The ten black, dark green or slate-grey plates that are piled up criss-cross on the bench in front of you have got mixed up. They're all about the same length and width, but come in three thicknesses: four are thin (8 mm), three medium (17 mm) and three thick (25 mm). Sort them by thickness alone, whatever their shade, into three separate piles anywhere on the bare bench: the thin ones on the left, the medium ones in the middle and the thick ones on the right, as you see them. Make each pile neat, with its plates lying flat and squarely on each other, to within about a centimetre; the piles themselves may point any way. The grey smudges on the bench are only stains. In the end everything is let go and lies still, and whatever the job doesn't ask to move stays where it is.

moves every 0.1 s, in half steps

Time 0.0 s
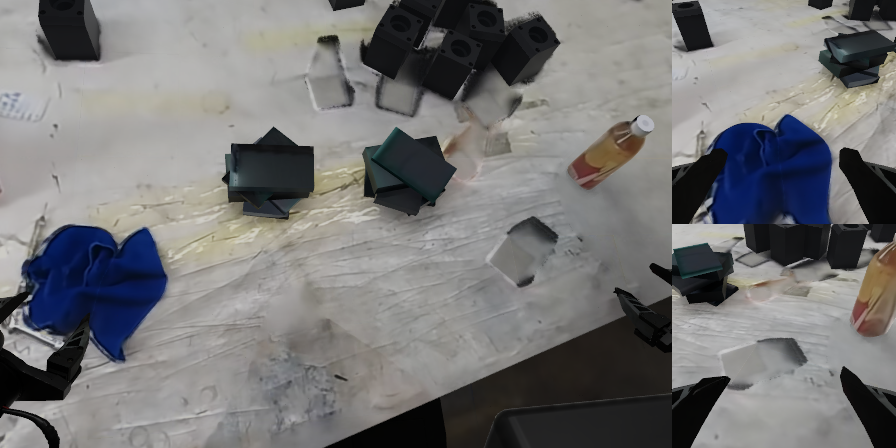C567 R643677309462558572589501546082e620659202 L443676289523558578596500471083e486660191

L507500509500502500500e496502504
L523500534500508498500e484506518
L547498568500516496500e467512535
L567496594497524494500e453514553
L585494606496528496500e444514566
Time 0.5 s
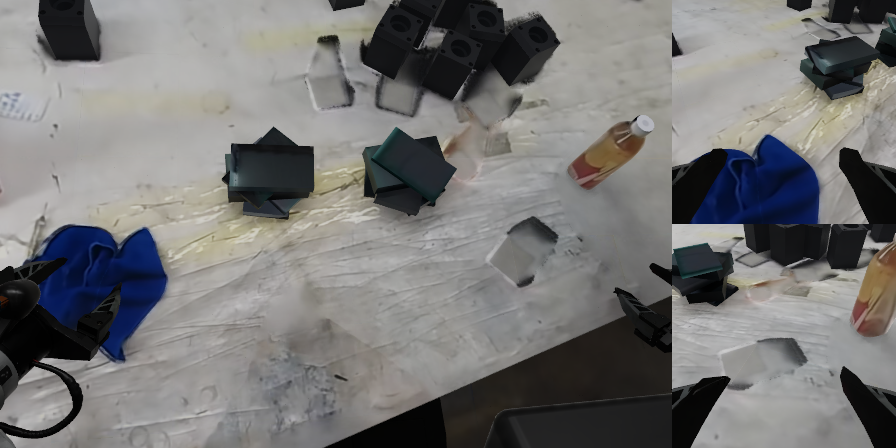C567 R643677309462558572589501546082e620659202 L453677303534559573592496460083e480661198

L597490609494530501500e439510572
L602490601491532507500e435502579
L597494587489530511500e435496579
L587496570487528515500e439488576
L570500554488522517500e446484568
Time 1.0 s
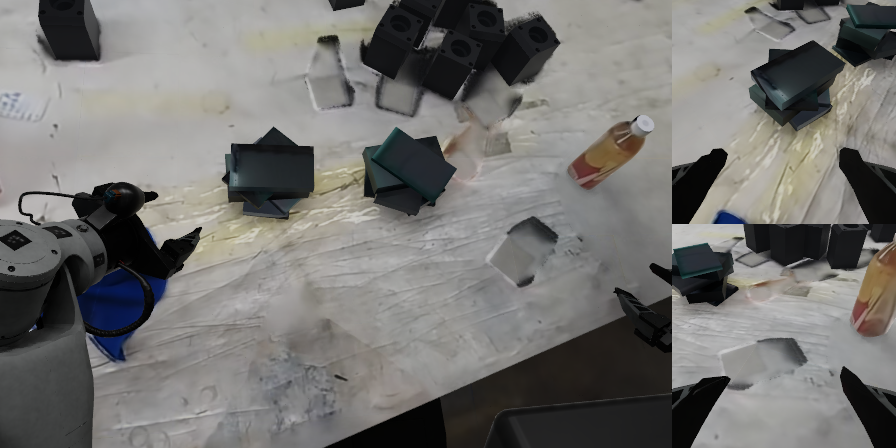C567 R643677309462558572589501546082e620659202 L476677324545569556580497440083e465661215

L552500539490518517500e455482557
L535504527493512515500e466484542
L520502516497508510500e480488524
L507502505e491496511
hold
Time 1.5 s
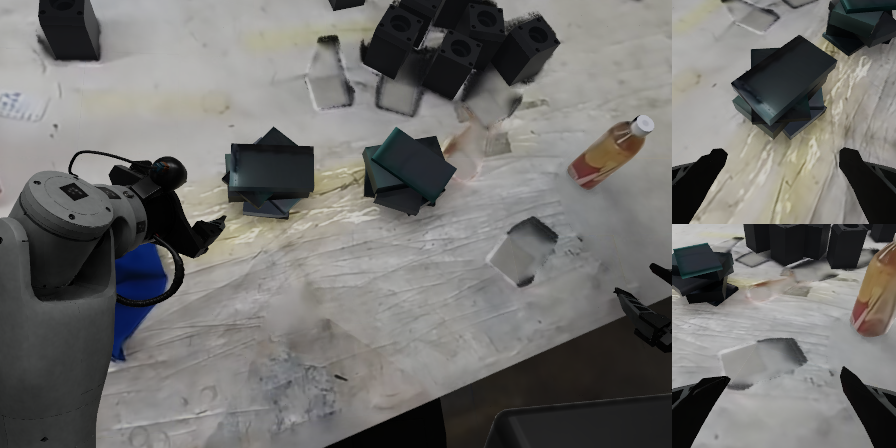C567 R643677309462558572589501546082e620659202 L483678328543575550575501434083e459658224

hold
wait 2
L509500509496506502500
L518502516492512505500
L520500522495516507500
L516500523495516507500e453460537
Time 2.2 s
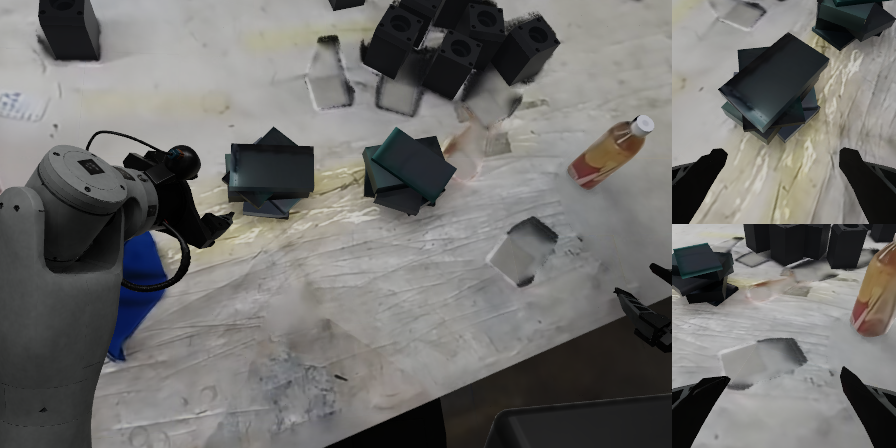C567 R643677309462558572589501546082e620659202 L486678330544578543570500429083e456656229

L516500521495516509500e449454537
L510504521495516511500
L516502523495516509500
L516500521497514506500e474464543
L516500523497516508500e474460543
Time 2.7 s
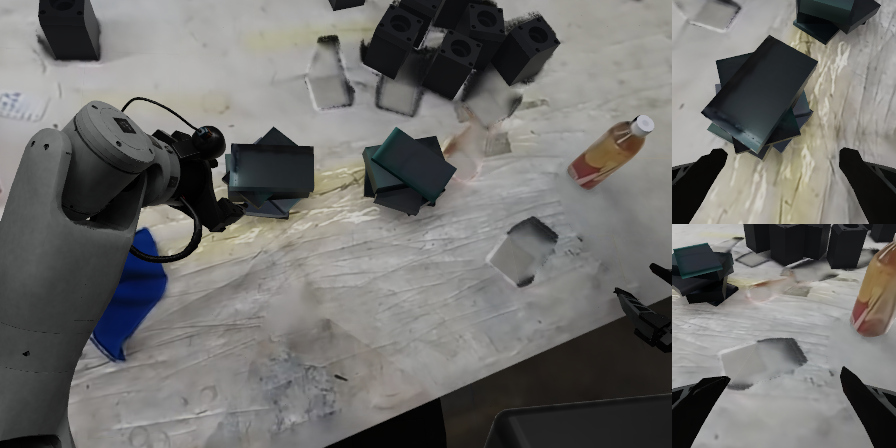C567 R643677309462558572589501546082e620659202 L491679335546583533559499419083e447647239

L512504521495516511500
L518500524497518508500
L516500523499516506500
L518502522499514508500e490464543
L520504522497516508500e489458547
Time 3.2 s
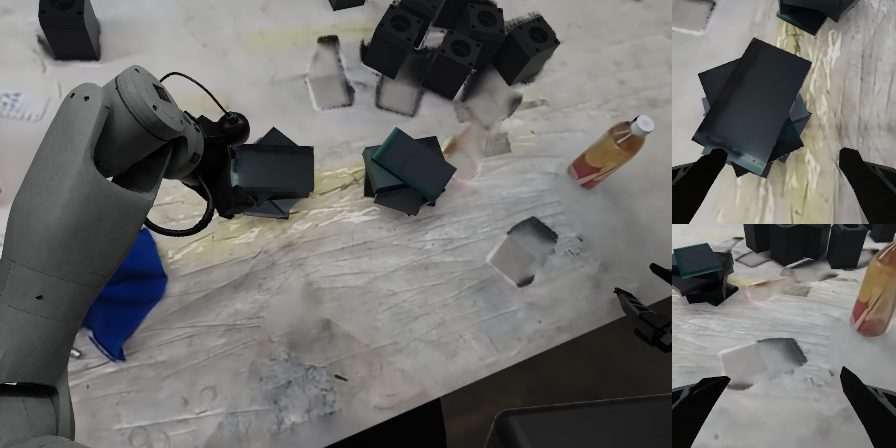C567 R643677309462558572589501546082e620659202 L496682340543588522546500411083e446640251

L512504523497518510500
L512500523499514508500
L520502520499514508500
L522506520497518508500e506468546
L522506522497518508500e505462548
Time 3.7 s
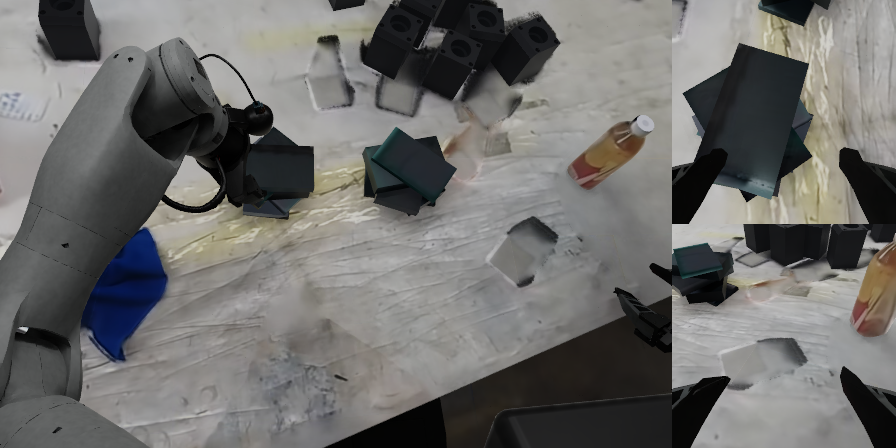C567 R643677309462558572589501546082e620659202 L500684344539591513532499405083e447634262

L512502523499514508500
L514502519501512506500
L515508515501512506500
L515508513499512506500e507474529
L515506513499512506500e505468530
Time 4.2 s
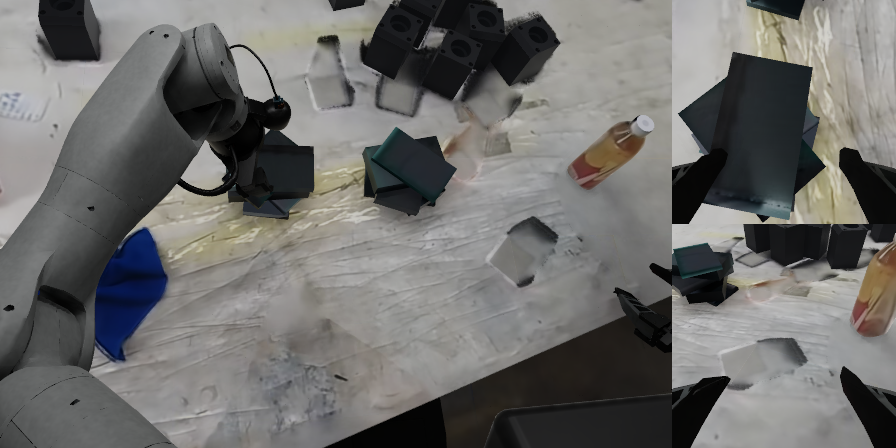C567 R643677309462558572589501546082e620659202 L503687347534594507522499402083e450629270

L506504516501510508500
L509502513500508504500
L509502507500506502500
L509504505500506502500e501478514
L507506505500506502500e499474514
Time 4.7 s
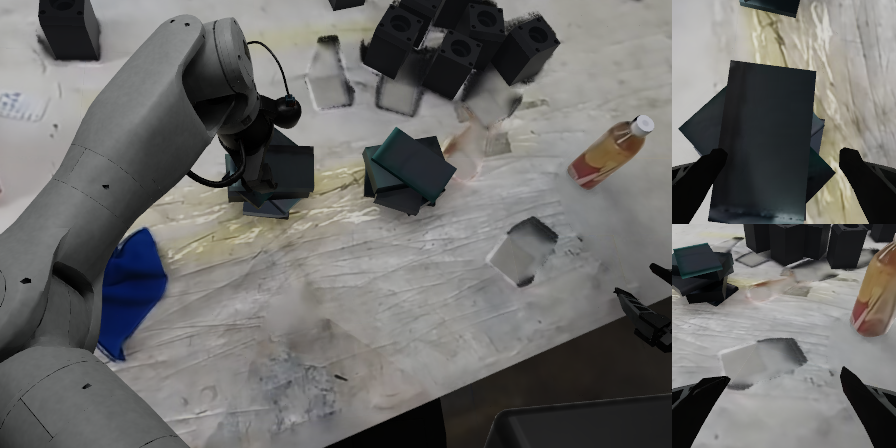C567 R643677309462558572589501546082e620659202 L505688349532595505516500401083e451626274

L499504508501506506500
L501502508500504504500
L509504505500506502500
L507506505500506502500
L506506503e503480512
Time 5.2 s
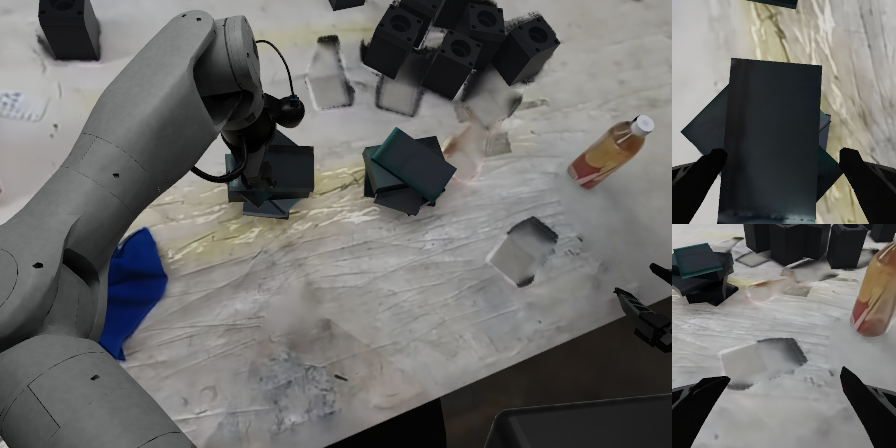C567 R643677309462558572589501546082e620659202 L505690350529595503512500401083e453624277

L506504503500504502500e501478512
L499502506501506506500
L503502508500506504500
L509506505
L507506505500504502500
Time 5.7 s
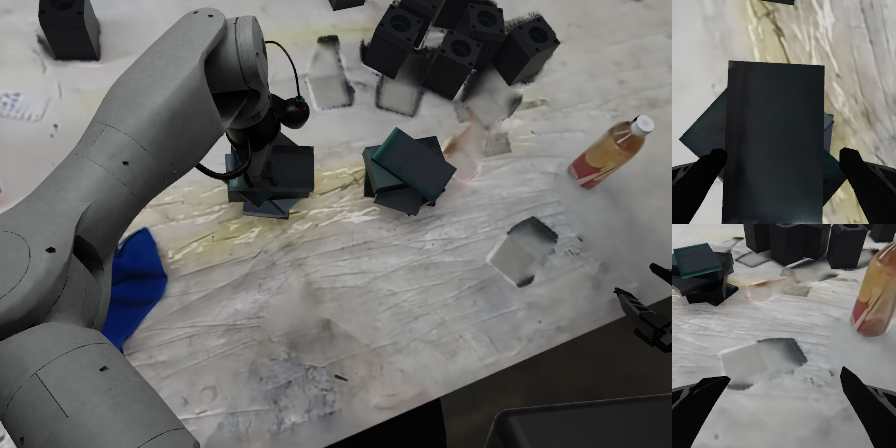C567 R643677309462558572589501546082e620659202 L506691351527596502508500400083e454621279

L507506505500506502500e505482512
L506502503e503480512
L501498506
L502498504
hold
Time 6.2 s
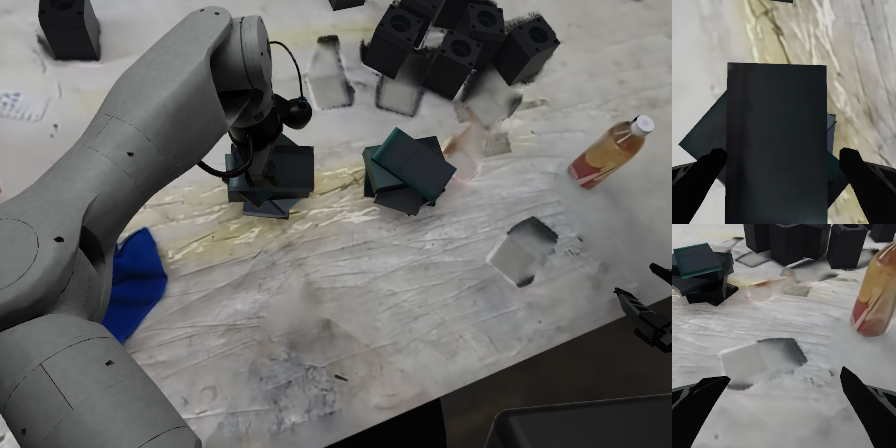C567 R643677309462558572589501546082e620659202 L506692352526597502506500400083e455619280

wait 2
L502502502
L500504502
L498506500
L498508500
L498510498
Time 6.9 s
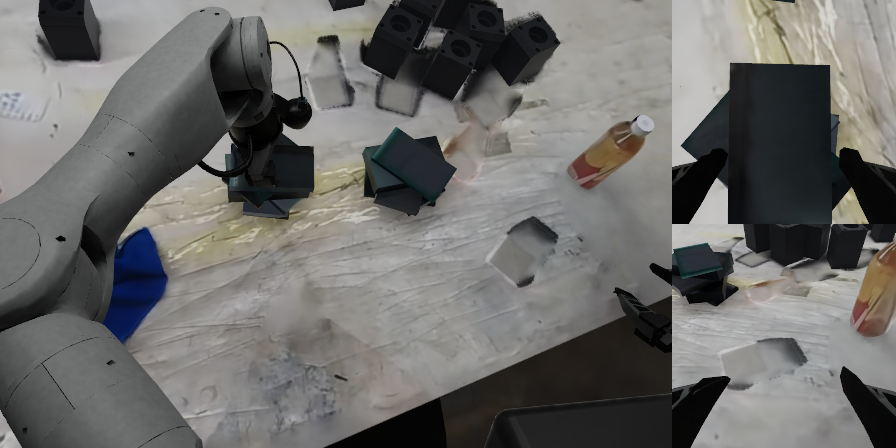C567 R643677309462558572589501546082e620659202 L506692352526596502506500400083e455619281

L500512498e500490502
L500512498e500488504
L494506503
L496504502
L498508500
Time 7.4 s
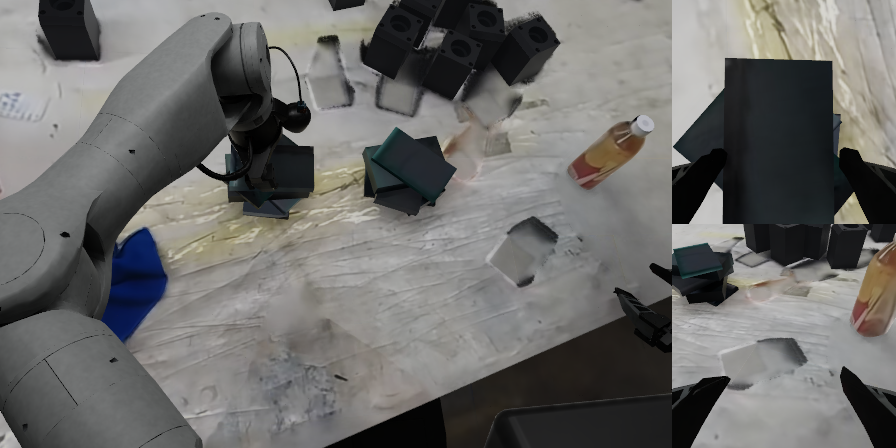C567 R643677309462558572589501546082e620659202 L506695352526596502506500400083e455618281

L500508500
L500512498
L500510498
L500506498
hold
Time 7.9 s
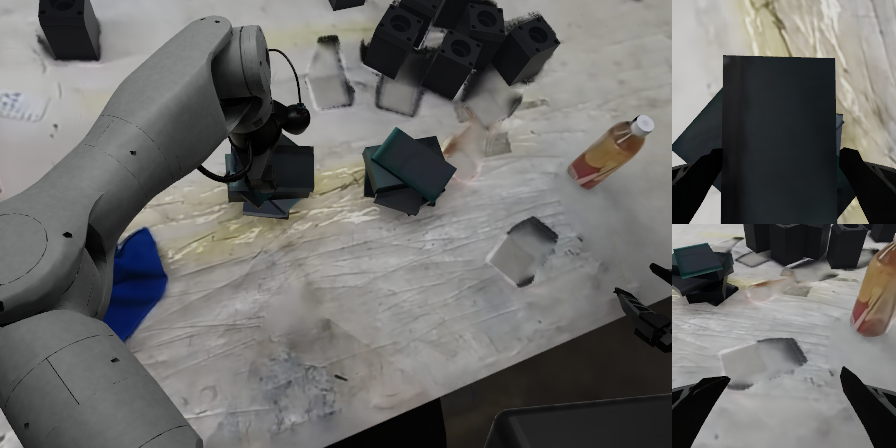C567 R643677309462558572589501546082e620659202 L506696352526596502506500400083e455618281

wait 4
L500502498500500500477
L500502500500500500477
L500500500500500500486
L500500500500500500485
L500500500500500500485
L500484500
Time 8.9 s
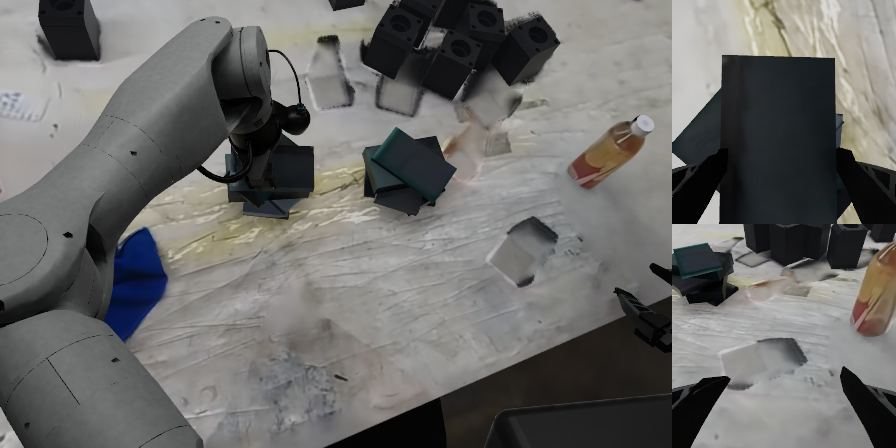C567 R643677309462558572589501546082e620659202 L506696352526596502506500400076e455618281

L500468500
L518446482502486500490
L537430466502472500490
L548424453502470498490
L544426456504470500490
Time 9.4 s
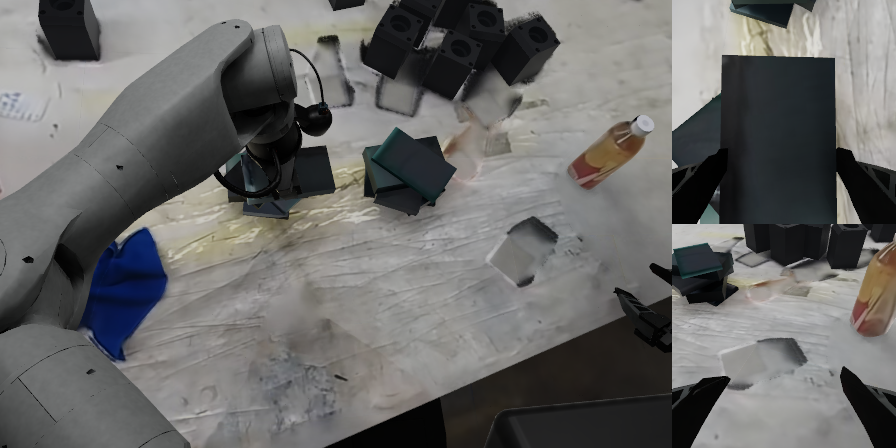C567 R643677309462558572589501546082e620659202 L513684343524597506526499403076e450614277

L546428455504470500490
L547430451502470498490
L533420449502460504490e500294500
L531404443503450506490e513294489
L529398431501444508490e518312480
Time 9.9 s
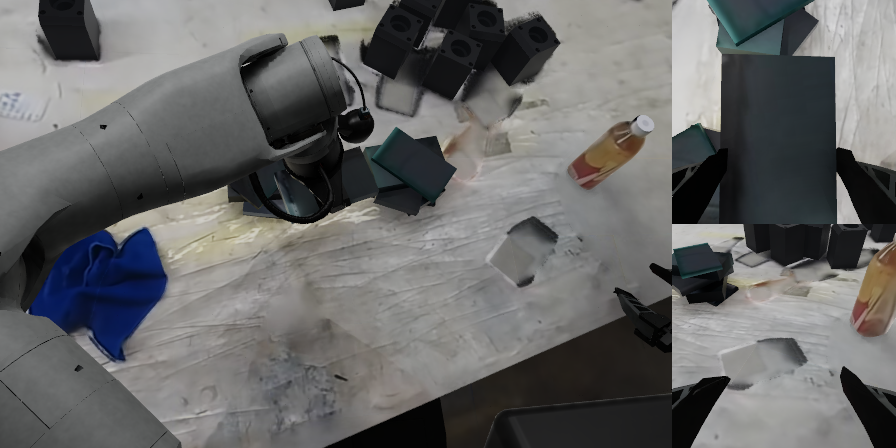C567 R643677309462558572589501546082e620659202 L526672335528595511541498409076e448594277

L530396421499438510490e526326475
L513418432497450512490e522366476
L497444446497462514490e518400480
L486466463497476512490e512434483
L491480487501492506490e505468489
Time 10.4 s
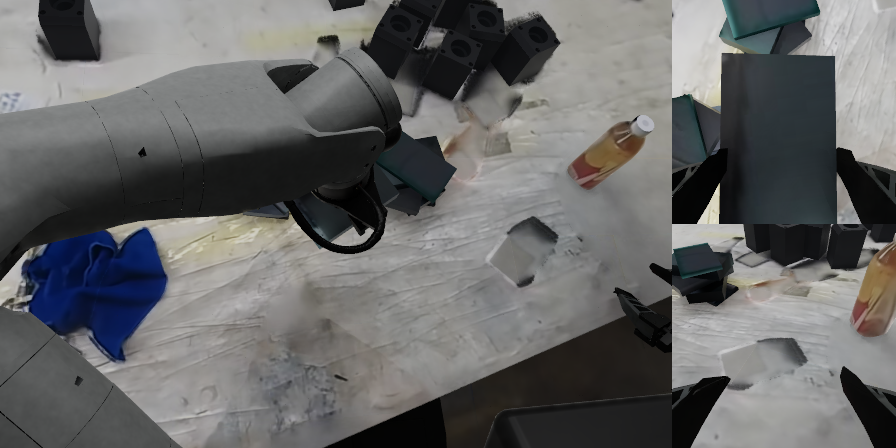C567 R643677309462558572589501546082e620659202 L529662326521597515562499421076e451576275

L498488504
L502492504
L502494502
L502494502
L502494502
L502494502
L502496500
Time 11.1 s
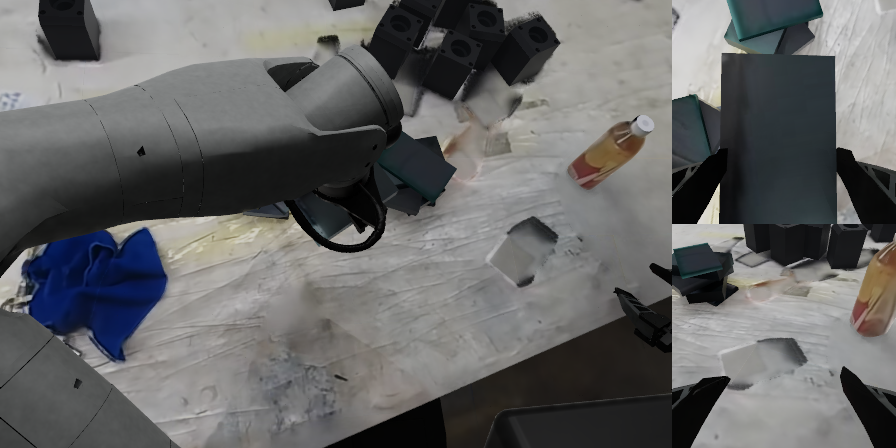C567 R643677309462558572589501546082e620659202 L529661326520597516562500421076e451575274

hold
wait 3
L504502504e502500504
L515508507504496496490e505504508
L529518513505492491490e510512515
L541532512507490489490e514520523
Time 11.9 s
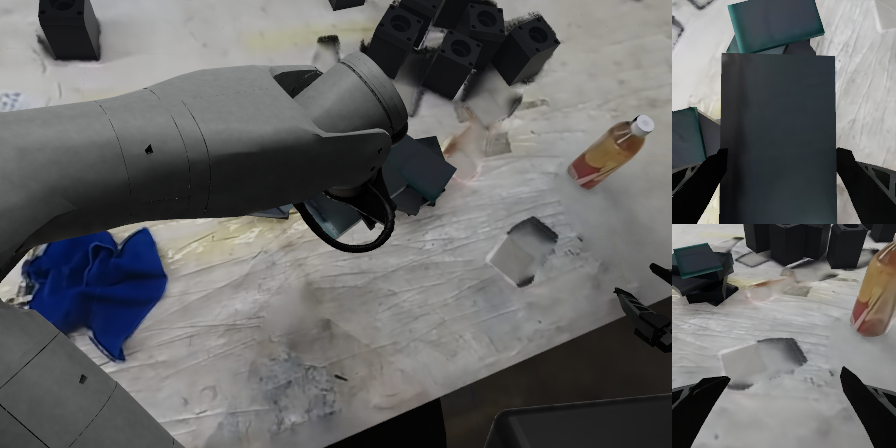C567 R643677309462558572589501546082e620659202 L533662329524595521565500424076e452576276

L552540515507486487490e519528530
L555546513507480487490e521534534
L555552511505474485490e524540536
L548558501503470486490e526546536
L540564494499464490490e528550535
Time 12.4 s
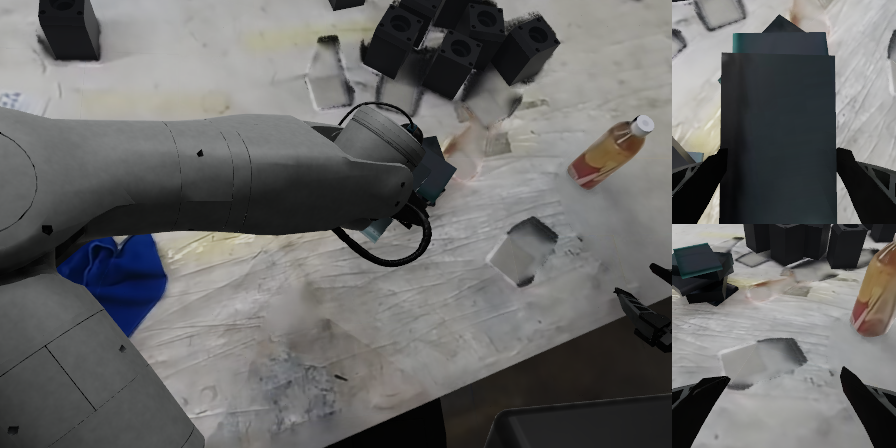C567 R643677309462558572589501546082e620659202 L545671334530589534580496439076e457583283

L528570481495460492490e530556535
L519574470491458495490e531558531
L504576455488456501490e531560527
L494574442484456506490e530560523
L489572431482458506490e530556519
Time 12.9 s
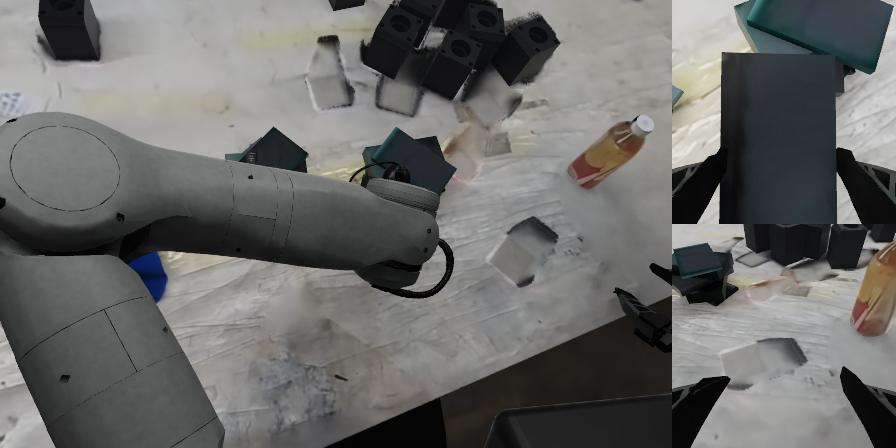C567 R643677309462558572589501546082e620659202 L546689326514591538598493482076e465598291

L485566425481462508490e528552515
L482556423481468510490e525548512
L487542429483474510490e521540508
L490530441485480508490e517530504
L496520462490490505490e510520503
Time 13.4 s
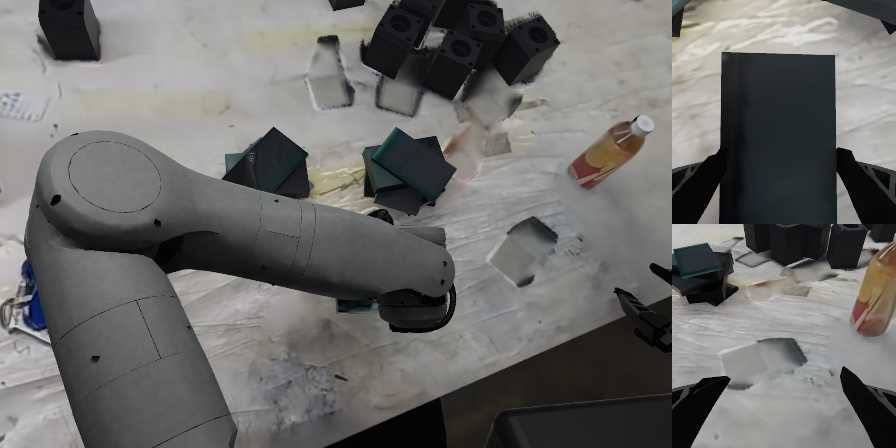C567 R643677309462558572589501546082e620659202 L542700311498596527600500509076e470607293

L498510482e504510502
L501504494
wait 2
L500502496
L500502496
hold
L500518498e504510500
L500548500e510526501
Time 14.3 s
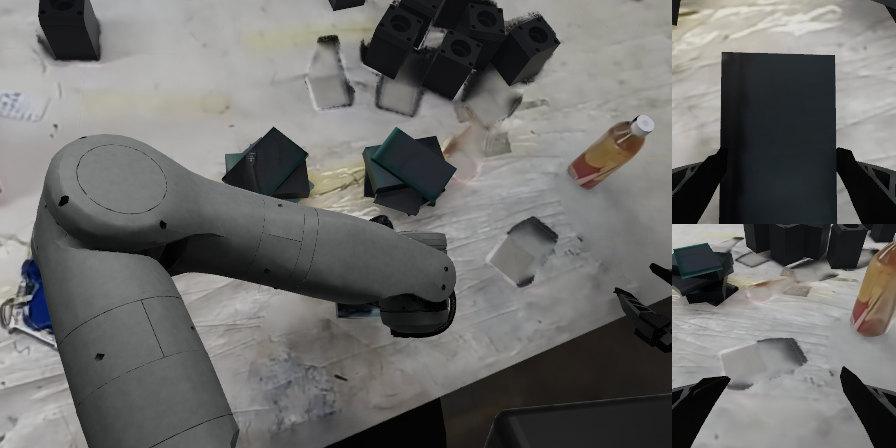C567 R643677309462558572589501546082e620659202 L543703310498596526600500509076e471609293

L498560496e512530501
L497536494e506518499
L500510496
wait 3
L498504502
L498508502
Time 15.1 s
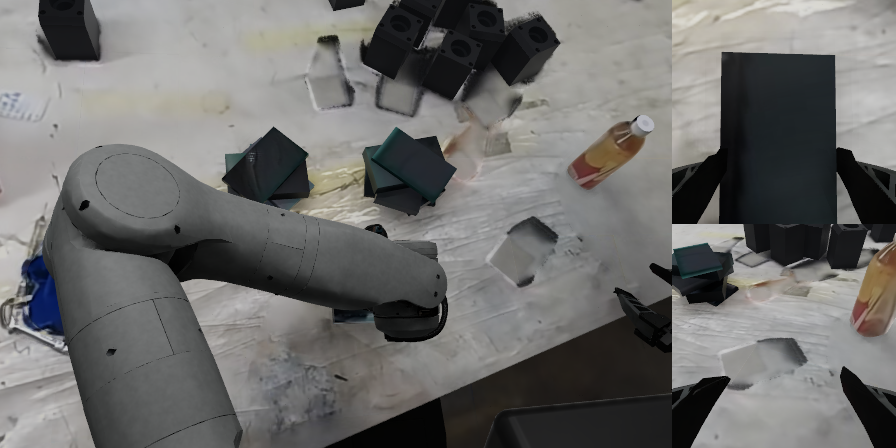C567 R643677309462558572589501546082e620659202 L542709310497597526600500509076e472612293

L500510500
L498510498
L500510498
L498510498
L500508498
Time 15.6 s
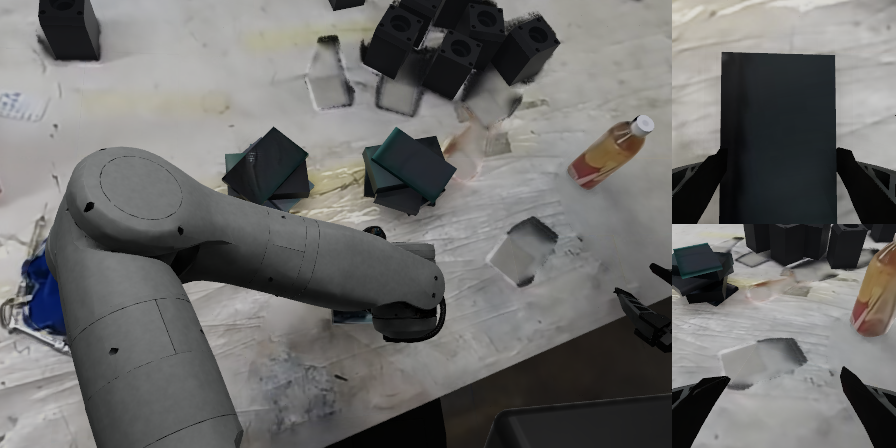C567 R643677309462558572589501546082e620659202 L542711310497597526600500509076e472613293

L498506498e506492503
Le504490504
L496502500
L496502498
L496502498
L496502498
L498502498
L498502498
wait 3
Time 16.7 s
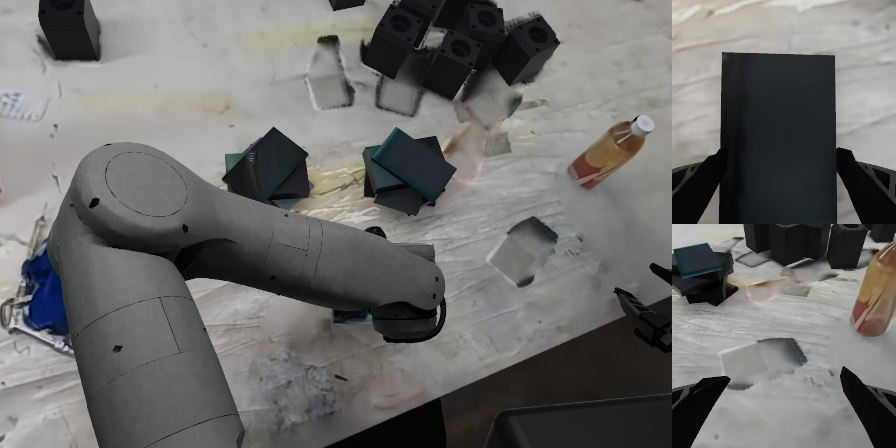C567 R643677309462558572589501546082e620659202 L543711310498597526600500509076e473612294

L498502500500500500514
L498502500500500500508
L498502500500500500506
L502498502
L502498502
L504498502
L504482502
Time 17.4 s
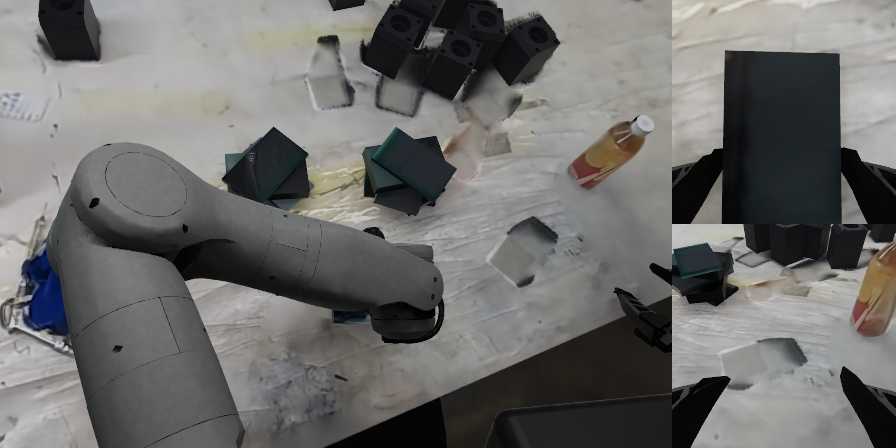C567 R643677309462558572589501546082e620659202 L542711310497597526600500509081e472611293

L502466500
L478450526504514500500
L457444554508528499500
L443440572510528501500
L440442568510528501500
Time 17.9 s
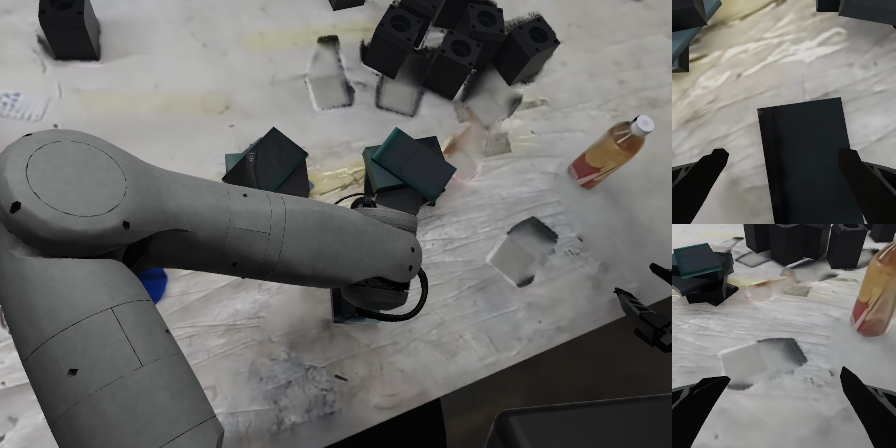C567 R643677309462558572589501546082e620659202 L535699319503596529599500490081e462602289

L442440568510530499500
L440440566510530499500
L440440568510528497500
L438440568510528497500
L458462544506514499500
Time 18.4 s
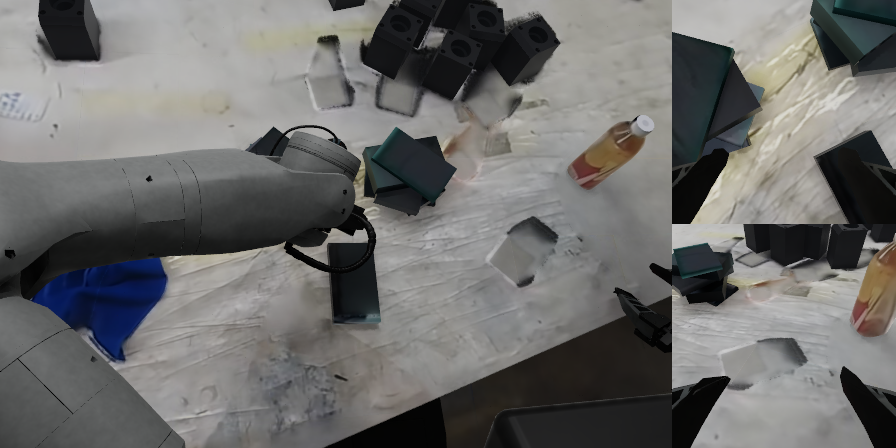C567 R643677309462558572589501546082e620659202 L523687333513593533593500463081e450592278

L482486518
hold
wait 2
L500502504502502500500e500500500
L498504518504504498500e500500500
L494510537506506495500e500500500
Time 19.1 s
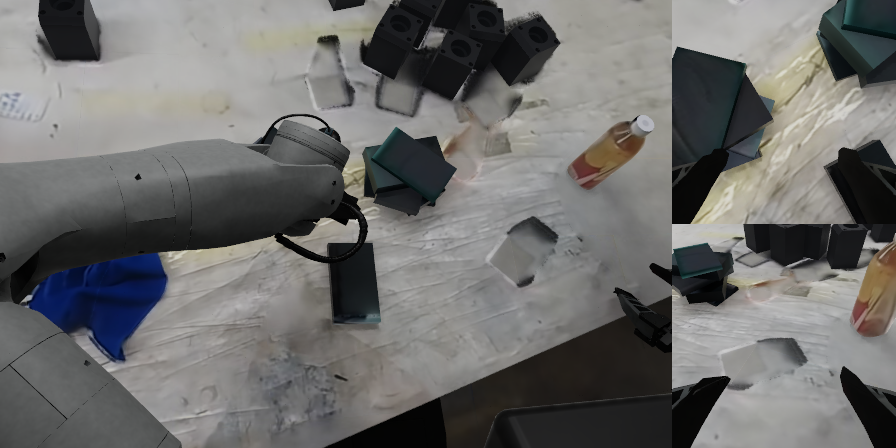C567 R643677309462558572589501546082e620659202 L520685338516592536592499461081e448591277

L485516550507508493500e500502502
L475520553508512495500e500502502
L465526552506514497500e500504502
L458528548504516500500e502504502
L451532537502516502500e502504502
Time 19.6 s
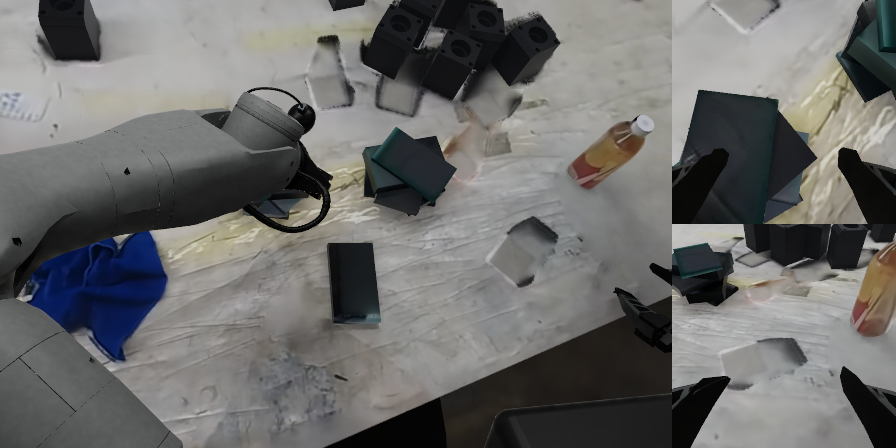C567 R643677309462558572589501546082e620659202 L513690351524589538586499449081e449591277

L448532525498516504500e500504502
L451528517496514504500e500504502
L461522510498510504500e500504502
L474516503498506504500e500502502
L490508499e500502502
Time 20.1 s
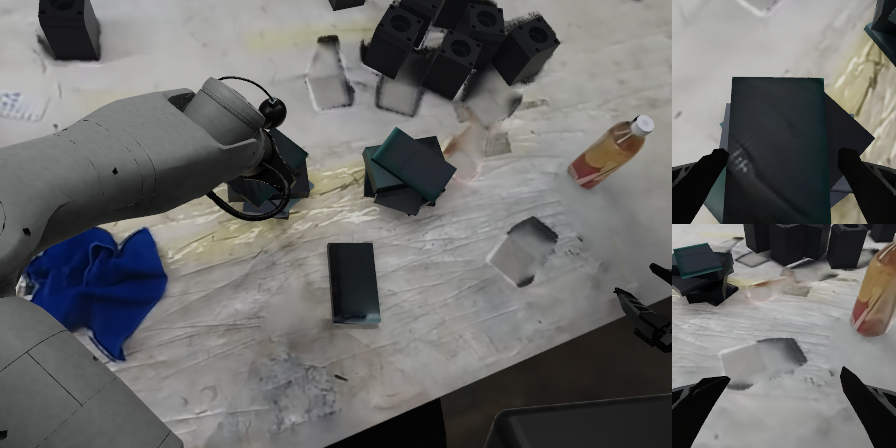C567 R643677309462558572589501546082e620659202 L504695354525590535580501441081e449592278

L498504500
L502504498
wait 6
L500502500
L500506500
L500506500
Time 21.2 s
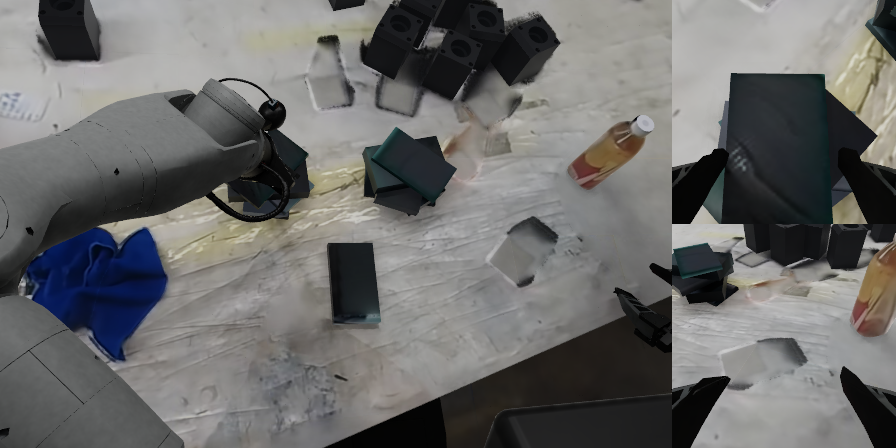C567 R643677309462558572589501546082e620659202 L504696354525591534580501440081e449592278

L500506500
L498506502
L498508502
L498510500
L498510498
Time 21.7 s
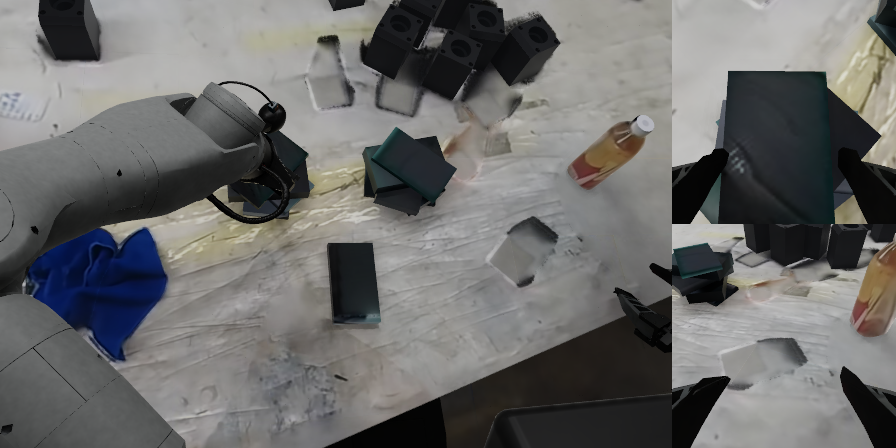C567 R643677309462558572589501546082e620659202 L504698354525591534580501440081e449593278

L498510500
L498508502
L500508500
L500506500
hold
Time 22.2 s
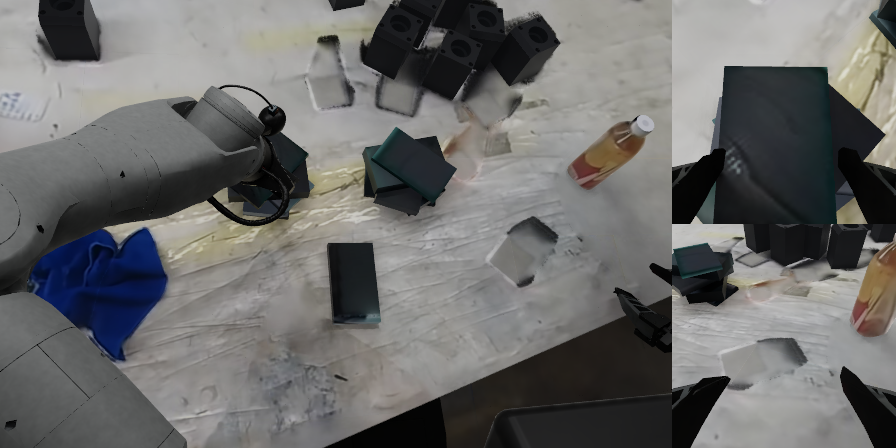C567 R643677309462558572589501546082e620659202 L504700354525591534580500440081e450594279

hold
hold
L498500500500500500479
L498500500500500500479
L498500500500500500485
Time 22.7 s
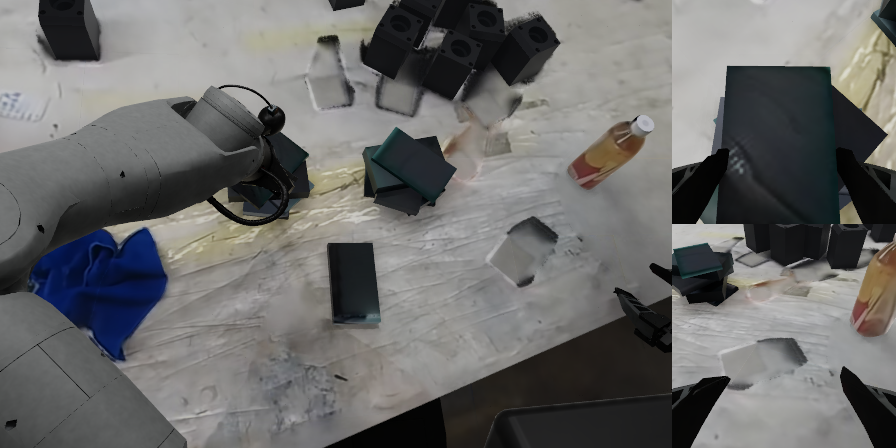C567 R643677309462558572589501546082e620659202 L504700354525591534580501440076e449594278

L498500500500500500485
L500500500500500500485
L500484500
L500468500
L502444478502514500490
L504428457504528498490
L503426445502532498490
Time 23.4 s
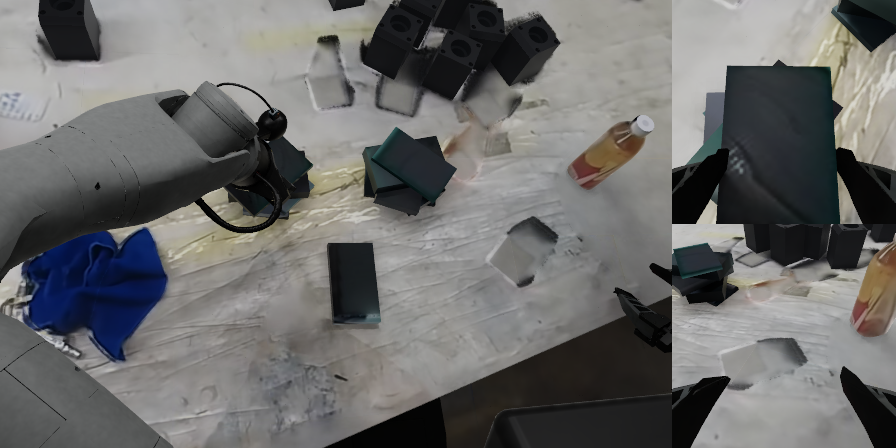C567 R643677309462558572589501546082e620659202 L504691346529591529571500430076e445589273

L501424450502532500490
L503424449504532500490
L501424450504532498490
L501450472504518498490
L500474500
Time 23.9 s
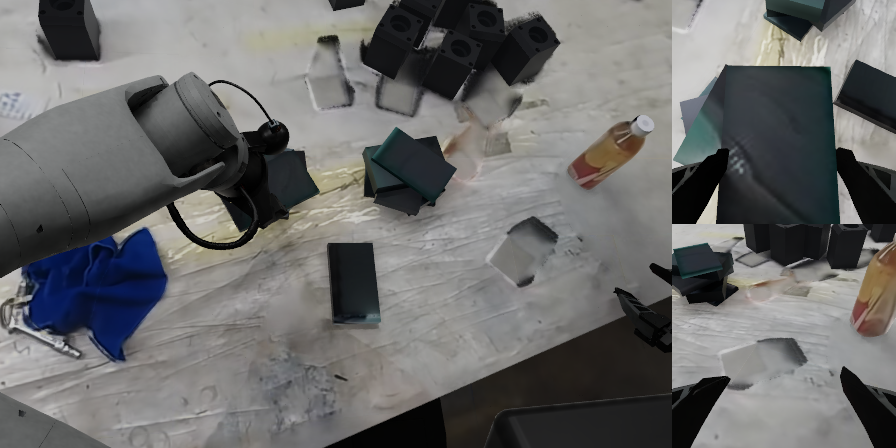C567 R643677309462558572589501546082e620659202 L505678334536591522553499415076e440582262

L501492506
L500494504
L502494504
L502494504
L502494504
L502494504
L500496502
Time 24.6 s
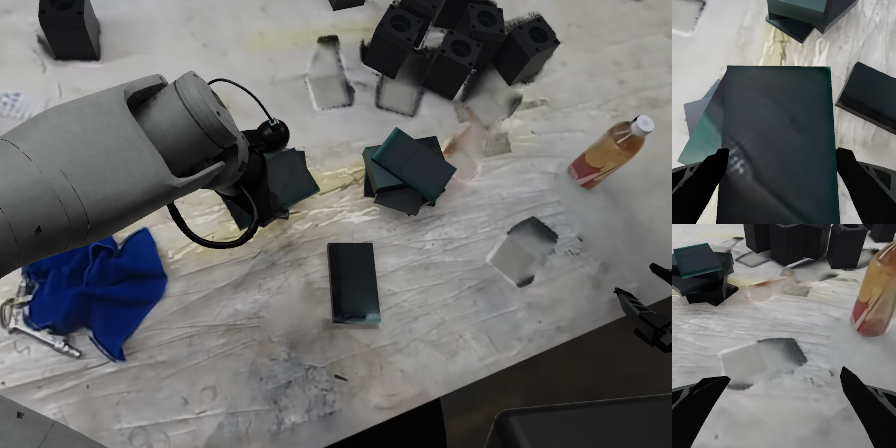C567 R643677309462558572589501546082e620659202 L505677334536591523553500415076e440582262

hold
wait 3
L502502502500502500490e502500504
L511506507504510500490e505502510
L519514512510520497490e508508517
L527524509512532497490e510512523
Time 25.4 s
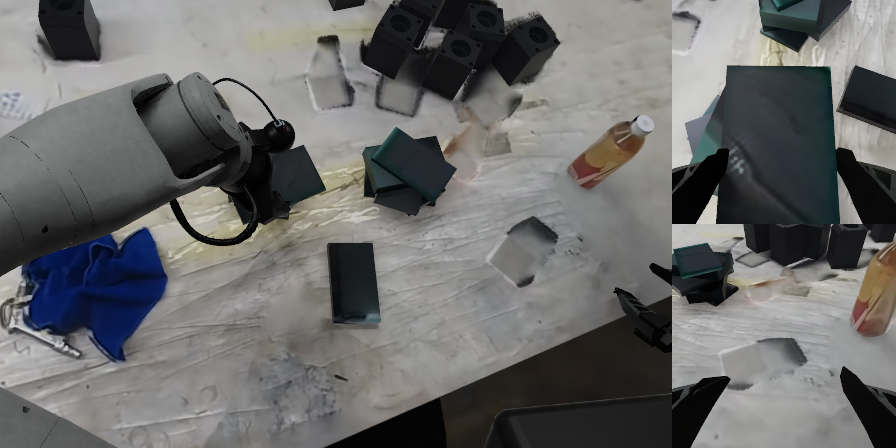C567 R643677309462558572589501546082e620659202 L507678336540589524544505410076e440583264

L532536501512542497490e513518531
L537544490510552497490e517522534
L535554470508560499490e520526536
L528564453504566502490e520530536
L516572434501572506490e522534536
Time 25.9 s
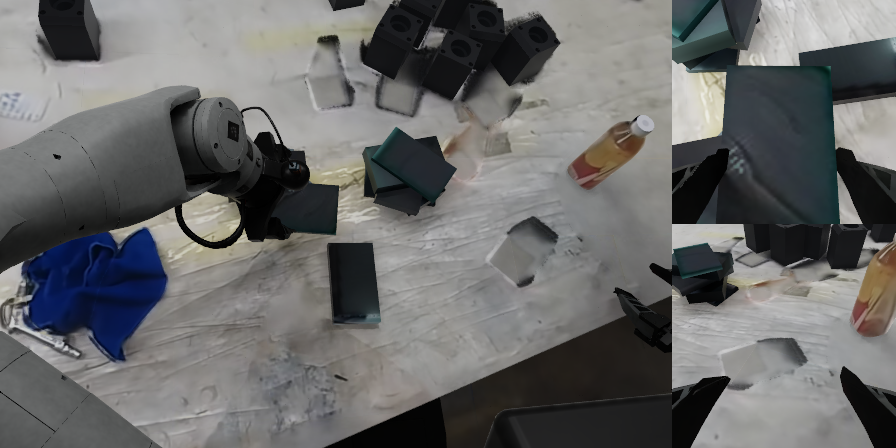C567 R643677309462558572589501546082e620659202 L515689330549587507491513401076e445588272

L501578424497574508490e522536536
L486578417493572511490e523536532
L470574419491568511490e521536528
L463564425491562511490e518534524
L460554440491552513490e516530519
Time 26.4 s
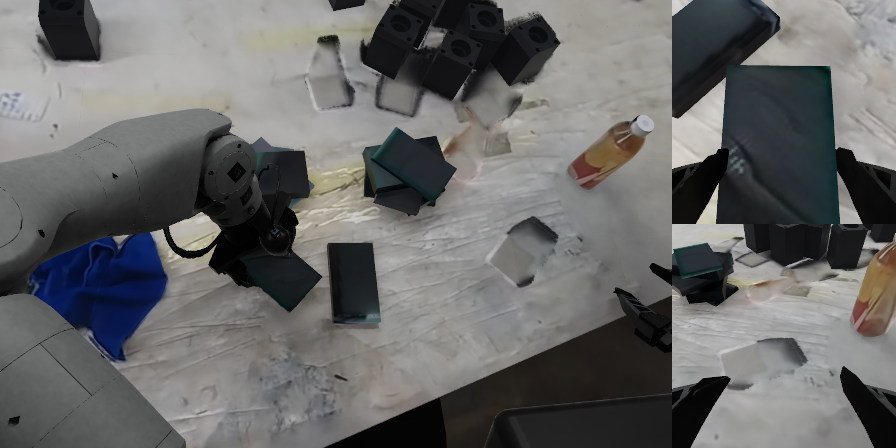C567 R643677309462558572589501546082e620659202 L509706311535590475434505425076e449596279

L465540455491538511490e513524515
L479524474494522505490e509516509
L493512489498508502490e504506504
L499506494
L499504494
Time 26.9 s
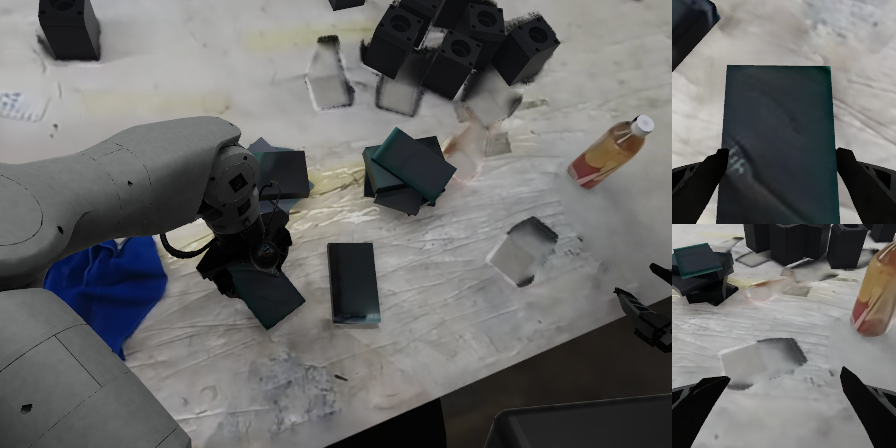C567 R643677309462558572589501546082e620659202 L505710307528591469424501435076e451598280

L499502494
L500502496
L500504496
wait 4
L500504500
L500506500
L498508500
L498508500
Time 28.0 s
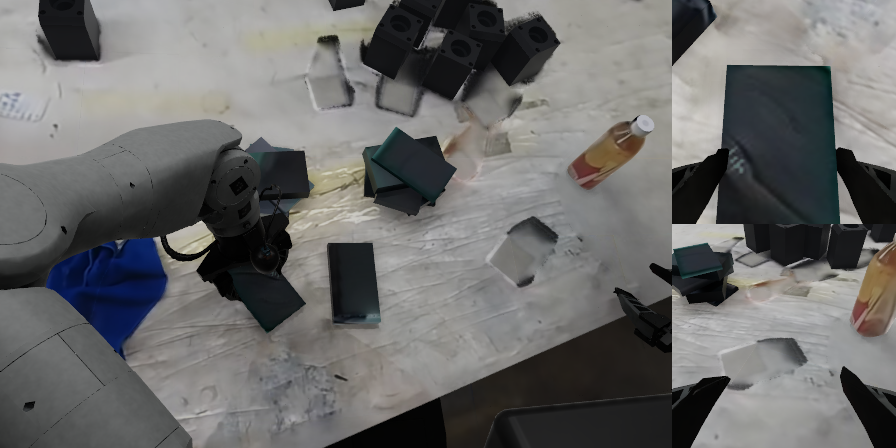C567 R643677309462558572589501546082e620659202 L505711307527591468424500435076e451599281

L500508500
L500508500
L500506500
hold
hold
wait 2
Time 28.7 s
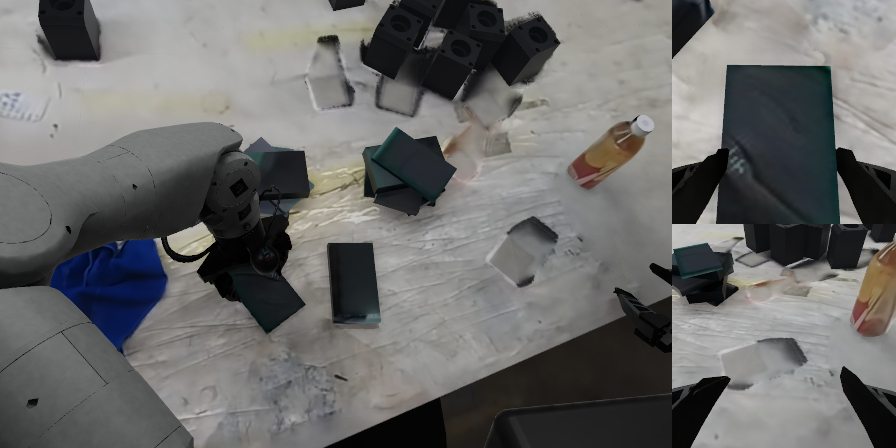C567 R643677309462558572589501546082e620659202 L505712306528591468424500435076e451600281

L498502500500500500514
L498502500500500500507
L500502500500500500505
hold
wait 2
L500484500
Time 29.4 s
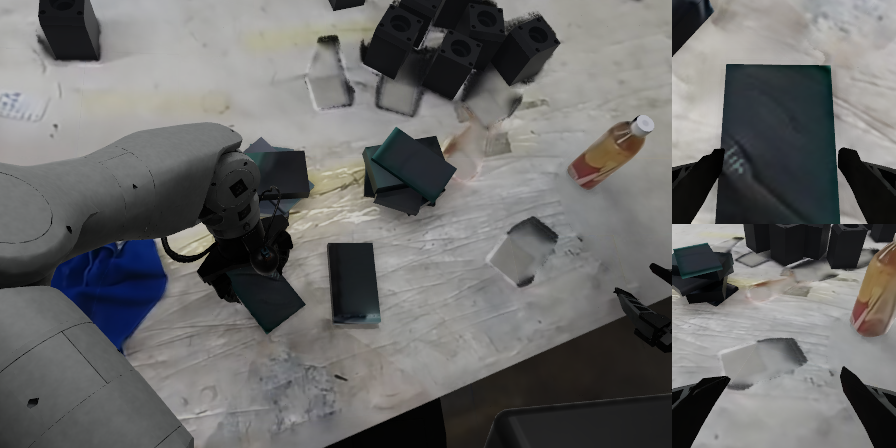C567 R643677309462558572589501546082e620659202 L505712306528591468424500435081e452600281

L500468500
L498448540500486500500
L498438581500472500500
L496434605504466502500
L500434600504466502500
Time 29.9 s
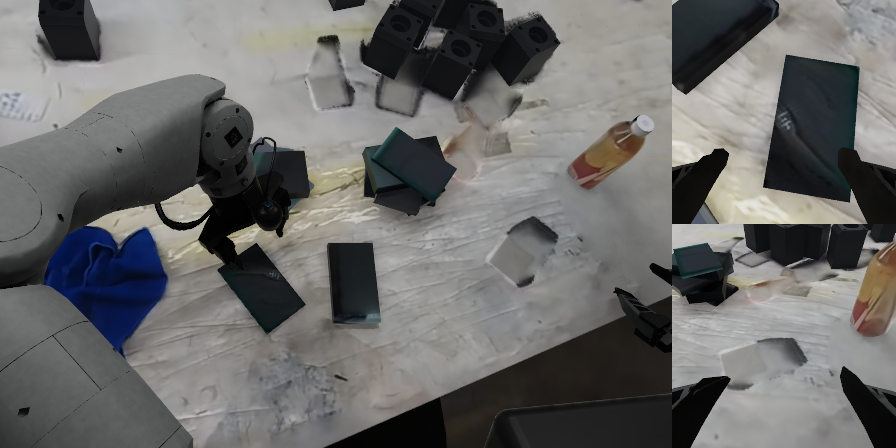C567 R643677309462558572589501546082e620659202 L505700320533590473438500422081e452596281

L500460560502480500500
L498484522
L500498500
hold
hold
L505500510500490500500e502500502
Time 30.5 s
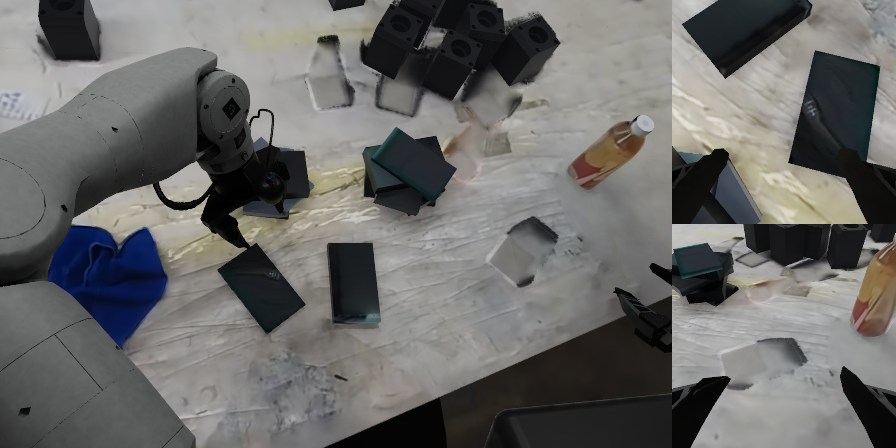C567 R643677309462558572589501546082e620659202 L505696326535591476443501418081e453594282

L516500541500466496500e505502506
L522502578502436496500e509504507
L508508602502418498500e511504509
L490512599498418502500e513504511
L472514583496430504500e511506511
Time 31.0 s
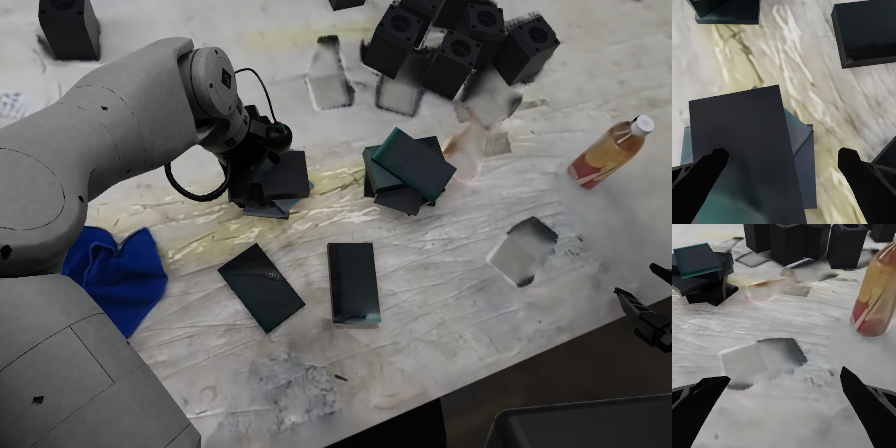C567 R643677309462558572589501546082e620659202 L507697347544590502501501400081e455595284

L477510550496456504500e507504507
L486506517498484504500e502502504
L498502504
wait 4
L500504500
L500508500
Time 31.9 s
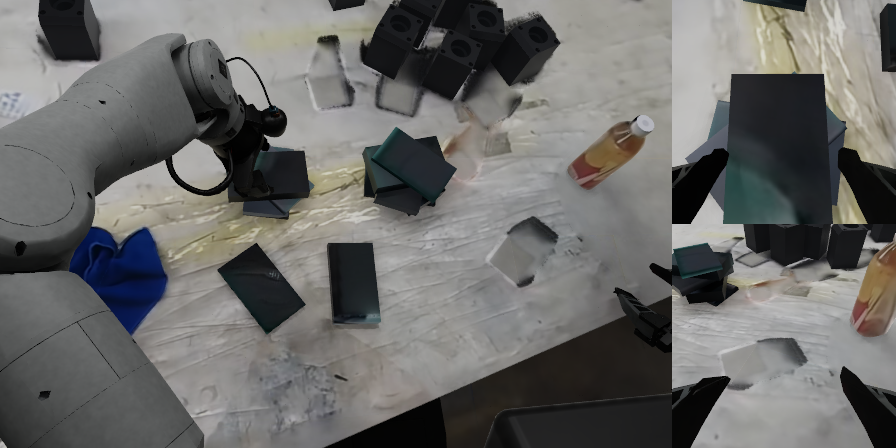C567 R643677309462558572589501546082e620659202 L505698352541591506514500401081e456596284

L498506500
L500506500
L500506500
L500508500
L500508502
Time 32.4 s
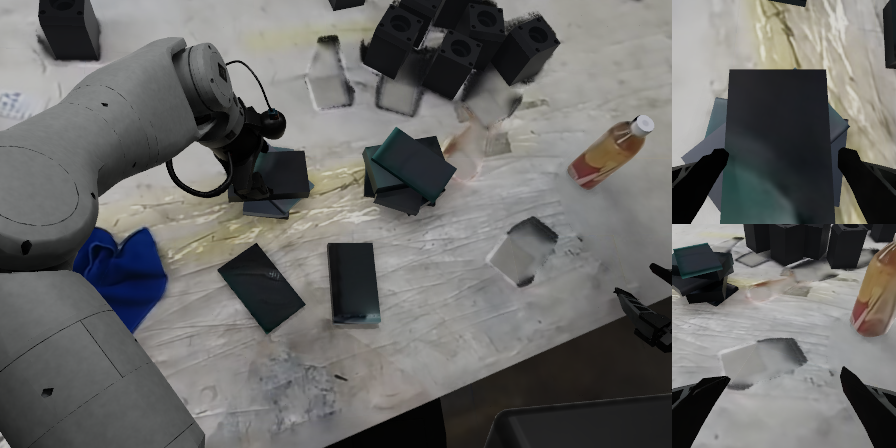C567 R643677309462558572589501546082e620659202 L505700352541591506514500401081e456597285

L500510500
L500510500
L500508500
L500508500
L500508500
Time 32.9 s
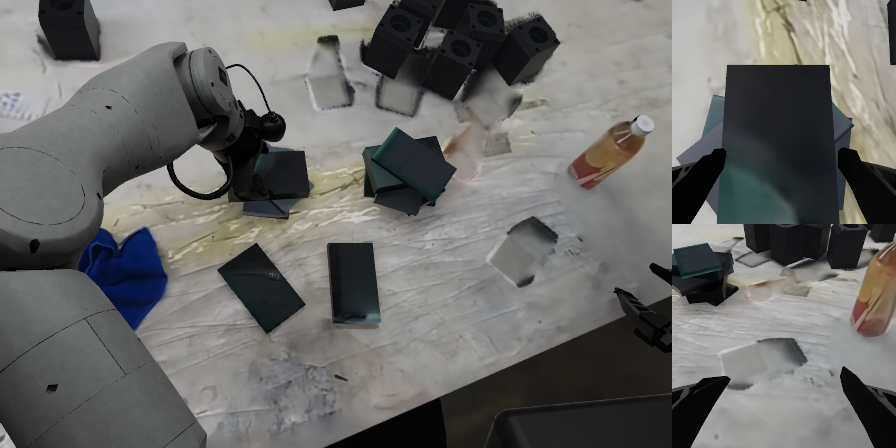C567 R643677309462558572589501546082e620659202 L505702352541591506514500401081e457598285

L500508500
L500506500
hold
hold
hold
hold
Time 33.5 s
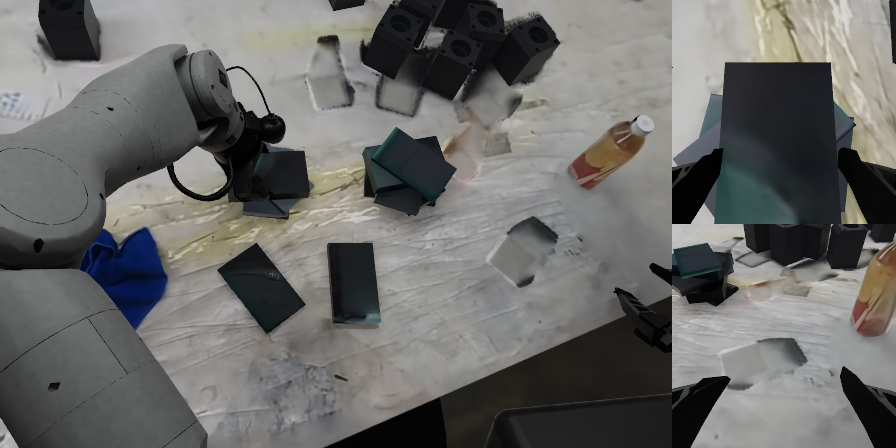C567 R643677309462558572589501546082e620659202 L505703352542591506514500401081e457598285

L500500500500500500479
L500500500500500500479
L500500500500500500485
L500500500500500500485
L500500500500500500485
L500484500
L500468500
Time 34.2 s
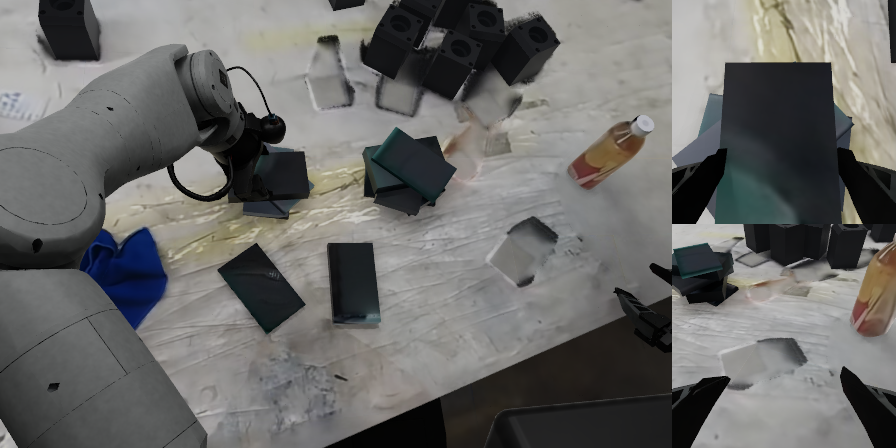C567 R643677309462558572589501546082e620659202 L505702351541591506514500401076e456597285

L531446487500486498490
L562434476502470498490
L585426464502470496490
L583424466504470498490
L581426468504470498490
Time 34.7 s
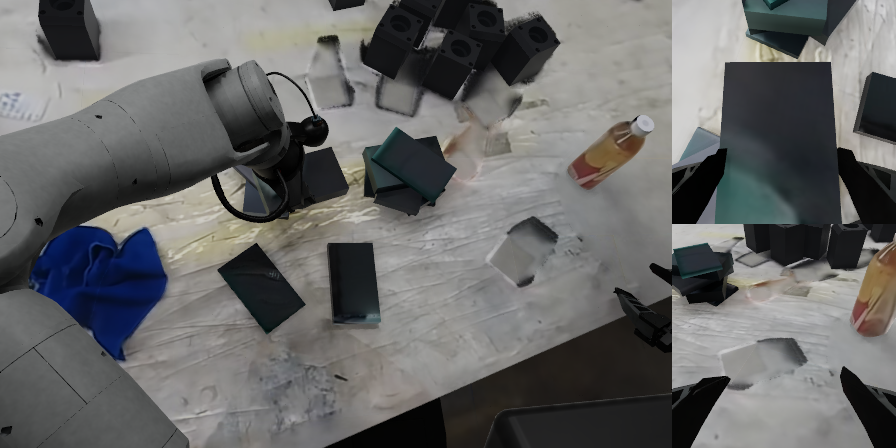C567 R643677309462558572589501546082e620659202 L519689344537591517540500408076e451591280

L583426464502470496490
L583428464502470498490
L585430462502470498490
L586432459502472498490
L584434458502472498490e539456524
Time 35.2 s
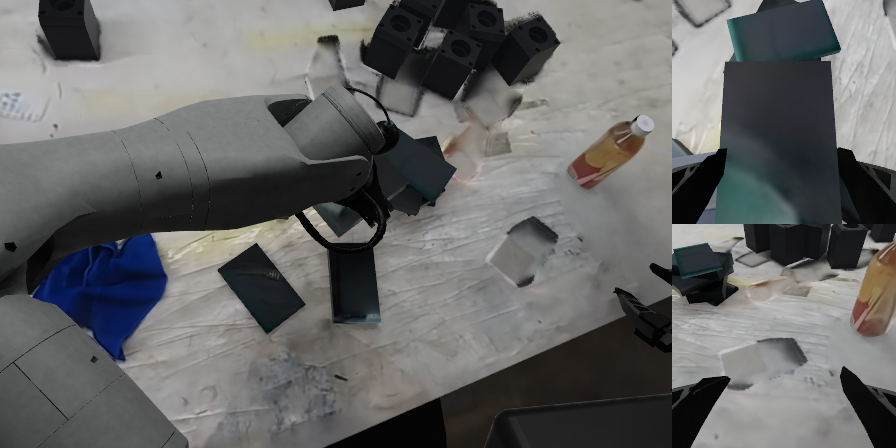C567 R643677309462558572589501546082e620659202 L539673334531591527567499425076e452589280

L584434460502472498490e553440531
L579430464504472502490
L550454479504486502490
L523478494
L500494504
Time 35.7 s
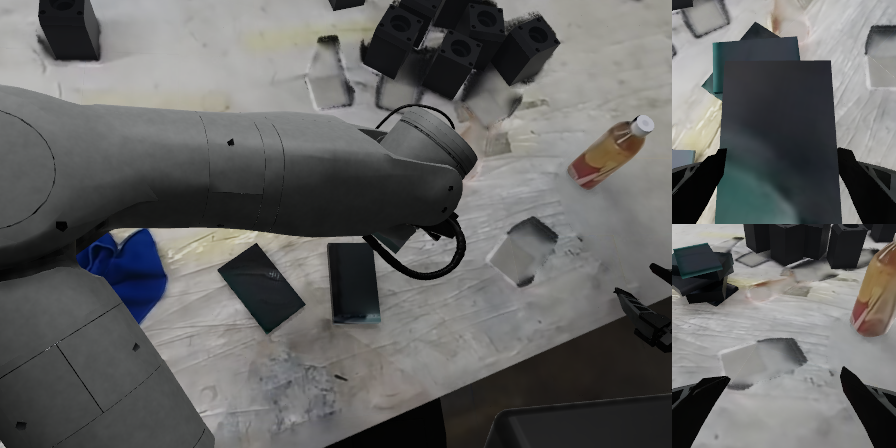C567 R643677309462558572589501546082e620659202 L551664328526591532577500436076e461580285

L500494504
L500494504
L500492504
L500494502
L502496502
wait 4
L512512501e511508509
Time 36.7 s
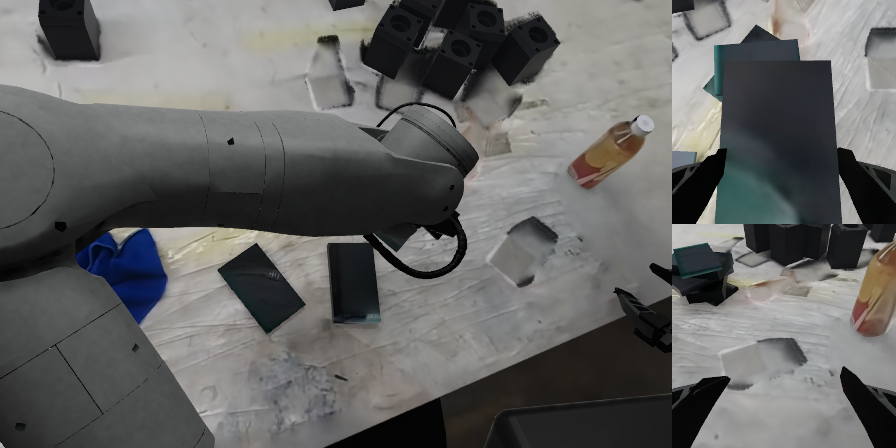C567 R643677309462558572589501546082e620659202 L551663328526591533577501436076e461580285

L544544498502494500490e542530536
L582586480502488502490e582564560
L611612445498488502490e613592569
L622614412494488499490e624604556
L609594403492488497490e612596535
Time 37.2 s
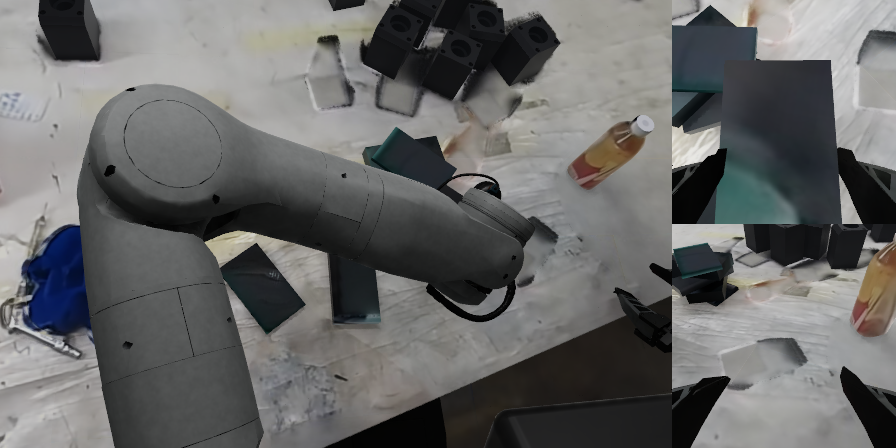C567 R643677309462558572589501546082e620659202 L573683321521590539586502448076e482596298

L573560421492494499490e578568517
L534528458e535532505
L509508487
hold
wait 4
L502540500e508522499
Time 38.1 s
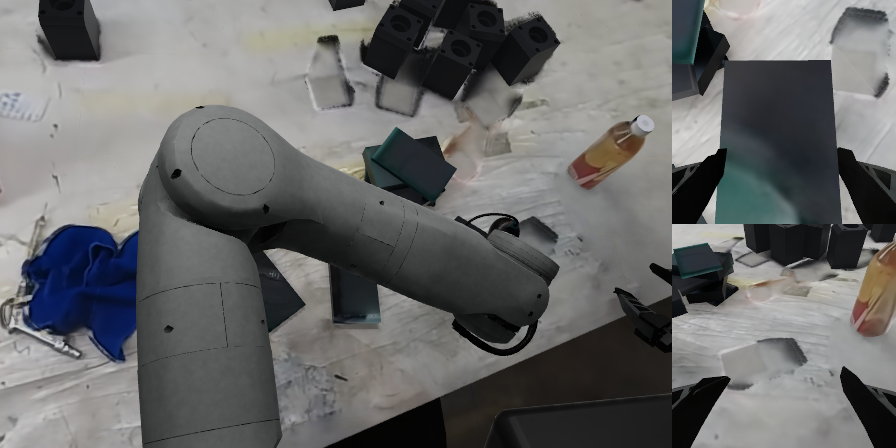C567 R643677309462558572589501546082e620659202 L580689314521590537586500449076e491604299

L502612502e522560496
L495638492e525570493
L490584485e514542495
L499524490
hold
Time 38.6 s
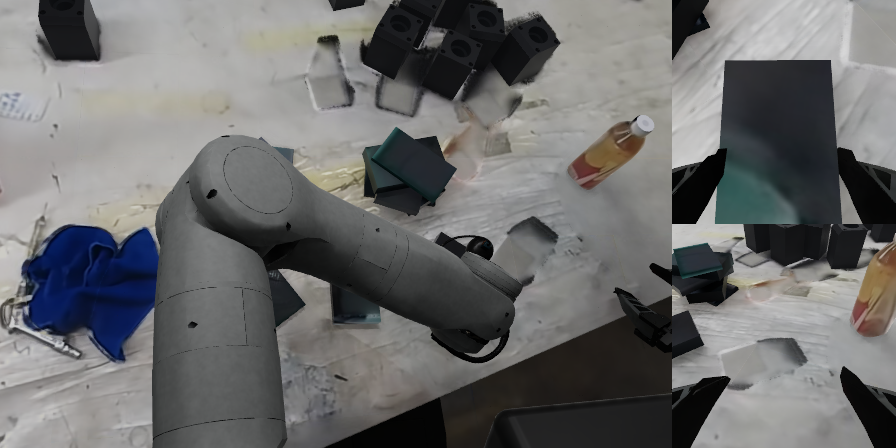C567 R643677309462558572589501546082e620659202 L579707314521591537586501450076e494613299

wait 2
L502504500
L502508500
L500510498
L498510498
L498510498
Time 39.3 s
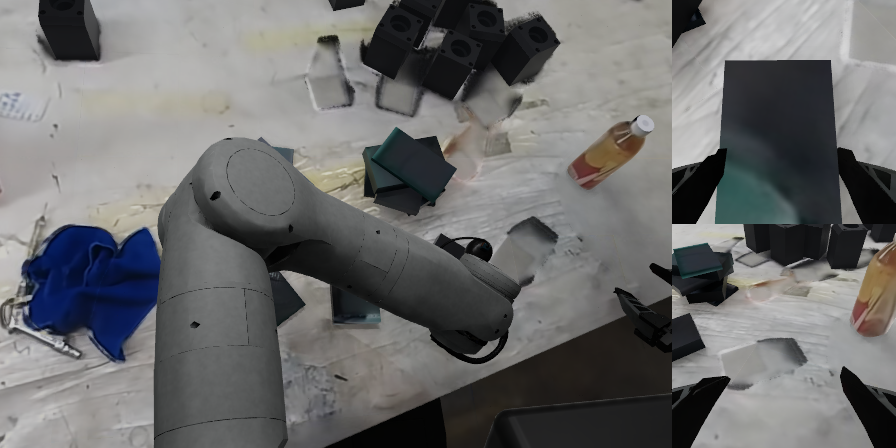C567 R643677309462558572589501546082e620659202 L579708314521590537586500449076e495614298

L500510500
L500508500
L500504498
L498504498
L498504498
L498504498
L498504498
L498504498
L498504498
L498504498
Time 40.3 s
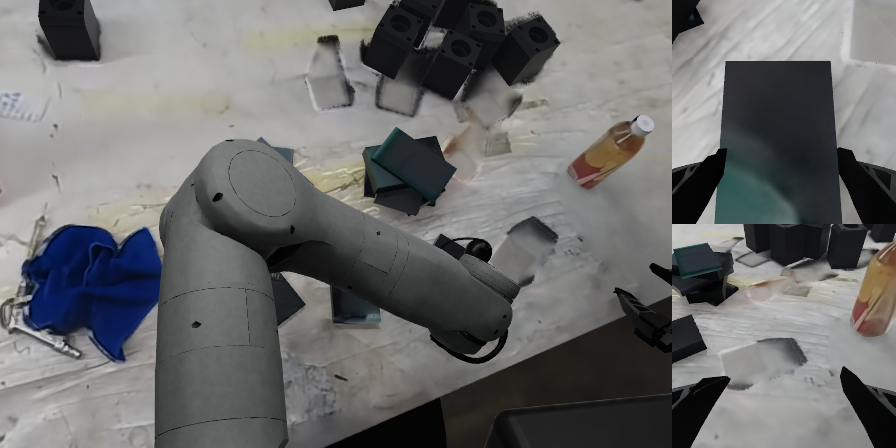C567 R643677309462558572589501546082e620659202 L580709314521590537586500449076e495614298

L498504498498500500514
L498504498498500500507
L496504498500500500505
hold
hold
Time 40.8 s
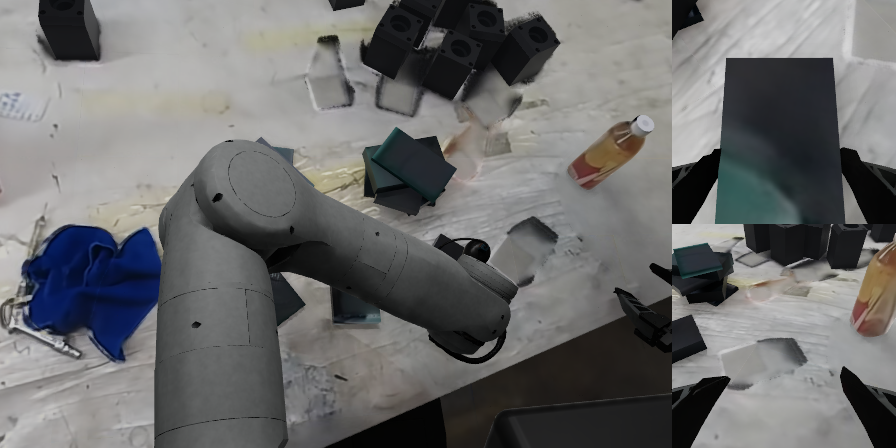C567 R643677309462558572589501546082e620659202 L580709314521590537586500449081e495614298

hold
L500482498
L500466500
L474450523500486500500
L442444540498472502500
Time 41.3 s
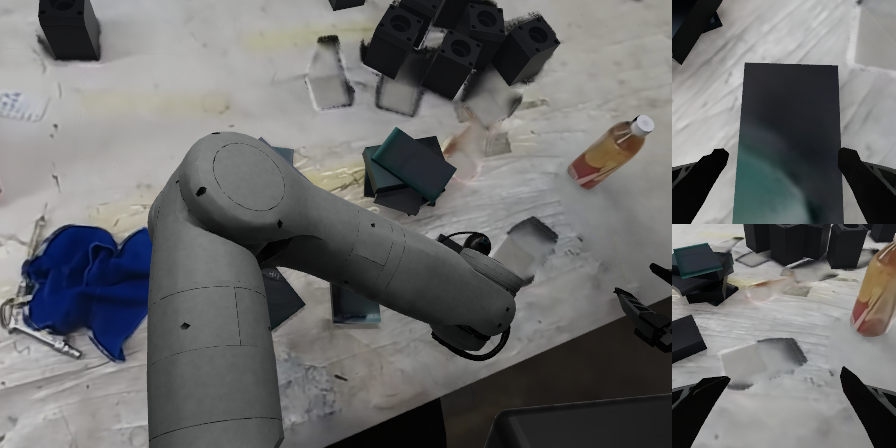C567 R643677309462558572589501546082e620659202 L577705314520591536588500453081e493612299

L428440549498466502500
L430438549498466500500
L430438549498466500500
L428438549498466500500
L428438549500466500500
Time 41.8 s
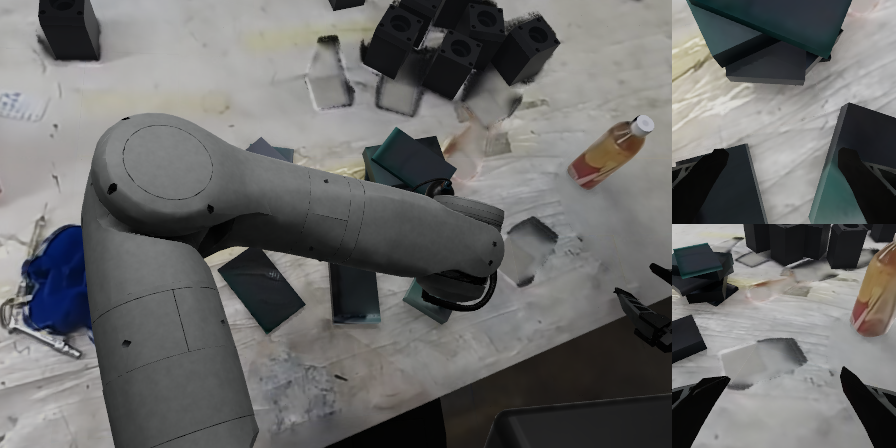C567 R643677309462558572589501546082e620659202 L557690325505593536599500484081e479604297

L428438549500466500500
L459460530500480500500e477464492
L487482515502494500500e494474499
L499496506
L500498504
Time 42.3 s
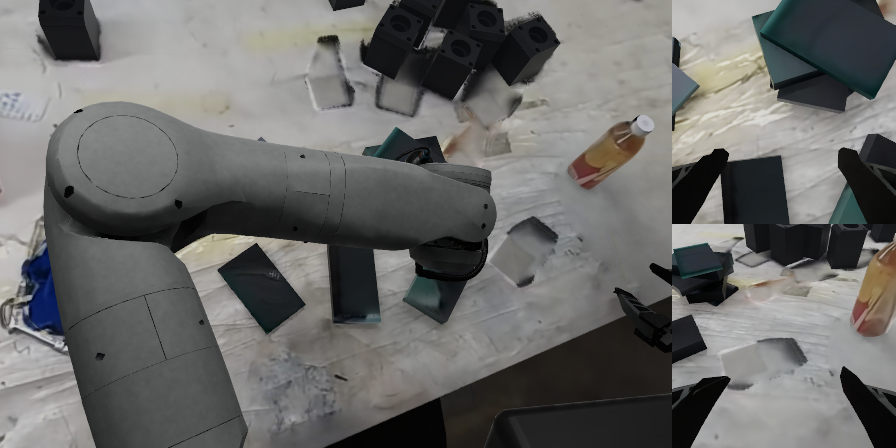C567 R643677309462558572589501546082e620659202 L550683330501593536600501496081e474599295

L500498504
L500496504
hold
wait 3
L495502513500494498500e496508498
L480508544499476494500e490526497
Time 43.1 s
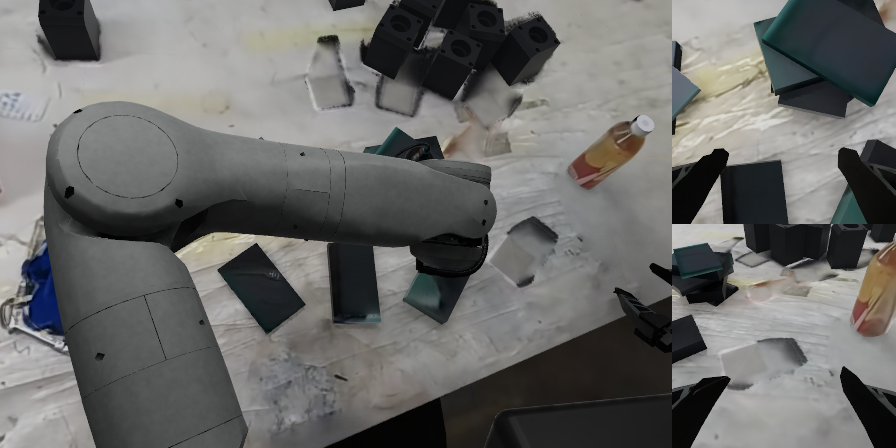C567 R643677309462558572589501546082e620659202 L550683333501593537600500499081e474600295

L449520579497452490500e483550492
L411540597495434490500e476570484
L374562593491422491500e474580478
L350582567485418493500e473582472
L341590538482424498500e477574470
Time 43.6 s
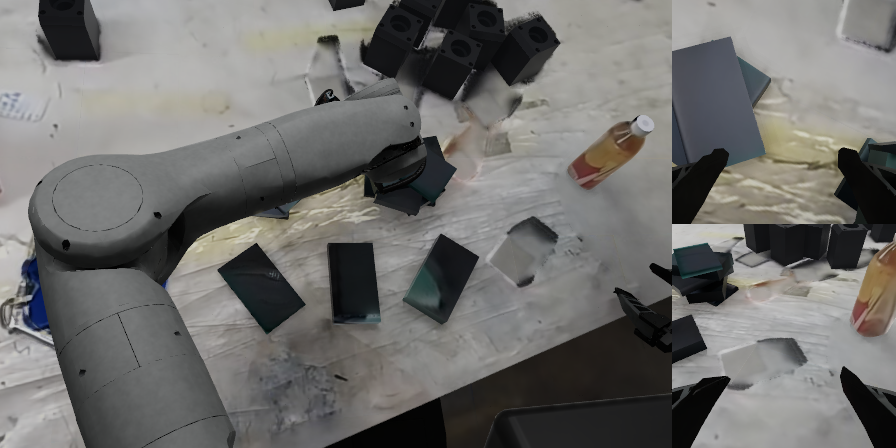C567 R643677309462558572589501546082e620659202 L522695354486595528582495557081e469615291

L362584507482438502500e481560474
L407558493488460501500e488538481
L463528492494484501500e495518490
L492508497
hold
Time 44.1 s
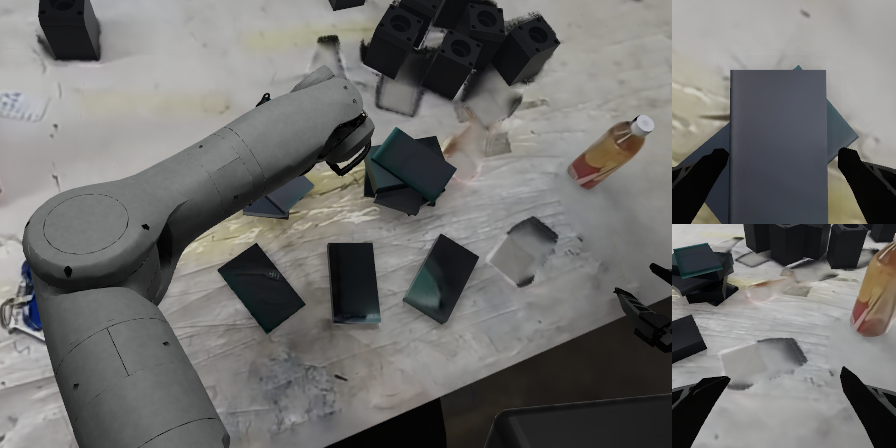C567 R643677309462558572589501546082e620659202 L507704355480596517567500575081e467622288

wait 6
L500504500
L500506500
L502506500
L502506502e501482508
L500508502e501478508
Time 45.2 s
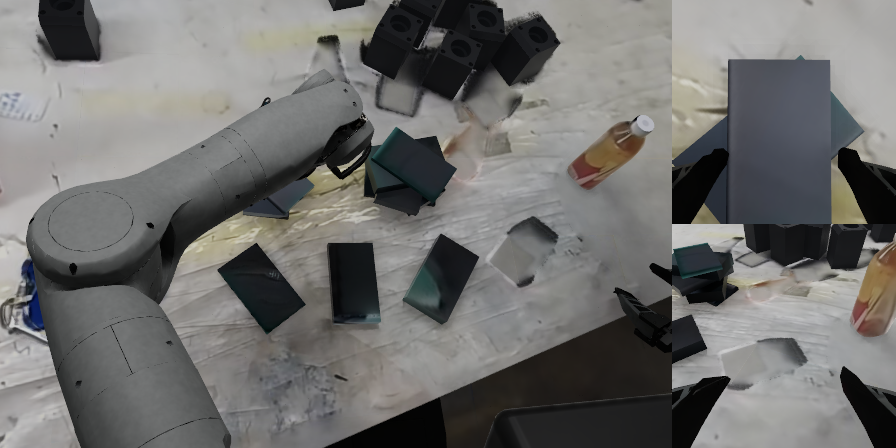C567 R643677309462558572589501546082e620659202 L508706354481597516566500575081e467622288

L494502505
L498504504
L500506502
L500508502
L500510500e503486506
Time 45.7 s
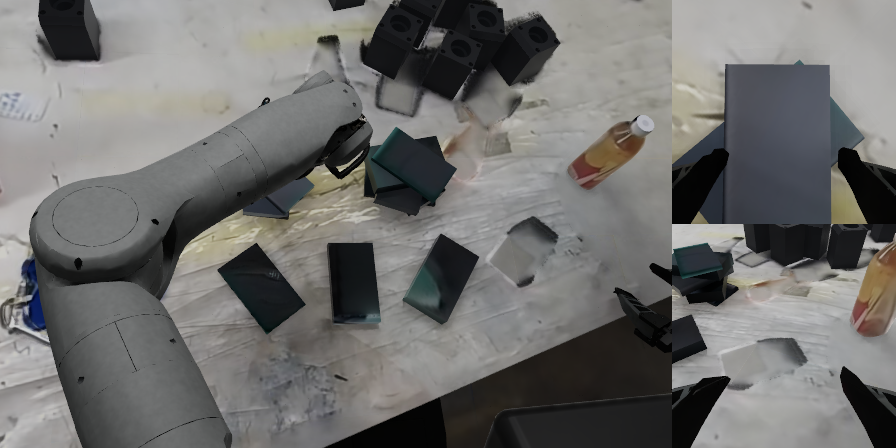C567 R643677309462558572589501546082e620659202 L507708354481597517566500575081e468621289

L500510498e503484506
L496500504
L498496504
hold
hold
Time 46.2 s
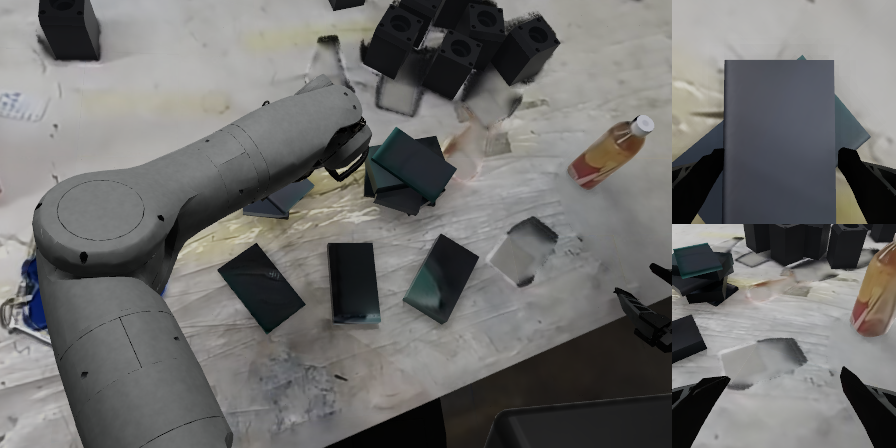C567 R643677309462558572589501546082e620659202 L507709354480597517566501575081e468619290

L500498502500500500479
L500498502500500500479
L500500502500500500487
L500500500500500500487
L500500500500500500487
L500484500
L500468500
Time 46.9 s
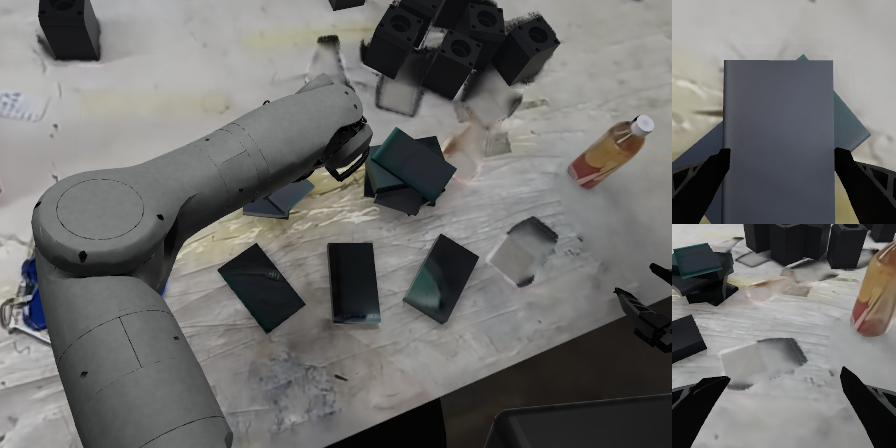C567 R643677309462558572589501546082e620659202 L507707354480597516566501575074e467618289

L499446466502508500490
L497434432502516498490
L494432414502520498490
L490432415502520500490e436444462
L493458450502512500490e464458479
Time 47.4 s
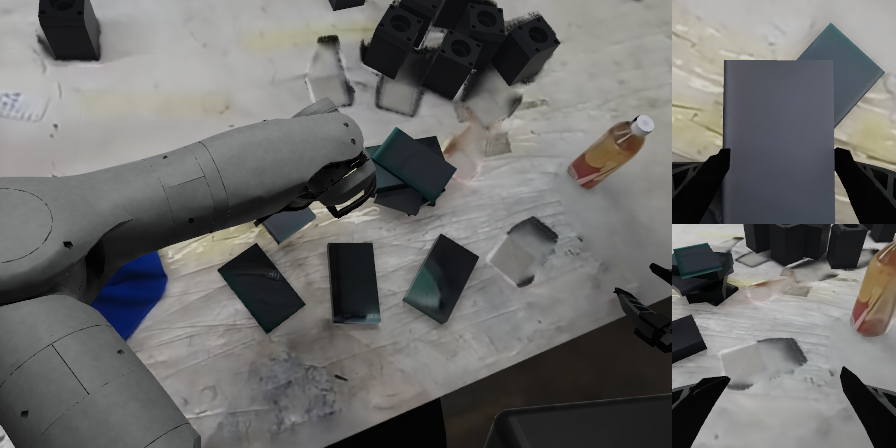C567 R643677309462558572589501546082e620659202 L507694337483597518576501565074e455610283

L495480490
L497494506
hold
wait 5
L501510486e500500498
L499540446500500502490e491502493
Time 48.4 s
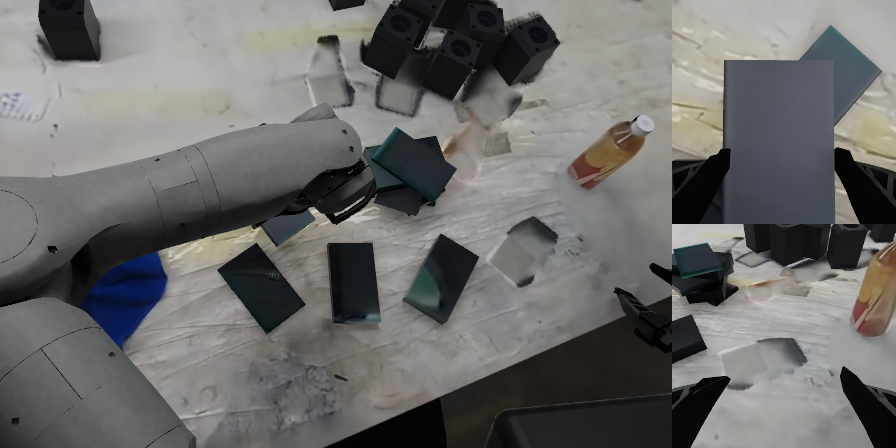C567 R643677309462558572589501546082e620659202 L506693334484596521576499565074e452608281

L494572394e484504483
L492582360e478506478
L490568360e480506478
L494544398e486504483
L495520450e493502493
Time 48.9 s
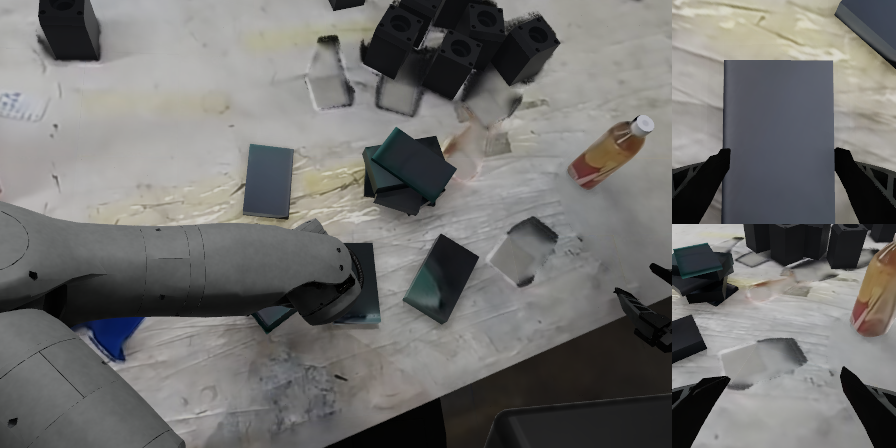C567 R643677309462558572589501546082e620659202 L505708308483596520577500564074e448608277

L499506486
L498504496
L500502496
L500502496
L498502496
L498502496
L500502498
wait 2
L500504500
L500508500
L500510500
L500508500
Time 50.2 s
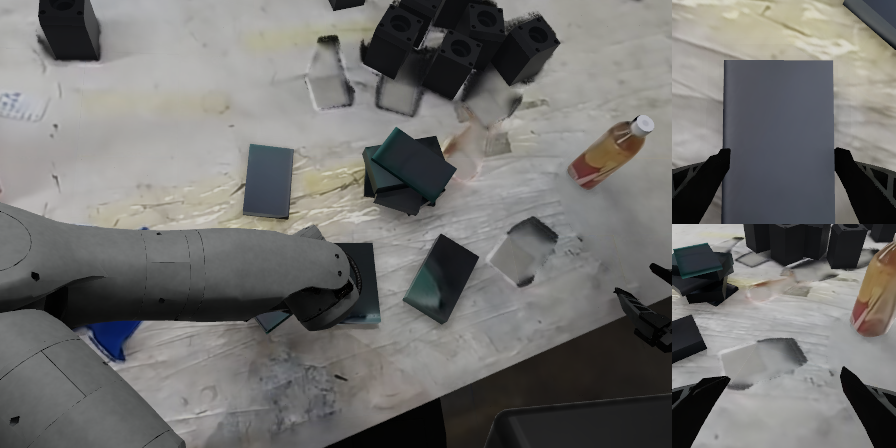C567 R643677309462558572589501546082e620659202 L505709307482596520577501564074e448609277

L500508500
L500508502
L500508502
L500504502
hold
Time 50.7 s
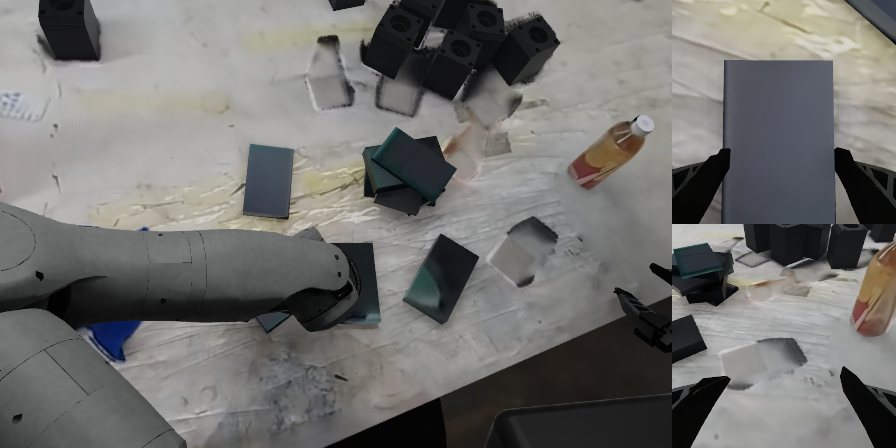C567 R643677309462558572589501546082e620659202 L505710307482596520577501564074e449610277

hold
hold
L500502500500498498514
L500502500500498498509
L498500500500500500507
L500500500
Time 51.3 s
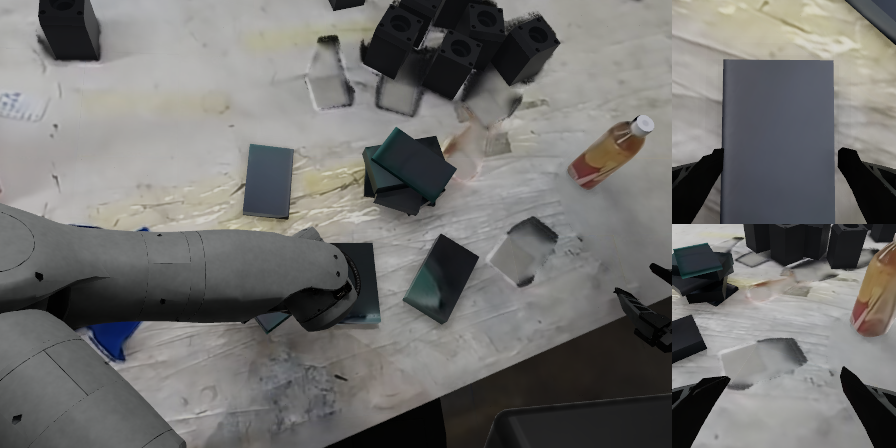C567 R643677309462558572589501546082e620659202 L505711307483597520576500564081e449609277

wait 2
L500484498
L500468498
L502448540504514502500
L502438580506528503500
L498456566506516501500
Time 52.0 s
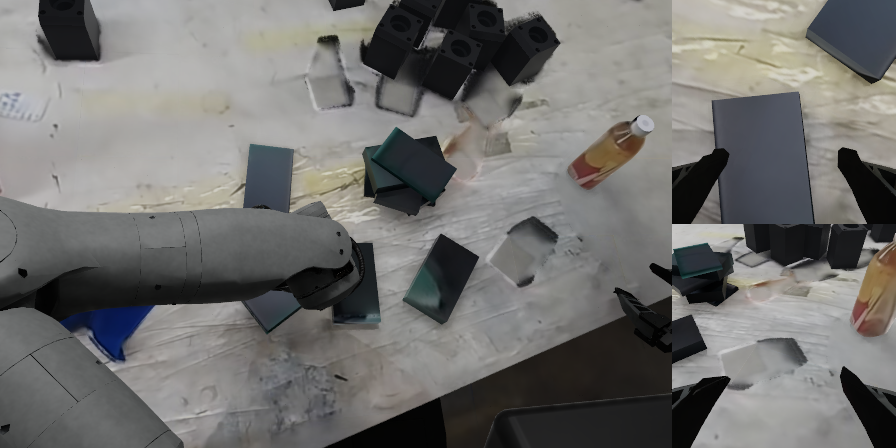C567 R643677309462558572589501546082e620659202 L505702314484596523583501555081e448605277

L499482528
hold
hold
hold
L502502516504504500500e502498502
L505508554510518499500e509492509
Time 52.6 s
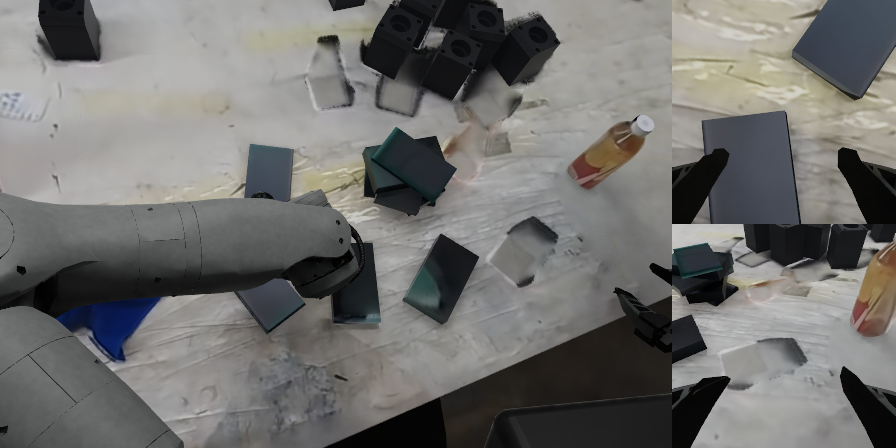C567 R643677309462558572589501546082e620659202 L506701319486596526585499552081e449603278

L507514596518534500500e518486518
L506516622520544502500e527482526
L504516624519552506500e531478529
L499514613513552509500e533476529
L490512587507548509500e531476525
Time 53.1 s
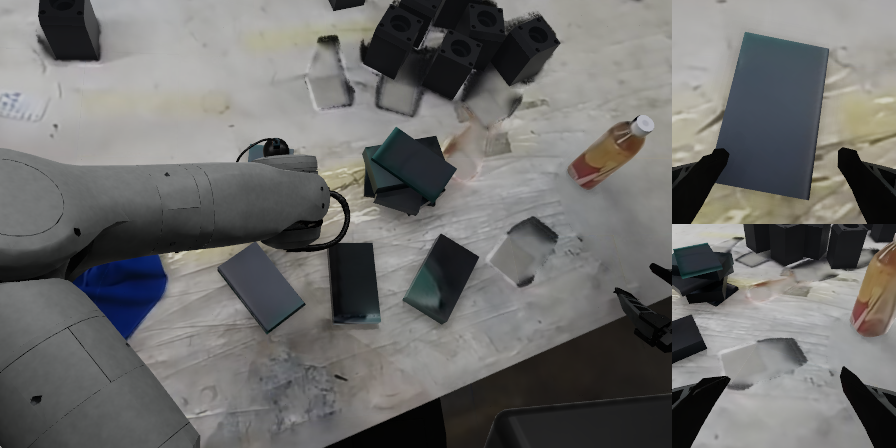C567 R643677309462558572589501546082e620659202 L508705346499591542599496511081e454599284

L484508566503538510500e526478520
L486504538501522508500e517486512
L494500517500508504500e509494505
hold
hold
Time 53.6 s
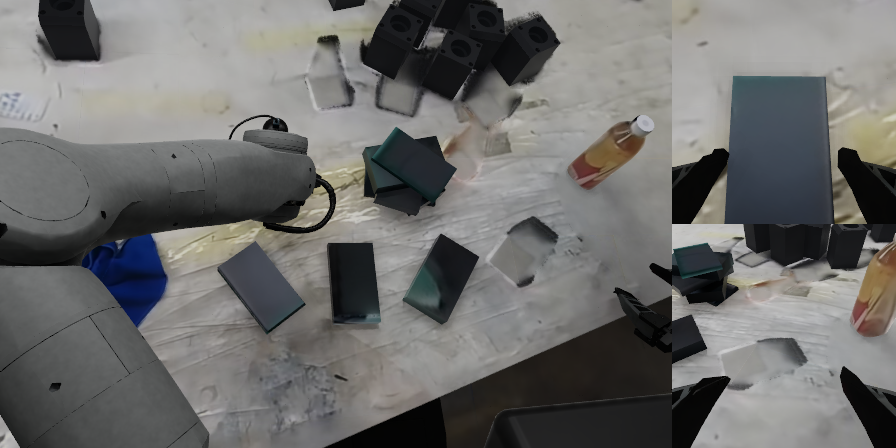C567 R643677309462558572589501546082e620659202 L506706353501591542600500497081e458596286

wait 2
L502504500
L502506500
L500506500
L500508498
L500510498
L502512498
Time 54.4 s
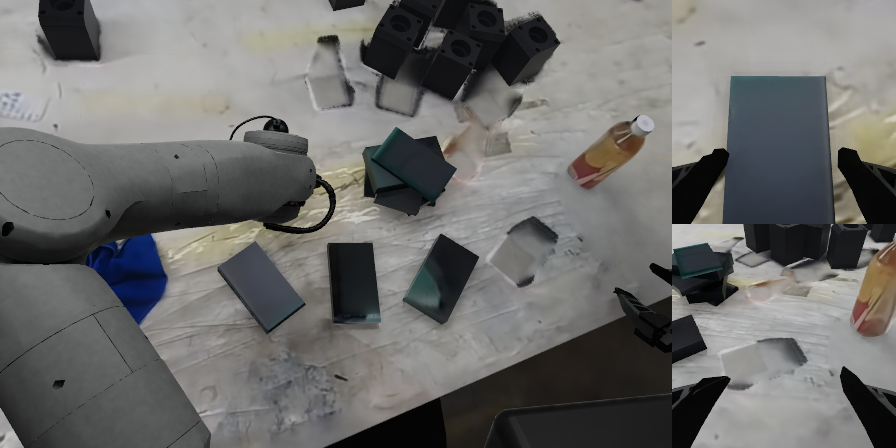C567 R643677309462558572589501546082e620659202 L506707353501590543600501496081e458597286

L500512498
L500512496
L500512496
L502512498
L500512498
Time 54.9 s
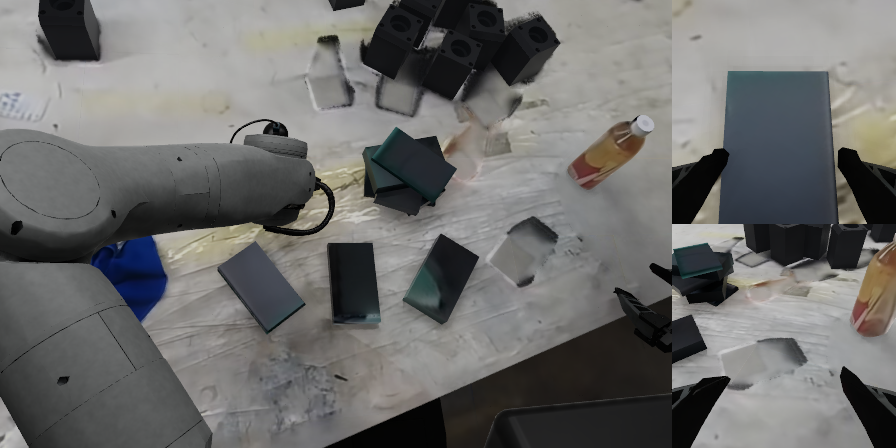C567 R643677309462558572589501546082e620659202 L506709353501590543600501496081e459598287

L500512498
L500510498
L502506498
L500504498
L500504498
L500504498
L500504498
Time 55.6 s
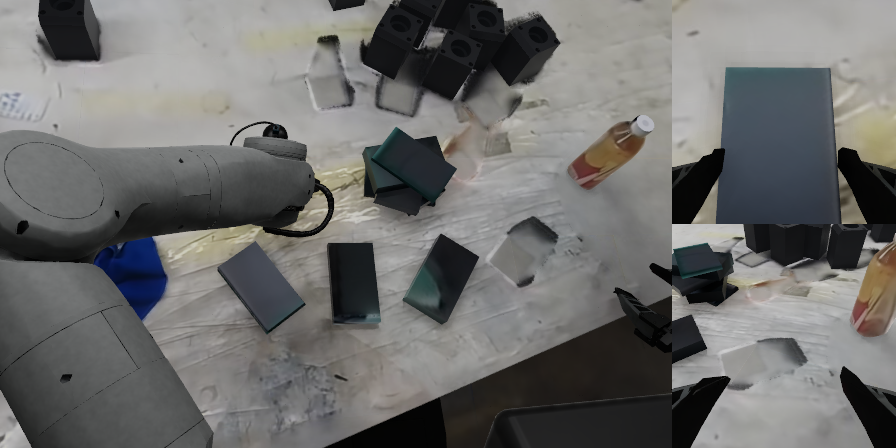C567 R643677309462558572589501546082e620659202 L506711353501591542600501497081e459599287

hold
hold
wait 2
L500500500500498500479
L500500500500498500479
L500500500500500500484
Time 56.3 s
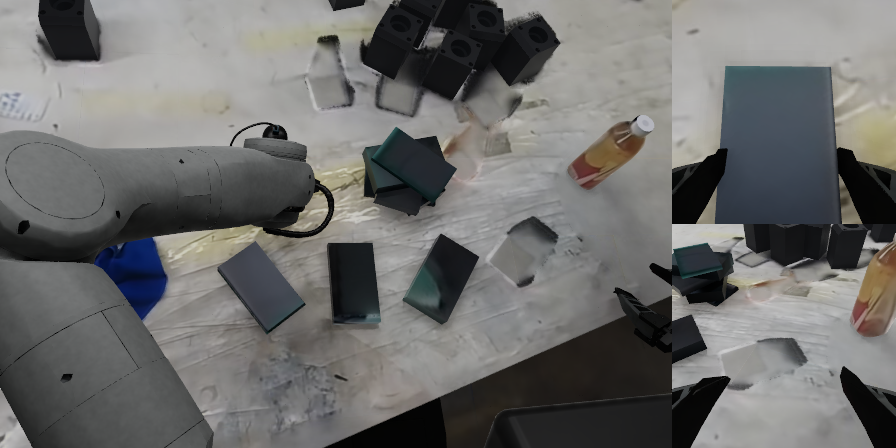C567 R643677309462558572589501546082e620659202 L506711353501591543600500497077e459599287

L500500498500500500484
L500500500500500500484
L500484500
L500468498
L526444475500494500490
L550430455502486500490
L573426441504488496490
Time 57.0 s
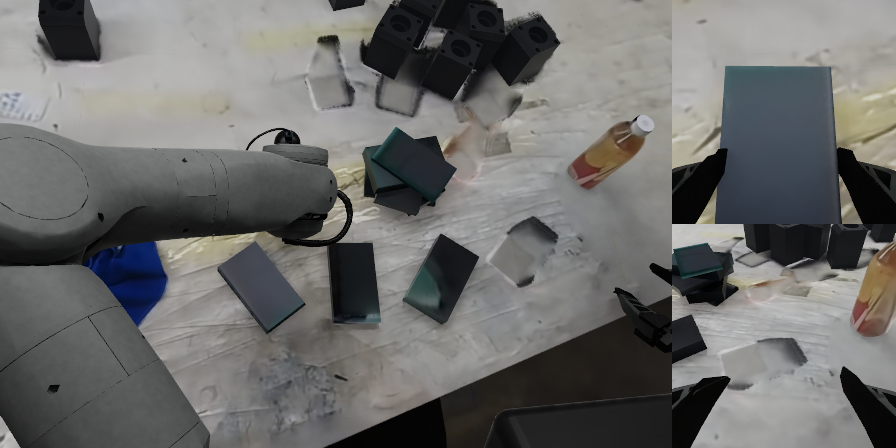C567 R643677309462558572589501546082e620659202 L511702345497591541600501504077e458595286

L568426439504488498490
L543452466502494498490
L522478496
L501492508
L501492508
L501492506
L501492506
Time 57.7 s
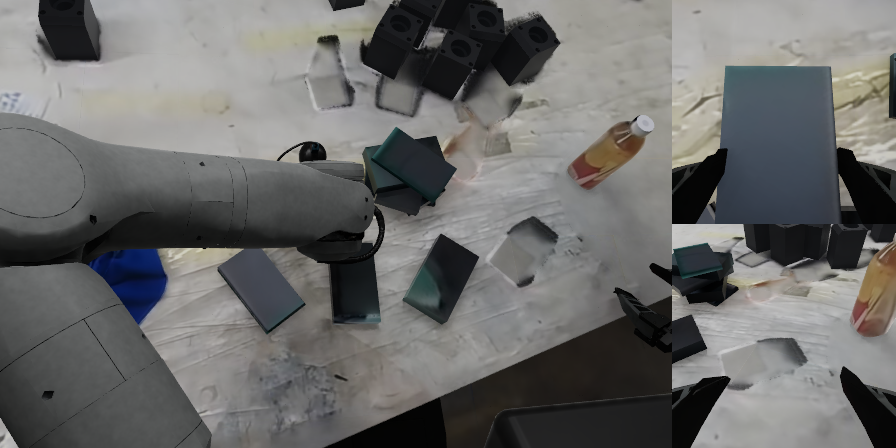C567 R643677309462558572589501546082e620659202 L518695338496591541600500508077e459592286

L502494504
L502496504
hold
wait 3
L513506491e509504507
L545520465502500502490e532512523
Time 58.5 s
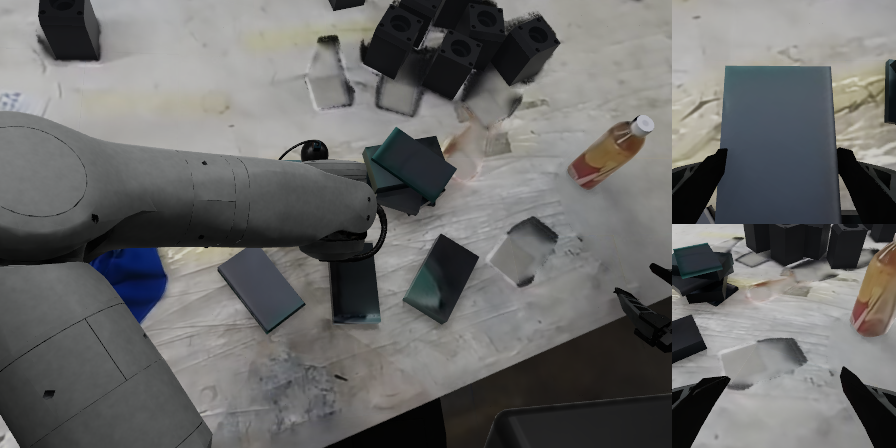C567 R643677309462558572589501546082e620659202 L520695338496590543600500509077e461592288

L581536426e562526542
L605548385e583538548
L604548369e591544543
L586540375496504498490e584542534
L556526410496504498490e556530521
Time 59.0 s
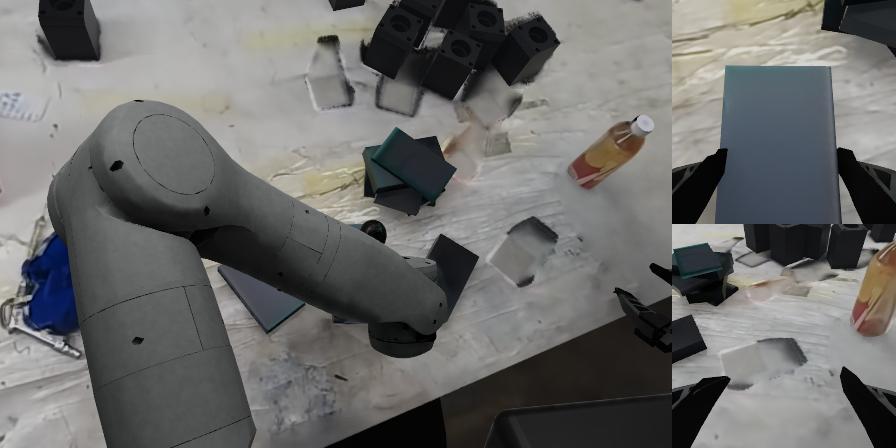C567 R643677309462558572589501546082e620659202 L541703314496590543600500510077e478599296

L522514456e525514508
L503506486
L497504494
L497504494
L497504494
L497504494
L497502494
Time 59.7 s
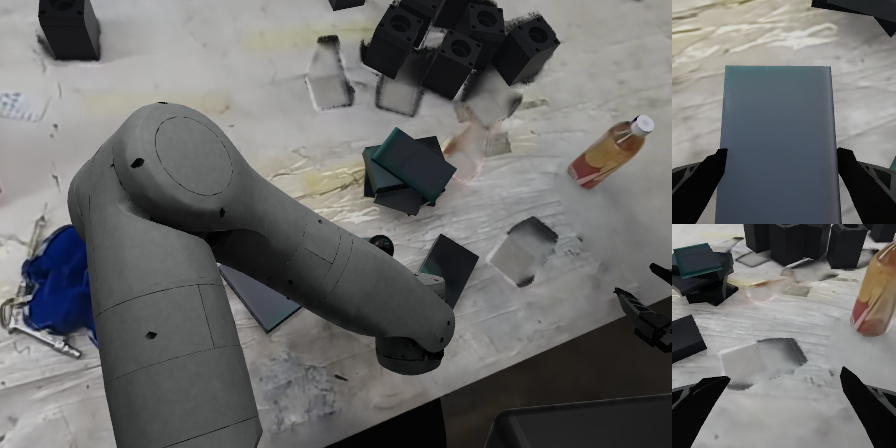C567 R643677309462558572589501546082e620659202 L542704311496590543600500509077e481601297

L498502496
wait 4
L500504500
L500506500
L500508500
L502508502
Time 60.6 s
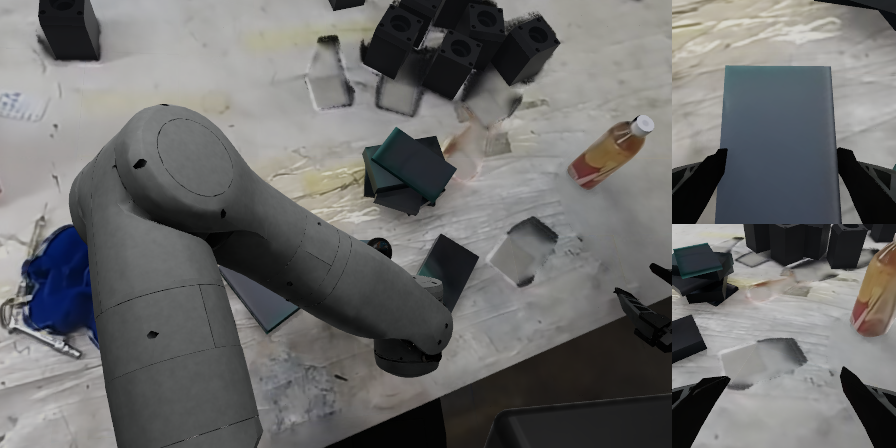C567 R643677309462558572589501546082e620659202 L542705310496591542600500509077e481602297

L502508502
L502508502
L502506502
hold
hold
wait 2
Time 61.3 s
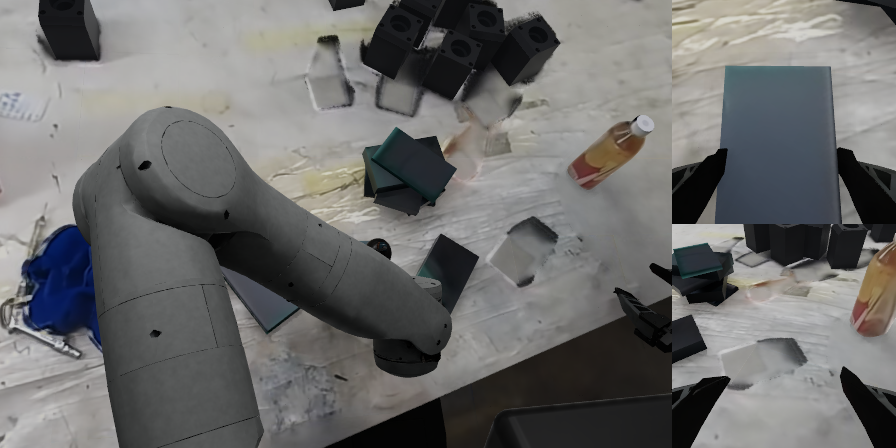C567 R643677309462558572589501546082e620659202 L542707311496590542600500509077e481602297

L500502500500500500514
L500502500500500500507
L500502500498500500505
hold
hold
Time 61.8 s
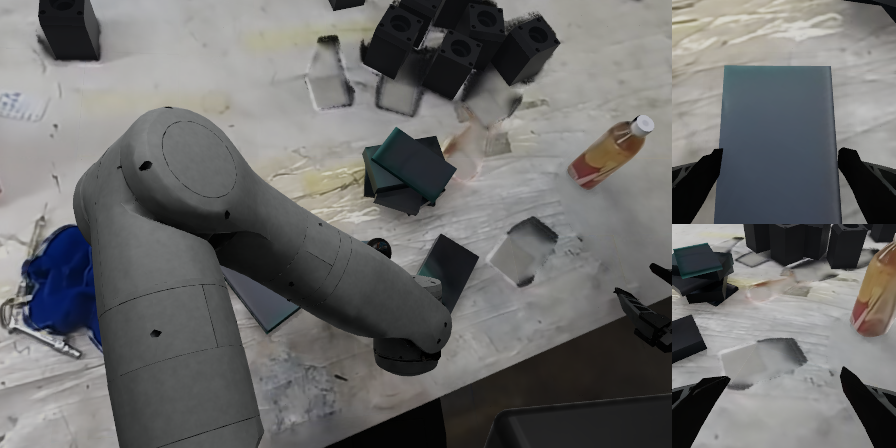C567 R643677309462558572589501546082e620659202 L542707311496591542600500509081e480602297

hold
L500484500
L500468500
L463448512
L426438521
L404434529
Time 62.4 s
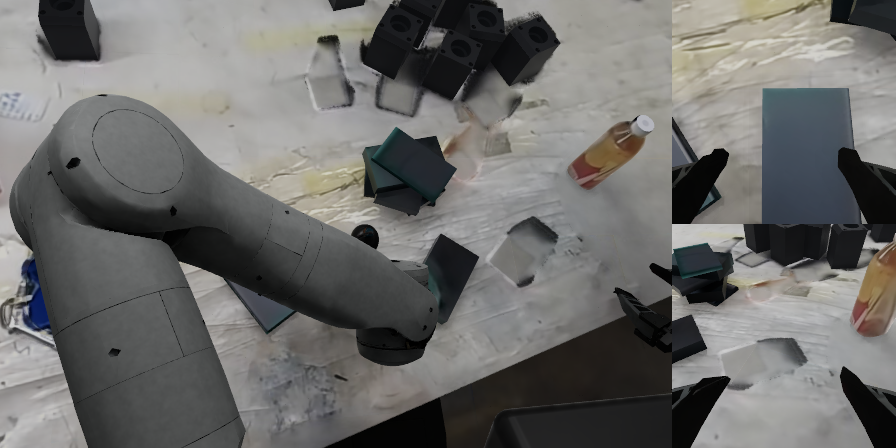C567 R643677309462558572589501546082e620659202 L534697312497591541600500508081e470594292

L402434528
L402434528
L402432528
L402432530
L402432530
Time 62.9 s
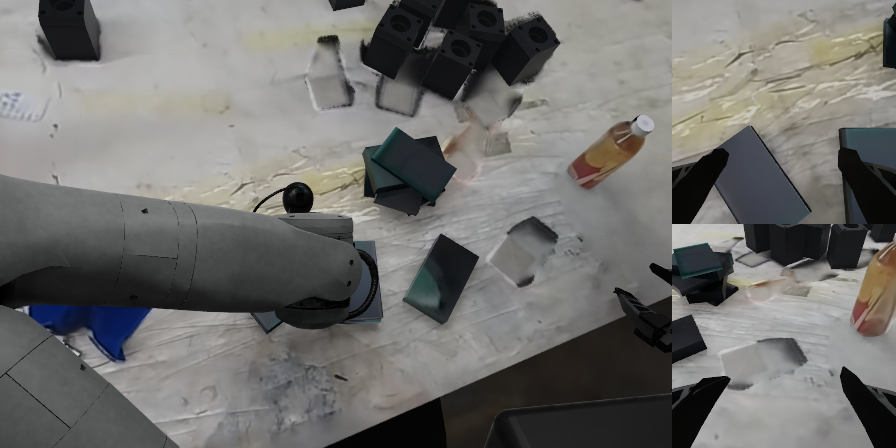C567 R643677309462558572589501546082e620659202 L510682318496591540600501507081e447582273

L404432529
L406430529504496500500
L444456520504496500500
L479480512504496498500
L496496500
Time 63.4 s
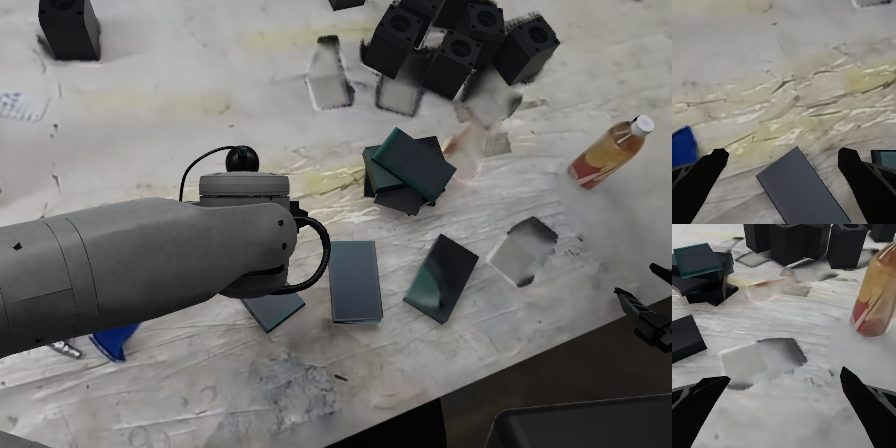C567 R643677309462558572589501546082e620659202 L496672322496591542600500509081e437581256

hold
hold
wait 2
L489498511502500500500e497500494
L455492537506500501500e492498475
L408484565510500503500e483498453
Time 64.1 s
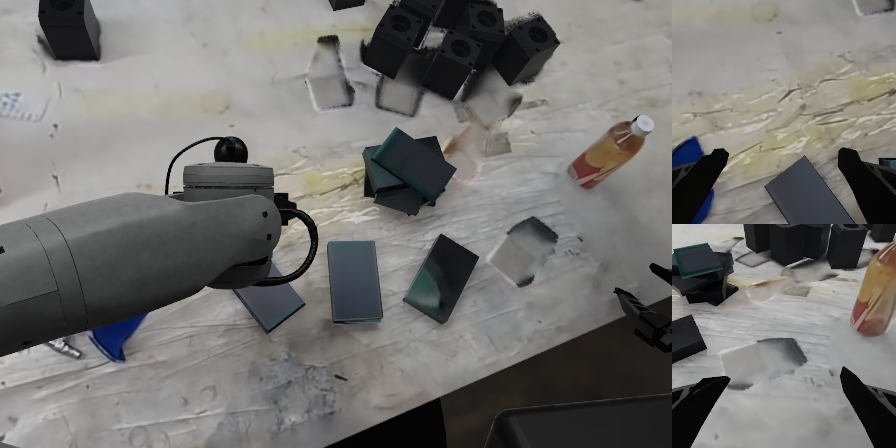C567 R643677309462558572589501546082e620659202 L490671326496590544600501507081e435581252

L366478573510498503500e477502434
L341482558506496501500e477512424
L338492532502494500500e479522426
L354504506496494498500e482528437
L389510491494494497500e487528453
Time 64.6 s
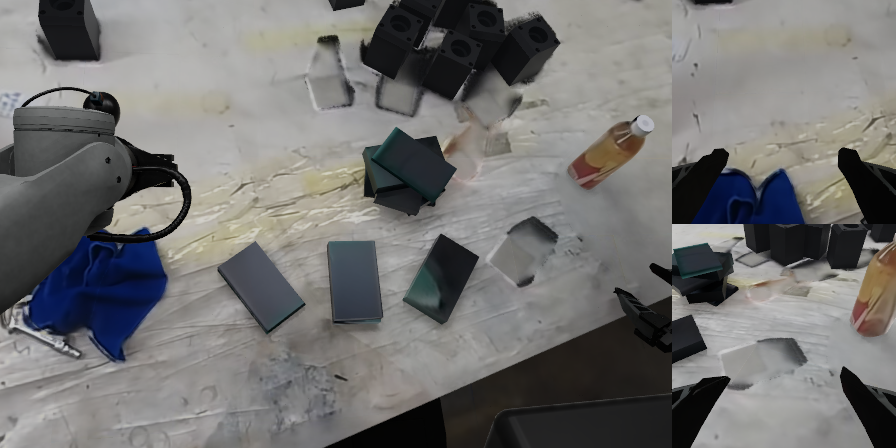C567 R643677309462558572589501546082e620659202 L455671334496590543600501507081e431584237

L431508493496494496500e493522473
L472502499e497510488
L492498503
hold
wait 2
R493498509500498502500e507500505
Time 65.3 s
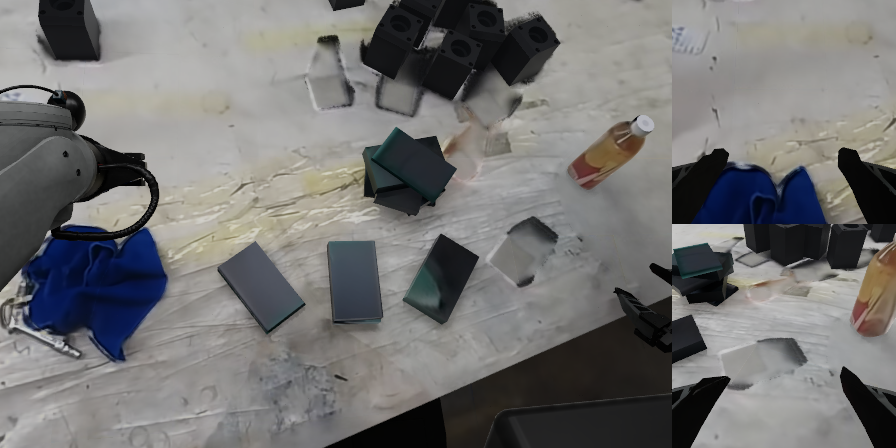C567 R643677309462558572589502546082e621659203 L449672333496591542600500509081e430587234

R473492529501490508500e524502520
R445484556502478516500e546504544
R419476574500468520500e567502564
R403472580494462521500e580494581
R399474572486460519500e587482592
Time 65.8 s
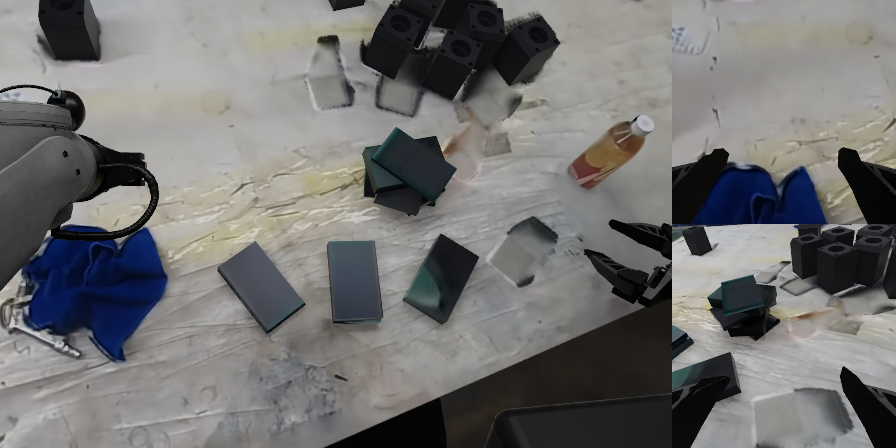C567 R625671324437552558574516565082e635657216 L449672333496591542600500509081e430587234

R405478557479460516500e590466600
R420486542473462509500e590450600
R444496528466468501500e584434596
R473502517461476496500e575422587
R503506508461486490500e563416572
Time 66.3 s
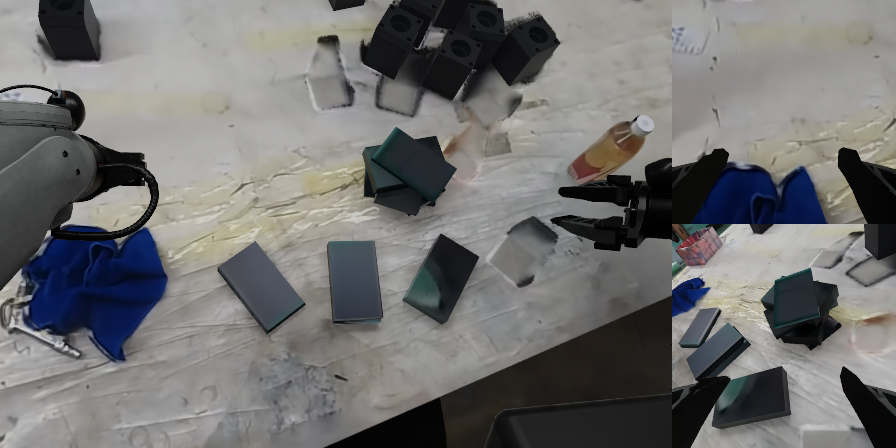C567 R610669332423558526554538575082e655645237 L449672333496591542600500509081e430587234

R524506504464496485500e552418555
R534504501471500487500e538428538
R534502501477502488500e527444528
R524500502485504493500e515464515
R510500501e506486503
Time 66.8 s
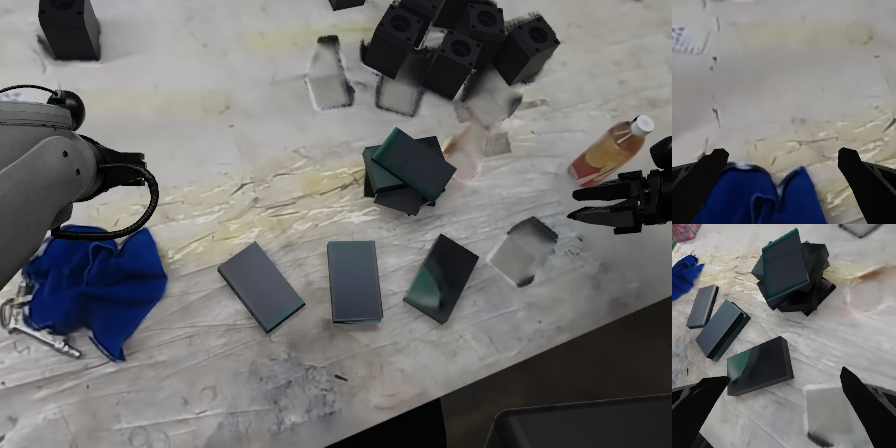C567 R617669332429569510557550565082e664629247 L449672333496591542600500509081e430587234

R504502500
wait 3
R500502502e500500500
R492504505502500500500e498502502
R481506510502498502500e497504508
R465508511504496502500e493508515
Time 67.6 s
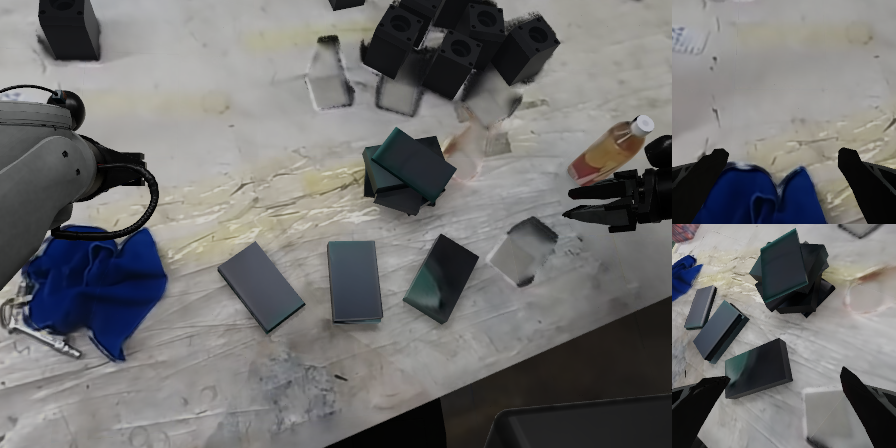C567 R615670334429569510557549566082e663629248 L449672333496591542600500509081e430587234

R455510516504494504500e492510519
R444510520505492506500e490510525
R436512524506494503500e489510529
R428512525506492503500e487510533
R418508524506490503500e486508540
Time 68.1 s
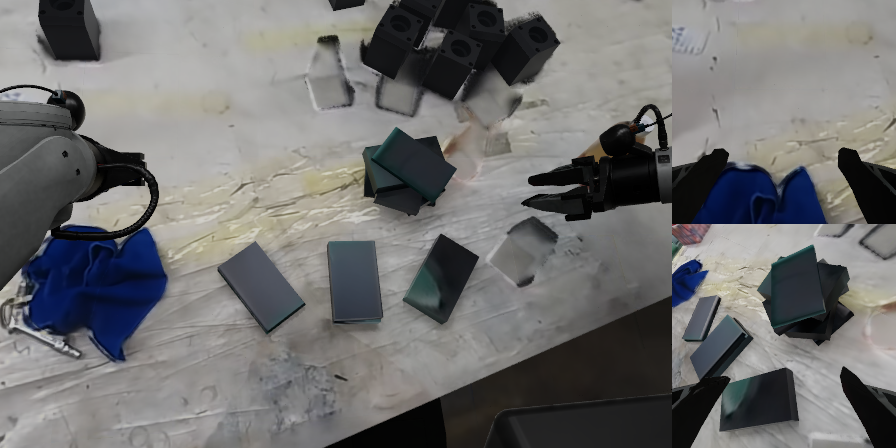C567 R599673339426567510552547571082e661631255 L449672333496591542600500509081e430587234

R412508527508490503500e484506544
R408506525508490501500e482502546
R404506521508488501500e481498550
R403504519508488499500e481492552
R405508515508490495500e479488554
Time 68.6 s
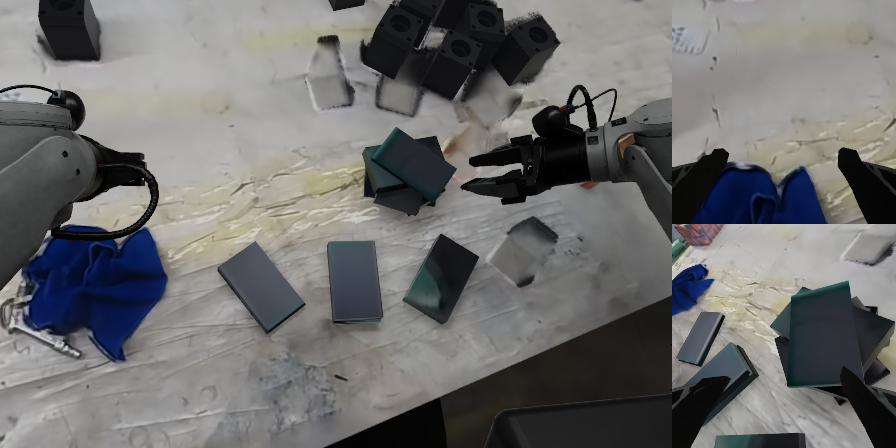C567 R577676346425566509547543578082e656631267 L449672333496591542600500509081e430587234

R409508513507490493500e479482554
R414508508507488491500e477476554
R425510509509490489500e479470554
R435514508509492487500e479466550
R448518505508494483500e481462548
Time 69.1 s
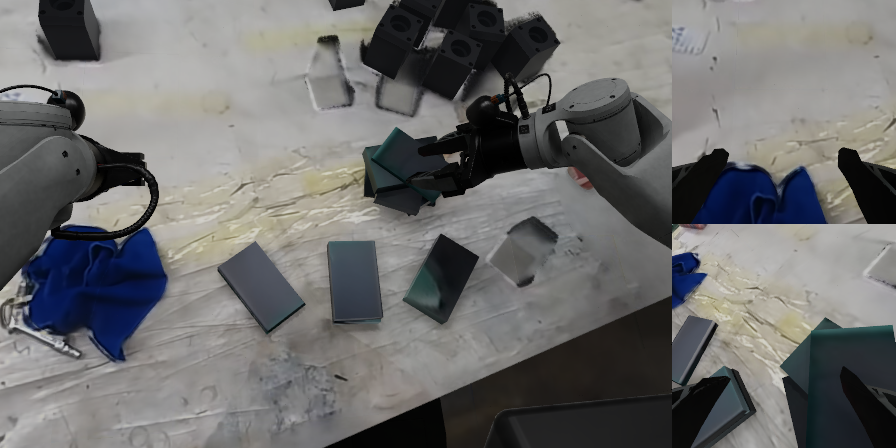C567 R558680349432572508545533583082e651624280 L449672333496591542600500509081e430587234

R462520506508496481500e480458544
R475520508508496479500e482454540
R489522511510498477500e481452536
R502520516510500477500e485450530
R513520515510502477500e486452525
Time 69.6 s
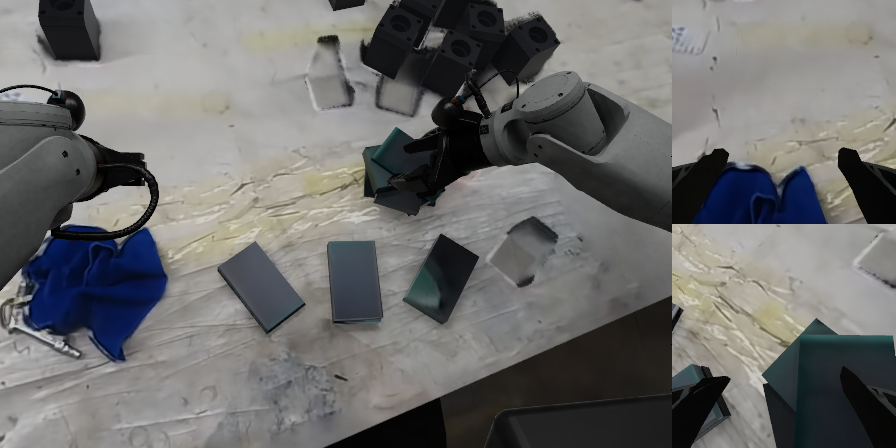C567 R555685352447583514550518585082e647613289 L449672333496591542600500509081e430587234

R522518518510504479500e488454521
R528516517508504479500e490456517
R530512517508504481500e489460515
R530508517506504483500e491466511
R527506513505502485500e493472507
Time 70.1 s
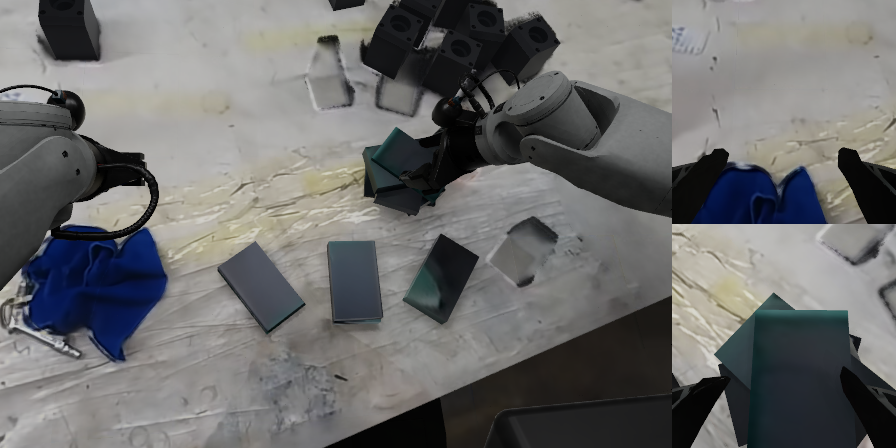C567 R562689356462590522555503583082e644603292 L449672333496591542600500509081e430587234

R521502512505502489500e494480505
R513502509503502494500e498488502
Re498494502
hold
hold
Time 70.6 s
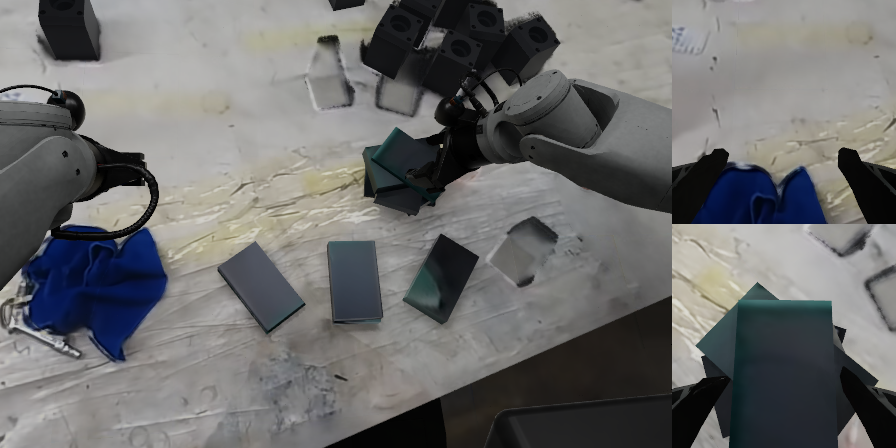C567 R565689357465591524556500583082e644601293 L449672333496591542600500509081e430587234

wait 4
R500502500
R500506500
R502508500
R502510500
R502508500
R502508500e494486505
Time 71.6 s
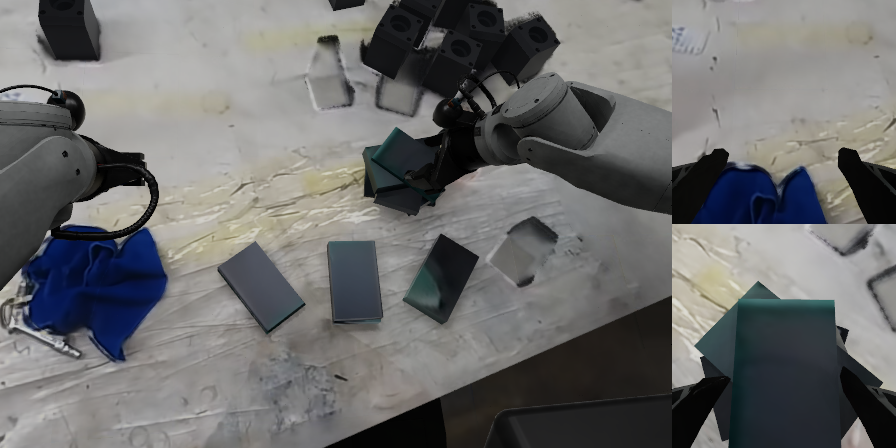C567 R564691357465591524556500583082e643601293 L449672333496591542600500509081e430587234

R502510502e494484505
R504508504
R504508502
R502508500
R502510500
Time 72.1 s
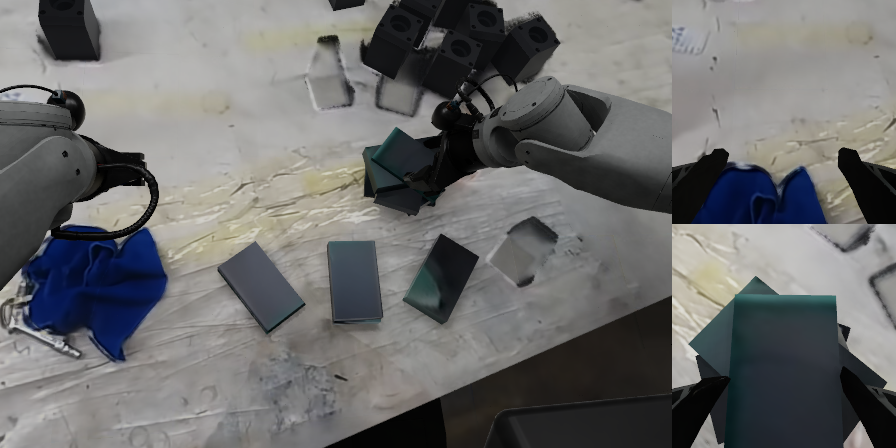C567 R565693357465591524556500583082e642600294 L449672333496591542600500509081e430587234

R502512500
R502510500
R502506500
Re496490502
Re496490502
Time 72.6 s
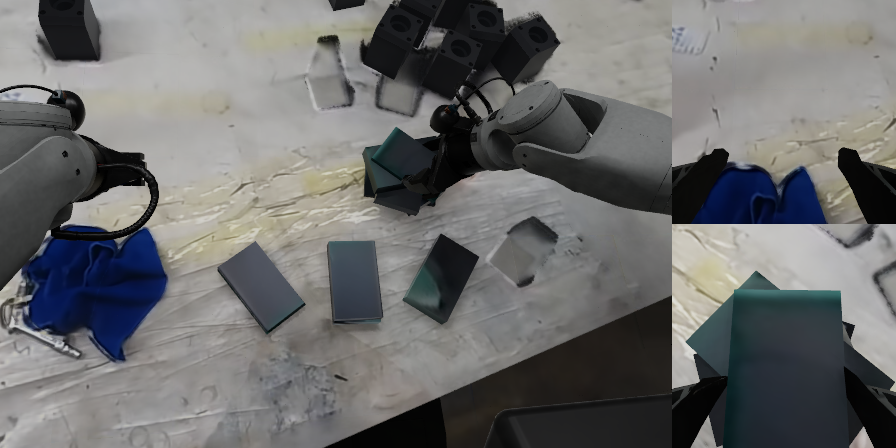C567 R565694357465591524556500583082e642600295 L449672333496591542600500509081e430587234

hold
hold
hold
hold
R500500500500502500478
R498498500500502502478
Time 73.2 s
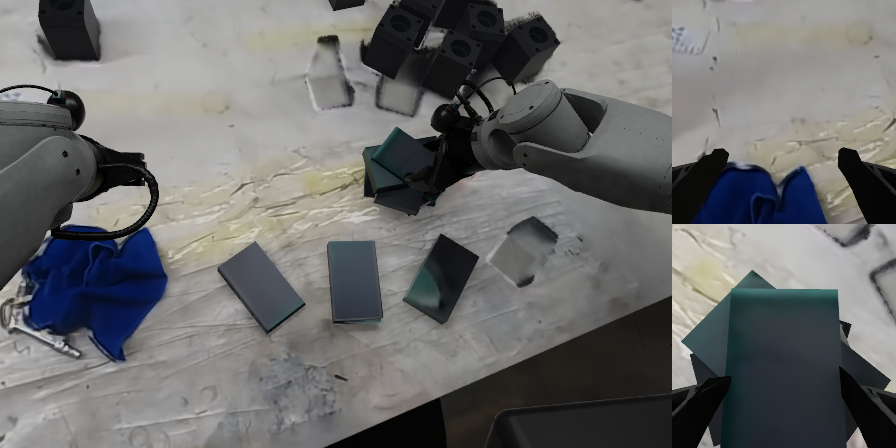C567 R565694358466591524557500582076e642599295 L449672333496591542600500509081e430587234

R498500500500500502484
R498500498500500500484
R498500498500500500484
R500484500
R500468500
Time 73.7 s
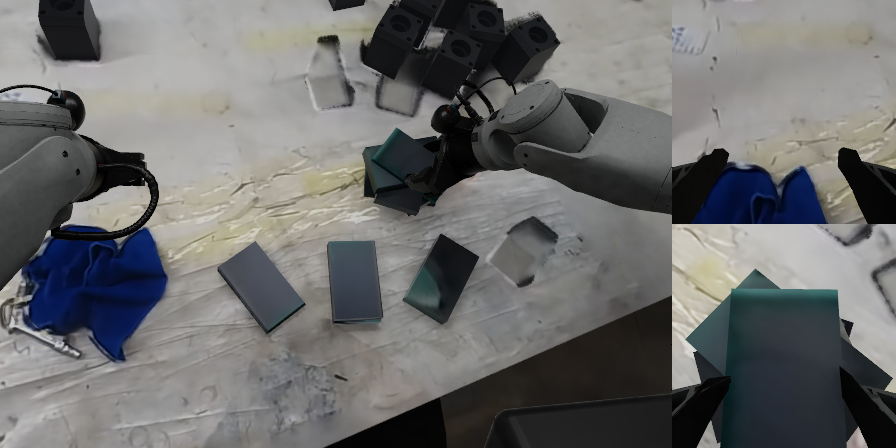C567 R565694357466591523557500582077e642599295 L449672333496591542600500509081e430587234

R470446479500510502490
R437432456502520502490
R418428440502520502490
R420430440502520502490e475466516
R422432441502518502490e464456522
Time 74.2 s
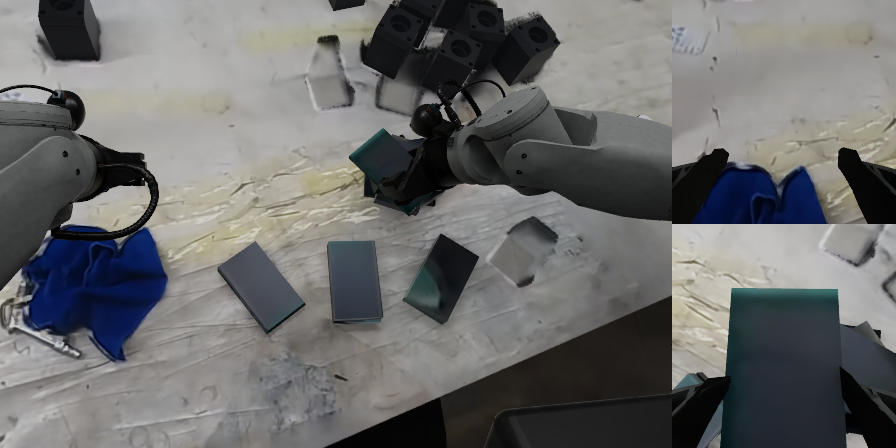C567 R551678345471591529572501570077e640595296 L449672333496591542600500509081e430587234

R426432443504518500490
R455458468502510500490
R481480492
R503496506
R500496504
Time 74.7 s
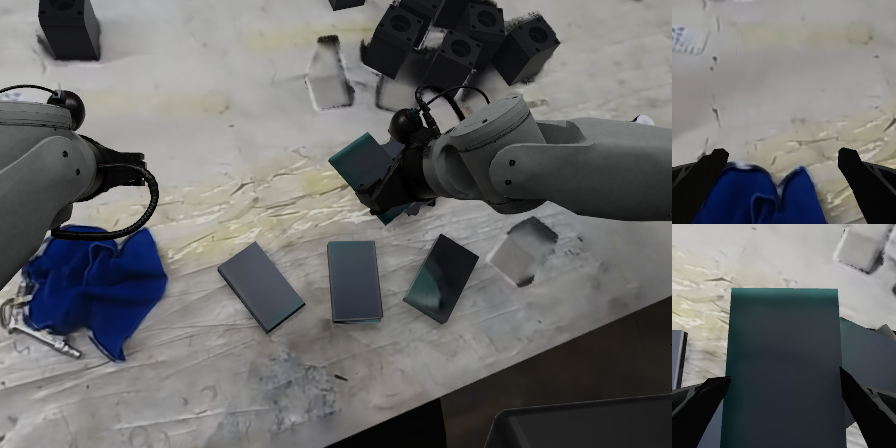C567 R543671339473591531576500566077e634590299 L449672333496591542600500509081e430587234

R500496504
R500496504
R500496504
R500498504
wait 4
R492510497e492504505
R469536489502500498490e468518521
R441572472e435538536
R416600446499498494490e408558545
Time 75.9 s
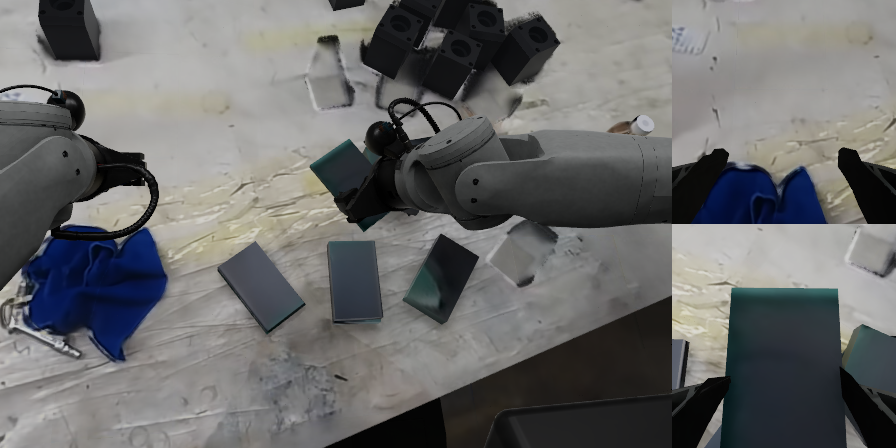C567 R535680337474590534576498564077e626595303 L449672333496591542600500509081e430587234

R402614423e389574541
R390614398e380584530
R392604384496498500490e383586513
R402584379494498503490e393580498
R425560395496498502490e417564490
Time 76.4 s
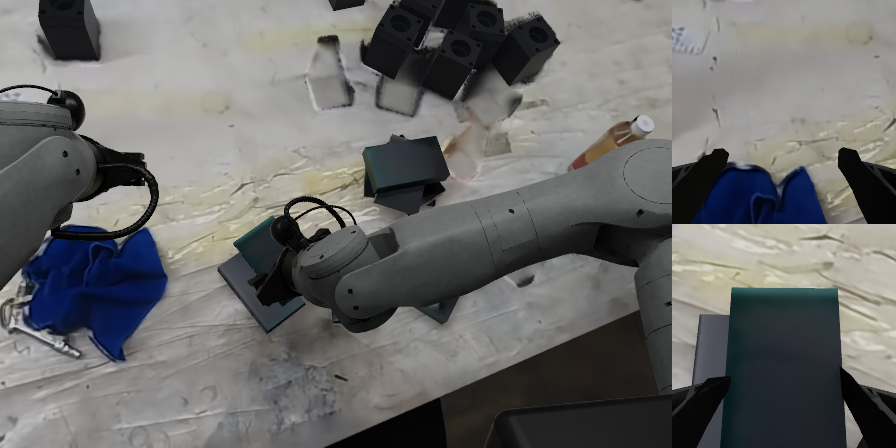C567 R509703313473590533576499564077e599613308 L449672333496591542600500509081e430587234

R455534430498498502490e449540491
R483516470e480516496
R497506492
hold
R500502496
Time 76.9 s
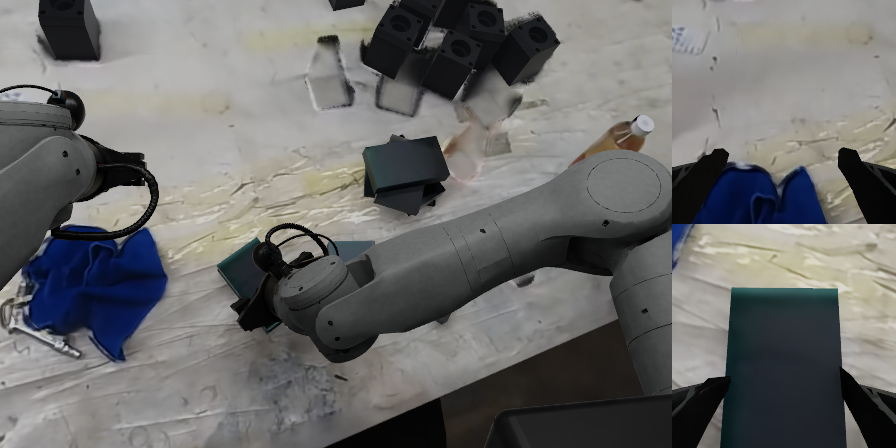C567 R505706307473590533576500565077e594618307 L449672333496591542600500509081e430587234

R500502496
R500502496
R500502496
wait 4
R500502500
R500506500
R500508500
R500510500
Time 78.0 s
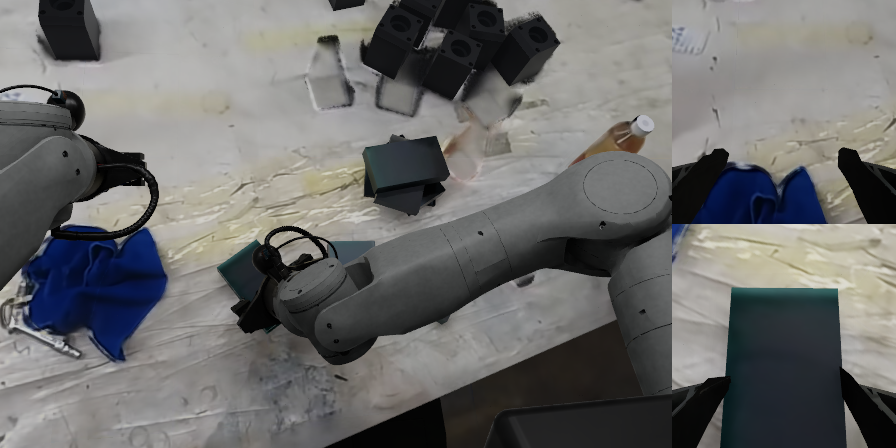C567 R505707306473591533576499565077e593618307 L449672333496591542600500509081e430587234

R500508500
R500508500
R498506500
hold
hold
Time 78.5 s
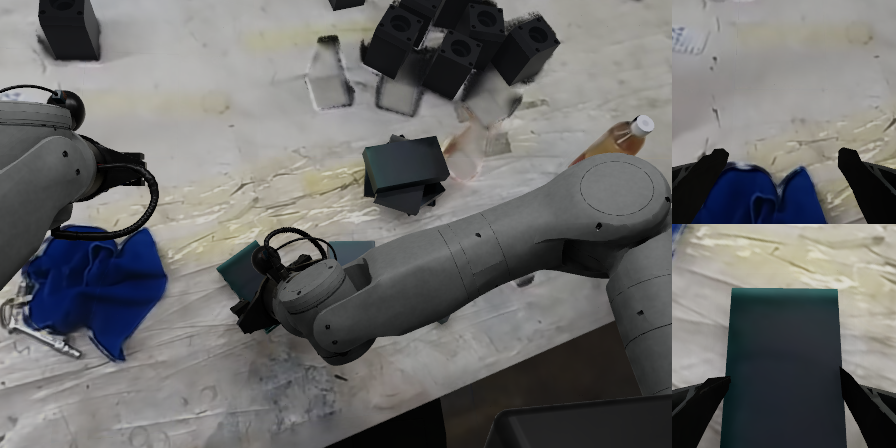C567 R505708306473590533576499565077e593619306 L449672333496591542600500509081e430587234

hold
hold
R502502500498502500514
R502502500498502500506
R502502500500500500505
hold
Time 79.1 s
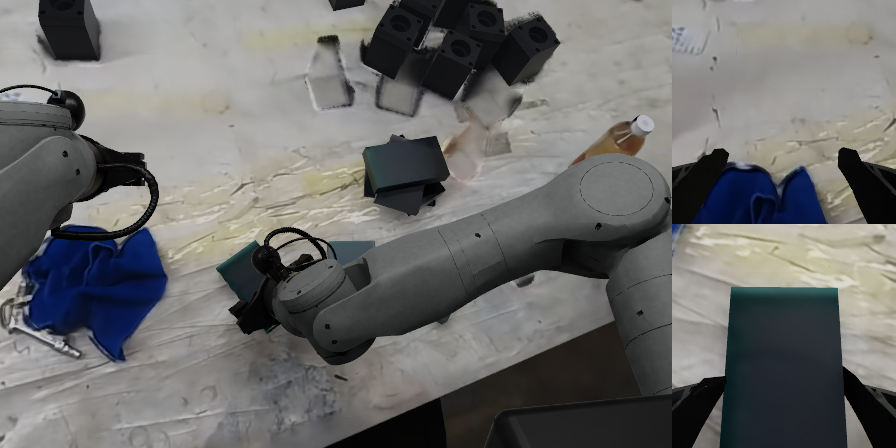C567 R505709307472590533576500565081e593619307 L449672333496591542600500509081e430587234

hold
hold
R500482498
R500466498
R525448528498486498500
R553440553498472496500
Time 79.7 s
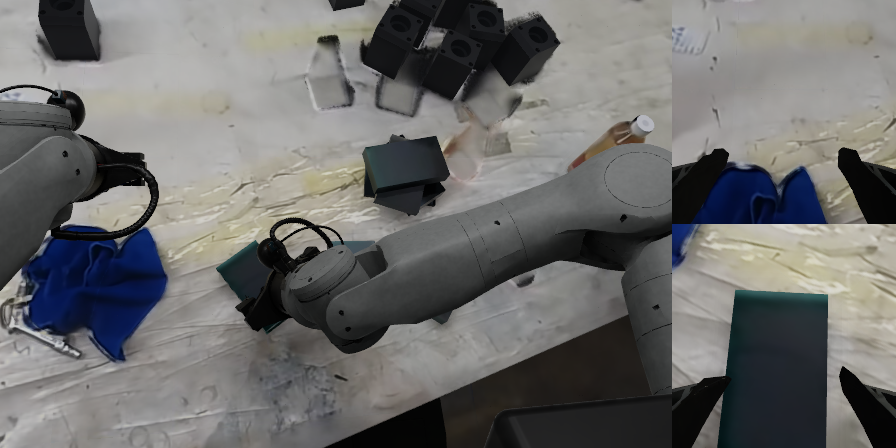C567 R509702309471592528571500571081e599613307 L449672333496591542600500509081e430587234

R570432576500470498500
R567432568500468498500
R567432570500470496500
R567434568500470496500
R567434572500470496500
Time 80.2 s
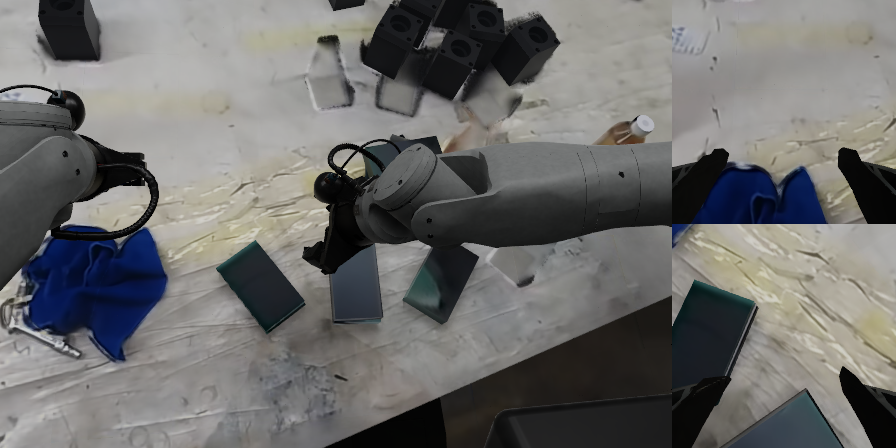C567 R526686324467593516546501589081e620596305 L449672333496591542600500509081e430587234

R569434574500472496500
R569434574502472496500e536428474
R569434574502470496500e520414476
R547458552504484496500
R521486526
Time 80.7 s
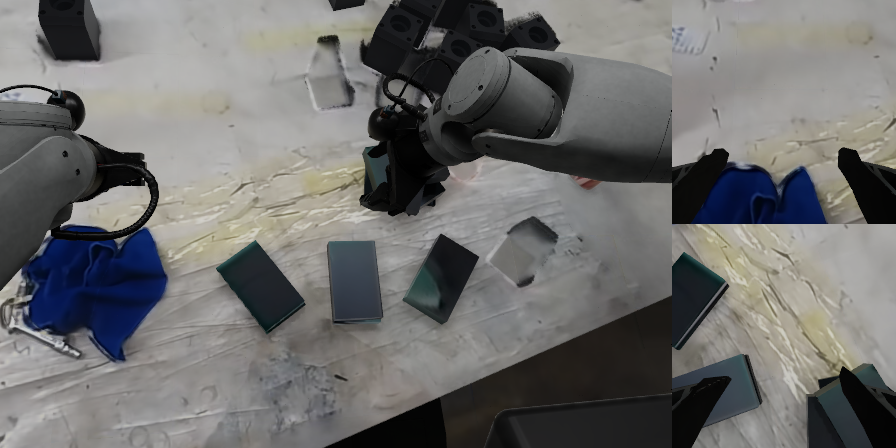C567 R540673339467594509526500597081e628583300 L449672333496591542600500509081e430587234

hold
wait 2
R499504506e496500502
R496512522500496504500e490502505
R494524543503492508500e483504510
R504536558505488508500e475506512
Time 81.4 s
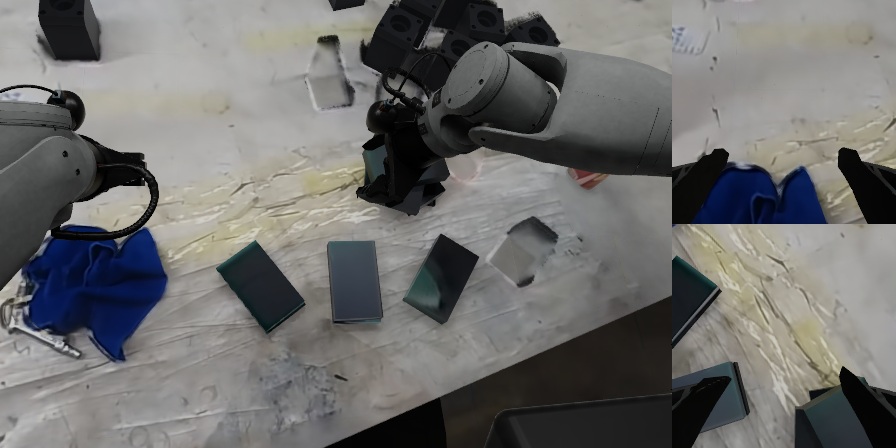C567 R538676344462592508521500598081e626583301 L449672333496591542600500509081e430587234

R516544565505482506500e469506513
R534550565504474502500e467508515
R554552557505466493500e465510515
R573552545505462485500e465510513
R584544534500462482500e467510511
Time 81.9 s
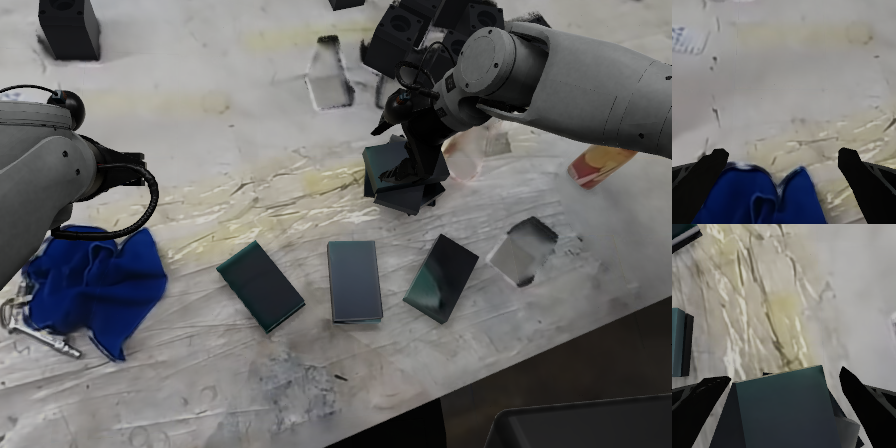C567 R549688356464593499490497599081e618585305 L449672333496591542600500509081e430587234

R589536525498464480500e473510509
R578524520500472480500e478508506
R552514513501484486500e486504503
R521504506499494494500e494502503
R506502503
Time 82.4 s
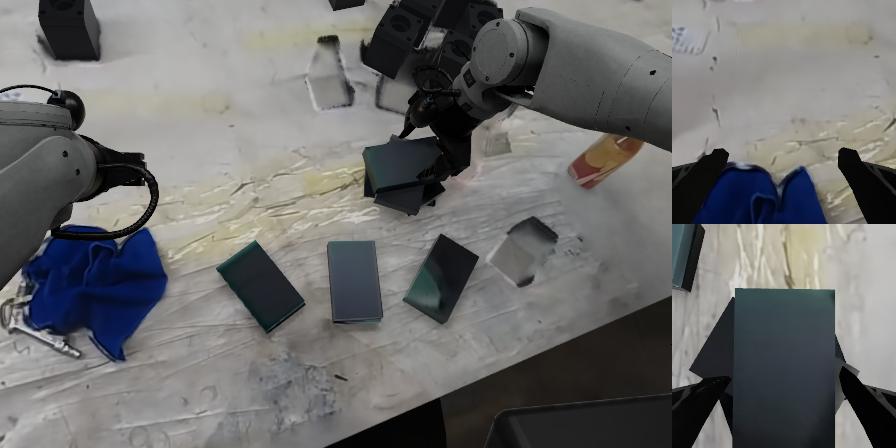C567 R563692359475597493473500596081e614586306 L449672333496591542600500509081e430587234

hold
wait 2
R498502500
R500506500
R500508500
R500508500
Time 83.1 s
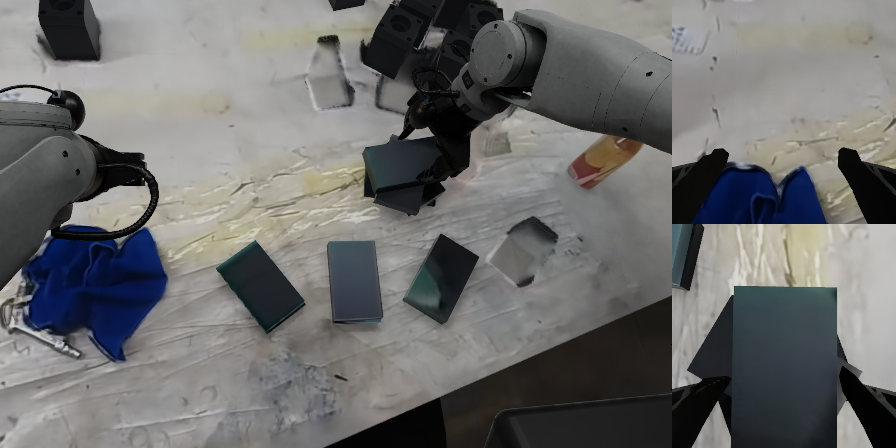C567 R563693359475597493473500596081e614587306 L449672333496591542600500509081e430587234

R500508500
R500508500
R500510502
R500510502
R502510502
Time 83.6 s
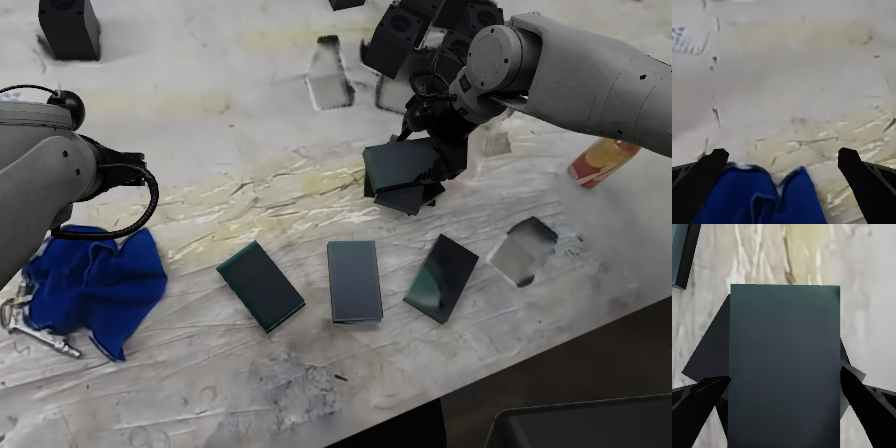C567 R562695359475597493473500596081e613588307 L449672333496591542600500509081e430587234

R502508500
R502508500
R500510500
R500510500
R502506502
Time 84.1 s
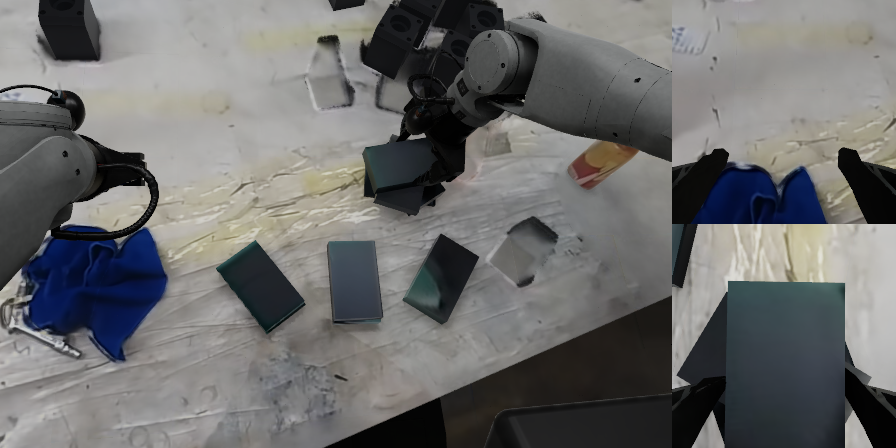C567 R562697359475597493473500596081e613590307 L449672333496591542600500509081e430587234

hold
hold
hold
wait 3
R500500500500500500478
R500500500500500500478
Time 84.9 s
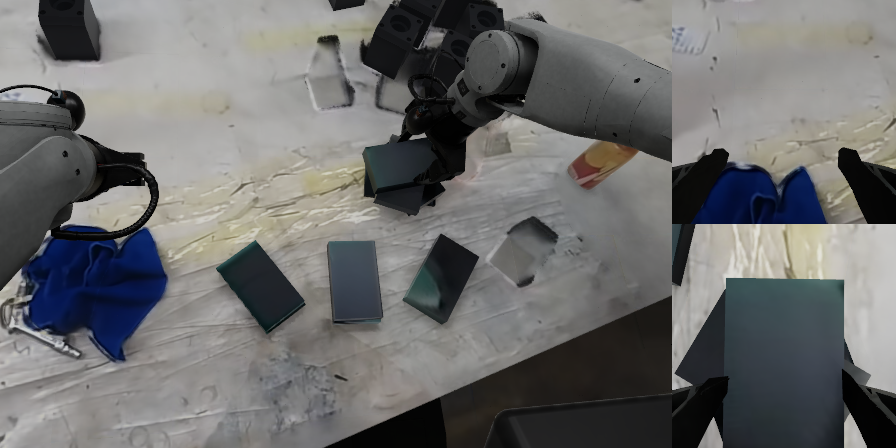C567 R563697359475597493473500596076e613590307 L449672333496591542600500509081e430587234

R500500500500500500485
R500500500500500500485
R500500500500500500485
R500484500
R500468500
R511446467500486502490
R524434433502474502490
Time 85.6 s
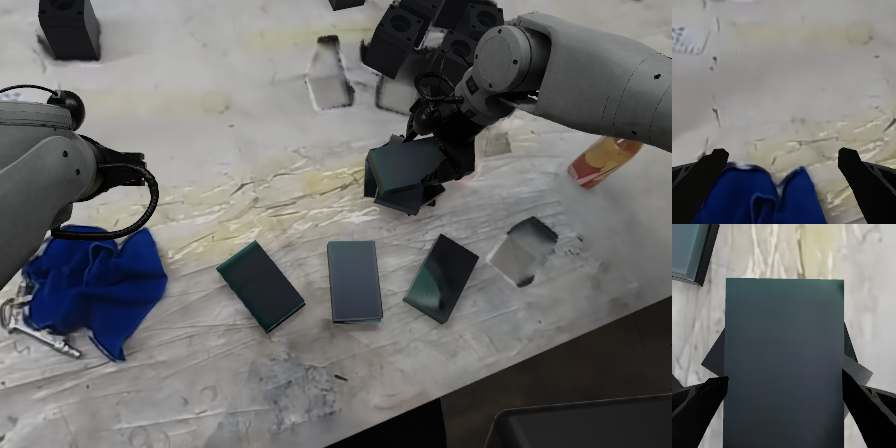C567 R565691354476597491467500594076e616584305 L449672333496591542600500509081e430587234

R530432415500468500490
R528432413500466502490
R515456448500480502490
R502482484
R498496500
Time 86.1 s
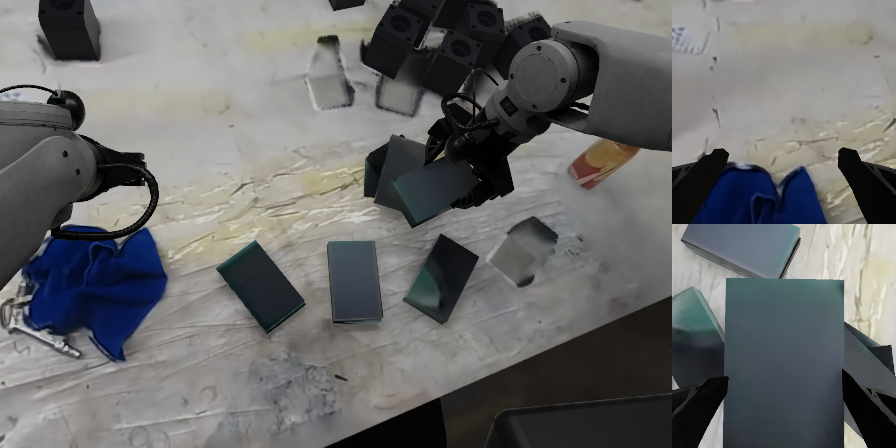C567 R569681341478597487451500587076e625573298 L449672333496591542600500509081e430587234

R498496500
R498496500
R498496500
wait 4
R505512491502494498490e500500500
R521540468504476496490e502502500
R538572434505456493490e502504500
R547586401501444494490e504506500
R542582377494442499490e504506502
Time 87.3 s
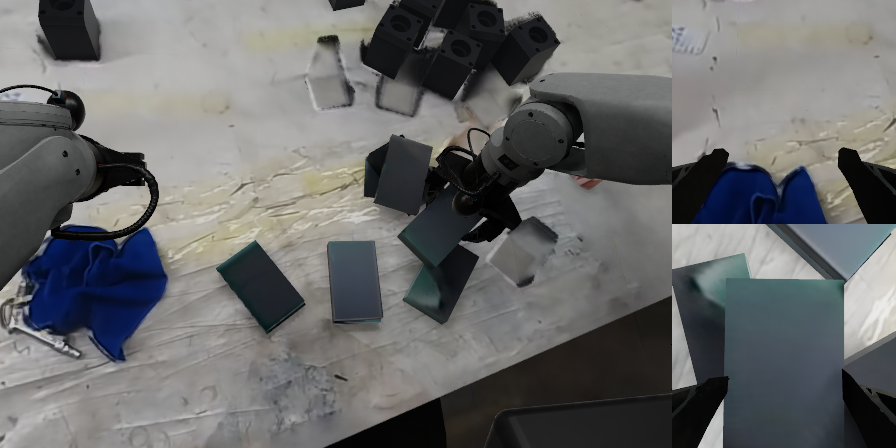C567 R576694328485598485424499565076e626574298 L449672333496591542600500509081e430587234

R533562380490450503490e504506502
R522538411490468503490e502504500
R510516459494488503490e502502500
R505504491
R502502500
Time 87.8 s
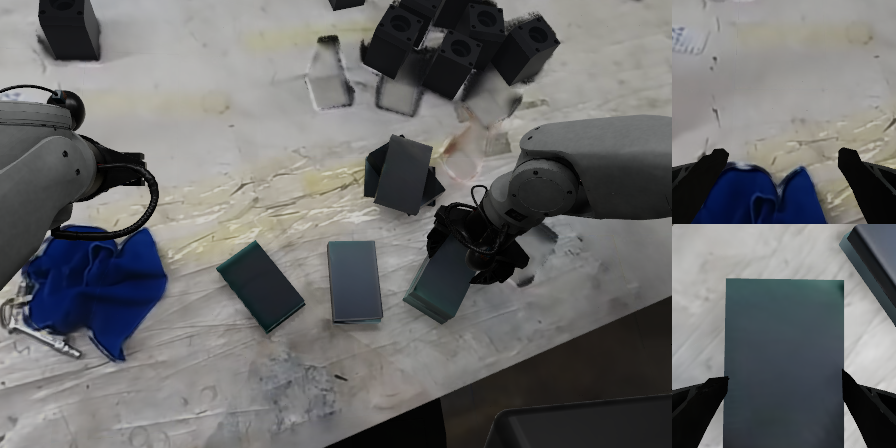C567 R580701314487597478413500550076e627574298 L449672333496591542600500509081e430587234

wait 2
R502504500
R502508500
R502510500
R500510500
R500510500
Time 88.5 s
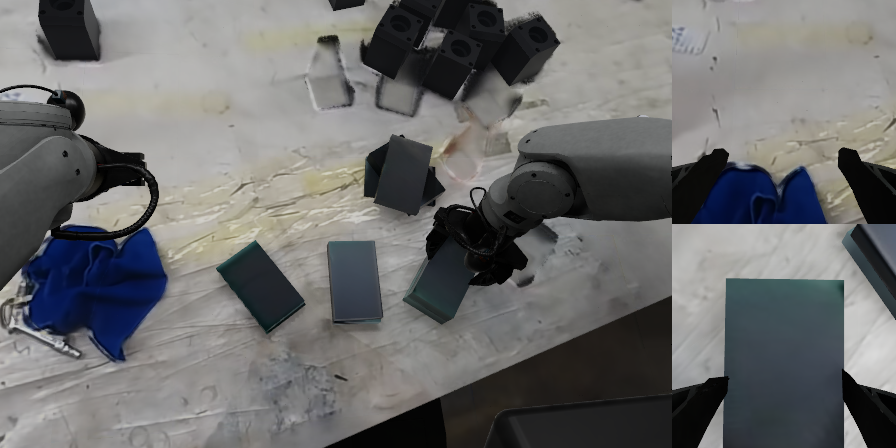C567 R580703313487596477413500550076e626575299 L449672333496591542600500509081e430587234

R500508500
R500506500
hold
hold
hold
hold
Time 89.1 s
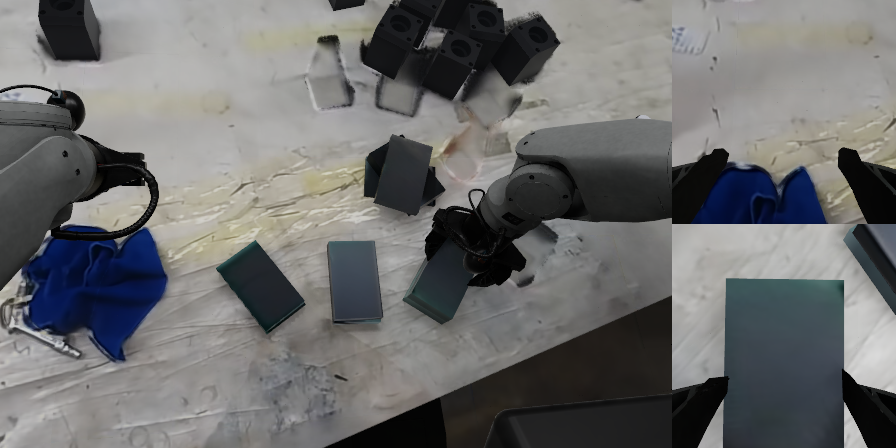C567 R580703313487596477413500550076e626576299 L449672333496591542600500509081e430587234

R500500502500500498514
R500500502500500498507
R500500502500500500505
hold
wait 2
R502484498
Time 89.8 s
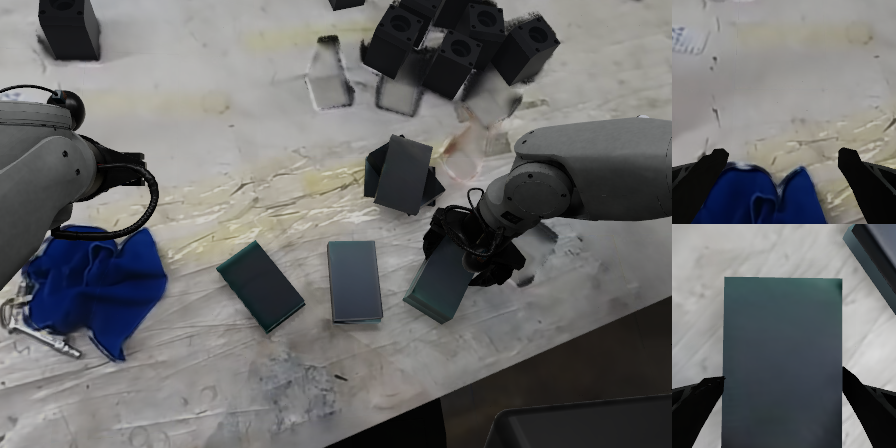C567 R580703314487597477413500550081e626576299 L449672333496591542600500509081e430587234

R502468500
R493462513500514500500
R488464525500528500500
R492478519500518502500
R497492510
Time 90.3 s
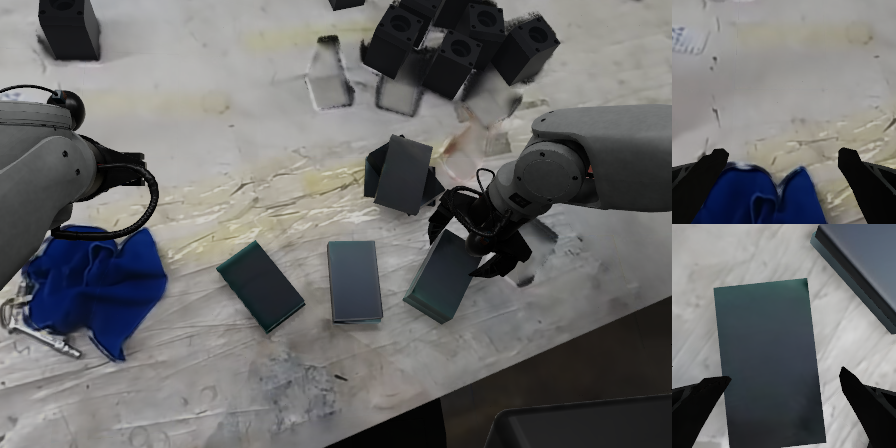C567 R578696317484596479420500560081e628572297 L449672333496591542600500509081e430587234

hold
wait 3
R496498500e498500500
R482498502499504506500e498502502
R462496504499510512500e498504502
R442494506500514516500e496506504
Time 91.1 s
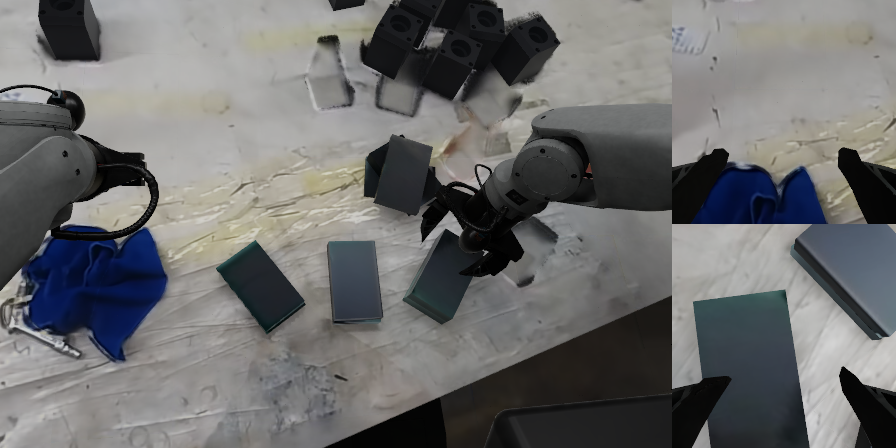C567 R573695317477595479423495564081e628573297 L449672333496591542600500509081e430587234

R427488509498518522500e494508505
R413482517499524528500e495508507
R404476525499530532500e495510507
R397470532499534534500e495514509
R393464541497538534500e495516509
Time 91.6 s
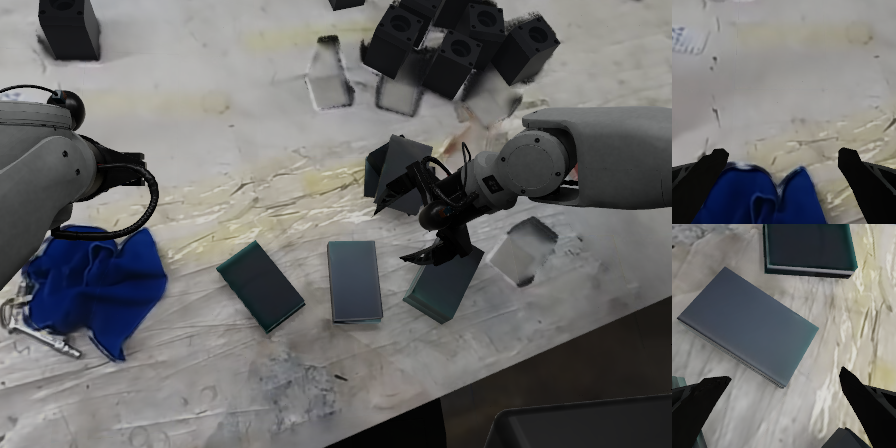C567 R548689324447584489447477582081e627575298 L449672333496591542600500509081e430587234

R395456552498542536500e493516511
R400450566498546538500e493516511
R411446575496550539500e493518511
R424446586494554537500e493520511
R443448594493558533500e493520509
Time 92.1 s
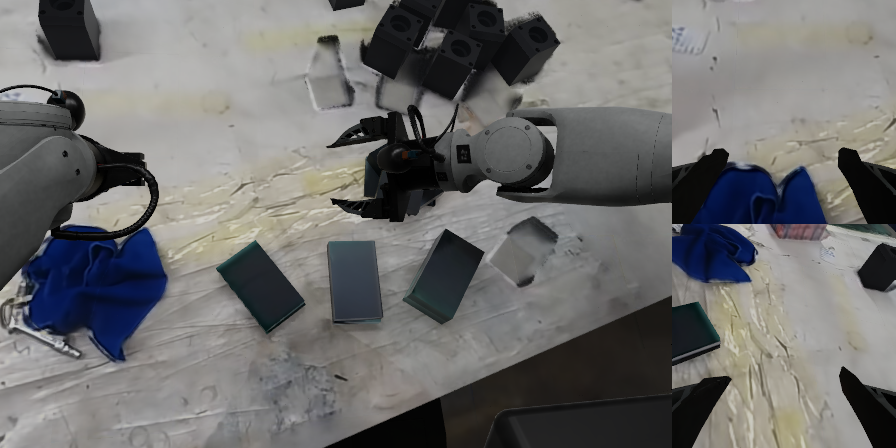C567 R525675344422560518500471596081e625580301 L449672333496591542600500509081e430587234

R462454600491562531500e493520509
R482462600489564529500e493522509
R501476596486566525500e493522509
R521490590484566520500e491522509
R536504579479564516500e491522509
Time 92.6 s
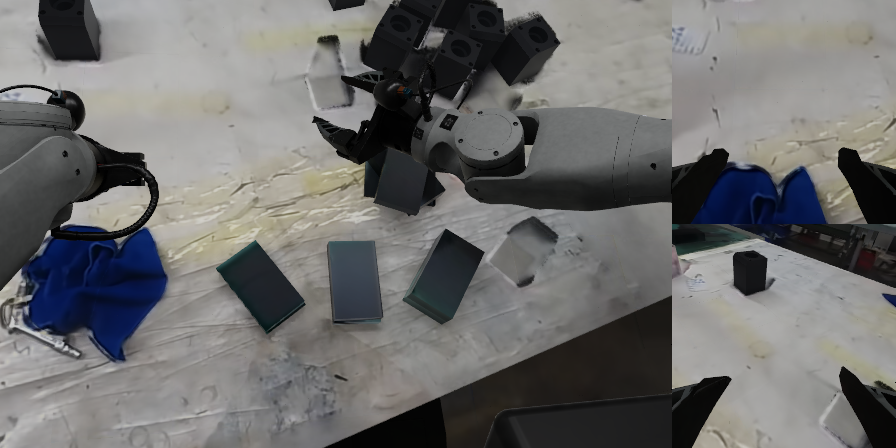C567 R526668370434548558561489578081e623585303 L449672333496591542600500509081e430587234

R551518567477564514500e493522507
R561532550477564508500e493524507
R565544530472562505500e493524507
R565552510470556503500e493522507
R566556494470552501500e492520505
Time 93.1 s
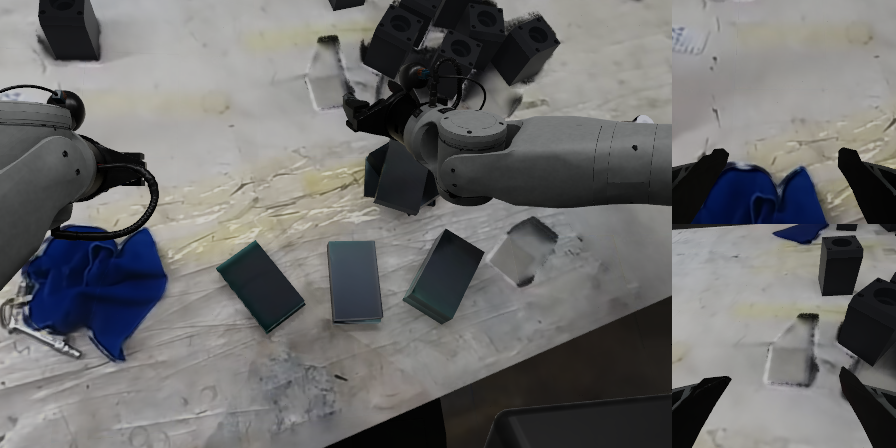C567 R544678380470562573594508532081e622591305 L449672333496591542600500509081e430587234

R564560478468550497500e492520505
R557558464468546497500e492520505
R550554453467540495500e494518503
R543548446469534495500e496516502
R535542444471528495500e496514502
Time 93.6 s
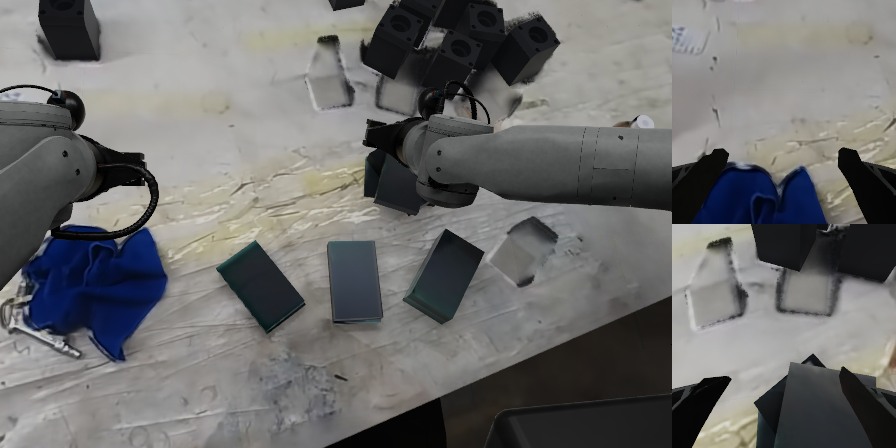C567 R558692369499582557599507491081e620595306 L449672333496591542600500509081e430587234

R529536445473524495500e496512502
R521528450477520494500e496510502
R516520458482516496500e496508502
R509514469486510497500e498506500
R504506483492506499500e500504500
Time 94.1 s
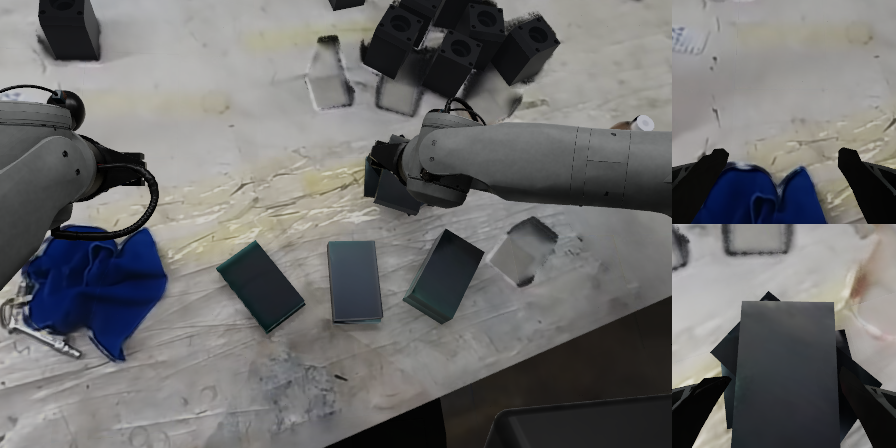C567 R563698358510590542597500476081e620598306 L449672333496591542600500509081e430587234

R501502494e500502500
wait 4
R500504498
R502508498
R502508500
R500508500
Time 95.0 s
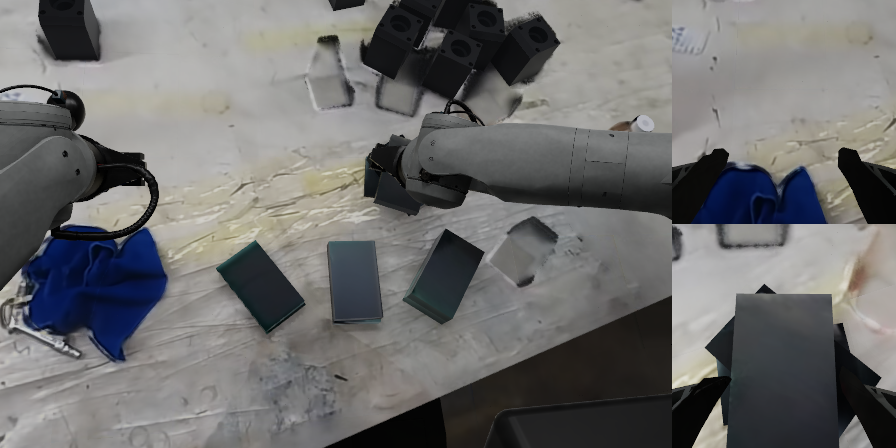C567 R564699357511591541597500475081e620599306 L449672333496591542600500509081e430587234

R500508500
R500510500
R500508502e504516500
R498508500e504516500
R500510498
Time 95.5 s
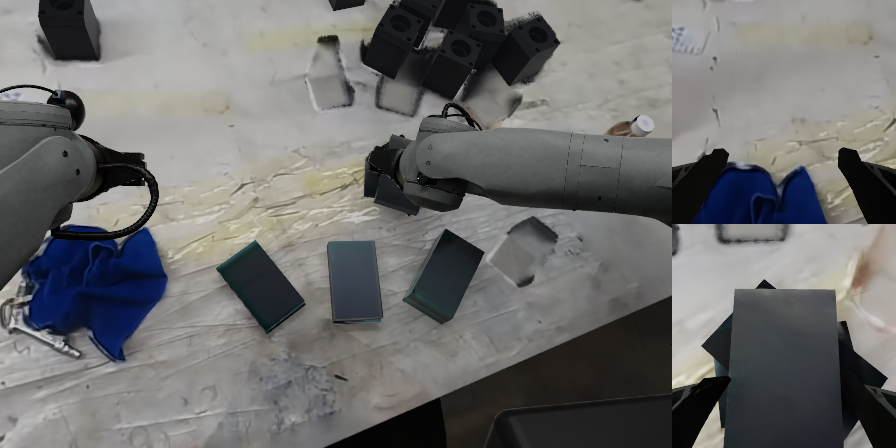C567 R563701357511591541597500475081e620601306 L449672333496591542600500509081e430587234

R500508500
R500508502
R500508502
R500506500
hold
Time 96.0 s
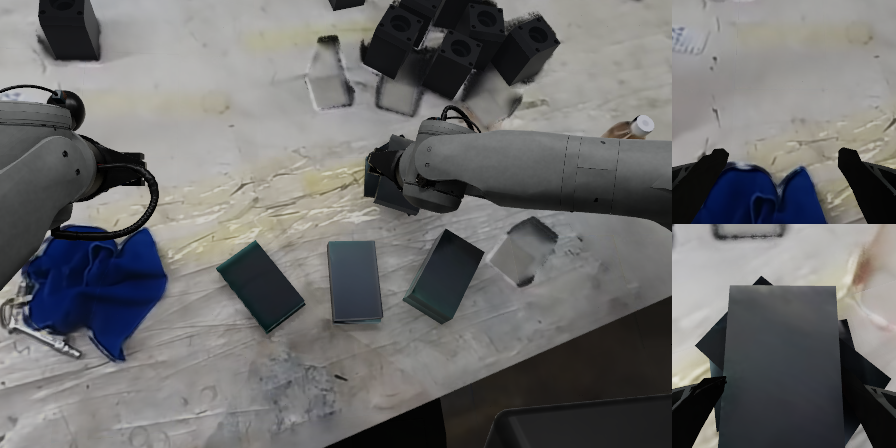C567 R564703357511591541597500475081e620602306 L449672333496591542600500509081e430587234

hold
hold
hold
R498502500500500500478
R498502500500500500478
R500500500500500500485
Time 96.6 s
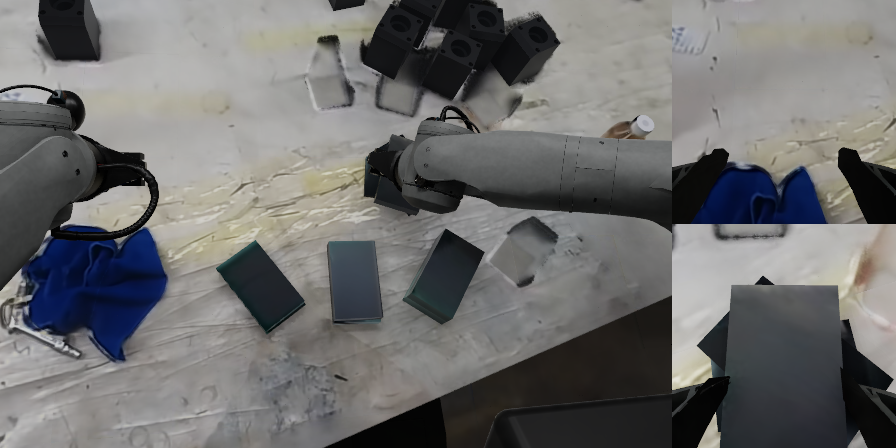C567 R563703357510591541597500475076e620602306 L449672333496591542600500509081e430587234

R500500500500500500485
R500500500500500500485
R500484500
R500468500
R483446470502486500490
R466434437502472502490
R473456450500480502490
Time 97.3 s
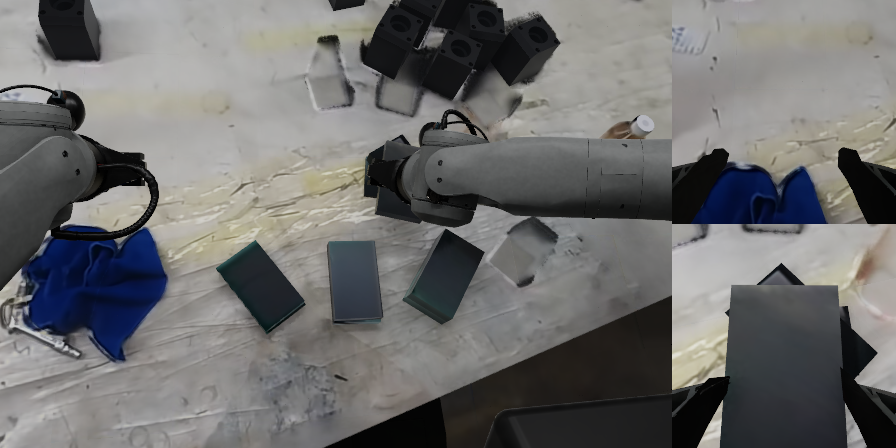C567 R561695350507591541599500484076e623597305 L449672333496591542600500509081e430587234

R493480487502494500490
R501492506
R498494504
R498494504
R498494504
R498496502
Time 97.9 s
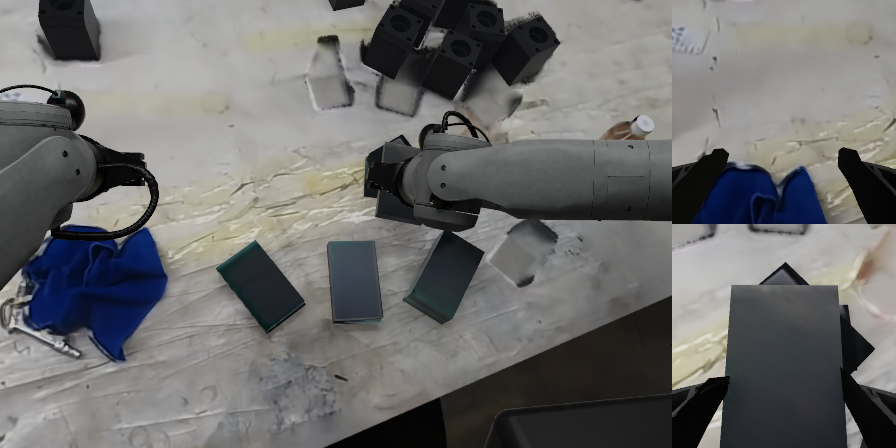C567 R560693349506591542599500487076e623596305 L449672333496591542600500509081e430587234

hold
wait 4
R484506479500496500490e492500503
R451520426500486500490e465504511
R420536359500474498490e437508518
R418542317498468498490e420512520
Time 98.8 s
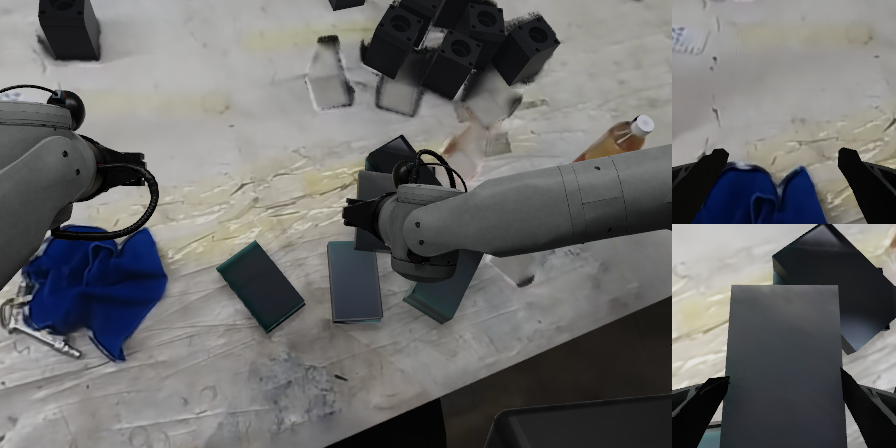C567 R548697331501590544600500498076e615596307 L449672333496591542600500509081e430587234

R442536319494470501490e423512516
R474522374496480498490e448508507
R495512444498492498490e478506502
R501506488
hold
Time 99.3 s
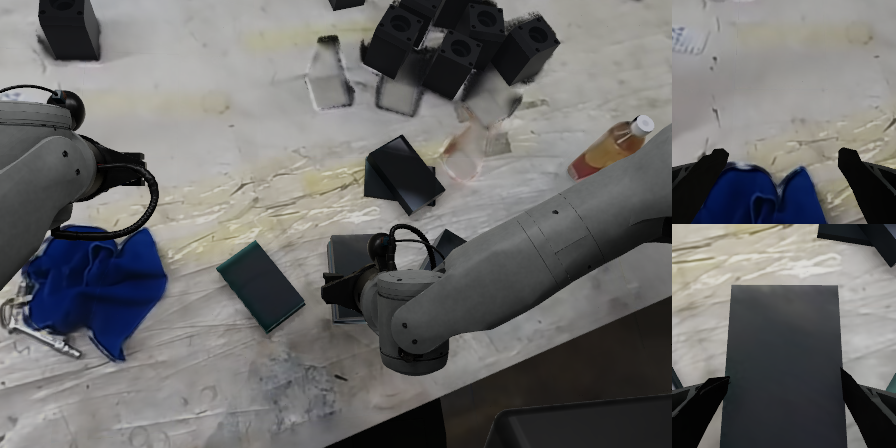C567 R542700310496590543600500509076e605597309 L449672333496591542600500509081e430587234

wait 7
R500504500
R500506500
R500508500
R498508500
R498508500
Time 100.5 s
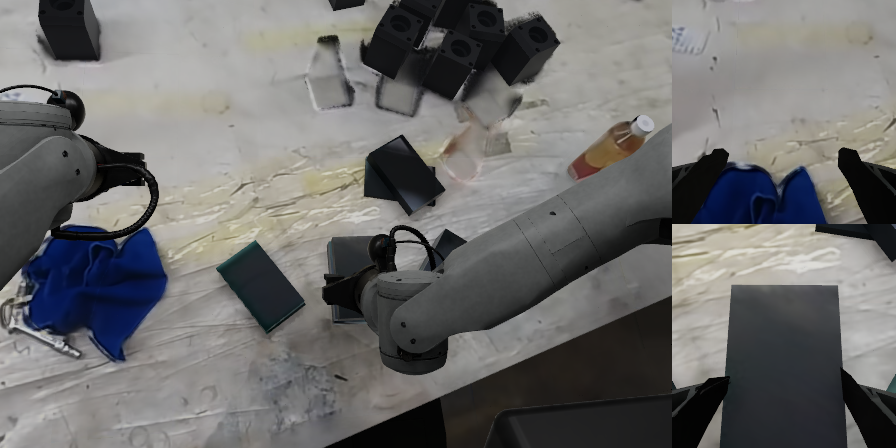C567 R543702310496591542600500509076e605599309 L449672333496591542600500509081e430587234

R498506500
R498504500
hold
hold
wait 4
R500502498500500500514
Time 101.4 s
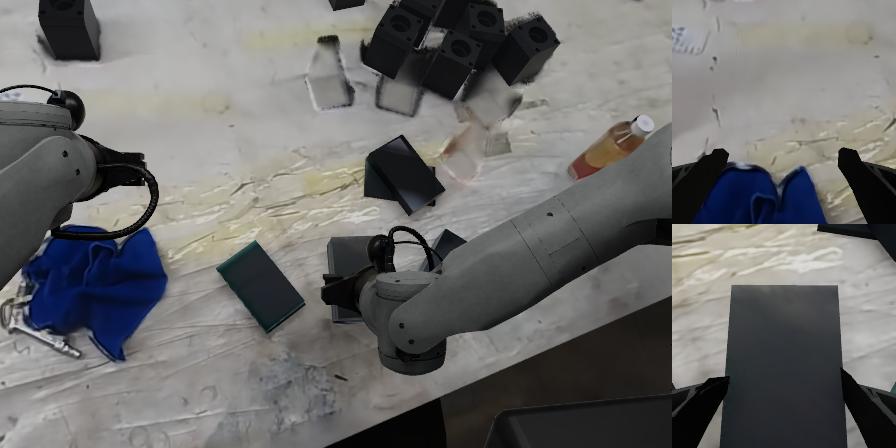C567 R543703311496590542600500509076e605599309 L449672333496591542600500509081e430587234

R500502498500500500507
R500500498500500500505
hold
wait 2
R500484500
R500468500
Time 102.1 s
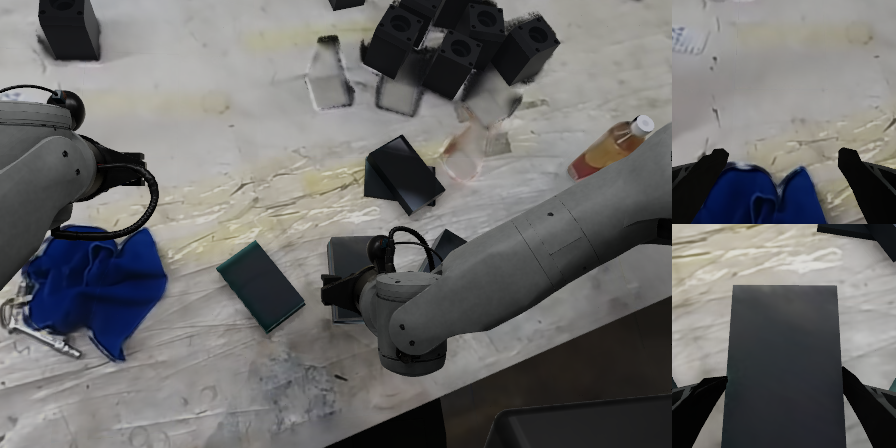C567 R543701310496590542600500509081e606598309 L449672333496591542600500509081e430587234

R508460519500486500500
R518462538500472500500
R515478533500482500500
R507492511
hold
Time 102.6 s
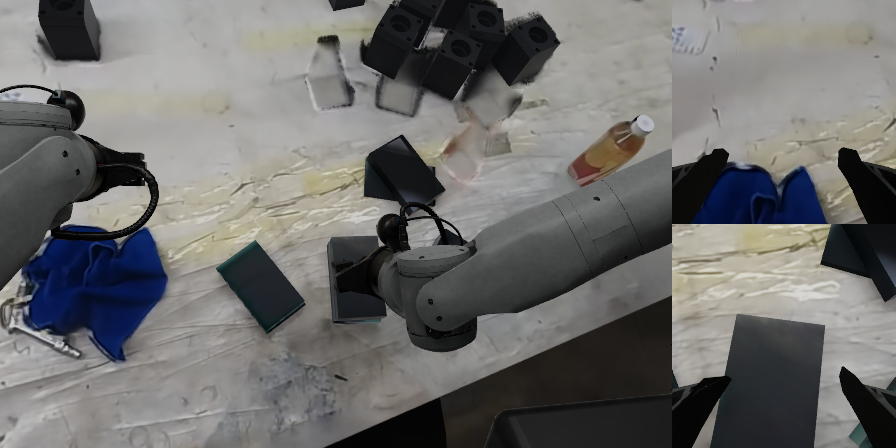C567 R544696315491591541598500522081e613591307 L449672333496591542600500509081e430587234

hold
hold
R497500510502498502500e504500500
R486500540505492508500e512502497
R475502577509486511500e524502496
R480502608511480511500e533504493
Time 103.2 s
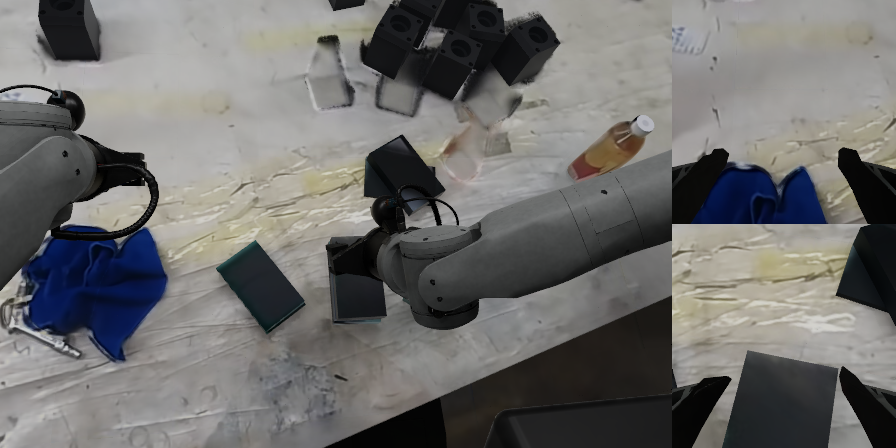C567 R540695325481588544595505531081e616592306 L449672333496591542600500509081e430587234

R496504623511474509500e543506488
R523508628509474505500e547506485
R554516619506474497500e547506483
R583522604501478492500e547506483
R602526582495484486500e542506482
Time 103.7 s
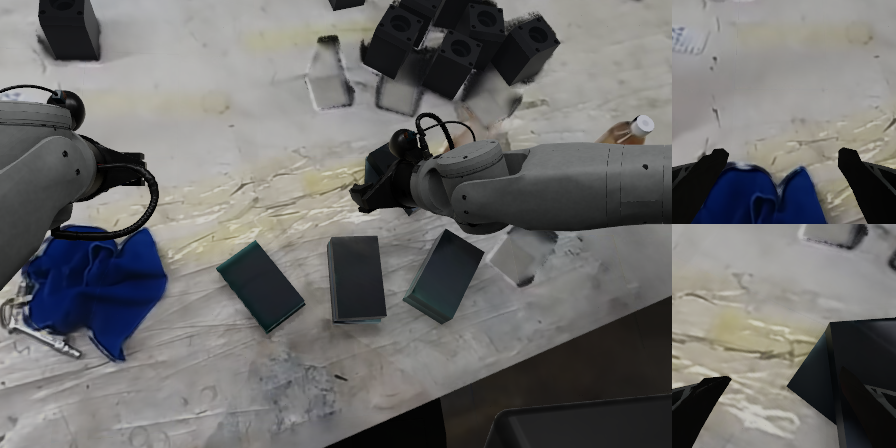C567 R550699353470587540584503555081e627593303 L449672333496591542600500509081e430587234

R607526562492488485500e535506485
R592522541493494487500e527504487
R562516522493498493500e517504492
R525506510e508502497
R508502503
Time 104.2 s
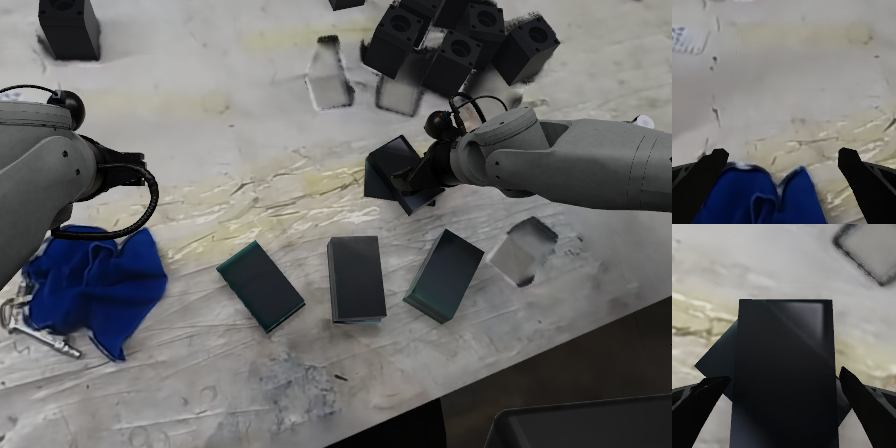C567 R565702360475591534581500559081e632594300 L449672333496591542600500509081e430587234

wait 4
R502504500
R500508500
R500508500
R500508500
R498508500
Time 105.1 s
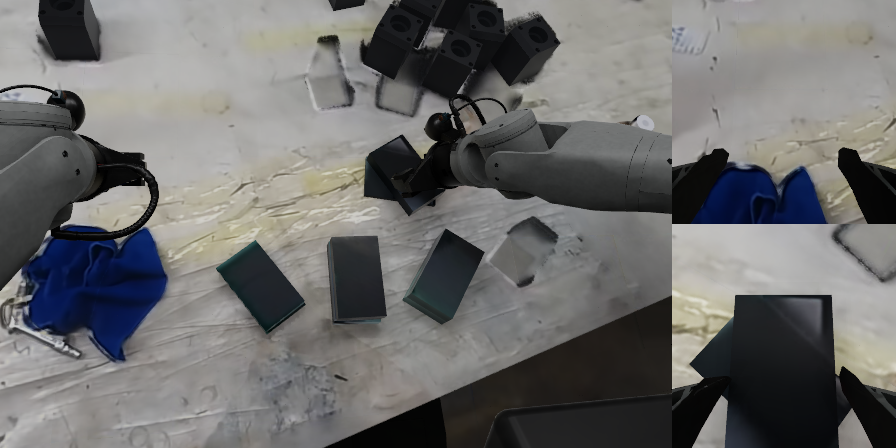C567 R566704360475591534581500558081e632594300 L449672333496591542600500509081e430587234

R498510500
R498508500
R498508500
R498508500
R498510500
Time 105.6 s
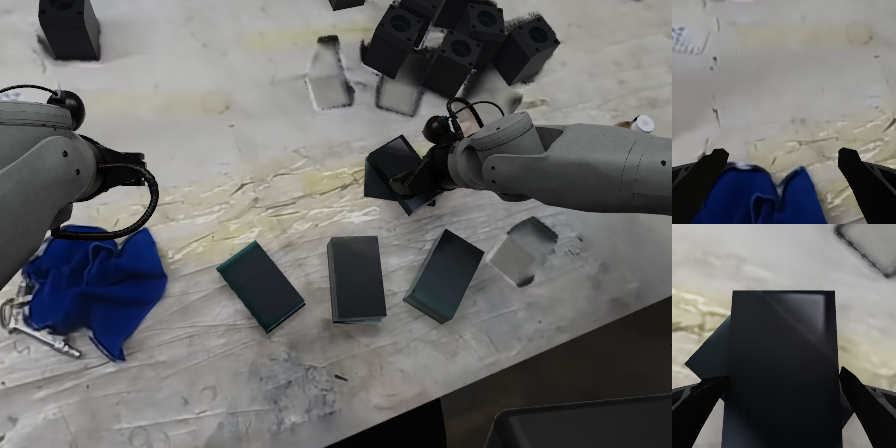C567 R566706360475591534581500558081e632596301 L449672333496591542600500509081e430587234

R498510500
R498508500
R498508500
R498504500
hold
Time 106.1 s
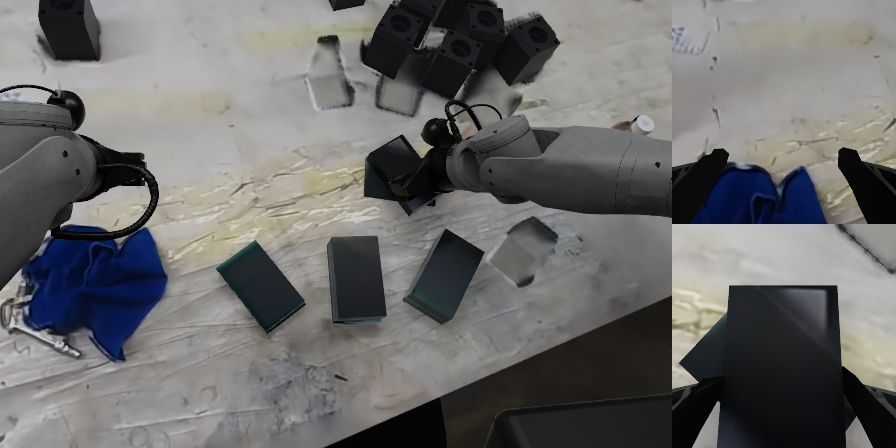C567 R566708360475591534581500558081e631597301 L449672333496591542600500509081e430587234

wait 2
R498500500502500500478
R498500500502500500478
R500500498500500500484
R500502498500500500484
R500502498500500500484
R500484498
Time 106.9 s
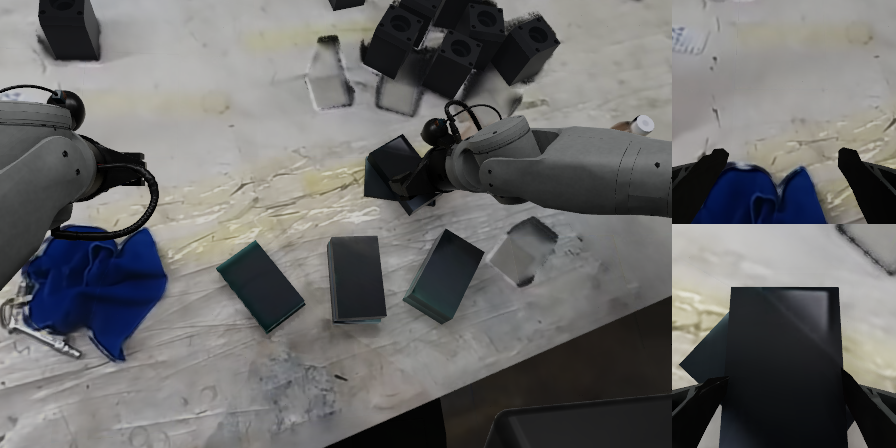C567 R566707360475591534581500558076e632596301 L449672333496591542600500509081e430587234

R500468498
R506446479500486500490
R512432461502474500490
R515430448502468502490
R515430446502468502490
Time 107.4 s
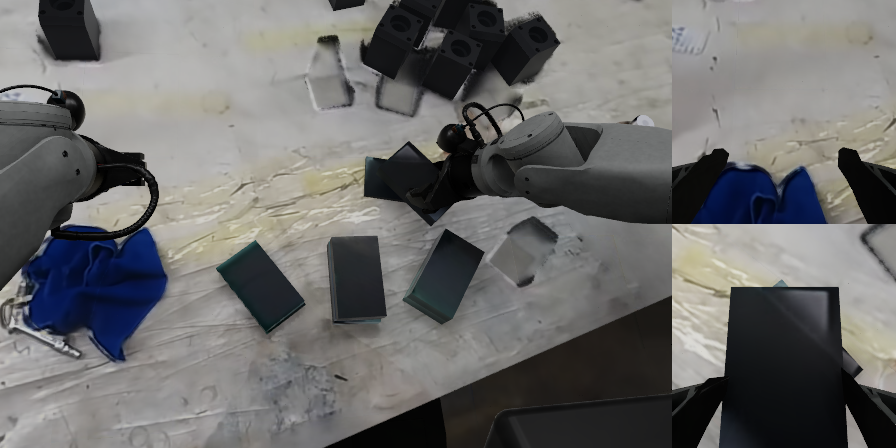C567 R569695350470591528568500573076e640588294 L449672333496591542600500509081e430587234

R517428446502468502490
R515428446502468502490
R515428448502468502490
R515430446502468502490
R507454473502484502490
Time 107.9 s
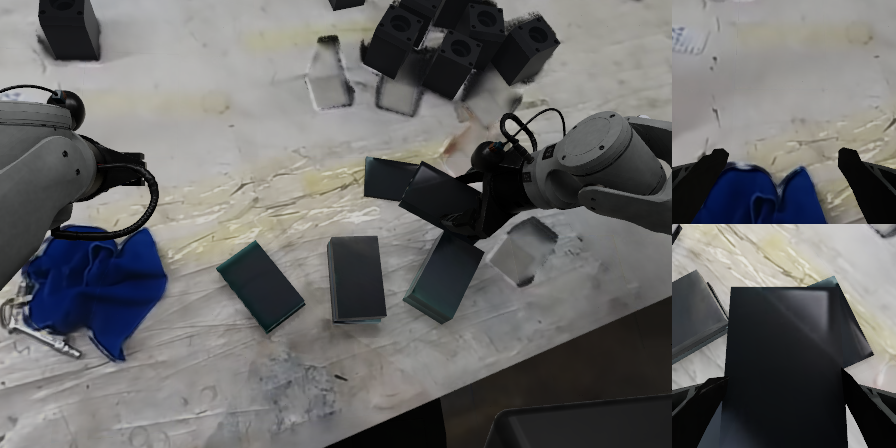C567 R573680335463591519545500589076e651580281 L449672333496591542600500509081e430587234

R500480496
R498494504
R498496504
R498494504
R498494504
R498496504
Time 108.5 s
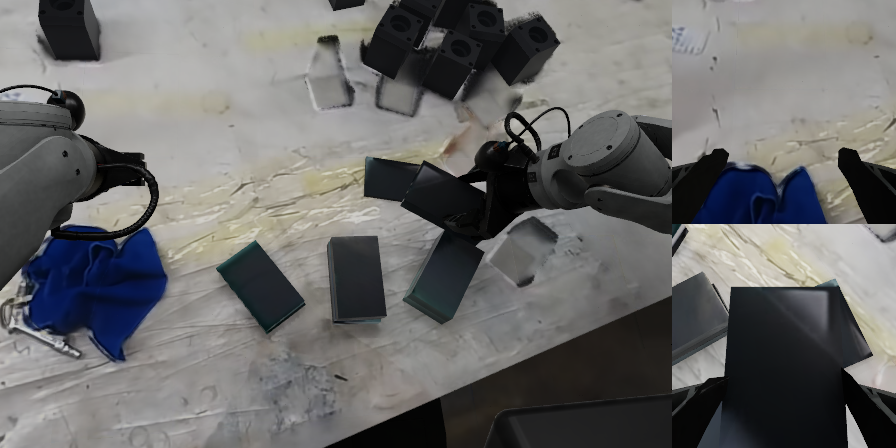C567 R573679335463591519545500589076e652579280 L449672333496591542600500509081e430587234

hold
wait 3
R496498504500496502490e498500502
R487498509504490504490e495500507
R475500514511480507490e489498513
R463502512513468511490e484498518
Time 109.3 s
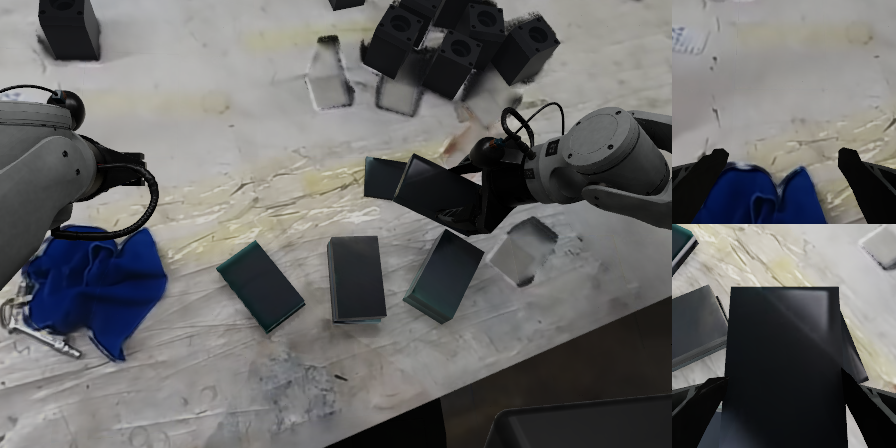C567 R569677338456587519534496594076e651579282 L449672333496591542600500509081e430587234

R460506506515458509490e480500522
R459512492515448507490e476502526
R463518473511438505490e473504529
R476528456508430501490e471504531
R496538442506424497490e469506531
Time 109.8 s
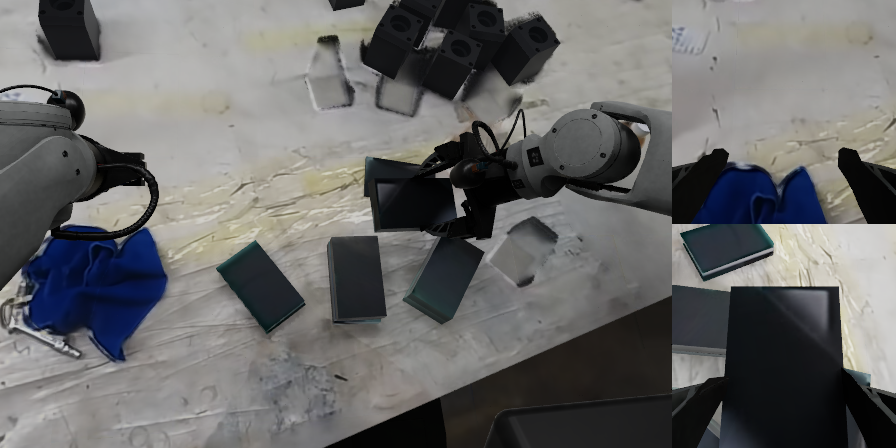C567 R559681331444583500479486597076e645579288 L449672333496591542600500509081e430587234

R521546430501420490490e469508529
R548550431500422484490e470508527
R562548440498426482490e470508525
R573544449496434478490e474510523
R573538463496446478490e478510518
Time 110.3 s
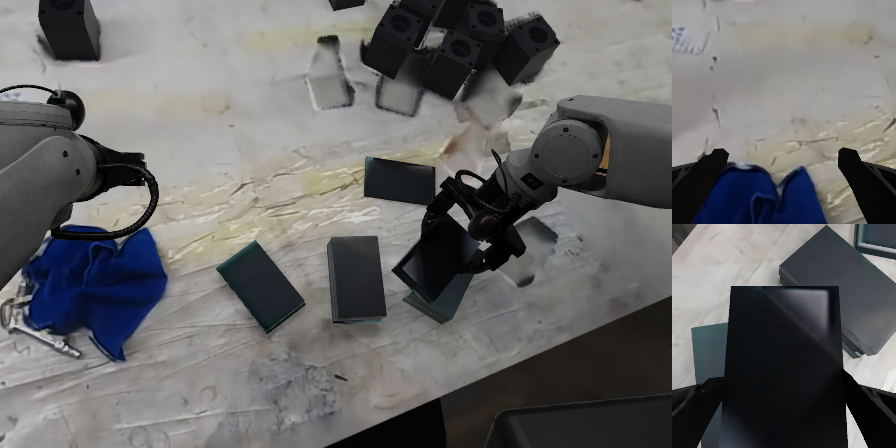C567 R573692316469590469422494562076e638581294 L449672333496591542600500509081e430587234

R558526476496460484490e483508514
R537516488497476490490e489504509
R518508494500490496490e494502505
R506504497
hold
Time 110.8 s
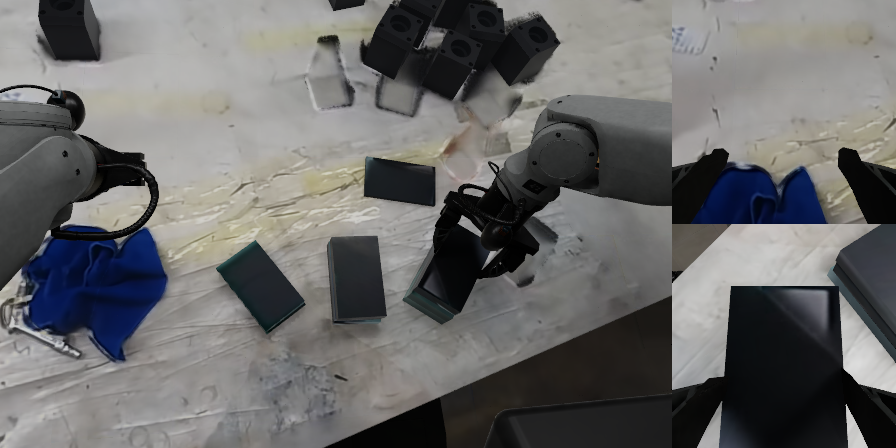C567 R579695314479591464413499550076e636582296 L449672333496591542600500509081e430587234

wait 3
R502504498
R502506498
R500508498
R500510500
R500510500
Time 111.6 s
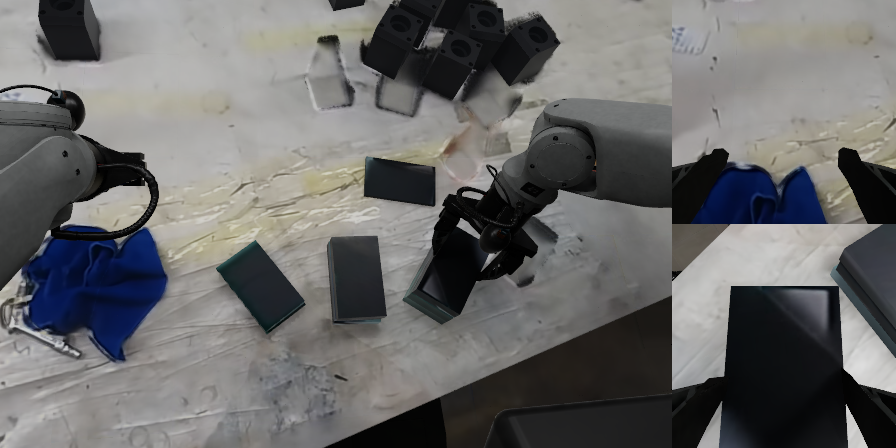C567 R580696313479591464413499549076e635583296 L449672333496591542600500509081e430587234

R502510502
R502506502
hold
hold
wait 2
R500502500500500498514
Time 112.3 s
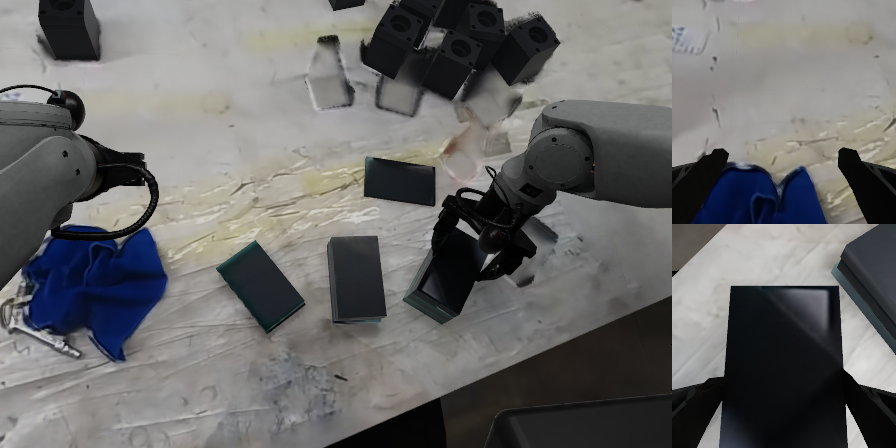C567 R580697313479591464413499549076e635583297 L449672333496591542600500509081e430587234

R500502500500500498506
R500502500500502500505
hold
hold
hold
R500484498
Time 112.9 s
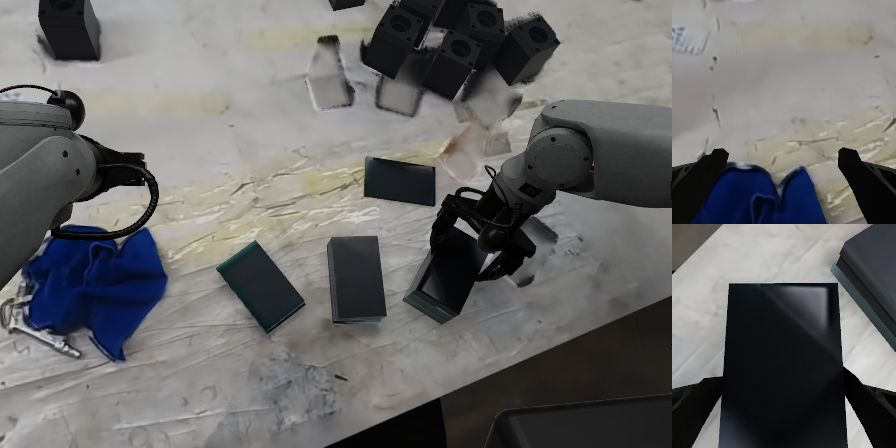C567 R580697313479591464413500550081e635583297 L449672333496591542600500509081e430587234

R500468498
R491456529500514500500
R481452556500528500500
R479452574502532500500
R477452575502532500500
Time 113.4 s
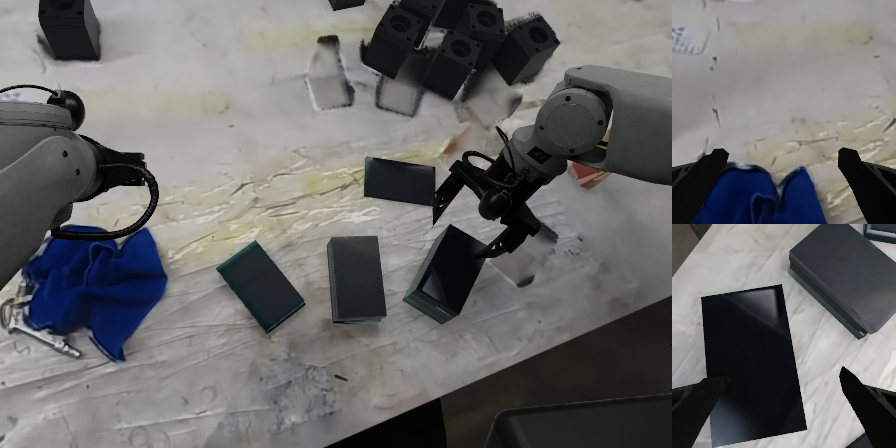C567 R577687321473590466423501563081e635580296 L449672333496591542600500509081e430587234

R486472546502518500500
R498490518
hold
hold
R487508515500512502500e494506505
R457532552501542506500e484526518
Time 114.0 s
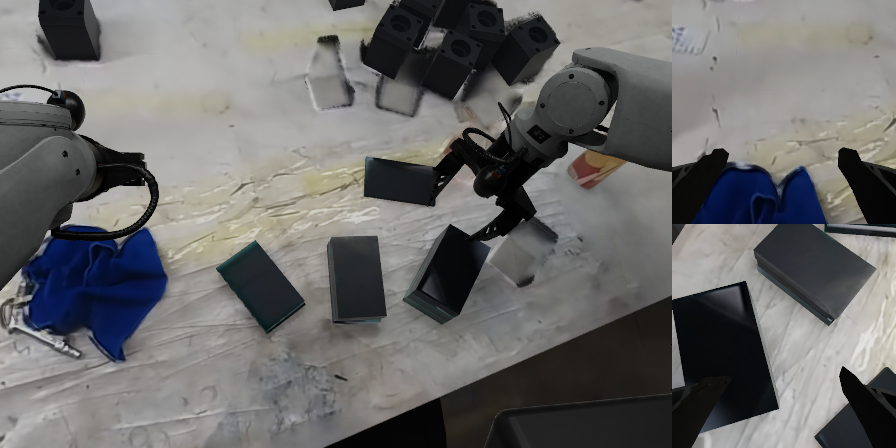C567 R572685330466590472434499575081e633581297 L449672333496591542600500509081e430587234

R437564597501574506500e471552531
R444590622498592504500e462572538
R470606624498594498500e457580534
R500602599497578492500e462574526
R510572557497548492500e475550514
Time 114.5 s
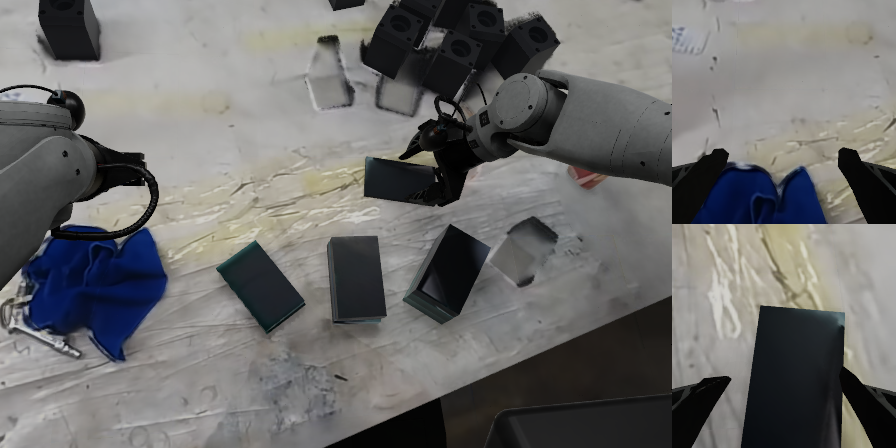C567 R564707357457590501502499600081e625595304 L449672333496591542600500509082e430587234

R506530522498520496500e488522505
R501506506
hold
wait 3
R500502500
R500506500
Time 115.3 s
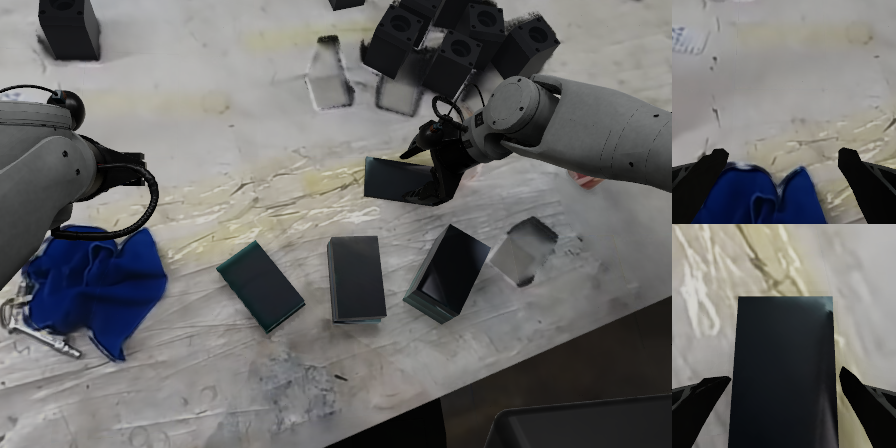C567 R564709358458591503507500600081e624598304 L449672333496591542600500509082e430587234

R500506500
R498506500
R498508502
R500508500
R500508500
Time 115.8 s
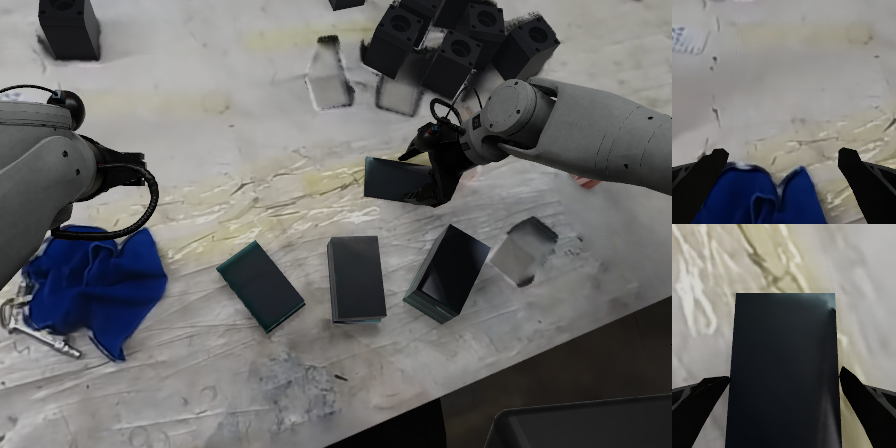C567 R564711358458591503507500600081e623599305 L449672333496591542600500509082e430587234

R500508500
R500510500
R500508500
R500506500
hold
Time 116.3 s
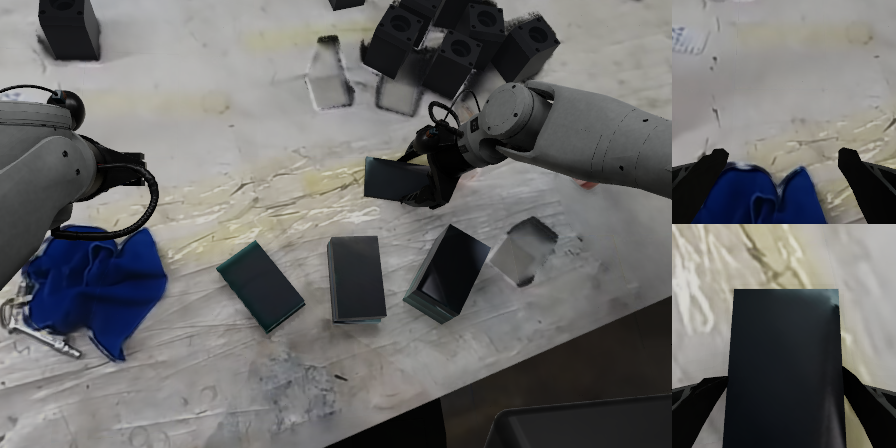C567 R564713358458591503507500600081e623600305 L449672333496591542600500509082e430587234

hold
hold
hold
R500502502500502500478
R500502502500502500478
R500500500500500500485
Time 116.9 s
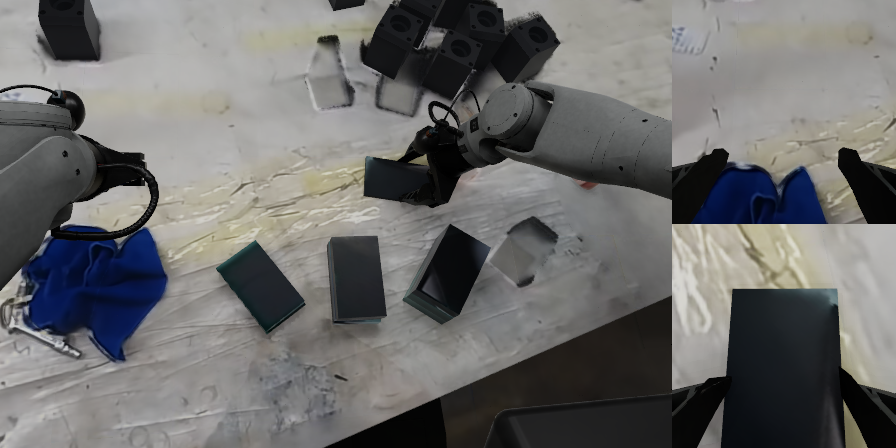C567 R564713358458591503508500600076e623600305 L449672333496591542600500509082e430587234

R502500500500500500484
R502500500500500500484
R500484500
R500468500
R470446477502514500490
R441434455502528500490
R417428432498528504490
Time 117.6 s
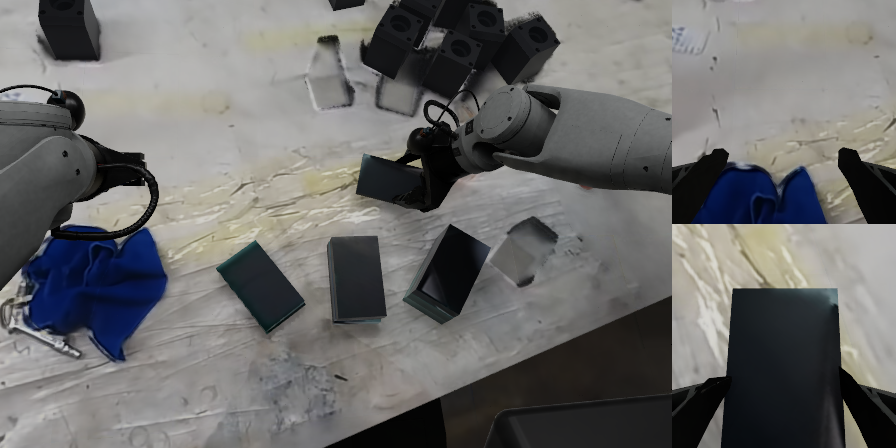C567 R558704352460591509522500598076e627593303 L449672333496591542600500509082e430587234

R419428436500530504490
R421428435500530504490
R421428435500528504490
R422428437500528502490
R422428437500528502490
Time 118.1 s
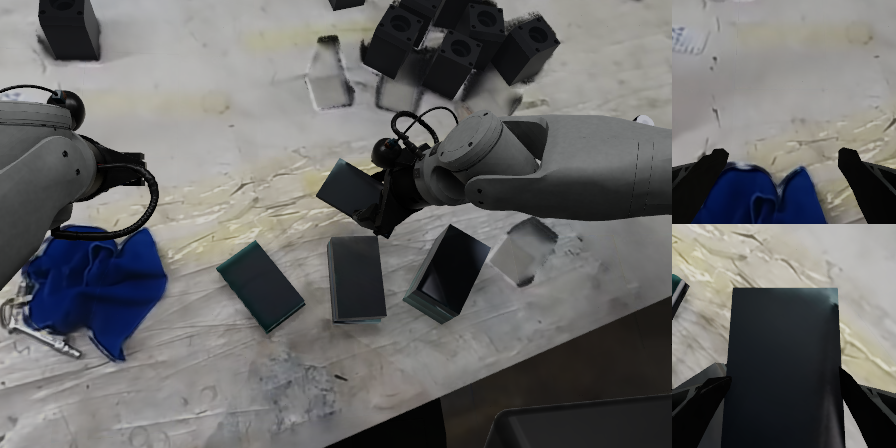C567 R540688337465591521551500586076e629588301 L449672333496591542600500509082e430587234

R419428436502528502490
R422430437502528502490
R450456461502514502490
R481480488
R500494504
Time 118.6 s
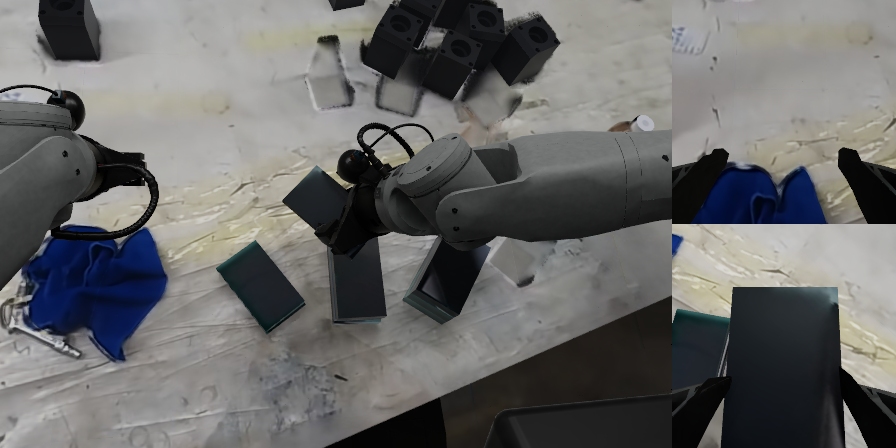C567 R529678327468591526563500577076e621586304 L449672333496591542600500509082e430587234

R498496502
R498496502
R498496502
R498496502
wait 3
R490512497502502500490e490512505
R463548488502506500490e458544520
R430592461502510500490e419586532
R411616430500516500490e392618529
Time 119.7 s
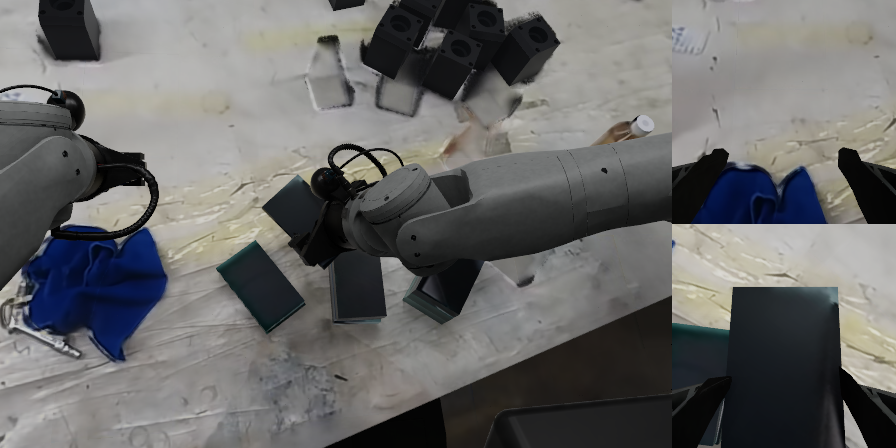C567 R519689324470590532569497572076e611595307 L449672333496591542600500509082e430587234

R406614399496518500490e387630511
R417590394492516501490e401616494
R446556419492510501490e435576488
R478524464e473532493
R495506492
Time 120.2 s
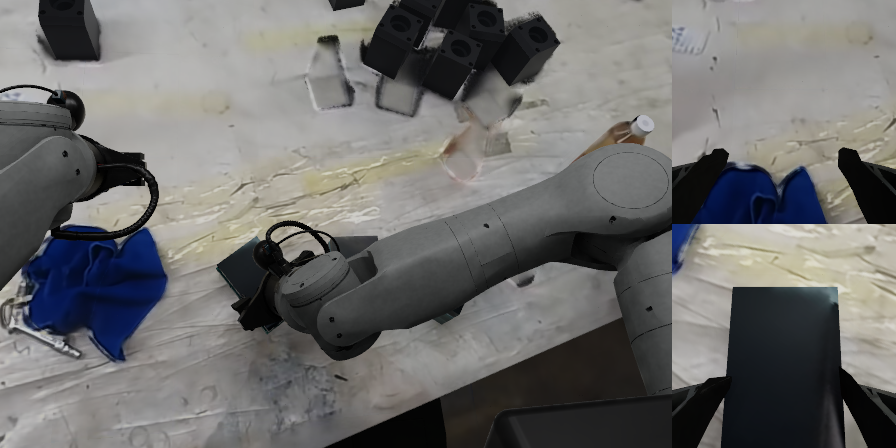C567 R505704307473591532576500565076e594615307 L449672333496591542600500509082e430587234

hold
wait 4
R498504500
R500506500
R500508500
R502510498
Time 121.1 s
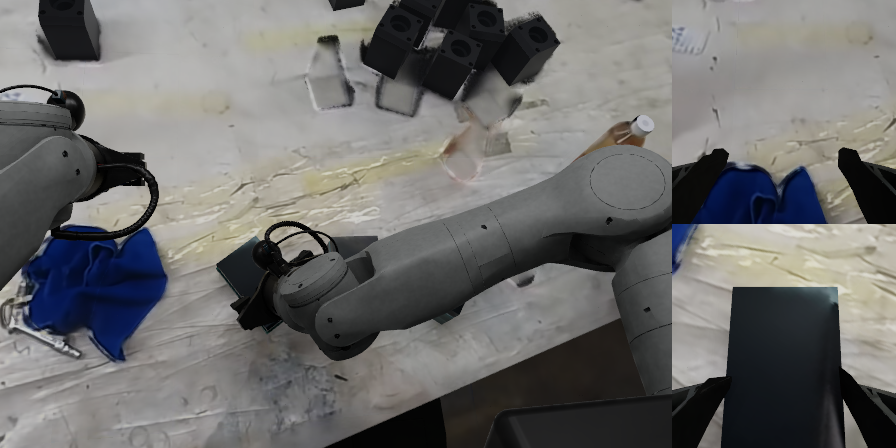C567 R505705307473591532576500565076e593616307 L449672333496591542600500509082e430587234

R502510498
R500510498
R500508500
R500504500
R502504498
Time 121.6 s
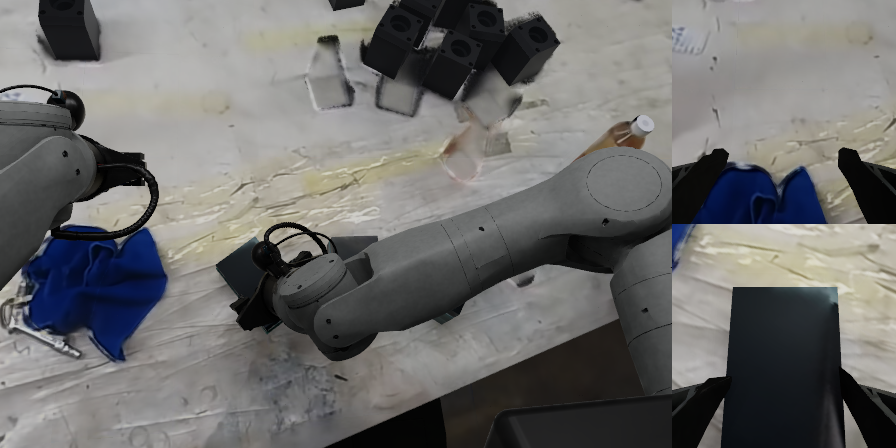C567 R505706307472591532576500565076e593616307 L449672333496591542600500509082e430587234

R502504498
R502504498
R504504498
R504504498
R502504498
R502504498
R502504498500500500514
R504504498500500500507
R504502498500500500505
hold
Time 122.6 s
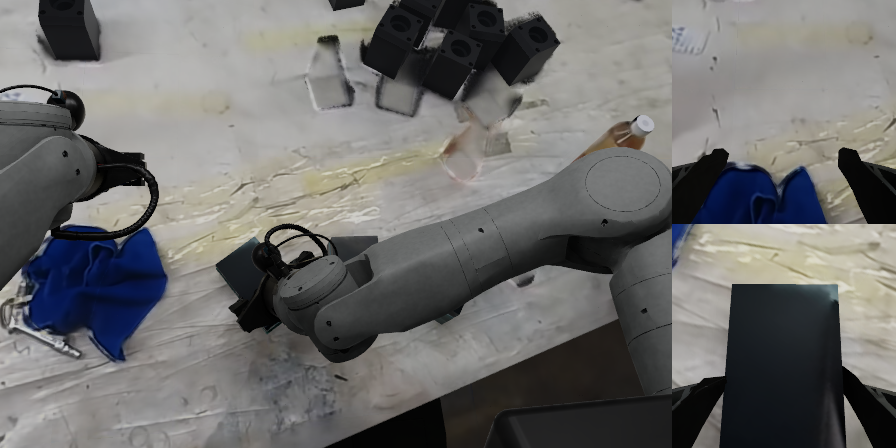C567 R505707307472591532576500565081e594616307 L449672333496591542600500509082e430587234

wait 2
R500484500
R500468500
R535450507
R572440513
R590436515
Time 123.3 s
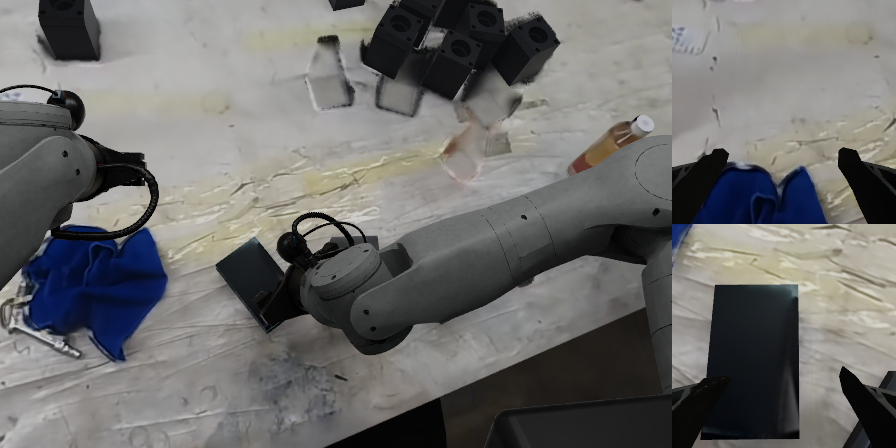C567 R515697308473591532576500565081e604610308 L449672333496591542600500509082e430587234

R588436514
R588436514
R588436512
R588434512
R588436512
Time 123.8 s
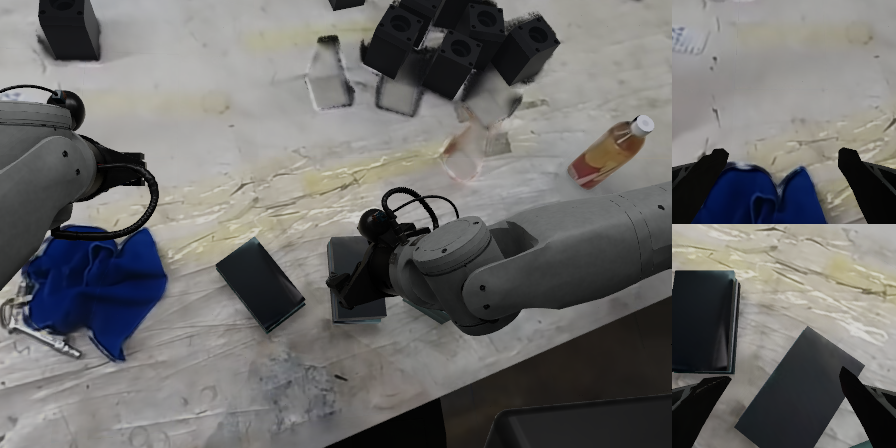C567 R538681311473591532576500565081e629598302 L449672333496591542600500509082e430587234

R549460509
R512486503
hold
hold
hold
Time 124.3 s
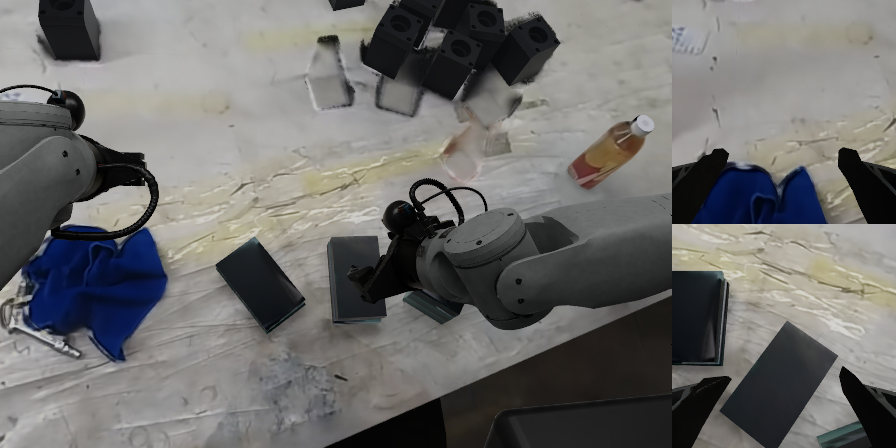C567 R542678312472590532576500565081e635595299 L449672333496591542600500509082e430587234

hold
hold
hold
hold
hold
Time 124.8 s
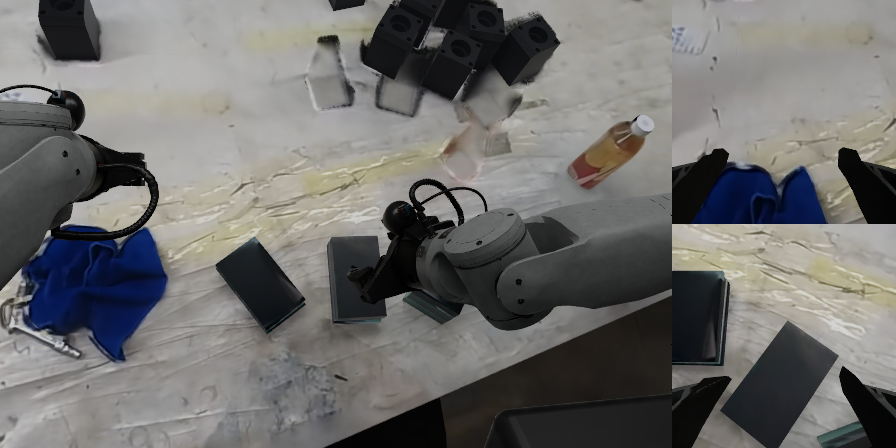C567 R542678312472590532576500565081e635595299 L449672333496591542600500509082e430587234

hold
hold
hold
hold
hold
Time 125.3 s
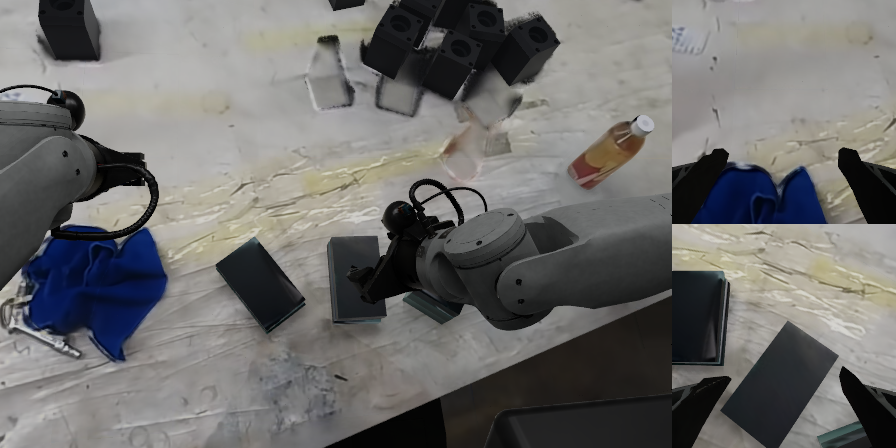C567 R542678312472590532576500565081e635595299 L449672333496591542600500509082e430587234

done
